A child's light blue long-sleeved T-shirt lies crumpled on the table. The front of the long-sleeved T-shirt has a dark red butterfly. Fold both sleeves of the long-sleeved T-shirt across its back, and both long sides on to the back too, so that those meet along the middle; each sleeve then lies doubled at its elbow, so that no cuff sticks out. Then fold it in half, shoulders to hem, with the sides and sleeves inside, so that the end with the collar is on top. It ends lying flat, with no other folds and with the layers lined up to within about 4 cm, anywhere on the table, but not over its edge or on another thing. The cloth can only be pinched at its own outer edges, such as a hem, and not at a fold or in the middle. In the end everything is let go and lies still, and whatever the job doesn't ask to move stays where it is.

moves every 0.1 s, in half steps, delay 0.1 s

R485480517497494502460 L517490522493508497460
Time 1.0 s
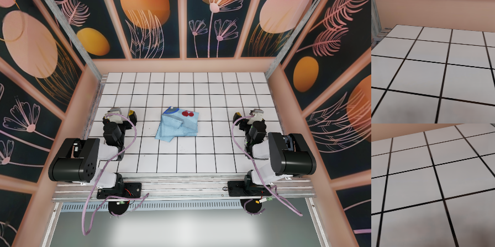C561 R583689371512528595598512484094 L415681371485516598599499515093

R472460534492488505460 L533480543487514494460
R469446544493486504472 L539470553487516494471
R445416552491478508492 L559436559484524489490
R425418546480470513495 L576426556475532487494
R411406528470464517500 L589404535468536483500
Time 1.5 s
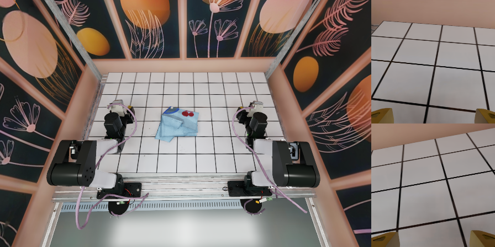C561 R578678379503532595599514492047 L421675380494525597600498507049

R407398510467464519500 L593398512462538482500
R407404474461464518500 L588408467455536481500
R408414450459464517500 L582416438451536484500
R417418423459466517500 L572424409450532485500
R424416408460468516500 L564422392453530485500
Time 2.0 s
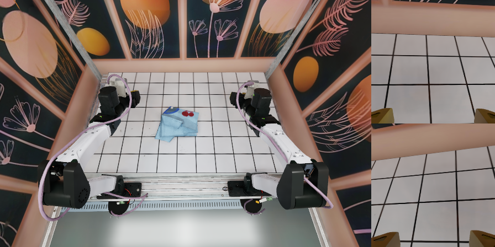C561 R561654380480543588597523511047 L436651381516541590599488488049

R431416390462470515500 L554426377455528486500
R437416379464472514500 L547426365458526487500
R449432380466476514500 L537440369464522488500
R463446386470480512500 L530452376469518489500
R471458395473482510500 L524462385472516490500
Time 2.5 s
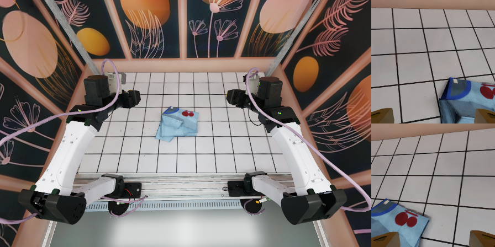C561 R551637362463554576592532522047 L443636362530556577595479478049

R477470420479486509500 L518472410479512490500
R479464419482486509500 L516466414482512490500
R481460419487488509500 L514462415486512490500
R482454416489486509500 L514456415489512490500
R484452423492488510500 L515456419492510491500
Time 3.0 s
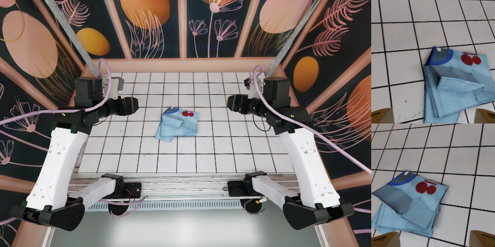C561 R548633351457561566590537523047 L444633350535564569594473477049

R487460432493490507500 L513462428495510492500
R488470444493490507500 L512470438495508492500
R489476450494492506500 L509474447496508493500
R491476456495494508500 L507474452497506492500
R491472460497494507500 L508472457498506494500
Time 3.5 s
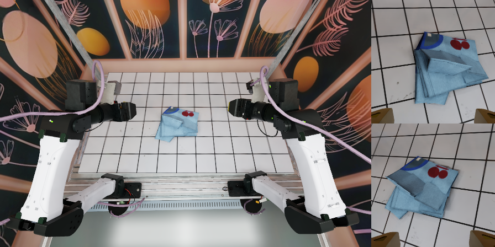C561 R547629342453564561588540525047 L445630341539567564592470475049

R492470462500494507500 L509470459500506493500
R493470464502494506500 L508468461500506493500
R491472463502494506500 L508470461503506493500
R492472469502494506500 L508472464503506493500
R493474474502496506500 L508476469503506493500
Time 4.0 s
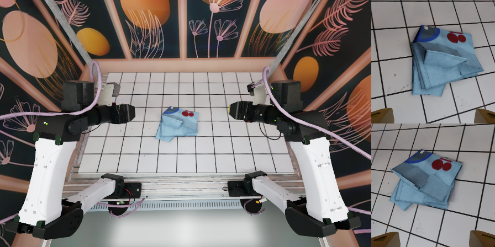C561 R546628338452565559587541526047 L445628338539568562592469475049

R494476480503496505500 L508476476503504493500
R495478482503496505500 L508476478506504494500
R495478484503496505500 L507474481506504494500
R495476484505496504500 L507474481506504494500
R496476486506496506500 L507474481506504494500
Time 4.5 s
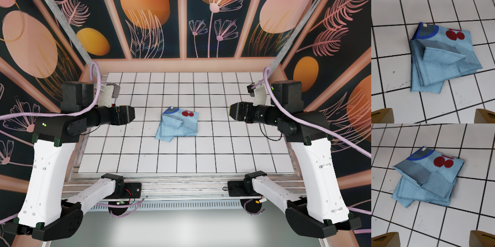C561 R546627337452565558587542526047 L446628337540568561592469475049

R496476486506498506500 L507474481506504494500
R496476486506498506500 L507474481506504494500
R496478486505498504500 L507474481506504494500
R496478486505498504500 L506478484506504494500
R497478488505498504500 L506488487
R497478488505498504500 L503498493
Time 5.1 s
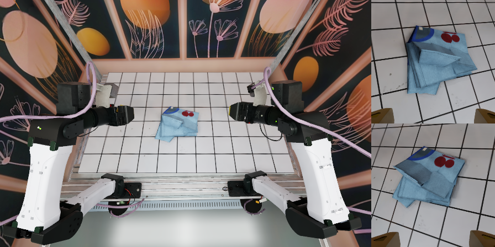C561 R546627337451565558587542526047 L446625335542565563591468473049

R497478488505498504500
R497478488505498504500
R497478488505498504500
R495480489505498504500
R496486491
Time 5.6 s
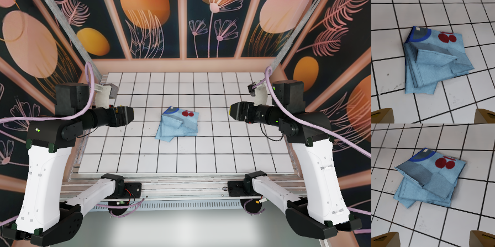C561 R546625336451564559587542527047 L446625334543565563590467472049

R496494493
R498498497
hold
hold
R480510517497486492483 L481500500491488494500
R463520535496474483483 L464498499484476486500
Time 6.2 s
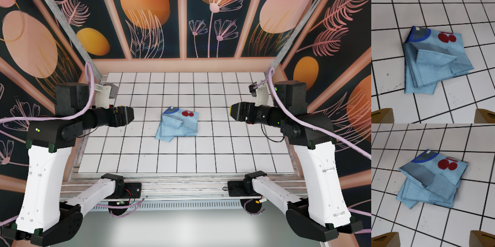C561 R546625336450563559586543527043 L446625334543565562590466472049

R446532549497462476491 L451494498480468480500
R441548559496458472500 L450490496479466475500
R439556556499454469500 L456490490479468471500
R441550552505454471500 L461492487478468469500
R439542546509452473500 L467492486479470468500
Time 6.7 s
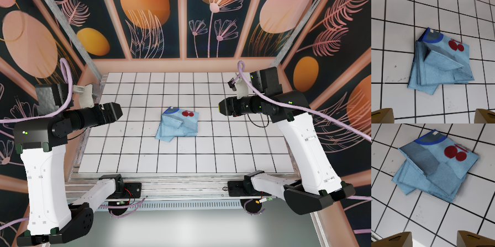C561 R534633345447574541582533546030 L435622333536565567588453499049

R438544547510452475500 L471492485481470467500
R456538535509464480500 L485494488485480474500
R455544534509466480500 L486492490487480473500
R451546534509464480500 L484490489487478473500
R457538533508468483500 L483492492489480476500
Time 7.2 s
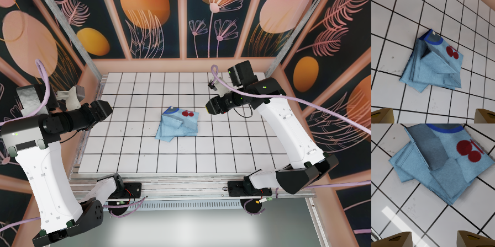C561 R523640350447580528571524566030 L429621331534565568578440519049

R453552535507466481500 L494496494492490484500
R452558533509464480500 L503500498495498489500
R456548528509468485500 L504500500496500493500
R453558527508466483500 L501500502497500495500
R451562527508464483500 L501500502497498495500
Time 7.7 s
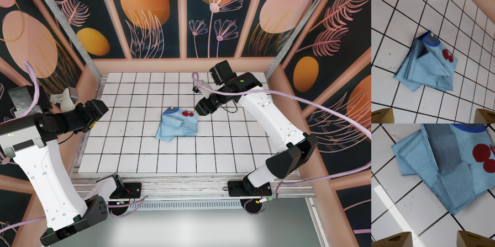C561 R515649353449584518560520578030 L428620330534564569573436523049

R454556525509468485500
R452566521508466483500
R453572519507464481500
R457566518506468484500
R455574515506466484500
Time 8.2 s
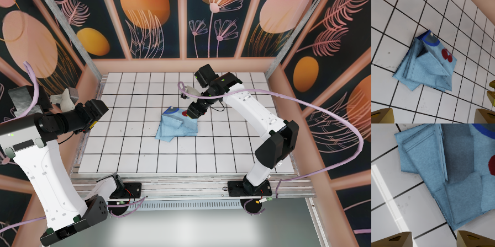C561 R504660355453588507542515590030 L428620330534564568572435524049

R454580510506464484500
R456574509505466485500
R455580508505464485500
R457586504505462485500
R462582500505464485500
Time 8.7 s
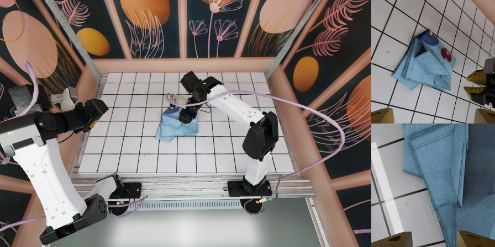C561 R496670354458591499526513596030 L428620330535564568572435525049

R463586498503464486500
R467582497503468486500
R472578497504470488500
R479570497502474489500
R484562498502478489500
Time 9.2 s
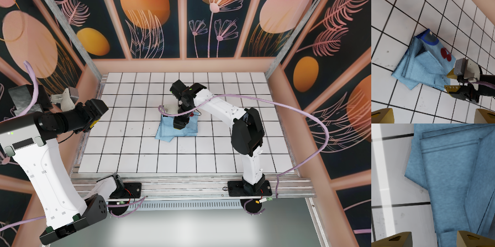C561 R488682352464593492508512599030 L428620330535564568572435525049

R491556501502484492500
R494554502502486492500
R497552499501488490500
R500554496498488489500
R501556494498490489500
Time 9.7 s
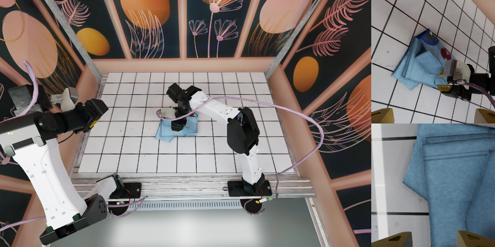C561 R485687352465593491500510599030 L428620330535564568572435525049

R501554494498490489500
R502552496498490489500
R506552494498492489500
R507548496498492489500
R509542496498494489500
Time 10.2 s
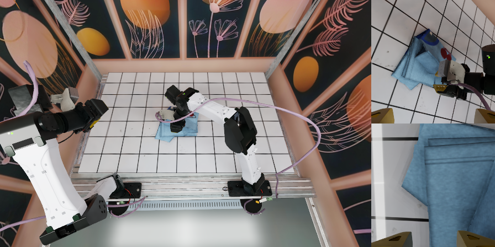C561 R484689351465593490498510600030 L428620330535564568572435525048

R511542495497494488500
R511542495497496488500
R510542494495496489500
R510542494495496489500
R510542494495496489500
R510542494495496489500
R510542494495496489500
R510542494495496489500
R511536495496496491500
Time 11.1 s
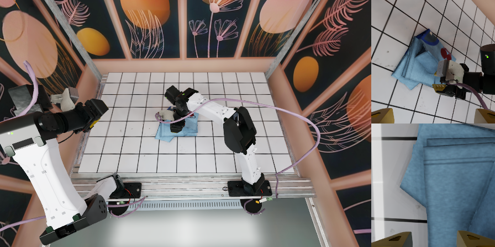C561 R484691351467594490497510599030 L428620330535564568572435525048

R511524495497496492500
R508512495
R508508495
R508508495
R508508495
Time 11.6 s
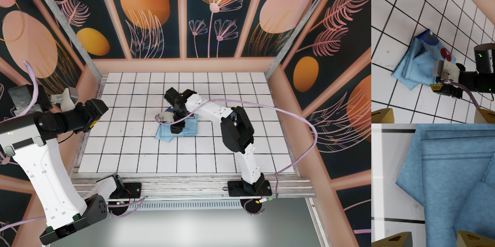C561 R484694352469594489495510599030 L428620330535564568572435525048

R508508495
R507508493
R506508494
R506508494
R505506497
R504506495
R504506495
R505504497
R504504495
R503510493499500498495
R502516492499500498495
R502520489
R500522488501500497500
R496520493
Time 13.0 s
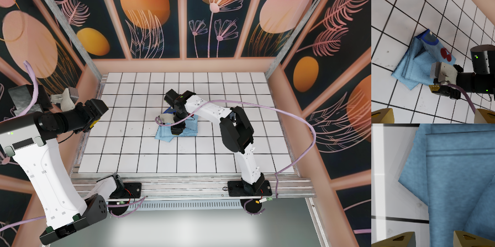C561 R485696350471595488495511599026 L428620330535564568572435525048

R494518494502500499500
R495518496
R497522495
R498524494501502497500
R497526492
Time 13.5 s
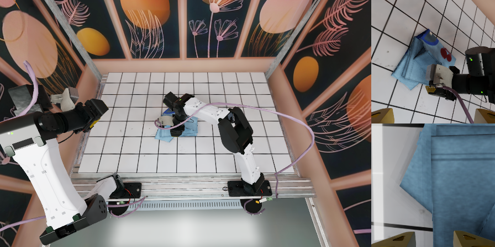C561 R484699349472595488493510599026 L428620330535564568572435525048

R496524493
R497520495501502497500
R499522498
R500522500
R501524502
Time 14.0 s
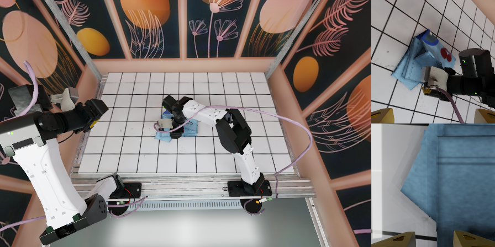C561 R483702348473596489492509599026 L428620330535564568572435525048

R502520499
R502522499
R502522499
R500524500
R500520500
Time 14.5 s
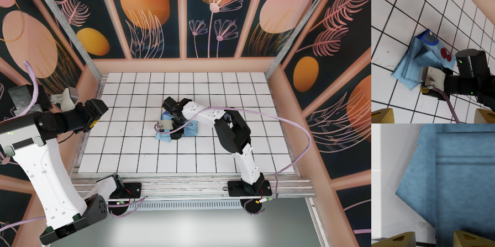C561 R483705348473596489492509599026 L428620330535564568572435525048

R502522499
R502522499
R502526499
R503524498
R507530496496504498500
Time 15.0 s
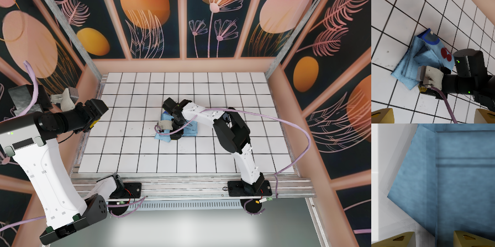C561 R482706349471595490492508599026 L428620330535564568572435525048

R509536492495504496500
R511542491495504496500
R500500500500500500500
R500500500500500500500
hold
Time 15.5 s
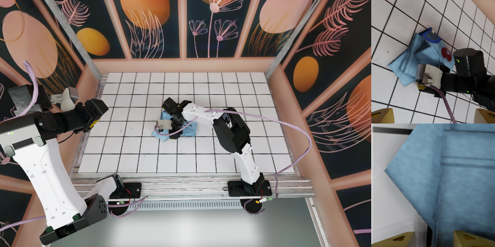C561 R481707350469595493491505600026 L428620330535564568572435525048

R503500498
hold
R503500498
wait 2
R503500498
R503498498
hold
R503500498
R503500498
R503500498
R503500498
R503500498
R503500498
hold
R503494491
R502490484
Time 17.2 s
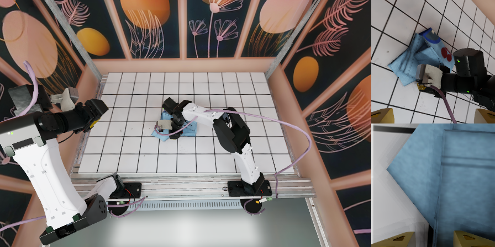C561 R481706350469595492491505599026 L428620330535564568572435525048

R502490484
R503490486
R505496490
R506500491
R506500491500502500474
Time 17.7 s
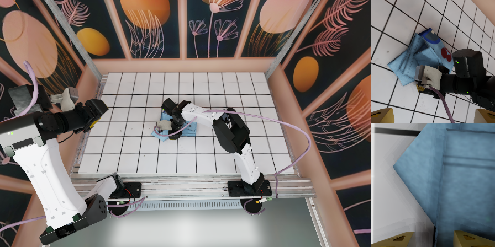C561 R480706349469595492491506599026 L428620330535564568572435525048

R506500491500502500474
R505498492500502500489
R503498493501502502489
R502496496501502502489
R502496496
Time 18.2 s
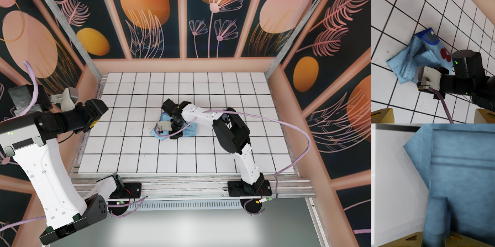C561 R481707348470595491490506599012 L428620330535564568572435525048

R501494497
R501494497
R500494500
R500492500
R500492500
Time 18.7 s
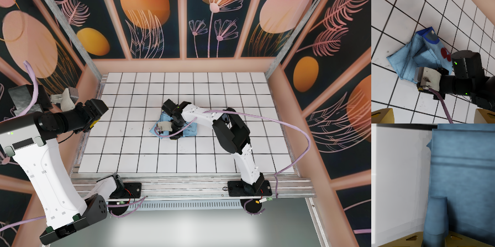C561 R481707348470595491490507599012 L428620330535564568572435525048

R500492500
R500492500
R500492500
R498492501
R497492502
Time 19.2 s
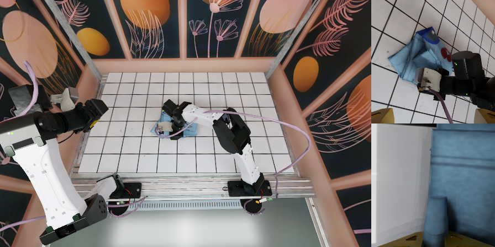C561 R482707347471595491491507599012 L428620330535564568572435525048

R495494503
R495494503
R497494502
R497494502
R497494502
R497494502
R495492503
R497494502
R497494502
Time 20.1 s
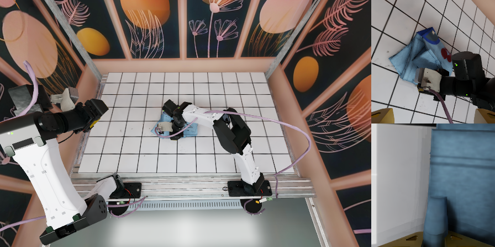C561 R482707347470595491491507599012 L428620330535564568572435525048

R498494504
R498494504
R498494504
R498494504
R498494504
R498494504
R498494504
R498494504
R498494504
R498494504
R498494504
R498496504
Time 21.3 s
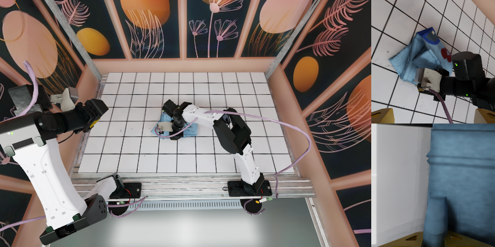C561 R482707347470595491491507599012 L428620330535564568572435525048

R497494502
R498496504
R498496504
R498496504
R498496504
R497496502
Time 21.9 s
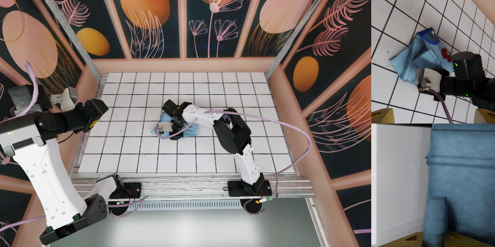C561 R482707347470595491491507599012 L428620330535564568572435525048

R498496504
R498496504
R492488503493514500490 L480512506496492493500
R485482503483528499490 L461524513491482489500
R476476503477542501490 L467524512491486489500
R468478502471548502490 L488522508492498491500
R465492494465550501490 L505516504496504493500
R462506489460552500490 L507514500497506495500
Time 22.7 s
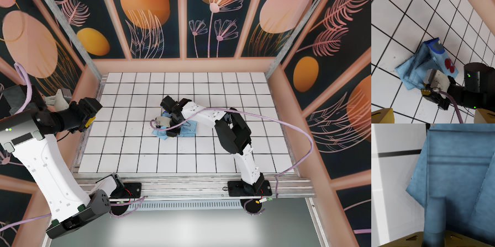C561 R477700350465594493513512598012 L422622332531565569566433534048

R451516491458552501490 L508512497497506495500
R444520491456552502490 L508512497498504497500
R436518493457552504490 L506512498498504497500
R433516496458552505490 L506512498496504498500
R432514501462552508490 L506510498496504498500
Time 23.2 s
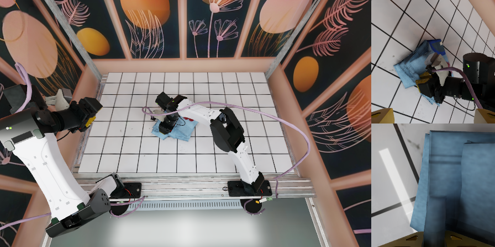C561 R468699352459591490543529586012 L422622332531565569566433534048

R432516505463552509490 L506510498498504497500
R433518514467554512490 L506510498
R430518524469554515490 L506510498496504498500
R428516536474554519490 L506510498496504498500
R425512546476554522490 L506510498498504497500
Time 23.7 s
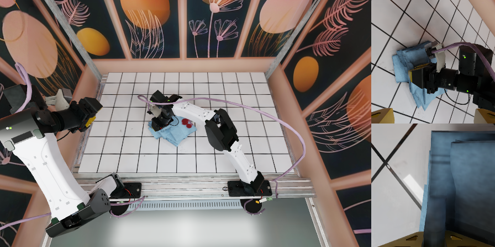C561 R459699356452587492566542562012 L422622332531565569566433534048

R430508557480552525490 L506510498
R433504567481552526490 L506510498496504498500
R442496580482550528490 L506510498496504498500
R449494583485546529490 L506510498
R462496574489538524490 L506510498
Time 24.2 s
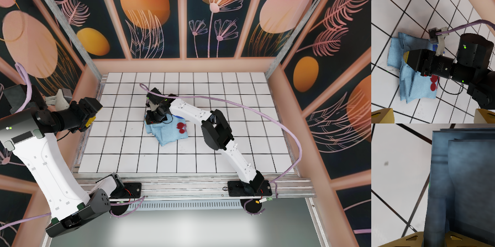C561 R449697366441581502576555535012 L422622332531565569566433534048

R473492565491530523490 L506510498
R476490556492522522490 L506510498
R476490548497518521490 L506510498
R476492544499514520490 L504508500
R480494532498506516490 L503506498
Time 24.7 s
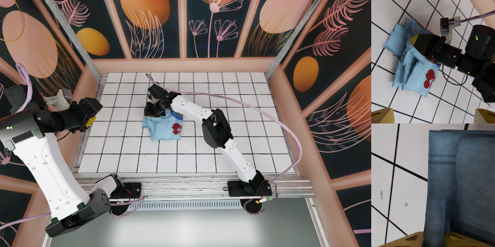C561 R448693374435576509576562520012 L423622332532566569566433534048

R485494524499502513490 L503506498
R489492519499498513490 L503506498
R494496516498498511490 L503506498
R495494515498496511490 L503506498
R494490513498496511490 L503506498
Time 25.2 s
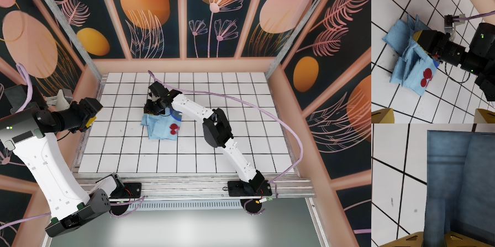C561 R448691375433574509574565518012 L422622332532566569566433534048

R493492512499496510490 L503506498
R492492510501496509490 L503506498
R491494508501496509490 L503504498
R491494508501496509490
R492494510501496509490
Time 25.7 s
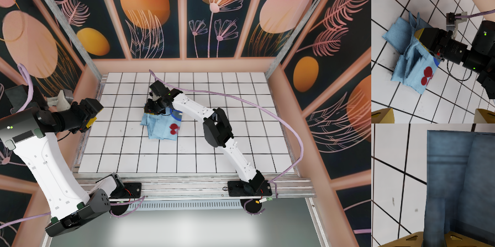C561 R448690376433573508573566517012 L423623332532566568565433534048

R492494510501498509490
R492494510501498509490
R492494510501498509490
R492494510501496509490
R492494510503496508490
R492494510502498506490
R492496510502498506490
R492496510502498506490
R492496510502498506490
R492496510502498506490
R492496510502498506490
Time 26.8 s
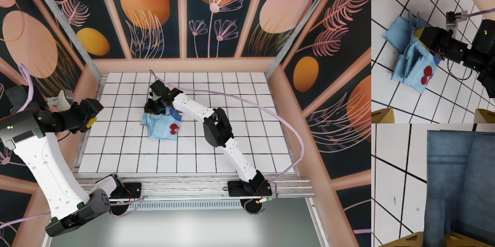C561 R448690375432573507573566517012 L423623332533566568565433534048

R492496510503498505490
R491498508
R492504505
R493508504
R495510503
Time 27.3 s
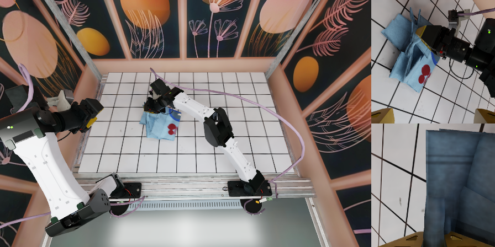C561 R448688376430571508571568518012 L423623332533566568565433534048

R494510502
R496514500
R496514500
R496514500
R497514502
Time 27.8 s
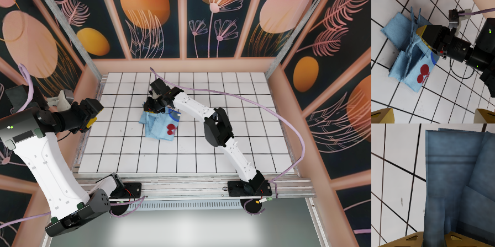C561 R447688377430571508571568518012 L423623332533566568565433534048

R494514502
R496514500
R497514502
R496514500
R496514500
R496536498502504489490
R498554494506510480490
R503572493506514472490
R506582491507516467490
R507588486506514465490
R514590484505514463490
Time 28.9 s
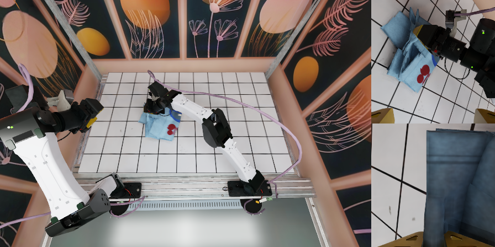C561 R447693376436576514577561517012 L423623332533566568565433534048

R520586487503512465490
R524580489504512466490
R525564491503510472517
R522550493502508477517
R521544491499506479514
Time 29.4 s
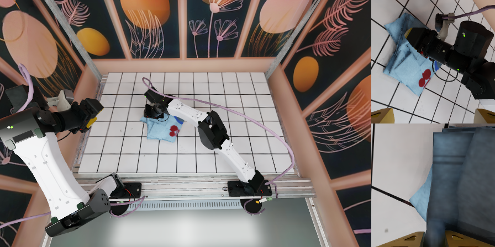C561 R447700376445581520583553517027 L423623332533566568565433534048

R520544490497504481500
R519542488496504483500
R516540488497504485500
R512508490502504489500
R511478491505504492500
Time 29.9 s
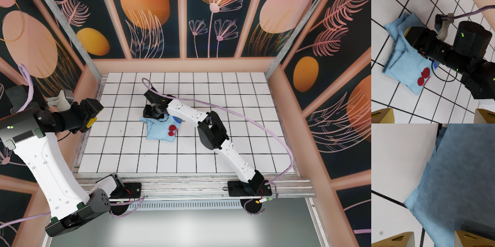C561 R447701376446582520584552516027 L423623332533566568565433534048

R509470492506504494500
R510440489513506494500
R509412487519510493500
R507402486522510493500
R511432481522514483500
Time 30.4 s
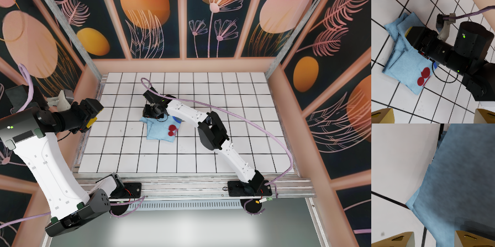C561 R447696375448581525585550517027 L423623332533566568565433534048

R517468482523516476500
R524500485518518472500
R527512487513516472500
R529518493510514475500
R530522495508512476500
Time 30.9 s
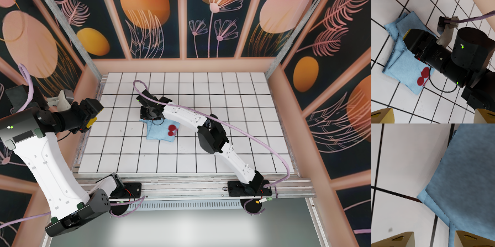C561 R446694373456583535590541517027 L423623332533566568565433534048

R527526494508510478500
R523530492506508480500
R521534489503508479500
R522540486503508479500
R523544488502508477500
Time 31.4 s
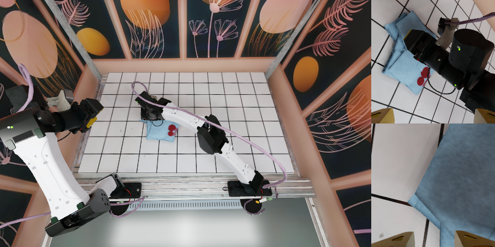C561 R448694373459583538591537516027 L423623332533566568565433534048

R521544489501506480500
R521544489500506481500
R522542490500504481500
R522542490500504481500
R522542490500504481500
R522542490500504481500
R521542489500504481500
R521542489500504481500
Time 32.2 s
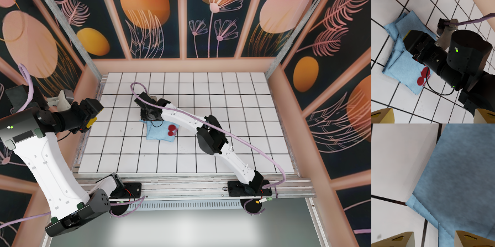C561 R448695373461583540592536515027 L423623332533566568565433534048

R520540490498504482500
R518536491497504485500
R518532491499504487500
R515526493500502488500
R515522493500502488500
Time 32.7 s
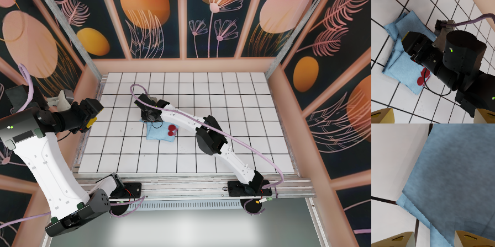C561 R449697372464584540593533515027 L423623332533566568565433534048

R515522493500502488500
R515522493500502488500
R515522493500502488500
R515522493500502488500
R512522492499502491500
R510520494497502492500
R507516496
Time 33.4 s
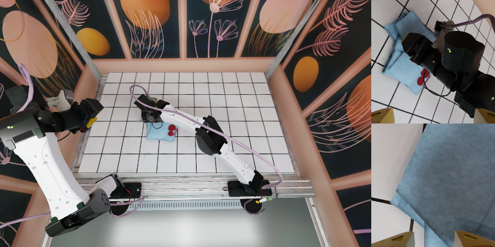C561 R449698372466585540594531514027 L423623332533566568565433534048

R507514496
R503510498
hold
hold
hold
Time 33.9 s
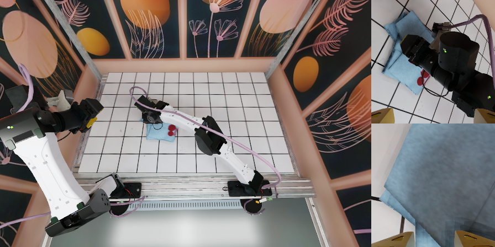C561 R451700371469587539595528513027 L423623332533566568565433534048

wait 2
R498496501
R498494501
R498494501
R498494501
R496468486498506508500
R493442474494512513500
R494440473493512514500
R497442459485518514500
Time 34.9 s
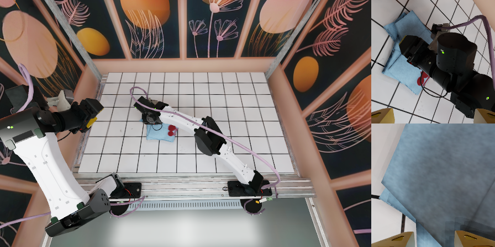C561 R450701369470587538595529509027 L423623332533566568565433534048

R500442455482522516500
R502442451479524516500
R500446455481520515500
R501452461484514512500
R501456468486512511500
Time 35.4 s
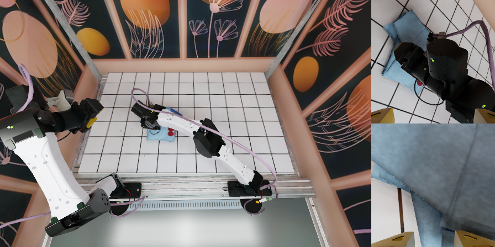C561 R450702362473590533595531494027 L423623332533566568565433534048

R503456475489508509500
R504460476489508509500
R501462476491506508500
R501464476489504509500
R501466476490504506500
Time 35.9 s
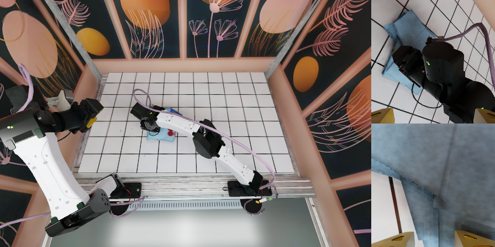C561 R450703360474592530594531486027 L423623332533566568565433534048

R503466479493502507500
R503466482494500506500
R500464486495498508500
R501462487495498508500
R501462487495498508500
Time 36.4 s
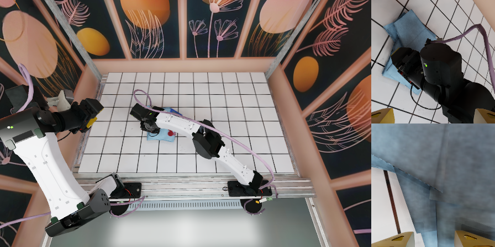C561 R450704358475592529594531483027 L423623332533566568565433534048

R502462489495498508500
R502462489497498507500
R502462489497498507500
R502462489497498507500
R502462489497498507500
R502462489497498507500
R502462489497498507500
R501462490497498507500
R497464495500498507500
R498474497
R499488498
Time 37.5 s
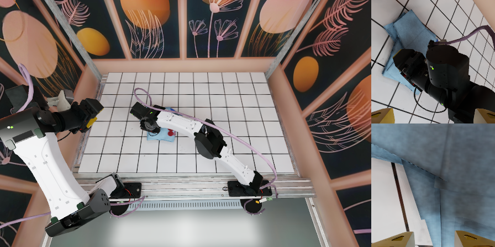C561 R451700357473592528593533483027 L423623332533566568565433534048

R499496498
R499496498
R499496498
R499496498
R497494499
R498494501
R497494499
R498494501
R498494501
R496504498498500501500
R493514497497500499500
R493520497
R492524498
R493530497498498497500
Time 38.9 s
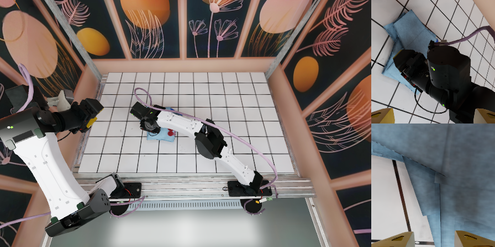C561 R451700356472592527593533483027 L423623332533566568565433534048

R494536499
R494542499497498495500
R496548500497500495500
R496546500497500495500
R496546500497500495500
R496546500497500495500
R496546500497500495500
R496546500497498495500
R494542502
R494526502
R492512503
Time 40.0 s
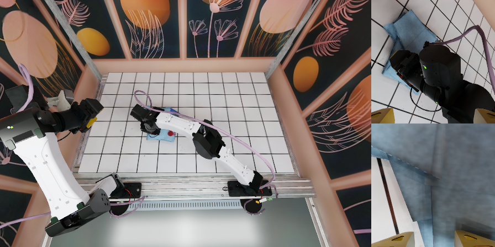C561 R451704356474593526594530482027 L423623332533566568565433534048

R495512503
R495512503
R495512503
R495512503
R495512503
R495512503
R495512503
R495512503
R497512502
R500512500
R502512499
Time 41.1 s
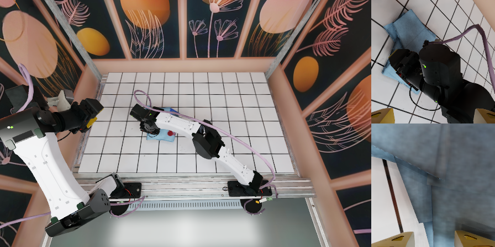C561 R450704356474593526593531483027 L423623332533566567565433534048

R502512499
R502512499
R502512499
R502512499
R502512499
R502512499
R502506499
R503500498
R503502498498500497472
R505506497500500496472
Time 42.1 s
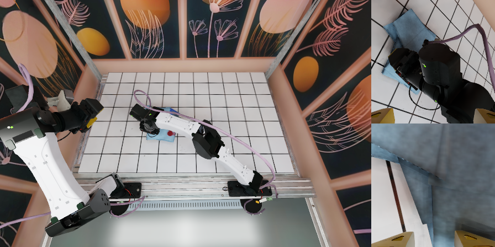C561 R449704357473593526593532483019 L423623332533566567565433534048

R507504496500500496489
R509500496500500496489
R509500496500500496489
R509500496
R509500496
R509500496
R509500496
R509500496
R509502496
R509500496
R509500496
R509500496
R509500496
R509500496
R509500496
R511500498
R511500498
R509500499
R509500499
R509500499
R507500500
R506500498
R509500499
R507500500
R507500500
R509500499
R507500500
R509474499500500500490
R512448500500500504490
R516418499501500509490
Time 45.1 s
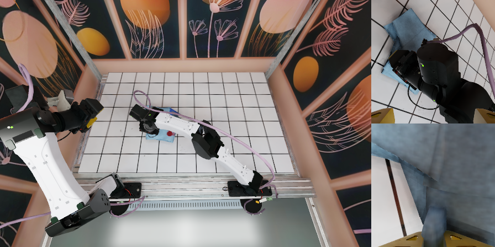C561 R449705356473593526593532483011 L423623332533566567565433534048

R521390499501500513490
R517390501501500513490
R516370502505500518490
R520360501507500522490
R521372503506500520490
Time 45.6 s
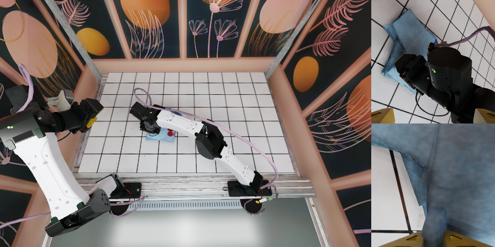C561 R452696354472593524593532483012 L423623332533566567565433534048

R532368506505500523490
R540368507506500525490
R539386506507500522490
R539380508509498525490
R541376509511498531490
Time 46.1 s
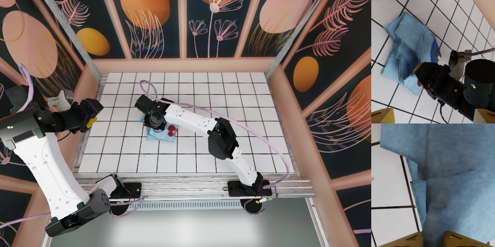C561 R460683352468592524591536482012 L423623332533566567565433534048

R536390508509496530490
R544386512512496533490
R546386516514492536490
R541402512513492532490
R546404516514490534490
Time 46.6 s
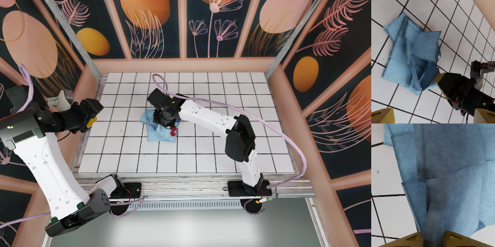C561 R472674352462590523589543482012 L423623332533566567565433534048

R542410518515486535490
R540420515514486534490
R534422519514486534490
R522424516516484532490
R519428514515484531490
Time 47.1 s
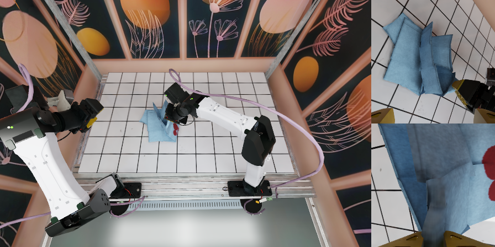C561 R481671353454586521586550485012 L423623332533566567565433534048

R516430514515486526490
R510432512516488525490
R509434511516488525490
R510436508515490524490
R512434511515490524490
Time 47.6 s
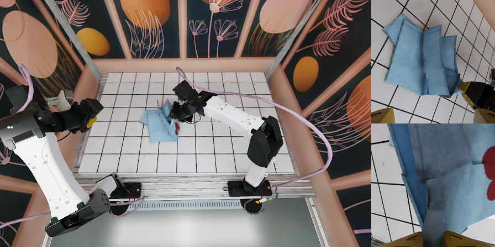C561 R486670354448584517584554490012 L423623332533566567565433534048

R510434512515490524490
R506436510517492522490
R501438509516494521490
R497438507517494520490
R495438508517496520490
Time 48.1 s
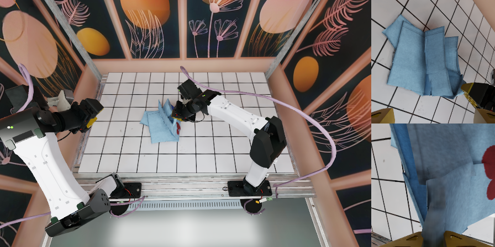C561 R488669355446583516583556491012 L423623332533566567565433534048

R497438509517496520490
R497438509516498518490
R495438510516498518490
R497438509516498518490
R497438509516498518490
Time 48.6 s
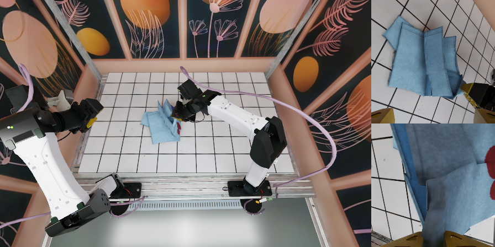C561 R488669354446583516583556492012 L423623332533566567565433534048

R497438509516498518490
R495436510516498518490
R497438509516498518490
R497442509514498517490
R497452509512498516490
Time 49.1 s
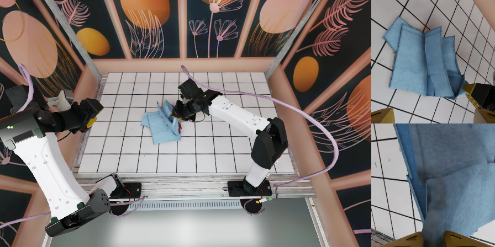C561 R488667355444581517581558494012 L423623332533566567565433534048

R498458508511498514490
R497458507511498514490
R497460507510498512490
R497458507510498512490
R497458507510498512490
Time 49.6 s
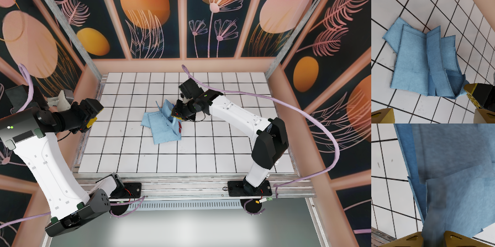C561 R488667355443581517581558494012 L423623332533566567565433534048

R497458507510498512490
R497458507510498512490
R497458507510498512490
R497460507510498512490
R497470507508500509490
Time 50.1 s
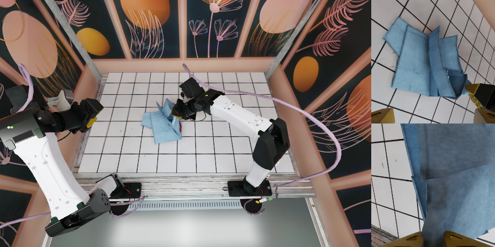C561 R488663355441578519579561496012 L423623332533566567565433534048

R498486504505500504490
hold
hold
hold
hold
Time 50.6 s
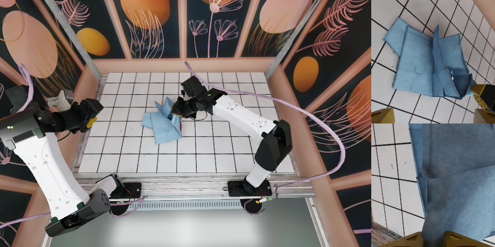C561 R488661355439577520578563497012 L423623332533566567565433534048

hold
hold
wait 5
R524508508499488506490 L513504509505512508500
R549514516498476508490 L524506515509524518500
R570524524498464511490 L532508524515530526500
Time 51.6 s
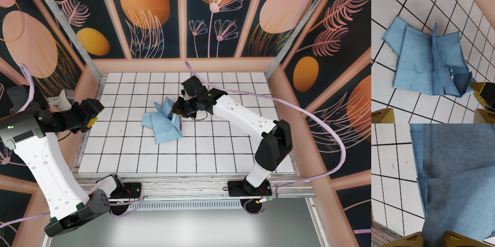C561 R490663358438576518577564499012 L426624332537566566568433530048

R572524523498454516490 L527506530519530533500
R543522501496456512490 L510504527518518529500
R538538492490456511490 L508500528520516528500
R543556496487458509490 L512500530521518529500
R537552498484464508490 L513498527520518528500
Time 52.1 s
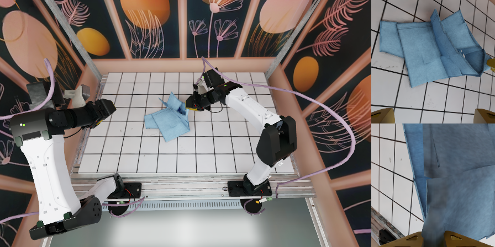C561 R503664365430570510571569515012 L433625335541566563579440513048

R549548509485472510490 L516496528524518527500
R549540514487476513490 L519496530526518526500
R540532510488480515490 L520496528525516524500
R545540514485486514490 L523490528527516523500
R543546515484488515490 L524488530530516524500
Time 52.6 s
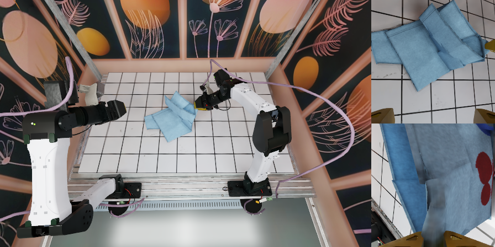C561 R514673370426567500565572522012 L440626337544565561585448493048

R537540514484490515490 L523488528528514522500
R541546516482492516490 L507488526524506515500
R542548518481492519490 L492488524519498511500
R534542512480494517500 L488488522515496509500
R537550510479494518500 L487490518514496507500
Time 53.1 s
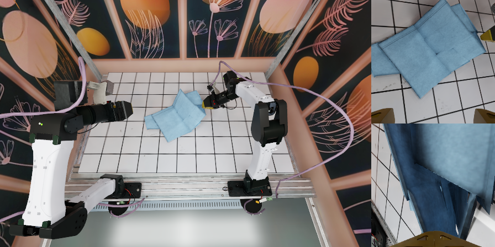C561 R525682379421561498559577523000 L445626338546563563588456481048

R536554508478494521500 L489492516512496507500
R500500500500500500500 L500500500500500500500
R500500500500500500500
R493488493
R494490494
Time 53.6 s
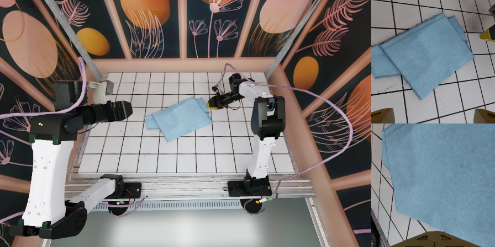C561 R529687382420559498557578524000 L445626338546563563588456481048

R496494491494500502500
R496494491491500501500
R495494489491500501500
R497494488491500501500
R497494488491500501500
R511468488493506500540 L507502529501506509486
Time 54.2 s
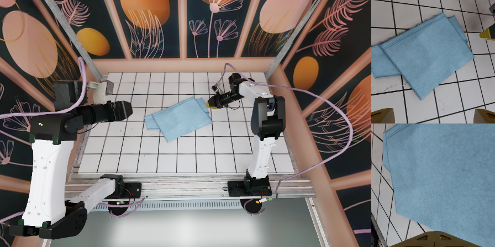C561 R529687382420559499557578525000 L445626338546563563588456481048

R527444490493512497540 L513504558501514516486
R528436489493512497533 L513502565503514519490
R540424484492516495507 L514508581503516524500
R546422480488520496500 L515512586507518529500
R549420476485522495500 L517500586514520529500
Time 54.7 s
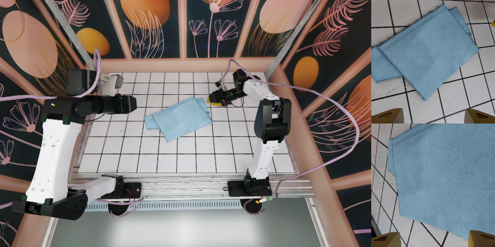C561 R533679383420560505559576527046 L449629347547569555588461475035

R550414470487524494500 L520506590514520529500
R551412465487524494500 L521516591514520529500
R551414460485526495500 L522518597514520529500
R550418456485526495500 L525524598517522530500
R551422453485528495500 L527526597517522530500
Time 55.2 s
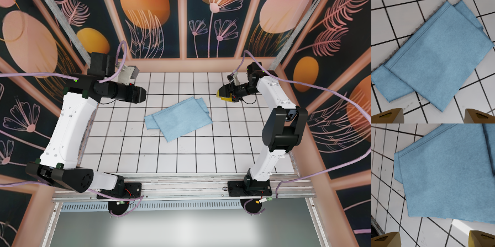C561 R543663381424563518565573521046 L454634362544576548588473461035

R549424450485528495500 L529532593516522528500
R548426445486528497500 L529534590516522528500
R546428442486528497500 L531540589515522526500
R544428439486528497500 L532544587515522526500
R542432432484530498500 L532548584513522525500
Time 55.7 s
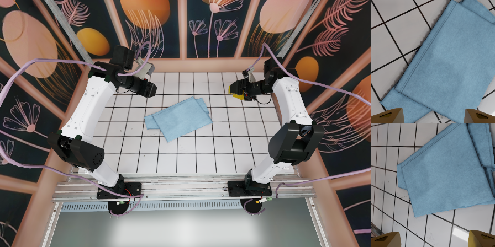C561 R554648373431565532571570510046 L462644377540581542583487446035

R540434429484530498500 L535552580513522525500
R540438425486530500500 L534556578513522525500
R535442421487532499500 L536560574513522525500
R533446417487532499500 L535564573513522525500
R529448415486532500500 L535566570512522523500
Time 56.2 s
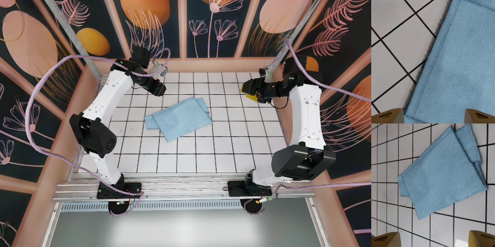C561 R563634362440566545574567500046 L470656388536585538575498434035

R526456414484532501500 L536570567511522524500
R523462417485532503500 L536572563511522524500
R520466416487532501500 L534576561511522524500
R515472419488528503500 L533580555510520522500
R509476425488526503500 L532582553510520522500
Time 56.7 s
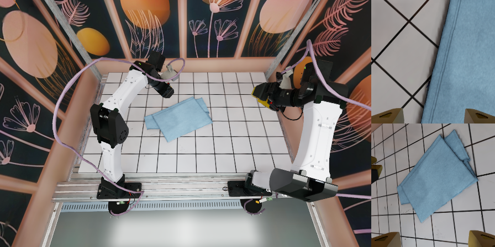C561 R568625348451567557575565488046 L478670396532589533564506423035

R508482431486526504500 L532586550510520522500
R504490450486518504500 L532584546510520520500
R501498468485514507500 L526580540509518518500
R498504482485508507500 L521572536508516516500
R499506487485508507500 L517560534510512515500
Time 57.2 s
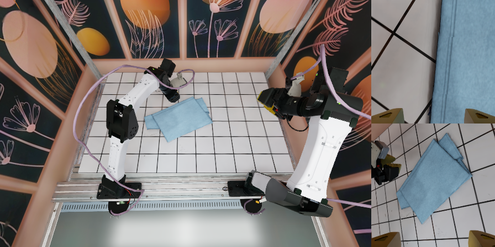C561 R569622341457567560574564482046 L485685400528591530553511416035

R499506487487506506500 L513550532509510513500
R499506487487506506500 L510544527508508512500
R499504487487506506500 L506540525508506509500
R498506489487506506500 L502540522505504508500
R498504489487506506500 L501540521505504508500
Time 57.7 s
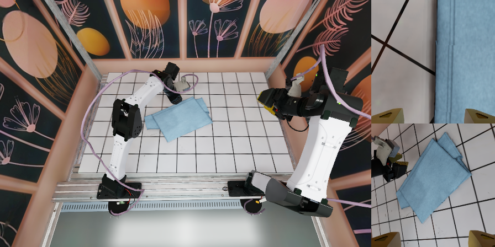C561 R569622341457567560574564481046 L487689402526591530548515413035

R498504489490506506500 L500548514502502511500
R498504489490504506500 L501552513502502511500
R498504489490504506500 L500552512502502511500
R498504489490504506500 L499548510501502509500
R498504489490504506500 L495546508499502510500
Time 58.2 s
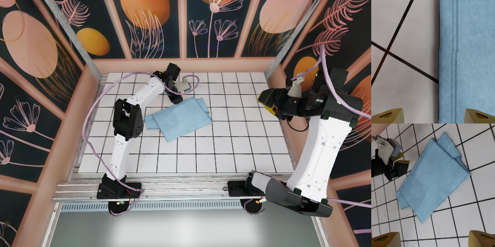C561 R569622341457568560574564480046 L488691403527591532546518413035

R497504488490504506500 L493546507498500508500
R496502491490504506500 L492546505497500509500
R497502492492504505500 L492544505497500509500
R497500492492504505500 L492544505497500509500
R496500493492504505500 L492542505498500508500
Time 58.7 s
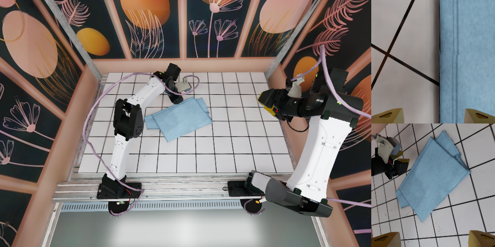C561 R569622341457568559574564479046 L488692404527591532546518413035

R497500495493504504500 L492538505498498508500
R497502495493502504500 L492538505498498508500
R498502494493502504500 L492538505498498508500
R498502494493502504500 L492538505498498508500
R497502495493502504500 L492538505498498508500
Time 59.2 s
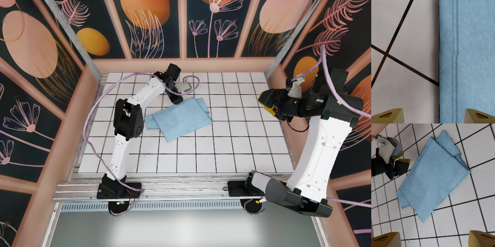C561 R569622341457568559573565479046 L488692404526591532545518413035

R497502495493502504500 L493536504498500508500
R497502495493502504500 L494526502499500506500
R497502495493502504500 L497514499
R497502495493502504500
R497502495493502504500
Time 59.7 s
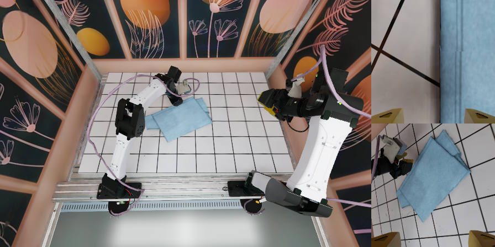C561 R569622340457568559573565478046 L488697404523592531546518413035

R498502497495502503500
hold
hold
hold
L500496500
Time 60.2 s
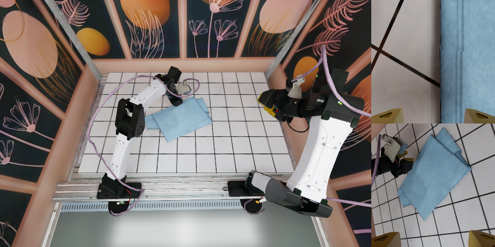C561 R569622340457569558572565476046 L487697404523592531545518413035

L500494500
L500494500
L500494500
L500494500
L500494500
L500494500
L500494500
L500494500
L500496500
L500496500
L500496500
L500500500500500500491
L498506501500498500491
L498514501500498500494
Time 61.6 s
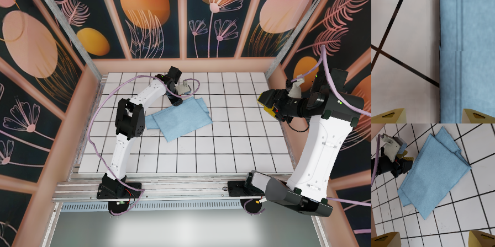C561 R569623340457569558572565476046 L487697404523592531545519413029

L498518501
L498518501
L499516506
L499516506
L500516507502496499500
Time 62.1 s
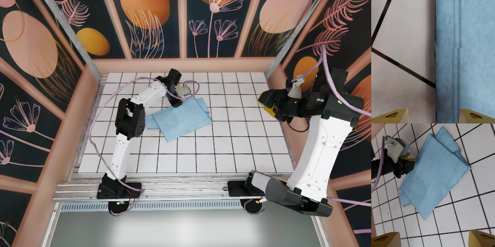C561 R569623340457569558572565476046 L487701404523592531545518413029

L497520507
L497520507
L498520504
L498522504
L498526504
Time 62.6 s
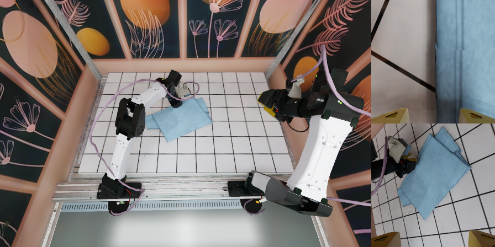C561 R569623340457569558572565476046 L487703404523592532545519413029

L498526504
L497528502
L497530502
L497532502
L497534502
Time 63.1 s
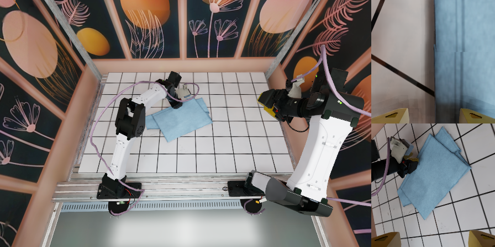C561 R569623340457569558572565476046 L487705404523592533545520413029

L497536502
L496536500
L494540499
L495546496494496502500
L494546494494496502500
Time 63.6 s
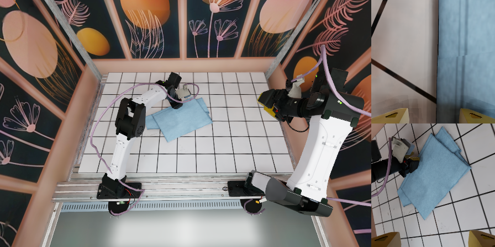C561 R569623340457569558572565476046 L488706405524591534546521413029

L492542495492496503500
L492540491492496503500
L491540489491496504500
L491542489491496504500
L490542488489496505500
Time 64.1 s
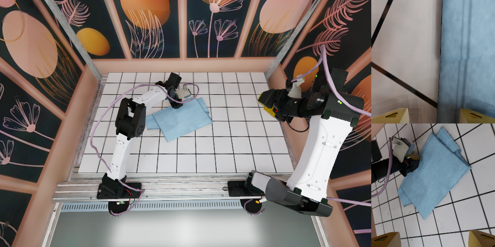C561 R569623340457569558572565476046 L488706406525590536546522414029

L490542488489496505500
L490542488489496505500
L490542488489496505500
L490542488489496505500
L490540488489496505500
L500500500500500500500
L500500500
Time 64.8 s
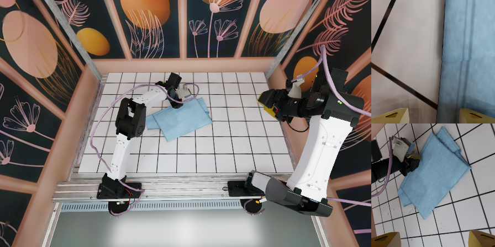C561 R569623340457569558572565476046 L488706406525590537546522414029

hold
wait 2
L499502498500500500471
L499502498500500500471
L499500498500500500488
L500498500500500500488
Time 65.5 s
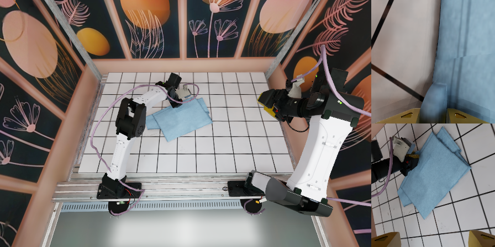C561 R569623340457569558572565476046 L488707406525590536546522414012

L500498500500500500488
hold
hold
hold
hold
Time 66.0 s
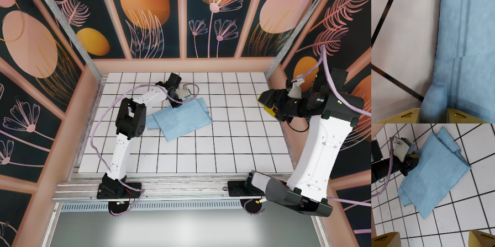C561 R569623340457569558572565476046 L488707406525590536546522414012

hold
hold
hold
hold
hold
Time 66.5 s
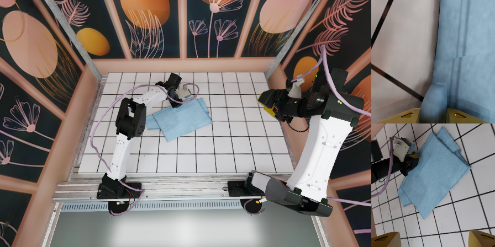C561 R569623340457569558572565476046 L488707406525590536546522414012

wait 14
L506488517512506507490
L513478532524512515490
L524468549535518521490
L532460560543522522490
L539456575548526519490
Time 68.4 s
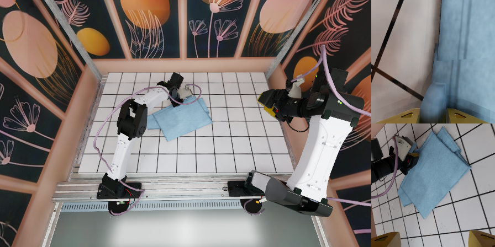C561 R569623340457569558572565476046 L490705409520589541540531414012

L541452586549530516490
L547448596551532513490
L550444601551536510490
L554430584550532508490
L556414569551528505490
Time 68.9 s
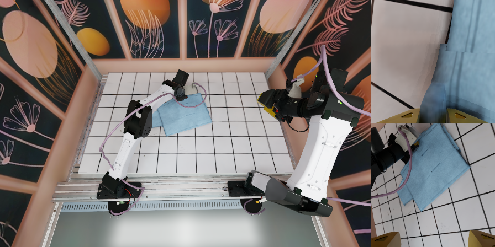C561 R569623340457569558572565476046 L497701421521580556519553417012

L550398537543518504490
L545384514536512501490
L533390507529506498490
L527370497526502495490
L520348487525500491490
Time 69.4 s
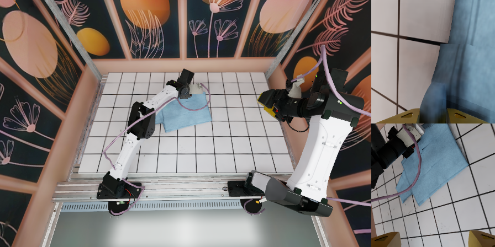C561 R569623340457569558572565476046 L504697422522575562506562422012

L513348491524498489490
L510356501524498489490
L506374501521498489490
L507382486518496491490
L513368465515494490490
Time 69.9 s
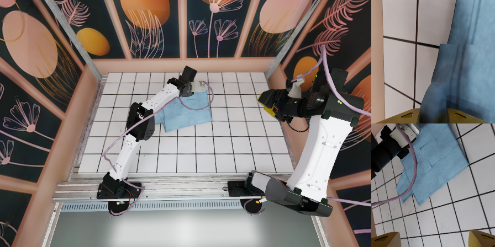C561 R569623340457569558572565476046 L506688419522573564505565424012

L517362463517494489490
L520354454517492486490
L515366453516490488490
L506386458514488489490
L501404461512488490490
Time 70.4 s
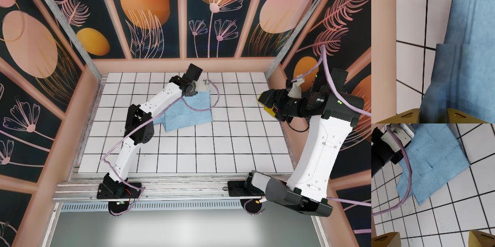C561 R569623340457569558572565476046 L511674410521572567506567426012

L499416465510488489490
L498420471510488489490
L498418475511488488490
L498416478513490487490
L497414481513492487490
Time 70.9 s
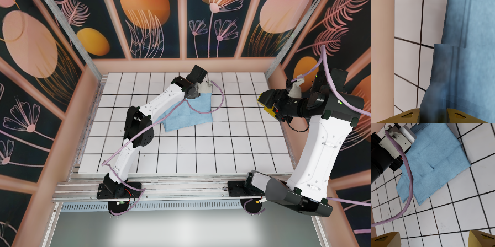C561 R569623340457569558572565476046 L513672405517573566508566425012

L498414482513492487490
L498416482513492487490
L498418482514492489490
L499418487515494486490
L497418492515494486490
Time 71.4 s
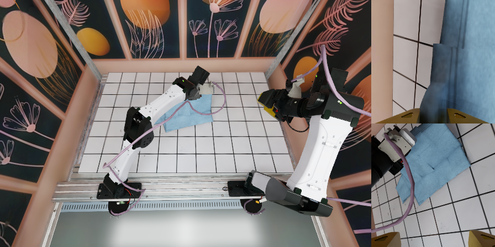C561 R569623340457569558572565476046 L513671401516573567509566426012

L493422497515494486490
L493426500513496487490
L494426499513496487490
L494426499513496487490
L496424500515496486490
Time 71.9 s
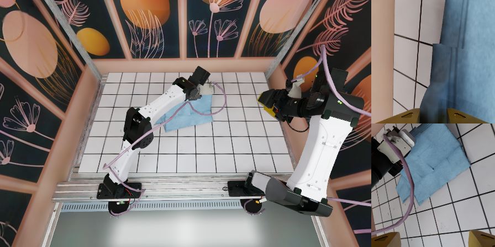C561 R569623340457569558572565476046 L513670401516573567509566426012

L496424500515496486490
L496424500515496486490
L496424500515496486490
L496424500515496486490
L496424500515496486490
L497428502515496486490
L500442504511498488490
L504464507509498492490
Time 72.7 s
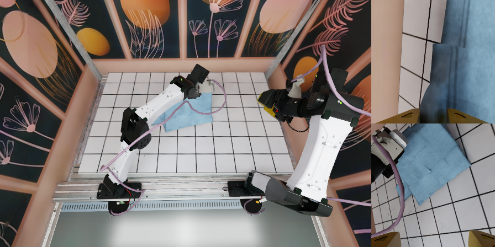C561 R569623340457569558572565476046 L512664400517570569512568428011

L505488508506498494490
L505492508504500495490
L507492507504500495490
L507494507
L507492507
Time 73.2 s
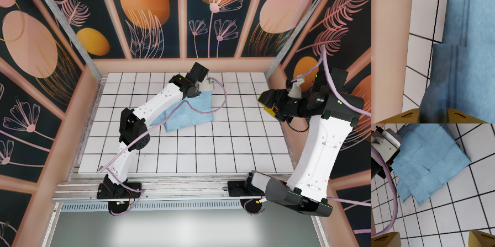C561 R569623340457569558572565476046 L512662400517569570513569429011

L507492507
L507492507
L507492507
L507492507
L507494507
L506494506
L505496504
L502498503
hold
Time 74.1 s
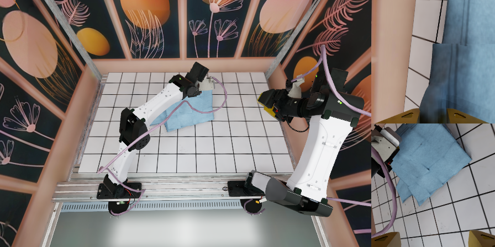C561 R569623340457569558572565476046 L512661401518568571514570430011

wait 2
L506478487503500501490
L509456470
L514436451506500501490
L516418435507498500490
L507424444506498501490
L503426441507496500490
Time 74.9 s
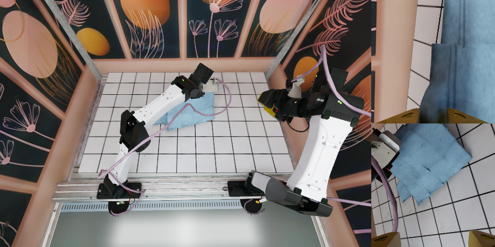C561 R569623340457569558572565476046 L517654393520566573513572431011

L499436436507494503490
L495452441503492505490
L504462429503494505490
L505466423502492506490
L500470433502492506490
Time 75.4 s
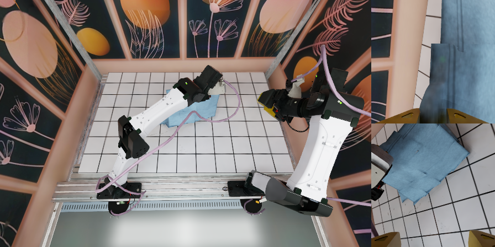C561 R569623340457569558572565476046 L522645382519562576515574435011

L500480426502490506490
L499486425500490504490
L496488434500490504490
L496508431496490505490
L496530431493488507490
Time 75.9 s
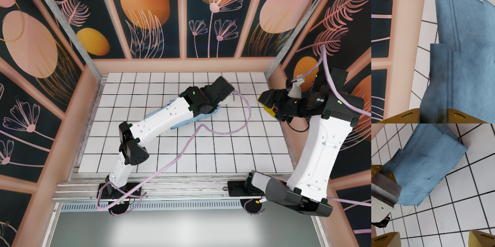C561 R569623340457569558572565476046 L527642368519561577517575436011

L491542442492488510490
L493554438492490510490
L493558438494490509490
L492548446495490508490
L498544449498492504490
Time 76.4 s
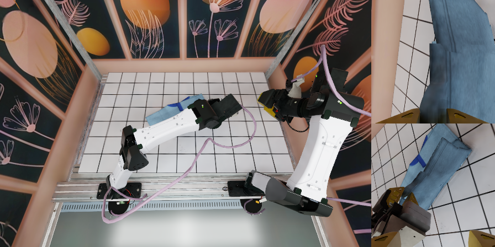C561 R569623340457569558572565476046 L530652355515565574517572433011

L501544450499492503490
L498542456499494503490
L504550457
L506554458
L503546467503494501490
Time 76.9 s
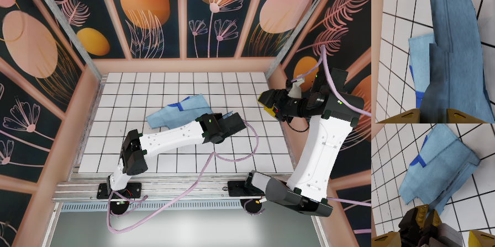C561 R569623340457569558572565476046 L532662347514567573518571431011

L506550465504496500490
L507558467506496501490
L503558472505496504490
L505562471505496504490
L509574470508496505490
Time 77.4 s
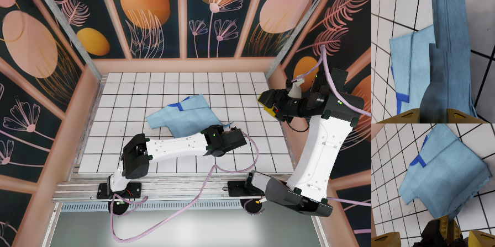C561 R569623340457569558572565476046 L535672338516566573520570432011

L505578475507496507490
L505592475506496510490
L508606476508496512490
L502604484505496516490
L499610484506496520490
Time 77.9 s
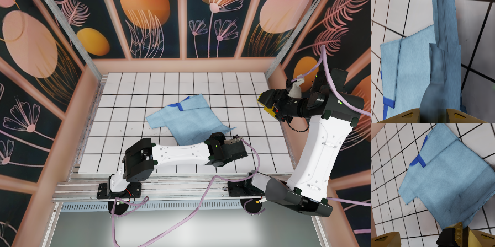C561 R569623340457569558572565476046 L539681332518564575523572434011

L497606488506496517490
L495602489508496516490
L491602489507496519490
L488584493505498518517
L484566498505498518517
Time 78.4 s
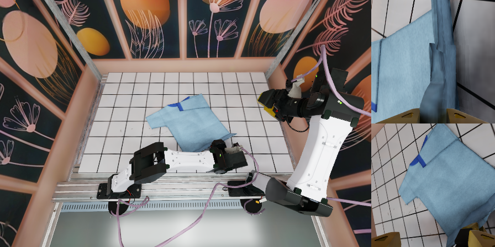C561 R569623340457569558572565476046 L541691330517562577523573436012

L481552500504498517515
L479548501505498518500
L478550500503498519500
L476552499501498521500
L481558481501498521500
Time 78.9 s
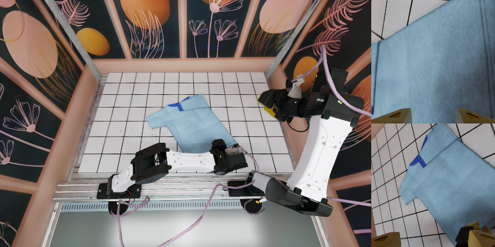C561 R569623340457569558572565476046 L542692330518561577524573436025

L487562465502498522500
L479538482499494520521
L469510508493490519521
L462488529494488516512
L450476549489484512500
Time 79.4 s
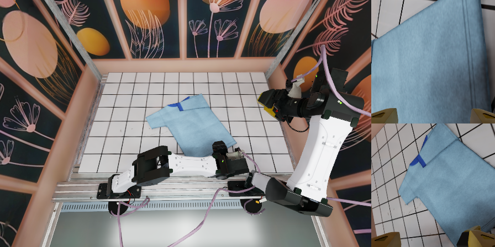C561 R569623340457569558572565476046 L542692327517562577525573436043

L439468556484484508500
L435452558479482504500
L449452542482488502500
L447450536482488497500
L442458532480488499500
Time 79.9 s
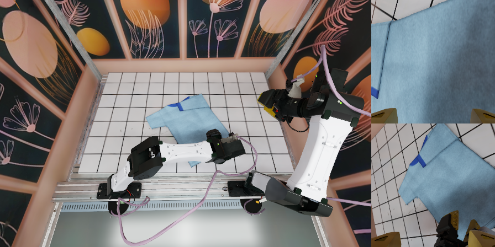C561 R569623340457569558572565476046 L535685338510566574535568435044

L434460538476486499500
L438470533478488502500
L433470533478486500500
L433466529476486496500
L426458529474486493500
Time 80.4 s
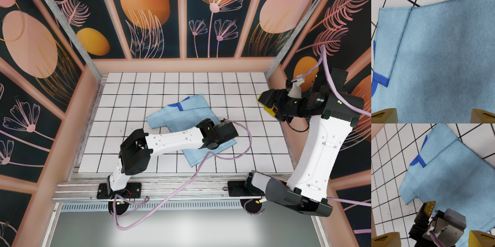C561 R569623340457569558572565476046 L526677347509572569547558433044

L436464522478488495500
L432466520478486495500
L429470515477488493500
L421468517475486490500
L432472513478488492500
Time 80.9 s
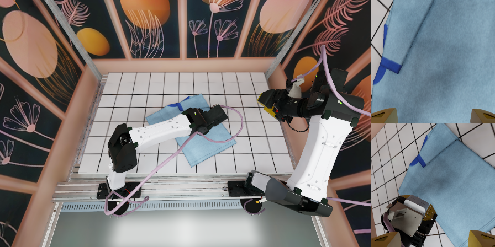C561 R569623340457569558572565476046 L516669354510576564558548434044

L425474510477486493500
L426482503474488493500
L416482502471486492500
L426482500477488493500
L423478495477488491500
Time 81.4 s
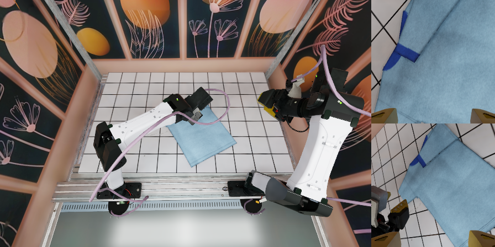C561 R569623340457569558572565476046 L504660361512579560571536439044

L424480489476488489500
L416482487472486487500
L428494487474488493500
L428498480473490491500
L429498474471490488500
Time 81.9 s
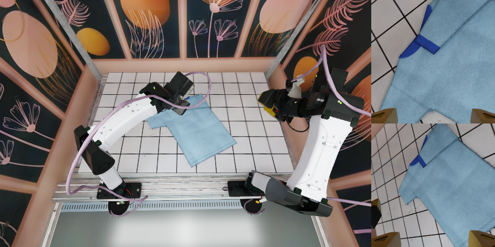C561 R569623340457569558572565476046 L490650364515580558582523447044

L420488471472488482500
L433494474476490489500
L435494466475490487500
L436498463473490484500
L427496461471488481500
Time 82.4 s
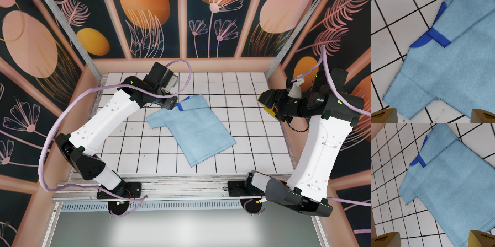C561 R569623340457569558572565476046 L479643364520580556588510454044

L415488457474484478500
L422484448475486476500
L431488444474488474500
L436490441476488473500
L438492437474488471500
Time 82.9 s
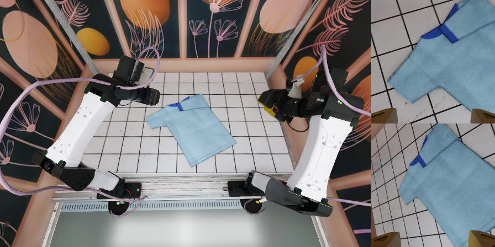C561 R569623340457569558572565476046 L460633360527578557594491468044

L447496436474490471500
L451492431478488469500
L455492427478488466500
L462496427478490469500
L469494425481490467500
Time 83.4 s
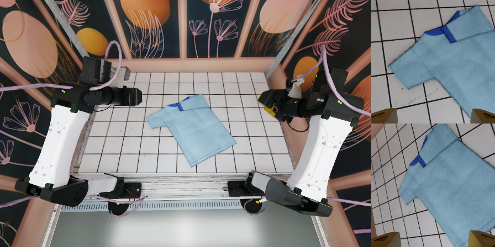C561 R569623340457569558572565476046 L447625351533573560594473482044

L479498426481494467500
L483502430479494468500
L494504442481498474500
L502510451482502476500
L505512456483502478500
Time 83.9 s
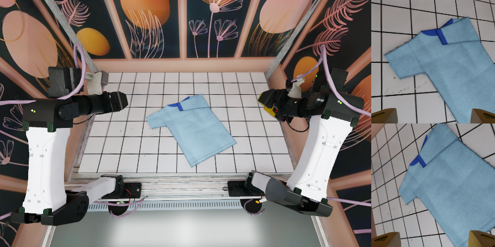C561 R569623340457569558572565476046 L440620342538567564591459490044

L505514459484502479500
L508514461484502482500
L509514466485504484500
L509516470485504484500
L508516471485504484500
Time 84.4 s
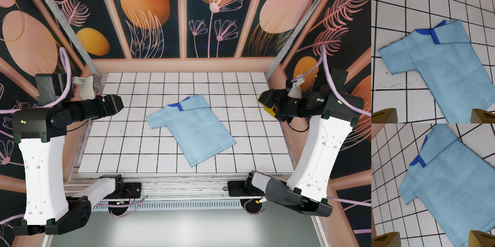C561 R569623340457569558572565476046 L439618338540564566588453493044

L509516470485504484500
L509516473484504486500
L512520478485506488500
L514522484485506491500
L513522487485508491500
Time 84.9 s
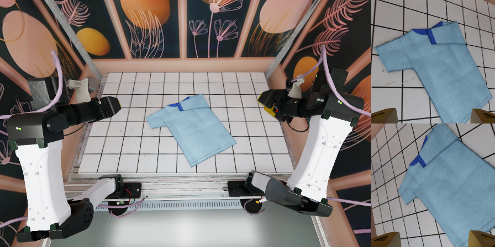C561 R569623340457569558572565476046 L438617335541562567586449494044

L511520488485508491500
L511520488486508493500
L512520490486508493500
L512520490486508493500
L512520490486508493500
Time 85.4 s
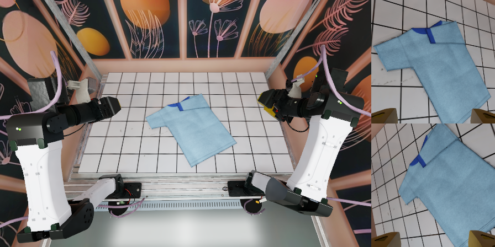C561 R569623340457569558572565476046 L438617335541562567585448495044

L512520490486508493500
L512520490486508493500
L512520490486508493500
L509520492487506494500
L507518496489504498500
L504512500493504500500
L501508502
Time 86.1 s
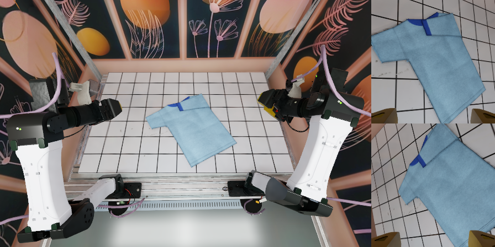C561 R569623340457569558572565476046 L439619333545563563584446495044

L502506503
L502506503
L500504504
L500504504
L502504503
L500504504
L500504504
L500504504
L500504504
L500504504
R490502525503484493485 L479512504494490499500
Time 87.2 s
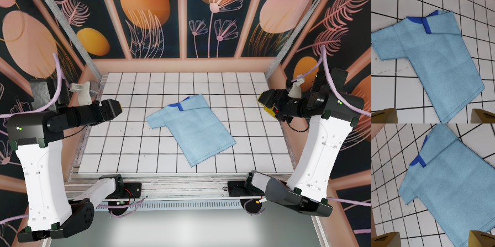C561 R569623340457569558572565476046 L440619332545564563584445496044

R480504551504470488485 L459520503490478495500
R470508572510458482491 L443528501487470491500
R466508581516452478500 L443530496485468488500
R463510579523452476500 L448528493487470487500
R458506579527450476500 L454524487489472486500
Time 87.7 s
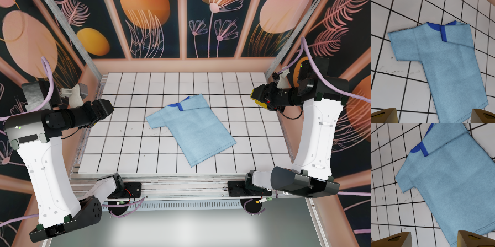C561 R563626351448572546578562492031 L428624334534567566579441518044

R471502559523464480500 L472516487492482491500
R468504558524464482500 L476514482494482490500
R462508560524462482500 L475512480495480489500
R464506554521466484500 L476512482495482489500
R456514557521464484500 L491506487496492493500
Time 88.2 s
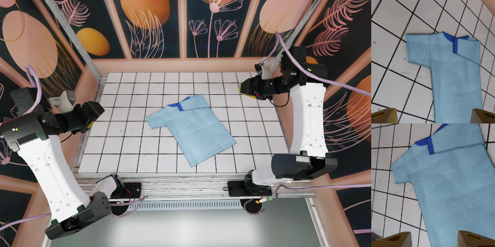C561 R555629360444573539582556514031 L421627332528568568571438533044

R451518557521464484500 L506502491
R454514551522466486500 L509502492
R448518552523464488500 L507500493
R445522552523464488500 L507500493
R444518550523466488500 L506500494
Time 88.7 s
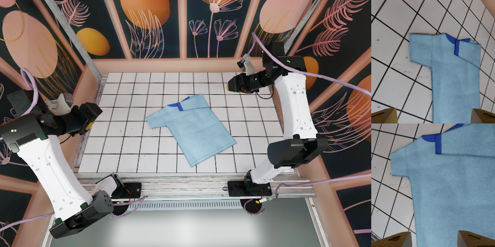C561 R544635369440574531579549537031 L420627331527568568569437536044

R439522549523464488500 L506500494
R436526548523464488500 L507500496
R438526544521464489500 L506500494
R433532540522464490500 L504500495
R432534539522464490500 L506500494
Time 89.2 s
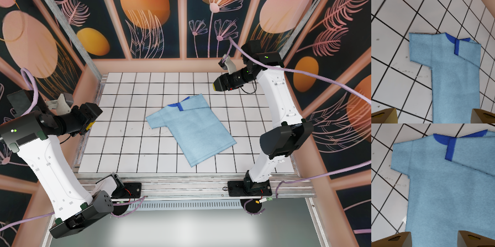C561 R533640375438575523572543555031 L420627331528568568569437536044

R430534535522464490500 L507500496
R425536534522464490500 L504500495
R423540533523464492500 L504500495
R423542528522464493500 L506500494
R422544526522464493500 L504500495
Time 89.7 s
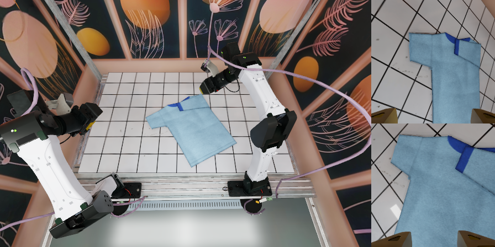C561 R517649379437576514558535573031 L420627331528568568569437535044

R421544525522464493500 L504500495
R420546520522464493500 L504500495
R441532516518472495500 L504500495
R442536513517472496500 L506500494
R438538511518472498500 L505500497
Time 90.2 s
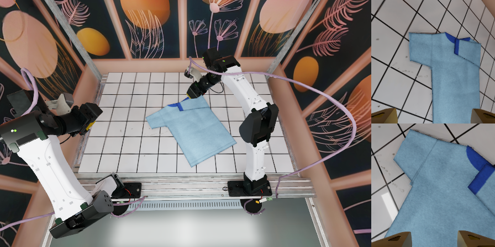C561 R504657380437578507545528585031 L420627331528568568569437535044

R424548508519468497500 L505500497
R437544505517472496500 L503498498
R436544503517472496500 L503500498
R437544505518472498500 L503498498
R428550503518470498500 L503498498
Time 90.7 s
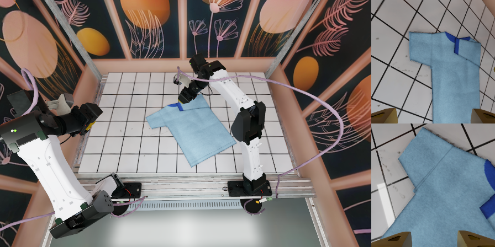C561 R493665379438578501531523592031 L420627331528568567569437535044

R441544500515474497500 L503498498
R439550494515474497500 L503500498
R440550491515474497500 L503498498
R430556490516470499500 L503498498
R441550493513474499500 L503498498
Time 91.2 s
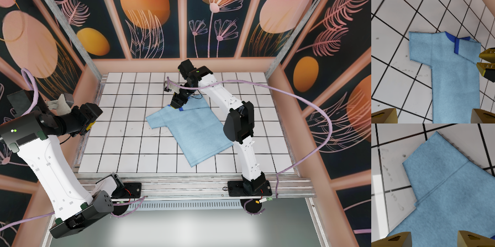C561 R480674376439579496515517598031 L420627331528568567569437535044

R441556490513474499500 L503498498
R444556486513474499500 L503498498
R435560484516472499500
R444550486513476499500
R446556482512476500500
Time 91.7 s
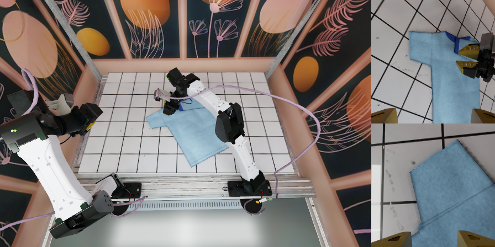C561 R471682372441580491502513599031 L420627331528568567569437535044

R451556484512476500500
R454556484512478500500
R457554485511478498500
R464550485508482497500
R472542490506486498500
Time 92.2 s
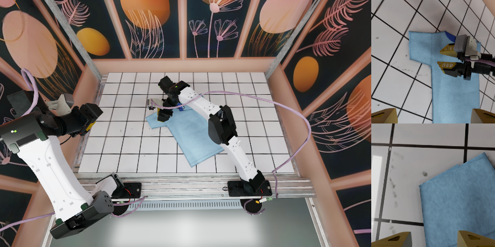C561 R462692368443581486489509599031 L420627331528568567569437535044

R481538493506488498500
R483534496504490500500
R483536496504490500500
R484536494503490498500
R483534492503490498500
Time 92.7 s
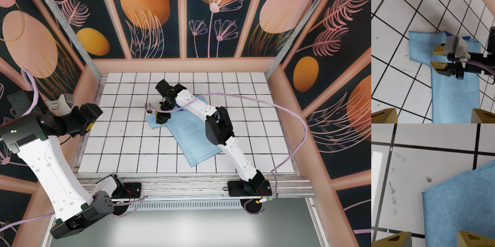C561 R460695366444582484485509598031 L420627331528568567569437535044

R483532492503490498500
R487528494503492498500
R491526497503494498500
R493522497
R493522497
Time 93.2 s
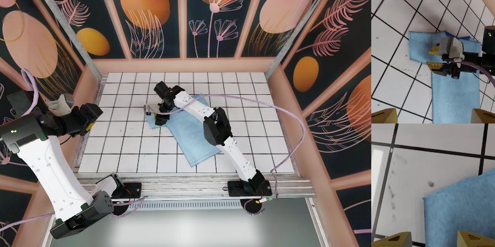C561 R459697366445582484483508598031 L420627331528568567569437535044

R493522497
R493522497
R493522497
R493522497
R493522497
R493522497
R493522497
R495518496
R496512498
R497504499
R498504501
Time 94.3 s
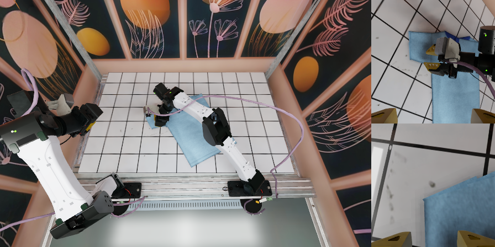C561 R458699365446582483482508598031 L420627331528568567569437535044

R498504501
R500504500
R500504500
R500504500
R500504500
R500504500
R500504500
R500504500
R500504500
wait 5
R499504498
hold
R501510497500498500494
R502516496499498498494
R503522493
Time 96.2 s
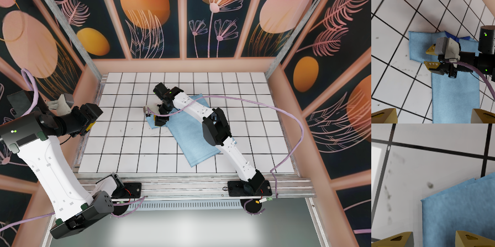C561 R458699366445582484481506598026 L420627331528568567569437535044

R506528491
R507532488495498496500
R507526488
R505520492499496498500
R507524488
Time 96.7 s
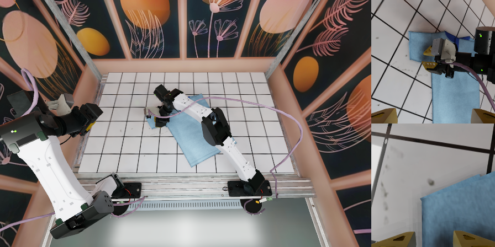C561 R458704365446583483480507598026 L420627331528568568569437535044

R505520490
R505520490497496499500
R503514491
R501512494
R503514493
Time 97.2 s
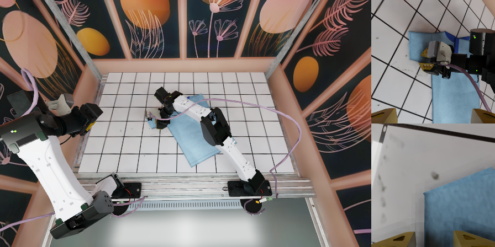C561 R459707364447583483478506597026 L420627331528568568569437535044

R503518493
R505520492
R506522491
R508528490493500497500
R500500500500500500500
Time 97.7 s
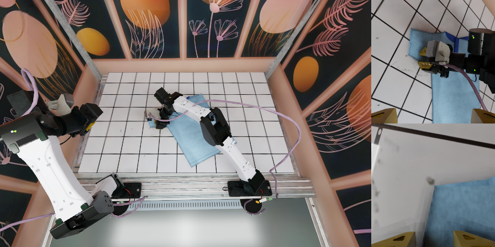C561 R457707365445582484477504597026 L420627331528568568569437535044

R500500500
hold
hold
hold
R502500499
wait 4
R503494491
R505490482
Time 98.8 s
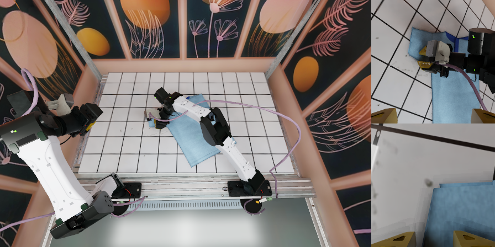C561 R457707365444582484477504597026 L420627331528568568569437535044

R506490484
R506490484
R508494483
R508498483
R508498483496500498474
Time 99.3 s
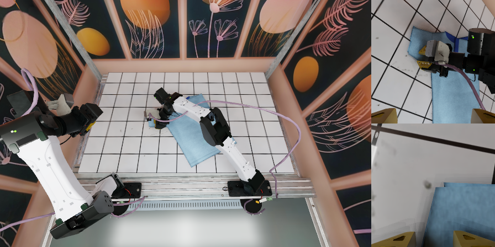C561 R457707365444581485477502597026 L420627331528568568569437535044

R510498482496500498474
R512498485496502498489
R510496486496502498489
R512496485495502496489
R512496485
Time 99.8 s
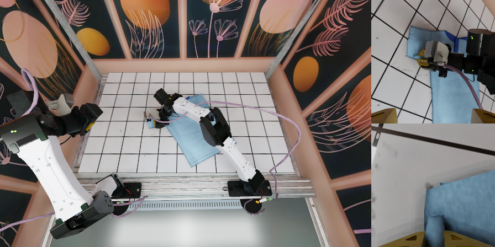C561 R456708365443581485477502597012 L420627331528568568569437535044

R512494485
R513494487
R513494487
R513494487
R513494487
R513496487
R511494488
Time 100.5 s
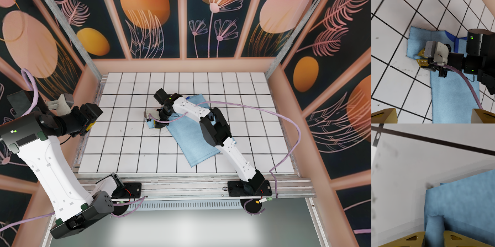C561 R457708364444581484476502597012 L420627331528568568569437535044

R508494490
R506494491
R506494491
R506494494
R506494494
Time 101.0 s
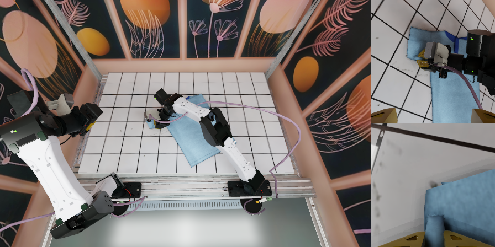C561 R457708364444581484476503597012 L420627331528568568569437535044

R506494494
R506494494
R506494494
R506494494
R506494494
R504494495
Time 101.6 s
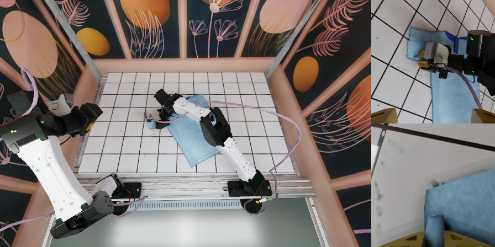C561 R457708364444581484476503597012 L420627331528568568569437535044

R503494498
R502494499
R502494499
R502494499
R502494499
R502494499
R502494499
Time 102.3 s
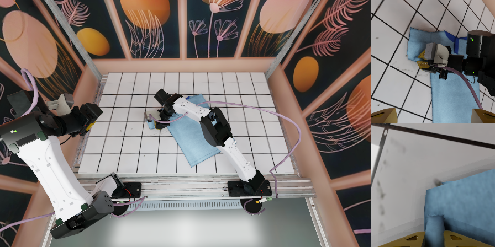C561 R458708363444581484477504597012 L420627331528568568569437535044

R500494500
R500494500
R498494501
R498494501
R499494503
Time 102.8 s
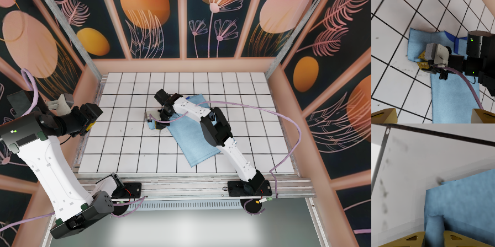C561 R458708363445582483477505597012 L420627331528568568569437535044

R498494504
R498496504
R498494504
R497494502
R498494504
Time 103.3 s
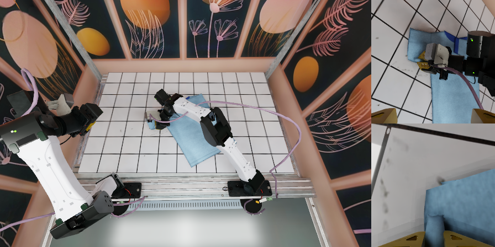C561 R458708363445582483477505597012 L420627331528568568569437535044

R498494504
R498468508515500509490
R499442513526502519490
R498422523536508529490
R483402540545512545490
R471394554547520555490
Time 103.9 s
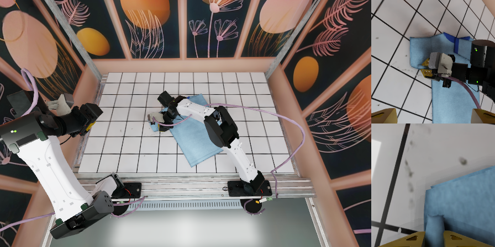C561 R463706359445582487479502598012 L420627331528568568569437535044

R466390562546526561490
R466394569540532562490
R469396570537534562490
R472398568532538560490
R477396567532542560490
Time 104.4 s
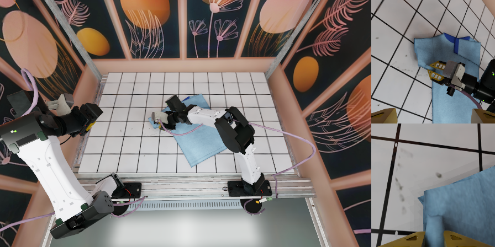C561 R464698360428569507496485599012 L420627331528568568569437535044

R481394567529546560490
R483394566528548558490
R487394565525550558490
R491396563525550558490
R493396556522550557490
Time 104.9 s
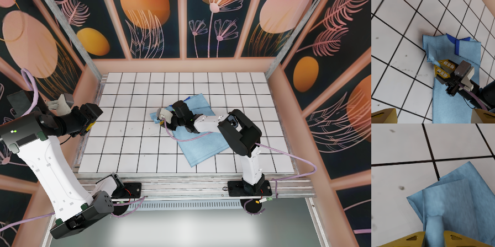C561 R467695366421552534529483594012 L420627331528568568569437535044

R494394554521550555490
R499394553518552555490
R503394553517554556490
R508400550514554555490
R511406547512554556490
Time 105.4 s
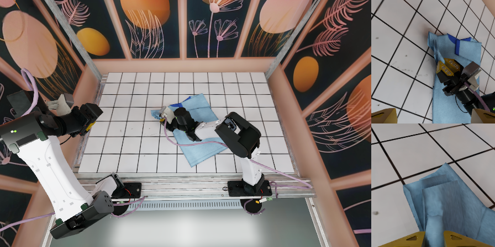C561 R468692369425540553554489584012 L420627331528568568569437535044

R515412545510554556490
R516420544508552557490
R520430542505552556490
R521440541501552554490
R524454537499550553490
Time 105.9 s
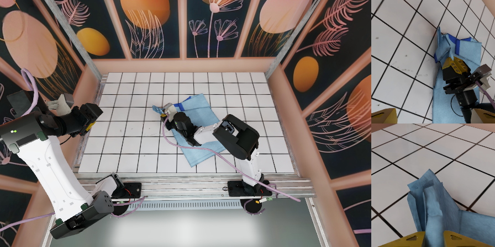C561 R471686373439526575578506562012 L420627331528568568569437535044

R524464534496548553490
R524474534493546552490
R525482532492546550490
R522488531489544550490
R519490530489544550490
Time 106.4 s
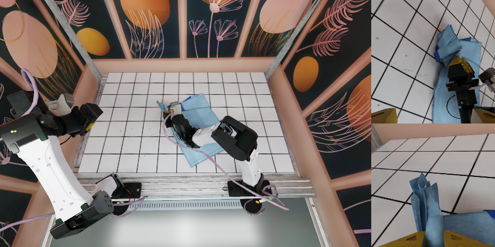C561 R476684375453523585587527541012 L420627331528568568569437535044

R518494531487542551490
R515496531490538547490
R509496530493532540490
R505496526494528535490
R502498525496524531490
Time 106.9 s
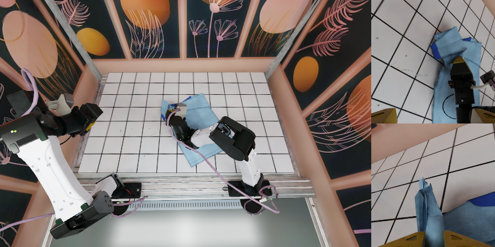C561 R480687377467524591585549518012 L420627331528568568569437535044

R501498523496522531490
R501502523497522528490
R497498521499518524490
R494494520505514518490
R491490520507510515490
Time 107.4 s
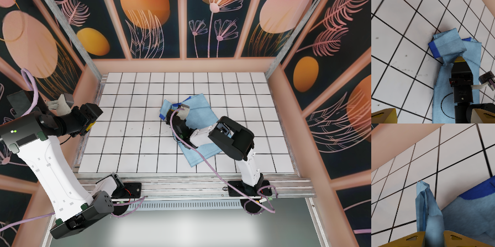C561 R482689378473527592580559506012 L420627331528568568569437535044

R490488518508508512490
R489484519509506511490
R489482519510506508490
R487482518510506508490
R489482519510506508490
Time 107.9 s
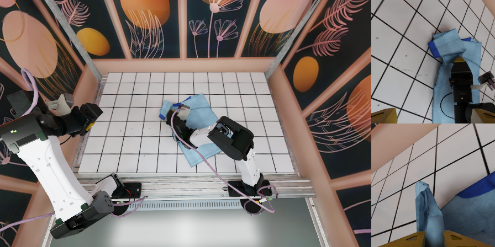C561 R482690378474527593580560504012 L420627331528568568569437535044

R489482519510506508490
R487482518510506508490
R489484519510506508490
R487482518510506508490
R487482518510506508490
R487484518510506508490
R489484519510506508490
R489482519510506508490
R489482519510506508490
R489484519510506508490
R489482519510506508490
R489482519510506508490
R489482519510506508490
R489484519510506508490
R489484519510506508490
R491484515508504509490
R493484514508504509490
R491482513508504509490
R488492510504504517490
R482502509499504524490
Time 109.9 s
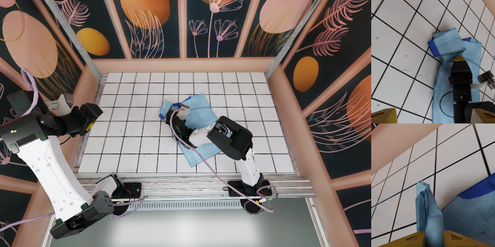C561 R482690379475527593579561504012 L420627331528568568569437535044

R477510505494504532490
R473516503492502536490
R476508503495500529514
R478498507500500522514
R481492507504498517512
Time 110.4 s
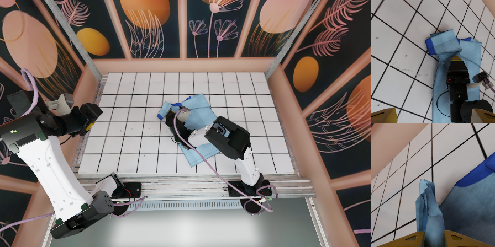C561 R481693378474529592571571497024 L420627331528568568569437535044

R481490507503498512500
R481490507505498511500
R481490507504496509500
R488478481505496508500
R497466454505496508500
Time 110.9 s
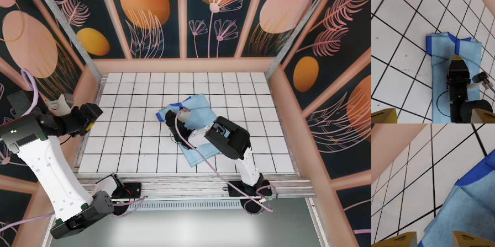C561 R481693378474529592569572497024 L420627331528568568569437535044

R500466455505498508500
R490432480505496504515
R475400516506496501515
R476402525504498500508
R454406532503488491500
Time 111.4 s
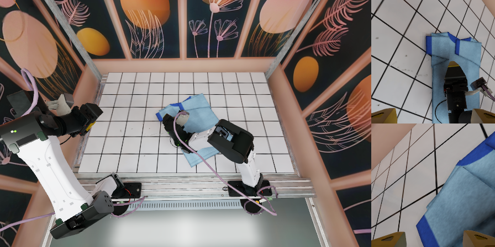C561 R478689372471532590571570498039 L420627331528568568569437535044

R445426533498480478500
R439444534493472467500
R442458535491468460500
R450484530488466455500
R454510525484464453500
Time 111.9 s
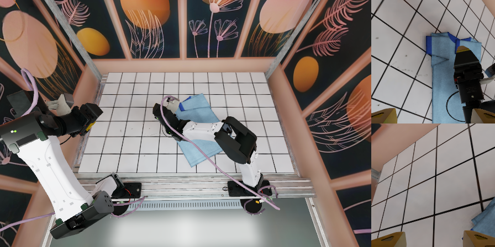C561 R467674378464539585579561506039 L420627331528568568569437535045

R458534520480464451500
R463548517480462451500
R468550513479460452500
R470546509479460456500
R475544506479460459500
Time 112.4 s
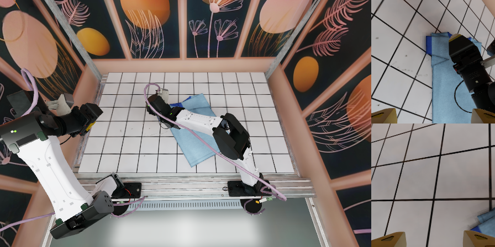C561 R459676380461556573589543516039 L420627331528568568569437535045

R481546503480458461500
R486554497478458462500
R491560497476458463500
R495570492473458465500
R500574488473460470500
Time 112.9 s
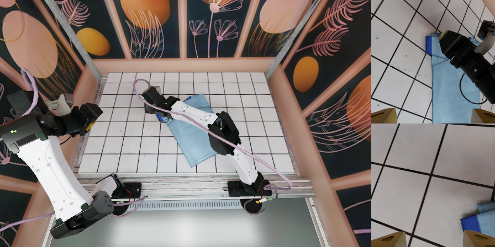C561 R456681380460573556591527531039 L420627331528568568569437535045

R504566488479468475500
R505558490484476482500
R501548497488482489500
R495538503493486493500
R497534509494488494500
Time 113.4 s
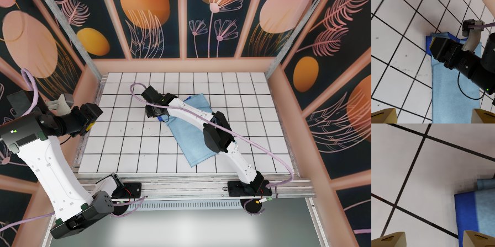C561 R457690377464584540589519540039 L420627331528568568569437535045

R498532511495490496500
R496530512495490496500
R496532512496490498500
R496528512496492498500
R496524512497492499500
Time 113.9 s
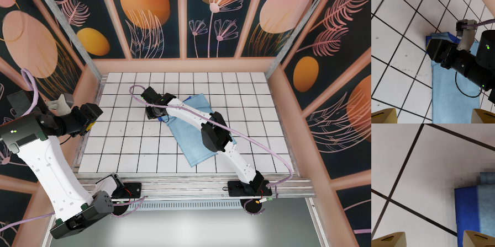C561 R457694376466587536589517543039 L420627331528568568569437535045

R495520515498494501500
R495516515
R495514518
R494514516
R495514518
R495514518
R494514516
R494514516
R494514516
R494514516
R494514516
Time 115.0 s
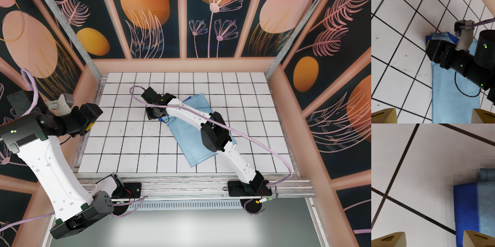C561 R457695376466588535588517543039 L420627331528568568569437535045

R495512515
R496506512
R493496507
R489492505
R489490505
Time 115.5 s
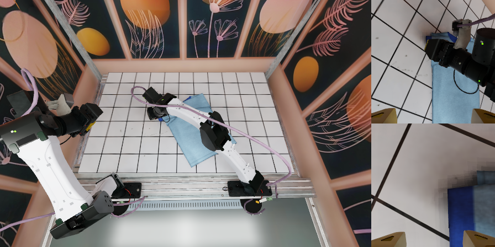C561 R458698377467588533588517544039 L420627331528568568569437535045

R489492505
R491492504
R491494504
R491494504
R491494504
R491494504
R491494504
R491494504
R491494504
R491494504
R491494504
R492496503
R496498500
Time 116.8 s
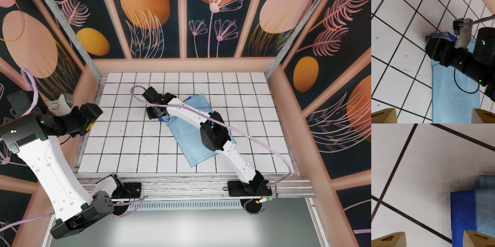C561 R457697378465587534588518545039 L420627331528568568569437535045

R503516505501498497500
R509530506498496494500
R512538507497496492500
R515540509496496493500
R514530510497498495500
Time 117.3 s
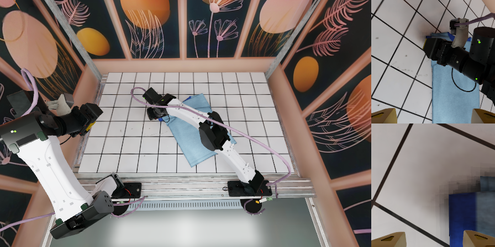C561 R457700378467588533587516546039 L420627331528568568569437535045

R510518508
R506516506
R503516501
R503522501
R506530498
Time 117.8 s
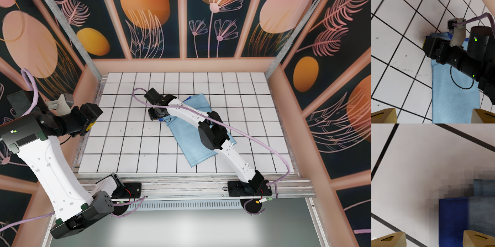C561 R458703380466588533587516547039 L420627331528568568569437535045

R508532495
R512532492497500495500
R511526495497500495500
R510524494497500495500
R511520495497500495500
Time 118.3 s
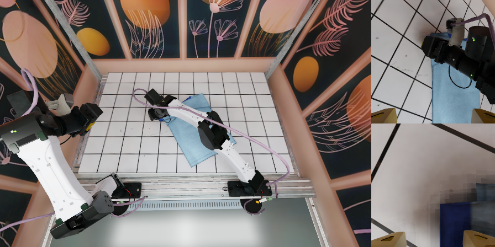C561 R458704380466588533587516547039 L420627331528568568569437535045

R511520495497500495500
R511520495497500495500
R511520495497500495500
R510520494497500495500
R511520495497502495500
R510520494497502495500
R510520494495502496500
R510520494495500496500
R510520494495500496500
R511520495497502495500
R511520495497502495500
R511520495497502495500
R510520494495502496500
R510520494495502496500
R508518495
R509516496
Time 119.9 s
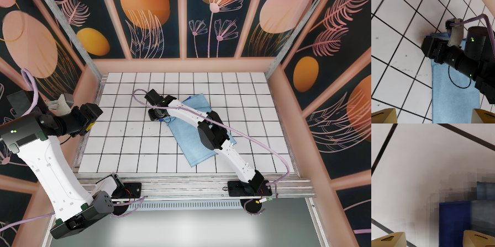C561 R458705380466588533587515548039 L420627331528568568569437535045

R509514496
R509514496
R509514496
R509514496
R508512497
R508510497
R508510497
R508510497
R508510497
R508510497
R508512497
R506514498
R504512500
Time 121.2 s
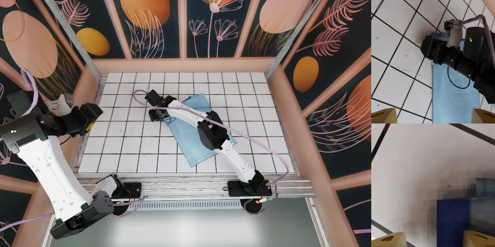C561 R458706379467589532587515547039 L420627331528568568569437535045

R504510500
R504508500499502498461
R504510500499502498461
R504508500499502498483
R504508500499500498489
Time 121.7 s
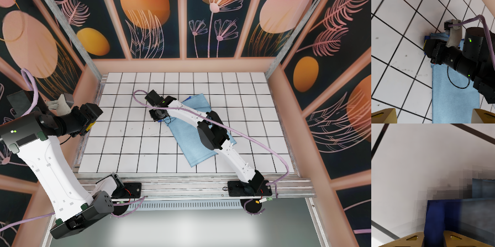C561 R458706379467589532587515548012 L420627331528568568569437535045

R504508500499502498489
R504508500499502498489
R503508498
R504508500
R504508500
R503508498
R504508500
R503508498
R503508498
R504508500
R504508500
R504508500
R504508500
R504508500
R504508500
R503508498
R503508498
R503508498
R504508500
R503508498
R504508500
R504508500
R503508498
R504508500
R504508500
R504508500
R503508498
R504480500493502507490 L523492514506514501500
R504450500489502516490 L547482529511528502500
R508422502485502524490 L561474537517536504500
R511392502482502531490 L559470543518534503500
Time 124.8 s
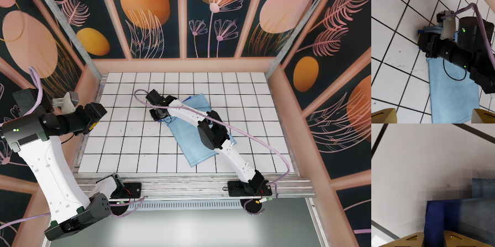C561 R459706380464589529586520547012 L427626332537567565574437523045

R507384500486502530490 L541470538518524503500
R508356497488502534490 L519476530513512501500
R508338497489502538490 L502480522510502501500
R505358492492500531490 L497484518507500500500
R507368493492502529490 L499484513507500500500
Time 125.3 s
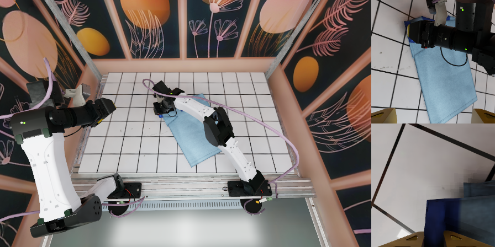C561 R462695383452585521583537543012 L432625336543564563576436513045

R516372495491500527490 L500484512507500500500
R525362498489500531490 L500486512507500500500
R528354503490502533490 L500486512507500500500
R540344515494502535490 L500486512507500500500
R526360507499500529490 L499486510506500498500
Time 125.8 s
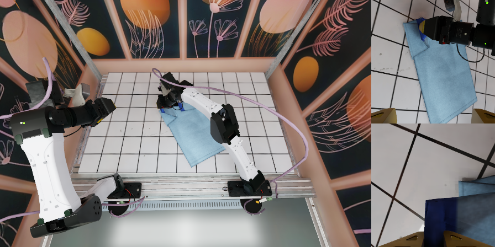C561 R467687386443581515579549537012 L432624336543564563576436513045

R534366504498498527490 L499488510
R532376501497496525490 L499488510
R548384507497496525490 L502488511
R563386517497496525490 L502488511
R565392516501496523490 L501488509
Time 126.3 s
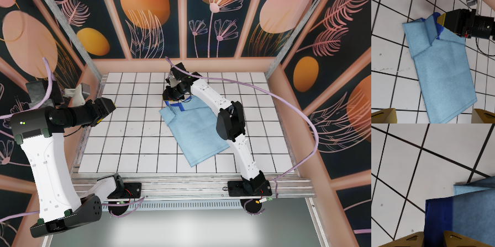C561 R474680391436576512575558532012 L432624336543564563576436512045

R565408516502494522490 L499488510
R561424511502492522490 L499488510
R550434501504490521490 L501488509
R553456501502490522490 L502488511
R551470505502490522490 L502488511
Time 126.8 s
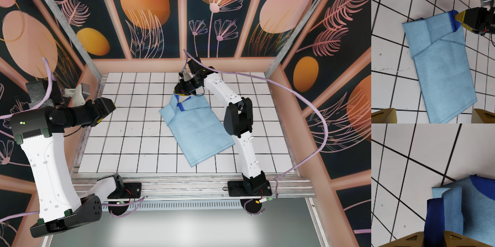C561 R490680398430571509571566526012 L432624336543564563576436512045

R541468509506490525490 L501488509
R537474514509492525490 L499488510
R533488514507492526490 L499488510
R526492512506492525490 L501488509
R522502512506492527490 L502488511
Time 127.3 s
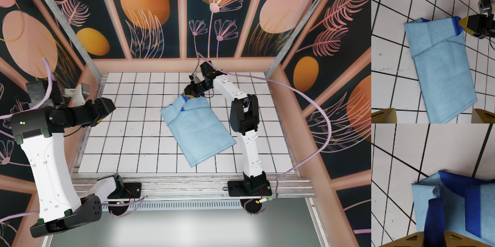C561 R501687402424565507565573523012 L432624336543564563576436512045

R518522513504492528490 L502488511
R512532507501492523490 L499488510
R509542506498492523490 L499488510
R505548504498492523490 L499488510
R503546501500494522490 L501488509
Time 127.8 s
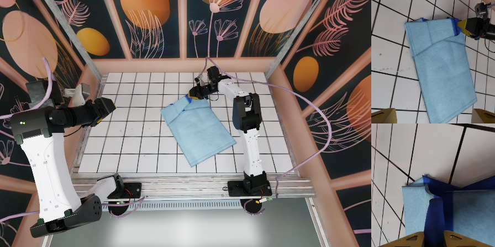C561 R505695405418557507557579522012 L432624336543564563576436512045

R502542499499494520490 L502488511
R496518498501494516517 L501488509
R493496500501494513517 L501488509
R492484495502496511514 L500490507
R494486494500496507500 L500490507
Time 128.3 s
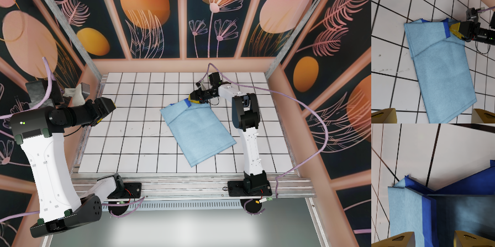C561 R506703406414552505551583522027 L432624336543564564576436512045

R496488493499496506500 L500490507
R496488493499496506500 L500490507
R512492500499496506500 L500490507
R527498509499498506500 L500492507
R526468512504498502512 L500492507
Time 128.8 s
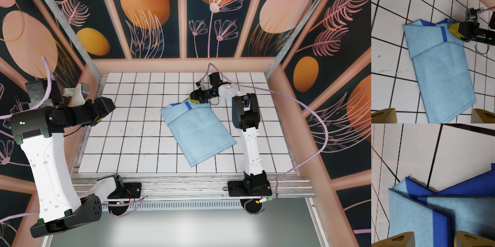C561 R507703406414550506550583524027 L432624336544563564576436511045

R520438509511498498512 L500494507
R510428501513498494507 L500494507
R509418492519500481500 L499494506
R515400490527502468500 L499494506
R525398487530504457500 L499494506
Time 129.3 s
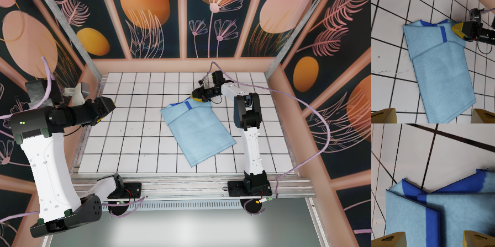C561 R512700408417556510556579526038 L432624336544563564576436511045

R530406481530502450500 L500494504
R533434467522500445500 L500494504
R537464457514500441500 L500494504
R547482451509498440500 L500494504
R555486448508498438500 L500494504
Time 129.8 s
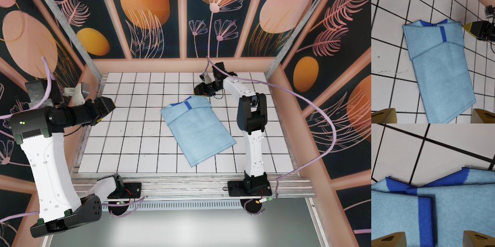C561 R517692407435574520575556535038 L432623336544563564576436511045

R561480447508496438500 L499494506
R564474447508494438500 L499496506
R565470446508490438500 L500496504
R568470447506488439500 L500496504
R569474444504488440500 L499496503
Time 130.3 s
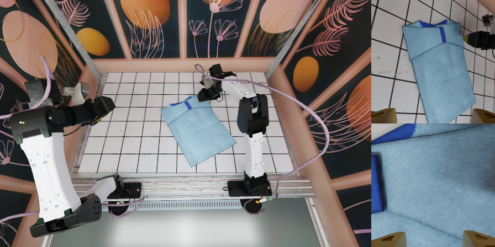C561 R528697400468593520590523538038 L432623337544563565576436511045

R566474448503488446500 L499496503
R555472453501488454500 L499496503
R544470462502490463500 L499498503
R536470467503492472500 L499496503
R527468468504492476500 L499498503
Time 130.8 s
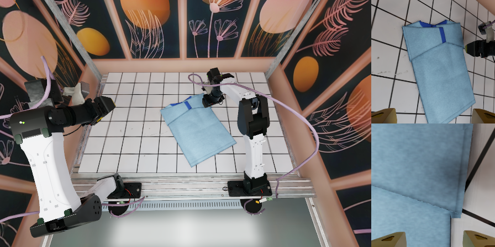C561 R536700395489598517590502543038 L432623337544563565576436511045

R520466473504494481500 L499498503
R516462478504494483500
R515462479505494485500
R516462480506494487500
R515462479504494488500
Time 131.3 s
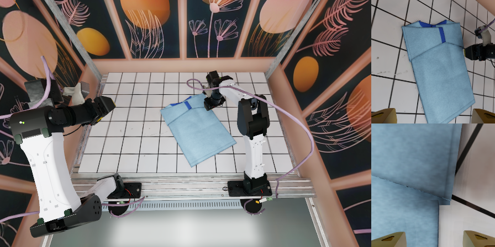C561 R540704392499599515589494545038 L432623337544562565576436511045

R507456486506496491500
R503450491508496495500
R502450492508496495500
R501450490508496495500
R500450493509496496500
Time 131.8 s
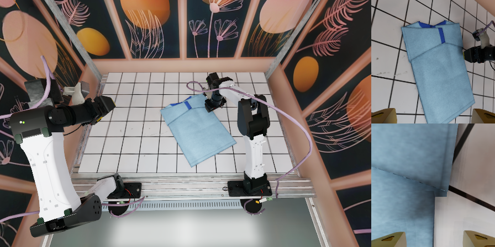C561 R541705391501599515588492546038 L432623337544562565576435511045

R499450491508498497500
R498448494508498497500
R498448494508498497500
R498448494508498497500
R498448494508498497500
R498448494508498497500
R498448494508498497500
R498452494508498497500
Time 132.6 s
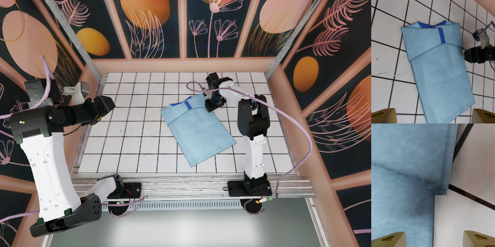C561 R541703391502599517588491547038 L432623337544562565576435510045

R501466494
R504486495
R506502491
R506506491
R505506492
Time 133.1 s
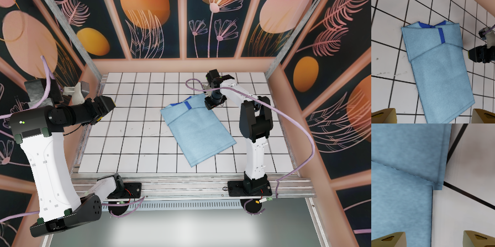C561 R540697391502598521588489547038 L432623337544562565576435510045

R505506492
R505506492
R505506492
R505506492
R503506493
R504506495
R502504496
R502504499
R502504499
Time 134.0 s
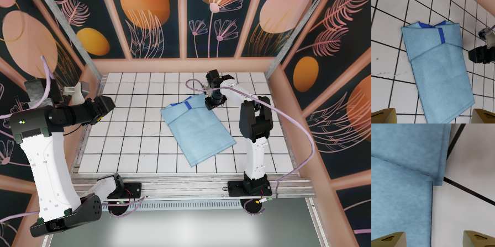C561 R541698391502598519588489547038 L432623337544562565576435510045

R500504500
R500504500
R500504500
R500504500
R500504500
R500504500
hold
R502522496498504501500
R505538492498506501500
R507548488498508501500
R504544495501510502500
R500532507507510503500
R497522514508510505500
R497518514507510503500
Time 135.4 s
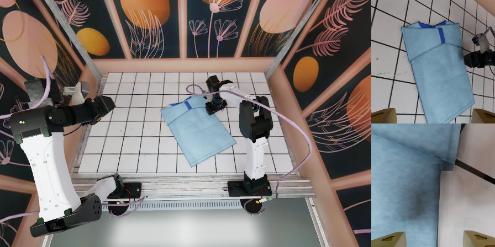C561 R542705386504599515588490546038 L432623337544562565576435510045

R499518513507508503500
R498522511505506504500
R498528508504506502500
R499528510504506502500
R498524511504506502500
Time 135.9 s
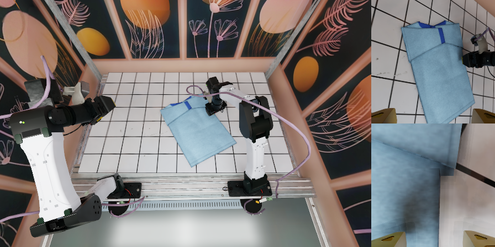C561 R542707387504599516589489545038 L432623337544562565576435510045

R498522508504506502500
R498520508501506502500
R499520506
R500518507
R499518506
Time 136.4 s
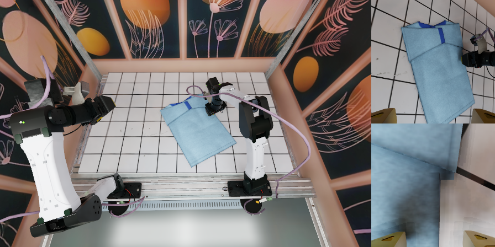C561 R542707387504598517589489544038 L432623337544562565576435510045

R500518507
R500518507
R499518506
R499518506
R500518507
R499518506
R499518506
R500518507
R499518506
R500518507
R500518507
R499518506
R500518507
R500518507
R500518507
R500518507
R499518506
R499518506
R499518506
R500516504
R499516503
R499514503
R499514503
R499514503
R499514503
R499518503
R499522503
R501520502
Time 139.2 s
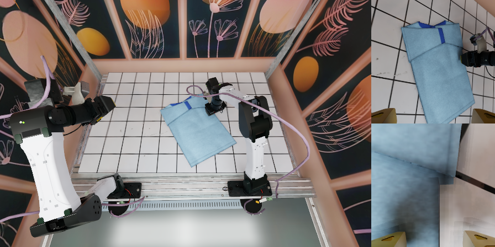C561 R542709388503598517590489543038 L432623337544562565576435510045

R501516502
R500516500500500500461
R500516500500500500461
R502516499498502501483
R501516497497500499489
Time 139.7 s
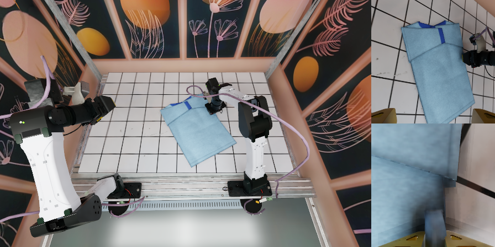C561 R542709388503598518590489543012 L432623337544562565576435510045

R502514496497500499489
R501514497498500501489
R501514497
R501514497
R502514496
R502514496
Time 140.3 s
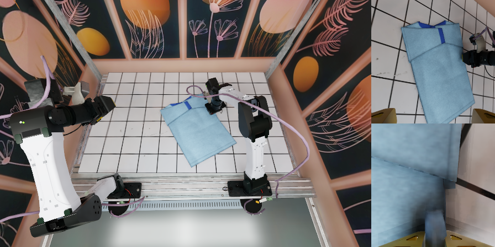C561 R542709388503598519590489543011 L432623337544562565576435510045

R501514494
R501514494
R503514493
R503514493
R502514492
R502514492
R502514492
R502514492
R502514492
R502512492
R502514492
R501514490
R501514490
R501514490
R502512492
R502486492499500491490
R501460490503500482490
R500430488509500473490
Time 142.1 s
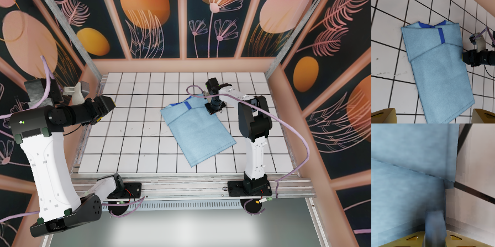C561 R542709389505598520590487542011 L432623337544562565576435510045

R495402492513498468490
R496402500515500476490
R492386503520502475490
R490374495522502474490
R488378496521502477490
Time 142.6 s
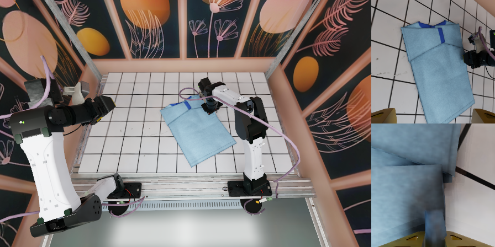C561 R540703387520595522585472544011 L432623337544562565576435510045

R475372487524500475490
R471372481525502469490
R478386481523504473490
R468394476527504471490
R466408469526504467490
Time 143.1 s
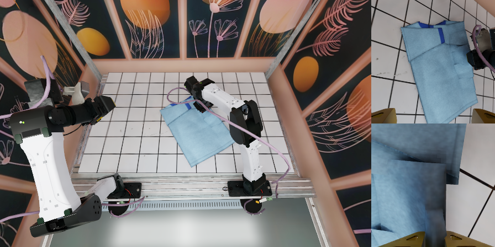C561 R530688384534588533577454543011 L432623337544562565576435510045

R477422475521506470490
R464444471522504467490
R464472466520506461490
R476482470517506463490
R468494468518504465490
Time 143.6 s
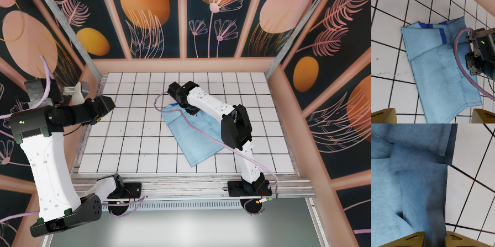C561 R518683378547577543568437538011 L432623337544562565576435510045

R468496468522504467490
R477490479520504473490
R481510481519502474490
R489524486517502475490
R500512496516502480490
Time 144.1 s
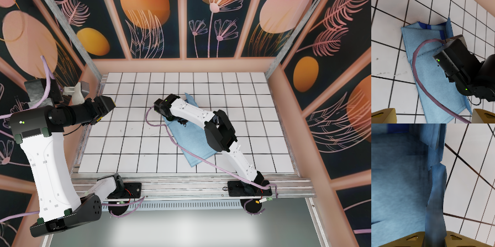C561 R510690372557566548558426533011 L432623337544562565576435510045

R504518500514502481490
R507518503514500484490
R510524505514500484490
R511534502511498484490
R507522503509498487517
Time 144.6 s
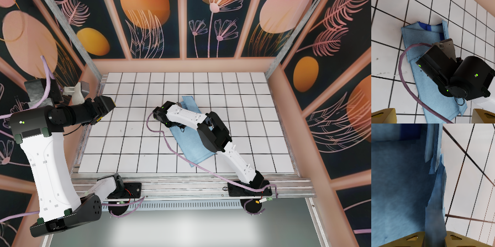C561 R511697372562561549554421530011 L432623337544562565576435510045

R502502503509498492517
R499488506508498495514
R500484504507498493500
R502484503507496493500
R502484503507496493500
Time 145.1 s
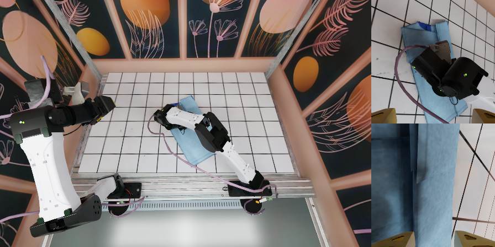C561 R511701372563560550553420529027 L432623337544562565576435510045

R493486497506496491500
R484486494505498492500
R480456494508498505512
R481424496509500513512
R491418497507502515507
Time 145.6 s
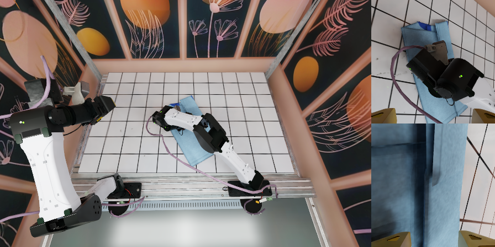C561 R508702371562559551553420528038 L432623337544562565576435510045

R485406495504506528500
R477396491498508542500
R470402486491508549500
R465414482486508552500
R457434478480506551500
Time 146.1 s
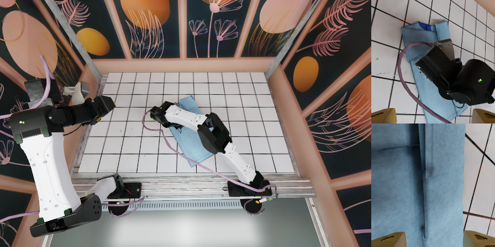C561 R503695369551573547569433529039 L432623337544562565576435510045

R456452476475504549500
R452458476473502551500
R449458476471500552500
R441452478472498553500
R434448478472496556500
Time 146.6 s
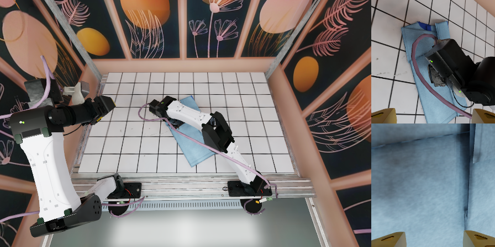C561 R496698364533590529583458536039 L432623337544562565576435510045

R429448479472496556500
R427450475472494556500
R428452477472492553500
R434456478475492547500
R440456484479492542500
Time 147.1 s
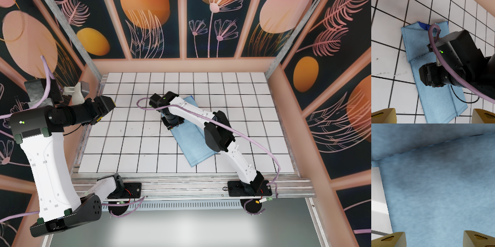C561 R486698359510599512590486541039 L432623337544562565576435510045

R449466487484492534500
R462478489486494526500
R471486492487494520500
R473490496487494518500
R476494499489494516500
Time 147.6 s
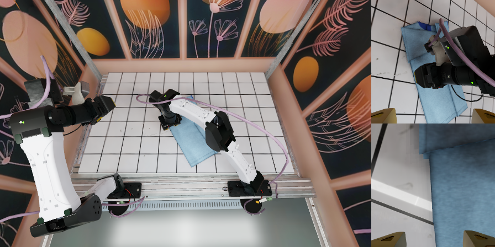C561 R480696356496600502590503542039 L432623337544562565576435510045

R477500498490494514500
R479500497490494514500
R483494499493496512500
R485488503495496510500
R487486506499496510500
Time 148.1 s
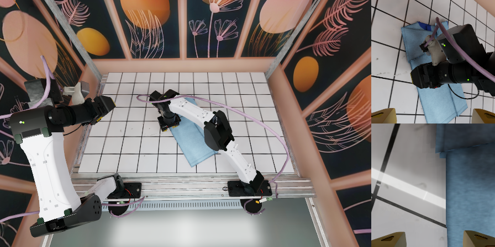C561 R478698355492600496590509543039 L432623337544562565576435510045

R490486506498496508500
R492486505500496507500
R492486505500496507500
R492486505500496507500
R493486504500496507500
R493486504499496506500
R493486504499496506500
R493486504499496506500
R492486505500496507500
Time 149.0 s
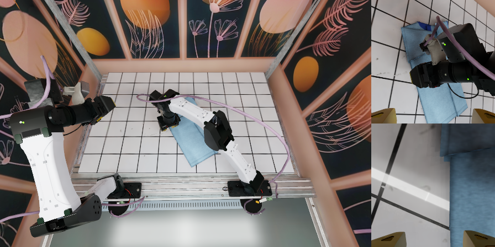C561 R477698355491599496590510543039 L432623337544562565576435510045

R493486504500496507500
R493486504500496507500
R495486503499496506500
R495486503499496506500
R495486503499496506500
R495486503499496506500
R493486504499496506500
R493486504499496506500
R493486504500496507500
R493486504499496506500
R495486503499496506500
R495486503499496506500
R495486503499496506500
R502506506498496504500
R506522510
R510526508
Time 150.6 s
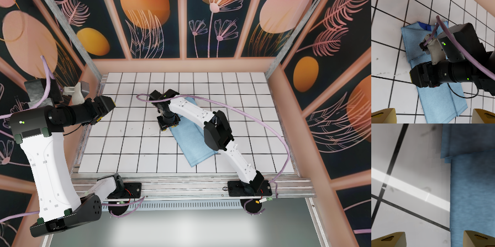C561 R478700356491599496590510543039 L432623337544562565576435510045

R511526510497498502500
R505516511498496504500
R500512512499496506500
R503516508498496504500
R504516502497496502500
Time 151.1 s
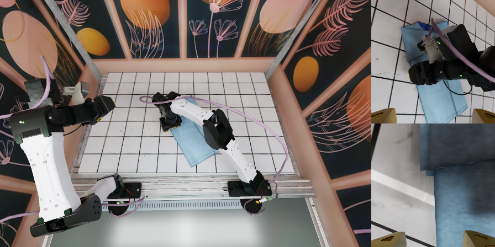C561 R480705357492600495590510543039 L432623337544562565576435510045

R501516502495496503500
R500516500497496502500
R500518500497496502500
R500522500497496502500
R500516500497496502500
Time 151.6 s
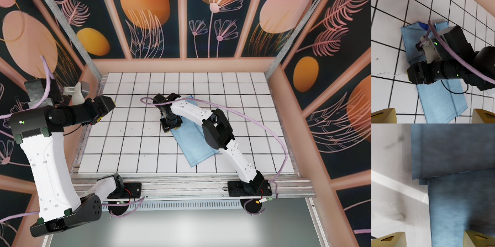C561 R480708357492600495590510543039 L432623337544562565576435510045

R500510500497496502500
R500506500497496502500
R500506500497496502500
R500506500497496502500
R500506500497496502500
R500506500
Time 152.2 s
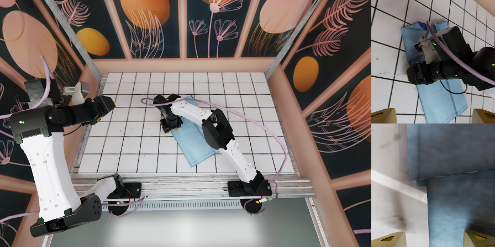C561 R480709357492600495590510543039 L432623337544562565576435510045

R500506500
R500506500
R500506500
R500506500
R500506500
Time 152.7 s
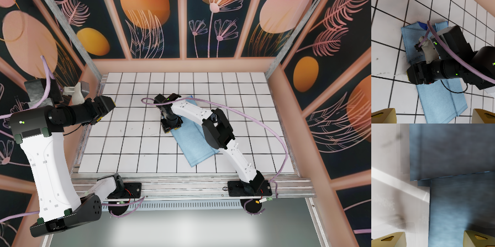C561 R480709357491599493589511544039 L432623337544562565576435510045

R500504500500500500461
R500504500500500500461
R498502497500500500482
R502500499501500497489
R502500499501500497489
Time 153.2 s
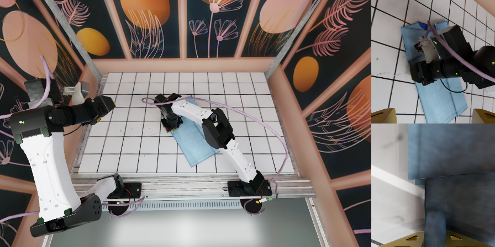C561 R480709357490599492589513544012 L432623337544562565576435510045

R502500499501500497489
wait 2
R503474501497500507490
R503448501493500514490
R506420501489500524490
R508392505487500532490
R504394500491500527490
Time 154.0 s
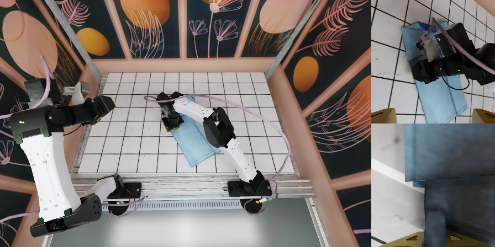C561 R481708358485598487588519543011 L432623337544562565576435510045

R510370501493500530490
R516348502494498535490
R512354500497498533490
R510366501501498528490
R518368503499498532490
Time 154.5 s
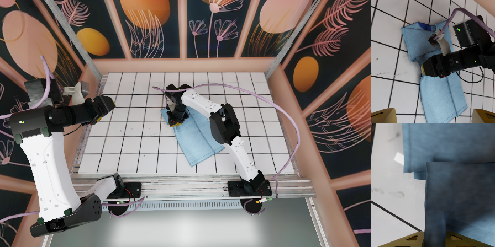C561 R484701361472594479586535538011 L432623337544562565576435510045

R532364506493498538490
R532368506495498537490
R547368515494500539490
R552372514494498542490
R540382503495496537490
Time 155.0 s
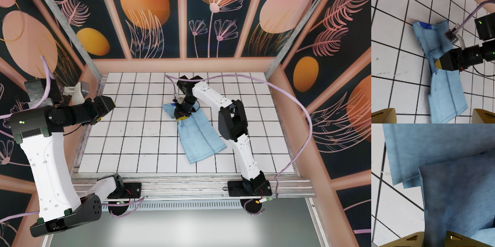C561 R492693366457586473580550533011 L432623337544562565576435510045

R549398506494496539490
R552408507495494541490
R540416500496494538490
R544440502493494538490
R544464502490494537490
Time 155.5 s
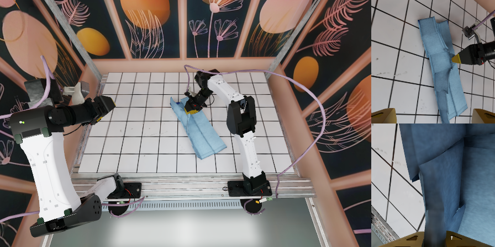C561 R505687373440574469568567529011 L432623337544562565576435510045

R533472496489494531490
R526500493488496526490 L502504529500510512493
R516514488489496524490 L503508560501518521493
R505506485490496521490 L502506563502520522494
R495512489493496519490 L498514578504524528500
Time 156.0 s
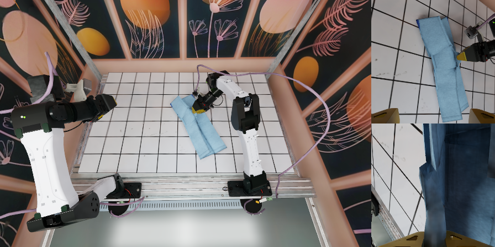C561 R512693374432564464559577525011 L434624342546565560578438507041

R492514491495498518490 L498518582507526533500
R492506491498500516490 L503506567514526534500
R490502492497500514490 L508512571514528534500
R490502495499500513490 L509518577513528535500
R489498498499500513490 L511518573513526532500
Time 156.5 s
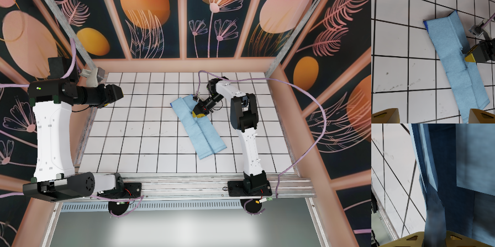C561 R512700374430560462555580524011 L435628354546571554585448496041

R491490494499502510517 L515526578512528533500
R492480495498502508517 L518530576512528533500
R492472495498502508514 L519524574513528532500
R498468501500502507500 L523534573513530532500
R506470506500502507500 L526538574513530532500
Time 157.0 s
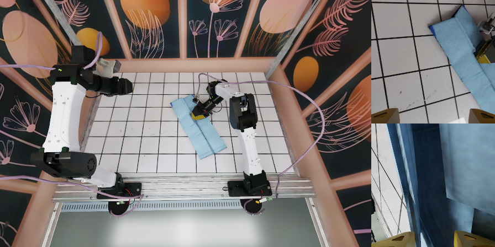C561 R512704373428558461553581524027 L440635369544577546590462478041

R512472507499502506500 L527536571512530530500
R515446509503504505519 L532540572512530530500
R519420511509506503519 L534544571512530530500
R526408514515506497511 L535544566512530530500
R544392517521510491500 L537548562512530530500
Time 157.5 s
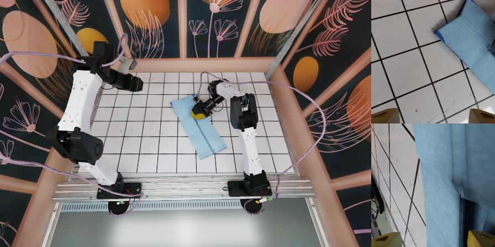C561 R512701374425554462550584522045 L447642380542581541589474462041

R550368515523514492500 L538550559513528527500
R548348507523516495500 L541552560513528527500
R532368498517514496500 L529538548511522521500
R533378488513514494500 L530540547511524524500
R538388481506518491500 L534544545511524524500
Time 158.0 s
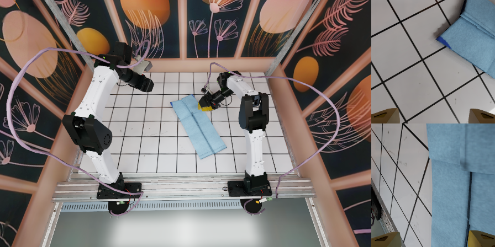C561 R521687379424561476554579528045 L455652389538585537583486447041

R548380479508520490500 L543552548512528526500
R542386480509518492500 L538550540507524522500
R543380475510520494500 L537554538507524522500
R546384464506522491500 L539554539510524522500
R552380459506524491500 L546562539511528524500
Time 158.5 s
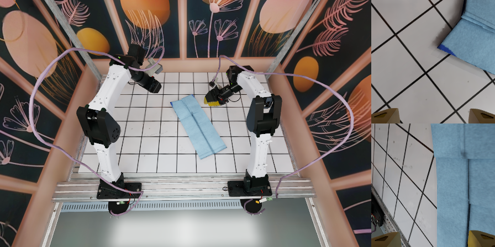C561 R530675379425565487561575526045 L462661396535588534576495435041

R544392465506520491500 L540554533510524522500
R545392459506522491500 L542558532510524522500
R546396449505524492500 L541560531510524522500
R553392442503528491500 L549566535511528524500
R544400446505524492500 L542558528509524521500
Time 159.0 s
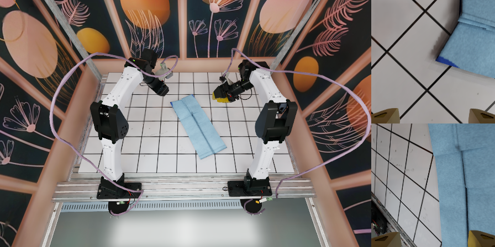C561 R540663377427569500567571521045 L471671400531590531565504424041

R543400441506526491500 L540560525509524521500
R543408434505528492500 L537560521509522521500
R551406427505532492500 L545564526510524522500
R543414437505528492500 L538556523507522519500
R539414432506528491500 L537558517507520519500
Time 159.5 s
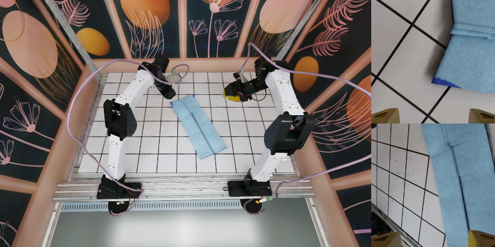C561 R550651371432572515573567512045 L480681403528591530554510416041

R540420425506530491500 L530554514507520519500
R548420415506534491500 L531554516509520518500
R535430428506528494500 L526546514507516515500
R530432424506530494500 L516536511506510513500
R531438418506532494500 L507522507506506510500
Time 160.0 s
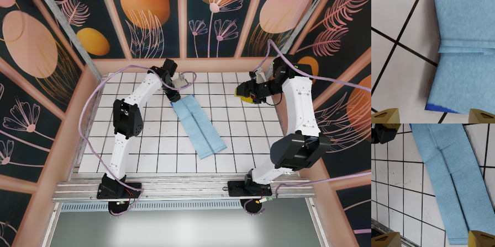C561 R558641363438573529577564503045 L485688404526592528546514412041

R536440412505536492500 L502514511505504508500
R538436407509540492500 L503514508504504507500
R528440406509538492500 L502514503503504508500
R524452411507534493500 L502514503503504508500
R516462428504528495500 L500514504503504508500
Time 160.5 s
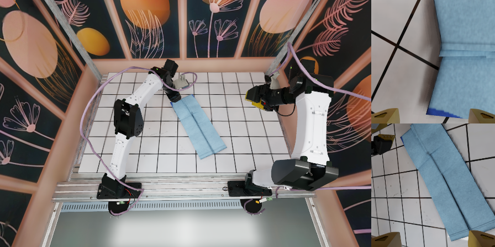C561 R566634351449574544579560489045 L485688405526592530545515412041

R511470436502524496500 L500514504503504508500
R507476441502522496500 L500514504503502508500
R505476442505522497500 L500516504503502508500
R504474443507520496500 L500516504503502508500
R501474447507516496500 L502514503503502508500
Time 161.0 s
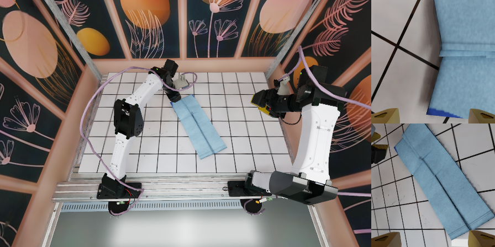C561 R569632345456575549578559480045 L485688405526592530545516412041

R501476450507516496500 L501516502503502508500
R500478452505514497500 L501516502503502508500
R499478451505516497500 L501516502501502509500
R497478454505512497500 L500516500501502509500
R495480458506510498500 L500516500501502509500
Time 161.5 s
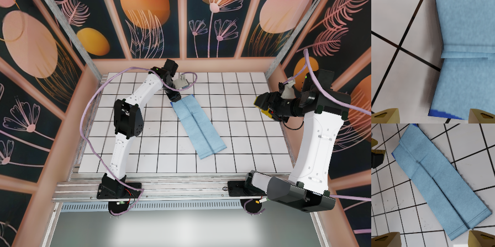C561 R570631342460575552577559476045 L485688405526592530545516412041

R493482464506508498500 L500516500501502509500
R493482467506506498500 L500516500500502507500
R489482469506506498500 L500516500500502507500
R489480469506506498500 L502516499500504507500
R489480469506506498500 L502516499500504507500
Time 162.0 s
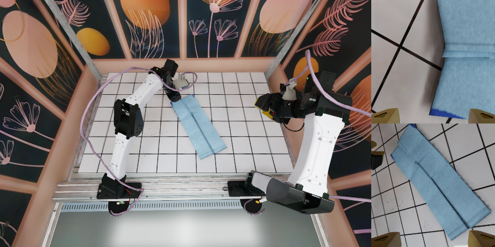C561 R571631341460575553577559474045 L485688405526592531545517412041

R489480469507504496500 L502516499500504507500
R489480469507504496500 L502516499500502507500
R489480469507504496500 L502516499499502506500
R492480469508504497500 L503514498
R492480469508504497500 L502514499
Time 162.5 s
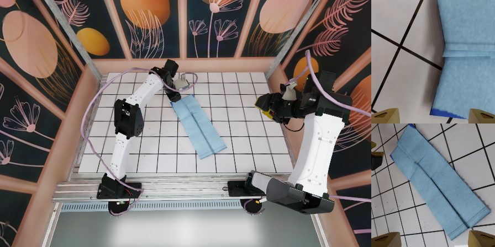C561 R571631341460575553577559474045 L485688405525592531544518412041

R489480469508504497500 L502512499
R489480469506504498500 L502512499
R489480469508504497500 L502512499
R489480469508504497500 L502512499
R489480469508504497500 L502510499
R489480469508504497500 L499508498
R489480469508504497500
R489480472506504498500
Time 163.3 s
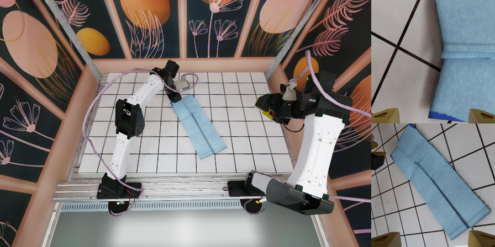C561 R571631340461575554577559474045 L486690405524592530544518412041

R493488481
R497496492
hold
hold
hold
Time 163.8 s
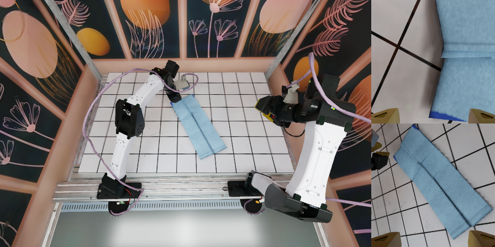C561 R570629337462574556577559474045 L485690405524592531544518412041

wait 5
L504524502498514501490
L506542506498526501490
L504544507498526501493
L506542510501528497500
L513530513502528492500
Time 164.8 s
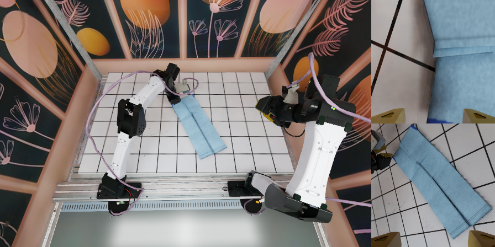C561 R570629337462574556577559474045 L485696405522594527534518408033

L512524516503526491500
L509526513501524490500
L506520513499518491500
L506514513501512490500
L506506513501508490500
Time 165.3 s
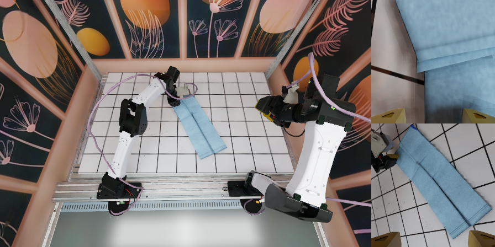C561 R570629337462574556577559474045 L487703406525594522521517404033

L505506508499504491500
L504510509499502491500
L504508509499502491500
L503506508499500491500
L503506508497500492500
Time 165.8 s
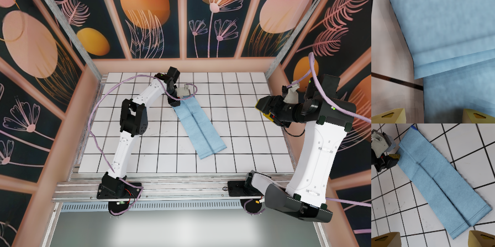C561 R570629337462574556577559474045 L487703406526594523519518403033

L502506506497500492500
L502506506497500492500
L499506503496500493500
L499506503497500492500
L499506503496500493500
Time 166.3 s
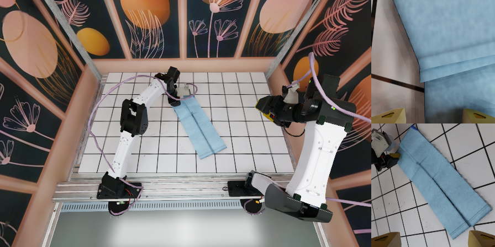C561 R570629337462574556577559474045 L487703407526594523519519404033

L498506501496500493500
L498506501496500493500
L499506498496500493500
L497506499496500493500
L497506499496500493500
L497506499496500493500
L499506498496500493500
L499506498496500493500
L497506499496500493500
L499506498496500493500
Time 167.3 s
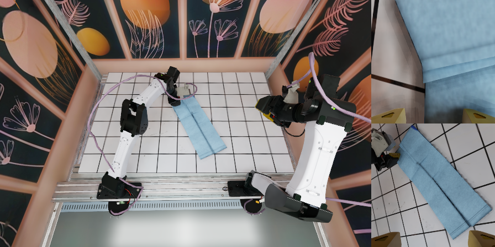C561 R570629337462574556577559474045 L487703407527593523519518404033

L499506498497500495500
L499506498
L500506500
L500506500
L499506498
L500506500
L499506498
L500506500
L499508498497500495467
L500508500497500495467
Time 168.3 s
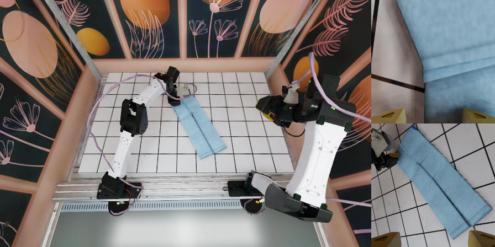C561 R570629337462574556577559474045 L487703407527593523519518404023

L499508498497500495487
L499508498497500495489
L500508500497500495489
L500508500497500495489
L500508500
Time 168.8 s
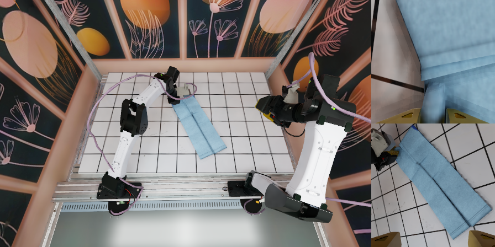C561 R570629337462574556577559474045 L487703407527593523519518403011

L500508500
L500506500
L500506500
L500504500
L500504500
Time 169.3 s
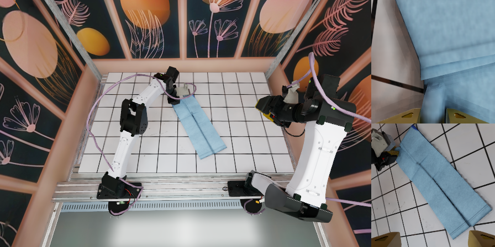C561 R570629337462574556577559474045 L487704407529593522519517403011

hold
L500504500
L500504500
L500504500
L499504498
L499504498
L501504497
hold
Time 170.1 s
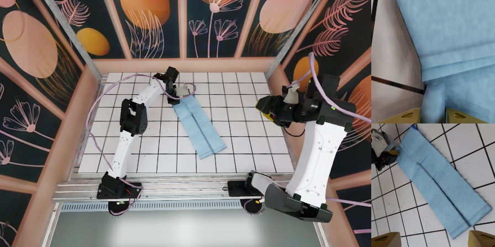C561 R570629337462574556577559474045 L487704408529593522520516403011

hold
hold
hold
hold
hold
hold
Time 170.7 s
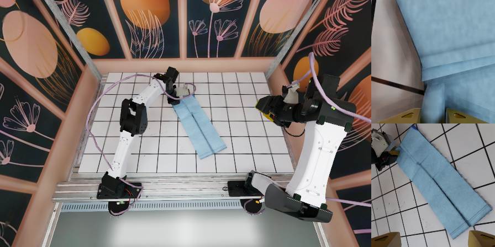C561 R570629337462574556577559474045 L487705407529593522520516403011

hold
hold
hold
hold
hold
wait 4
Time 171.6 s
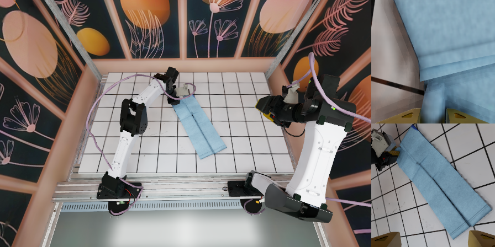C561 R570629337462574556577559474045 L487705407529593521520516403011

hold
hold
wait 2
L503470493504498502490
L505444490508498502490
L506416484512496504490
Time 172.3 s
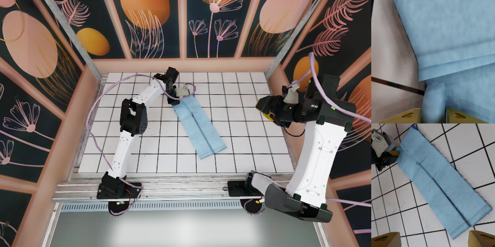C561 R570629337462574556577559474045 L487705407529593521520515403011

L512386478517494504490
L513386482519494504490
L512374478519492504490
L509374473520490506490
L503390475516488506490
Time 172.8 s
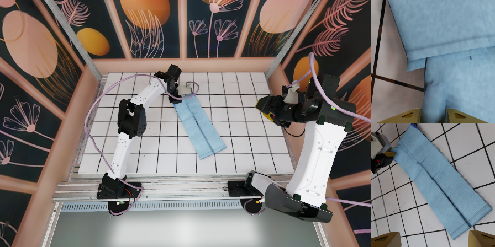C561 R570629337462574556577559474045 L490695404529592526519521404011

L503390465516488506490
L506386458518488505490
L504396462516488506490
L508390457518488505490
L510390453520488506490
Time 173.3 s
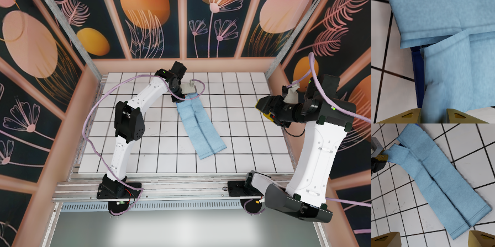C561 R570629337462574556577559474045 L495682396526591531521526406011

L504400457518488505490
L507398448520488506490
L509400444522486505490
L503412448520486506490
L509412444522486505490
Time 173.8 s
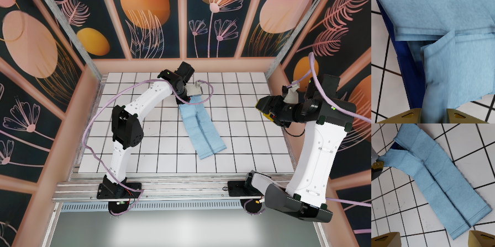C561 R570629337462574556577559474045 L501672385522590537521532408011

L510414441524484504490
L504422450521484503490
L508422445524484504490
L510420441525484503490
L503428448524484504490
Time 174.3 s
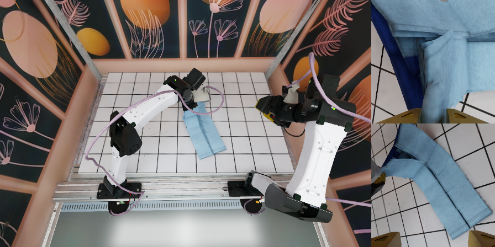C561 R570629337462574556577559474045 L507666373518588543522539411011

L507432441525484503490
L506438439529482501490
L501444450527482502490
L508446450531484499490
L512448452534482497490
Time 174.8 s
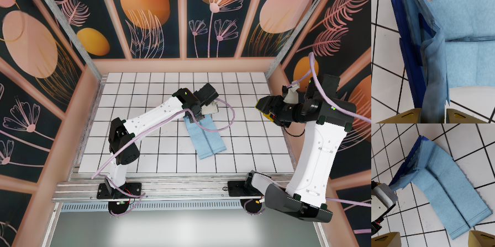C561 R570629337462574556577559474045 L514665359513586549520546413011

L505450459531482497490
L515452457534484494490
L518456458536482493490
L512456466535482492490
L517466463535484492490
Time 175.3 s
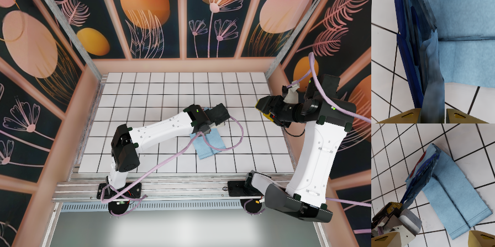C561 R570629337462574556577559474045 L519669345507582556519554418011

L517476463538482492490
L513478472536482493490
L518492472534484494490
L517510475536484496490
L514520484533484500490
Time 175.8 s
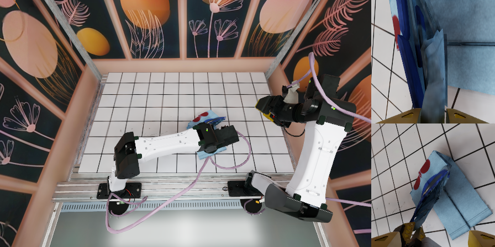C561 R570629337462574556577559474045 L523670335506576565521563425011

L516538480533484503490
L518542479532484501490
L513532487531486499490
L511538488529486498490
L511542491529488498490
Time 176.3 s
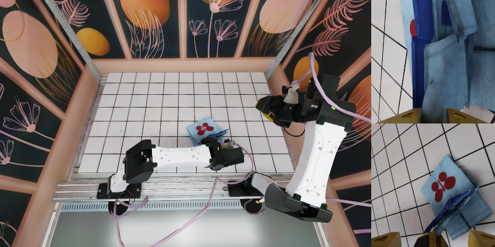C561 R570629337462574556577559474045 L526683327500570572521570432011

L509530499527488497490
L506534501522490498490
L505534504519490497490
L504534507518490495490
L504536507518492498490
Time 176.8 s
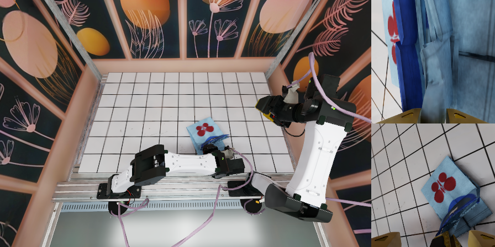C561 R570629337462574556577559474045 L528693324497567574524572435011

L503520508516494499517
L501504509516496499517
L500490512518496498515
L499486513516496499500
L496486512517498501500
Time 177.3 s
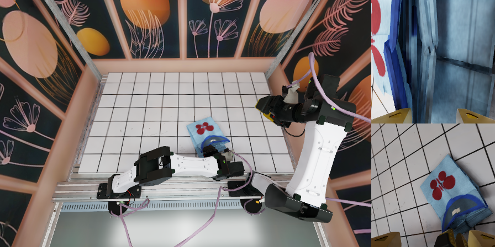C561 R570629337462574556577559474045 L529698324496567574526572436025

L496486512517498501500
L500490504517498501500
L503488498517498501500
L499460506512494497521
L492430517507492493521
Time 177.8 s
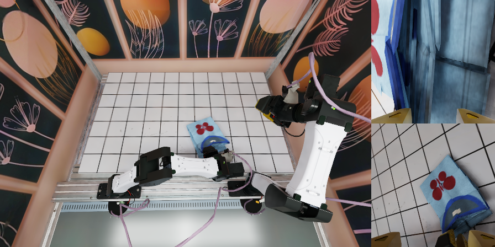C561 R570629337462574556577559474045 L529699322497567574526572436034

L487418525506490491512
L476398532499488484500
L464378540494484475500
L459364543491482470500
L446366542488482470500
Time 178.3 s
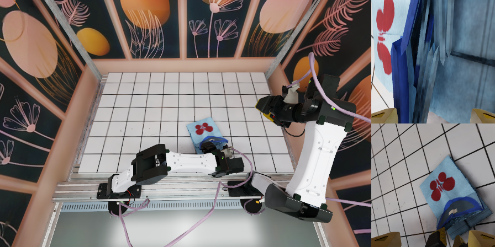C561 R570629337462574556577559474045 L526689327498572570535566433044

L436386534484484472500
L434410523486488478500
L431416518485488476500
L430414517483488473500
L439418516485490474500
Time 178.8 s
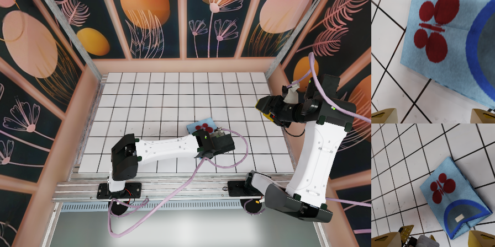C561 R570629337462574556577559474045 L516675332505580560551549430044

L435414513488490470500
L430416509487492468500
L438428504489494472500
L439420506490494466500
L439420501490494462500
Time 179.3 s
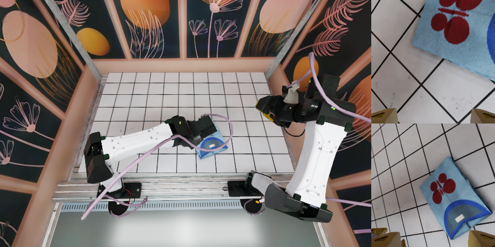C561 R570629337462574556577559474045 L504664334516585551564531429044

L447432499493496467500
L446424497496498460500
L446422490496500457500
L454432491498500461500
L453424490501500457500
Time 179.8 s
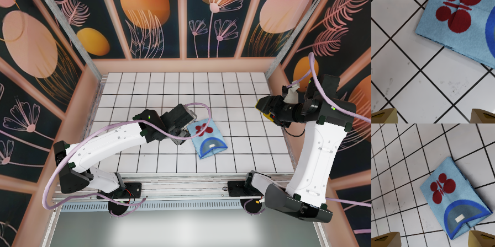C561 R570629337462574556577559474045 L492657332529585544570513430044

L454424484503502453500
L461438487503502460500
L463434483506502458500
L471436481509504459500
L470442479508504461500
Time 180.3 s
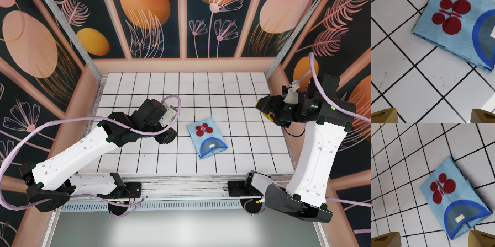C561 R570629337462574556577559474045 L481649328547578541572493431044

L479444485512504466500
L486446490514506470500
L489454490513504472500
L489456490514504474500
L490452492515504476500
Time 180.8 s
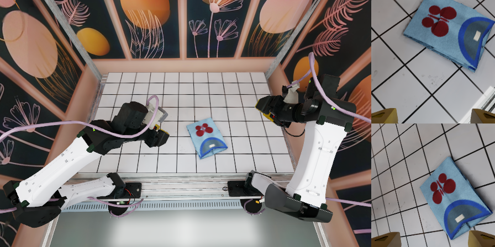C561 R570629337462574556577559474045 L477646324557571540570483431044

L491452497515502476500
L492454498515502479500
L491458497515502479500
L492456495516502480500
L494458499517502482500
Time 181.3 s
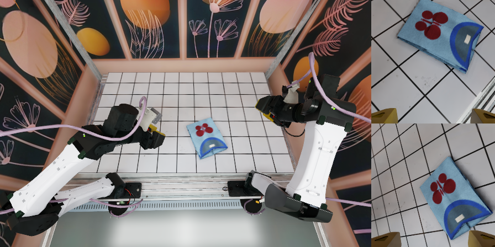C561 R570629337462574556577559474045 L474644323563567540568478430044

L499460503516502485500
L500464507516500488500
L500466507515500490500
L500466507515500490500
L500466507515500490500
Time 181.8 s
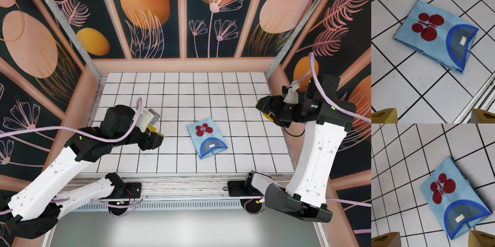C561 R570629337462574556577559474045 L474643322565565540567476429044

L500466507515500490500
L500466507515498490500
L498466508515498490500
L498468508513498491500
L498472508512498492500
L500474507512498492500
L500474507512498492500
L500474507512498492500
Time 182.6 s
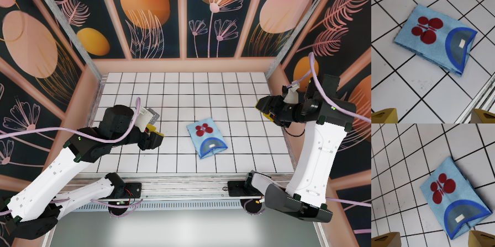C561 R570629337462574556577559474045 L474642322566563541566477429044

L499474506512498492500
L499476506510498494500
L499476506510498494500
L499476506510498494500
L499476506510498494500
L499476506510498494500
L499478506510498494500
L499482506509498496500
L499490506506498498500
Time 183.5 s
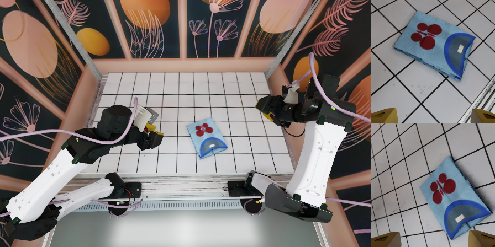C561 R570629337462574556577559474045 L474640322568560543566477428044

L499494506
L499496506
L498496504
L499496506
L499496506
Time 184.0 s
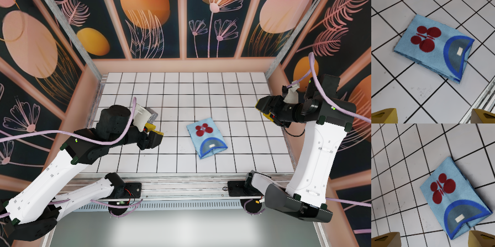C561 R570629337462574556577559474045 L474639322568560543566477428044

L498496504
L499496506
L499496506
L499496506
L499496506
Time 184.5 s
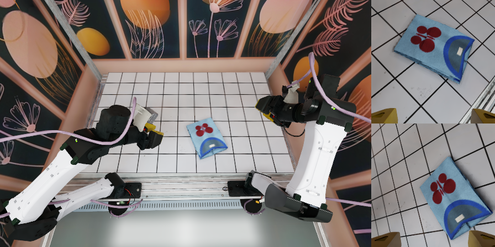C561 R570629337462574556577559474045 L474639322568560543566477428044

L499496506
L498496504
L498498504
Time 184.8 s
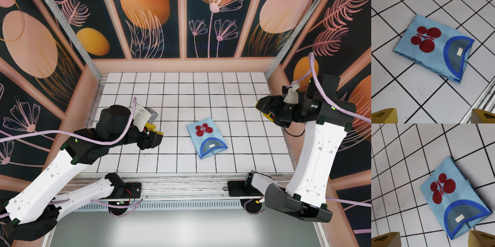C561 R570629337462574556577559474045 L474639322568559543566477428044

done
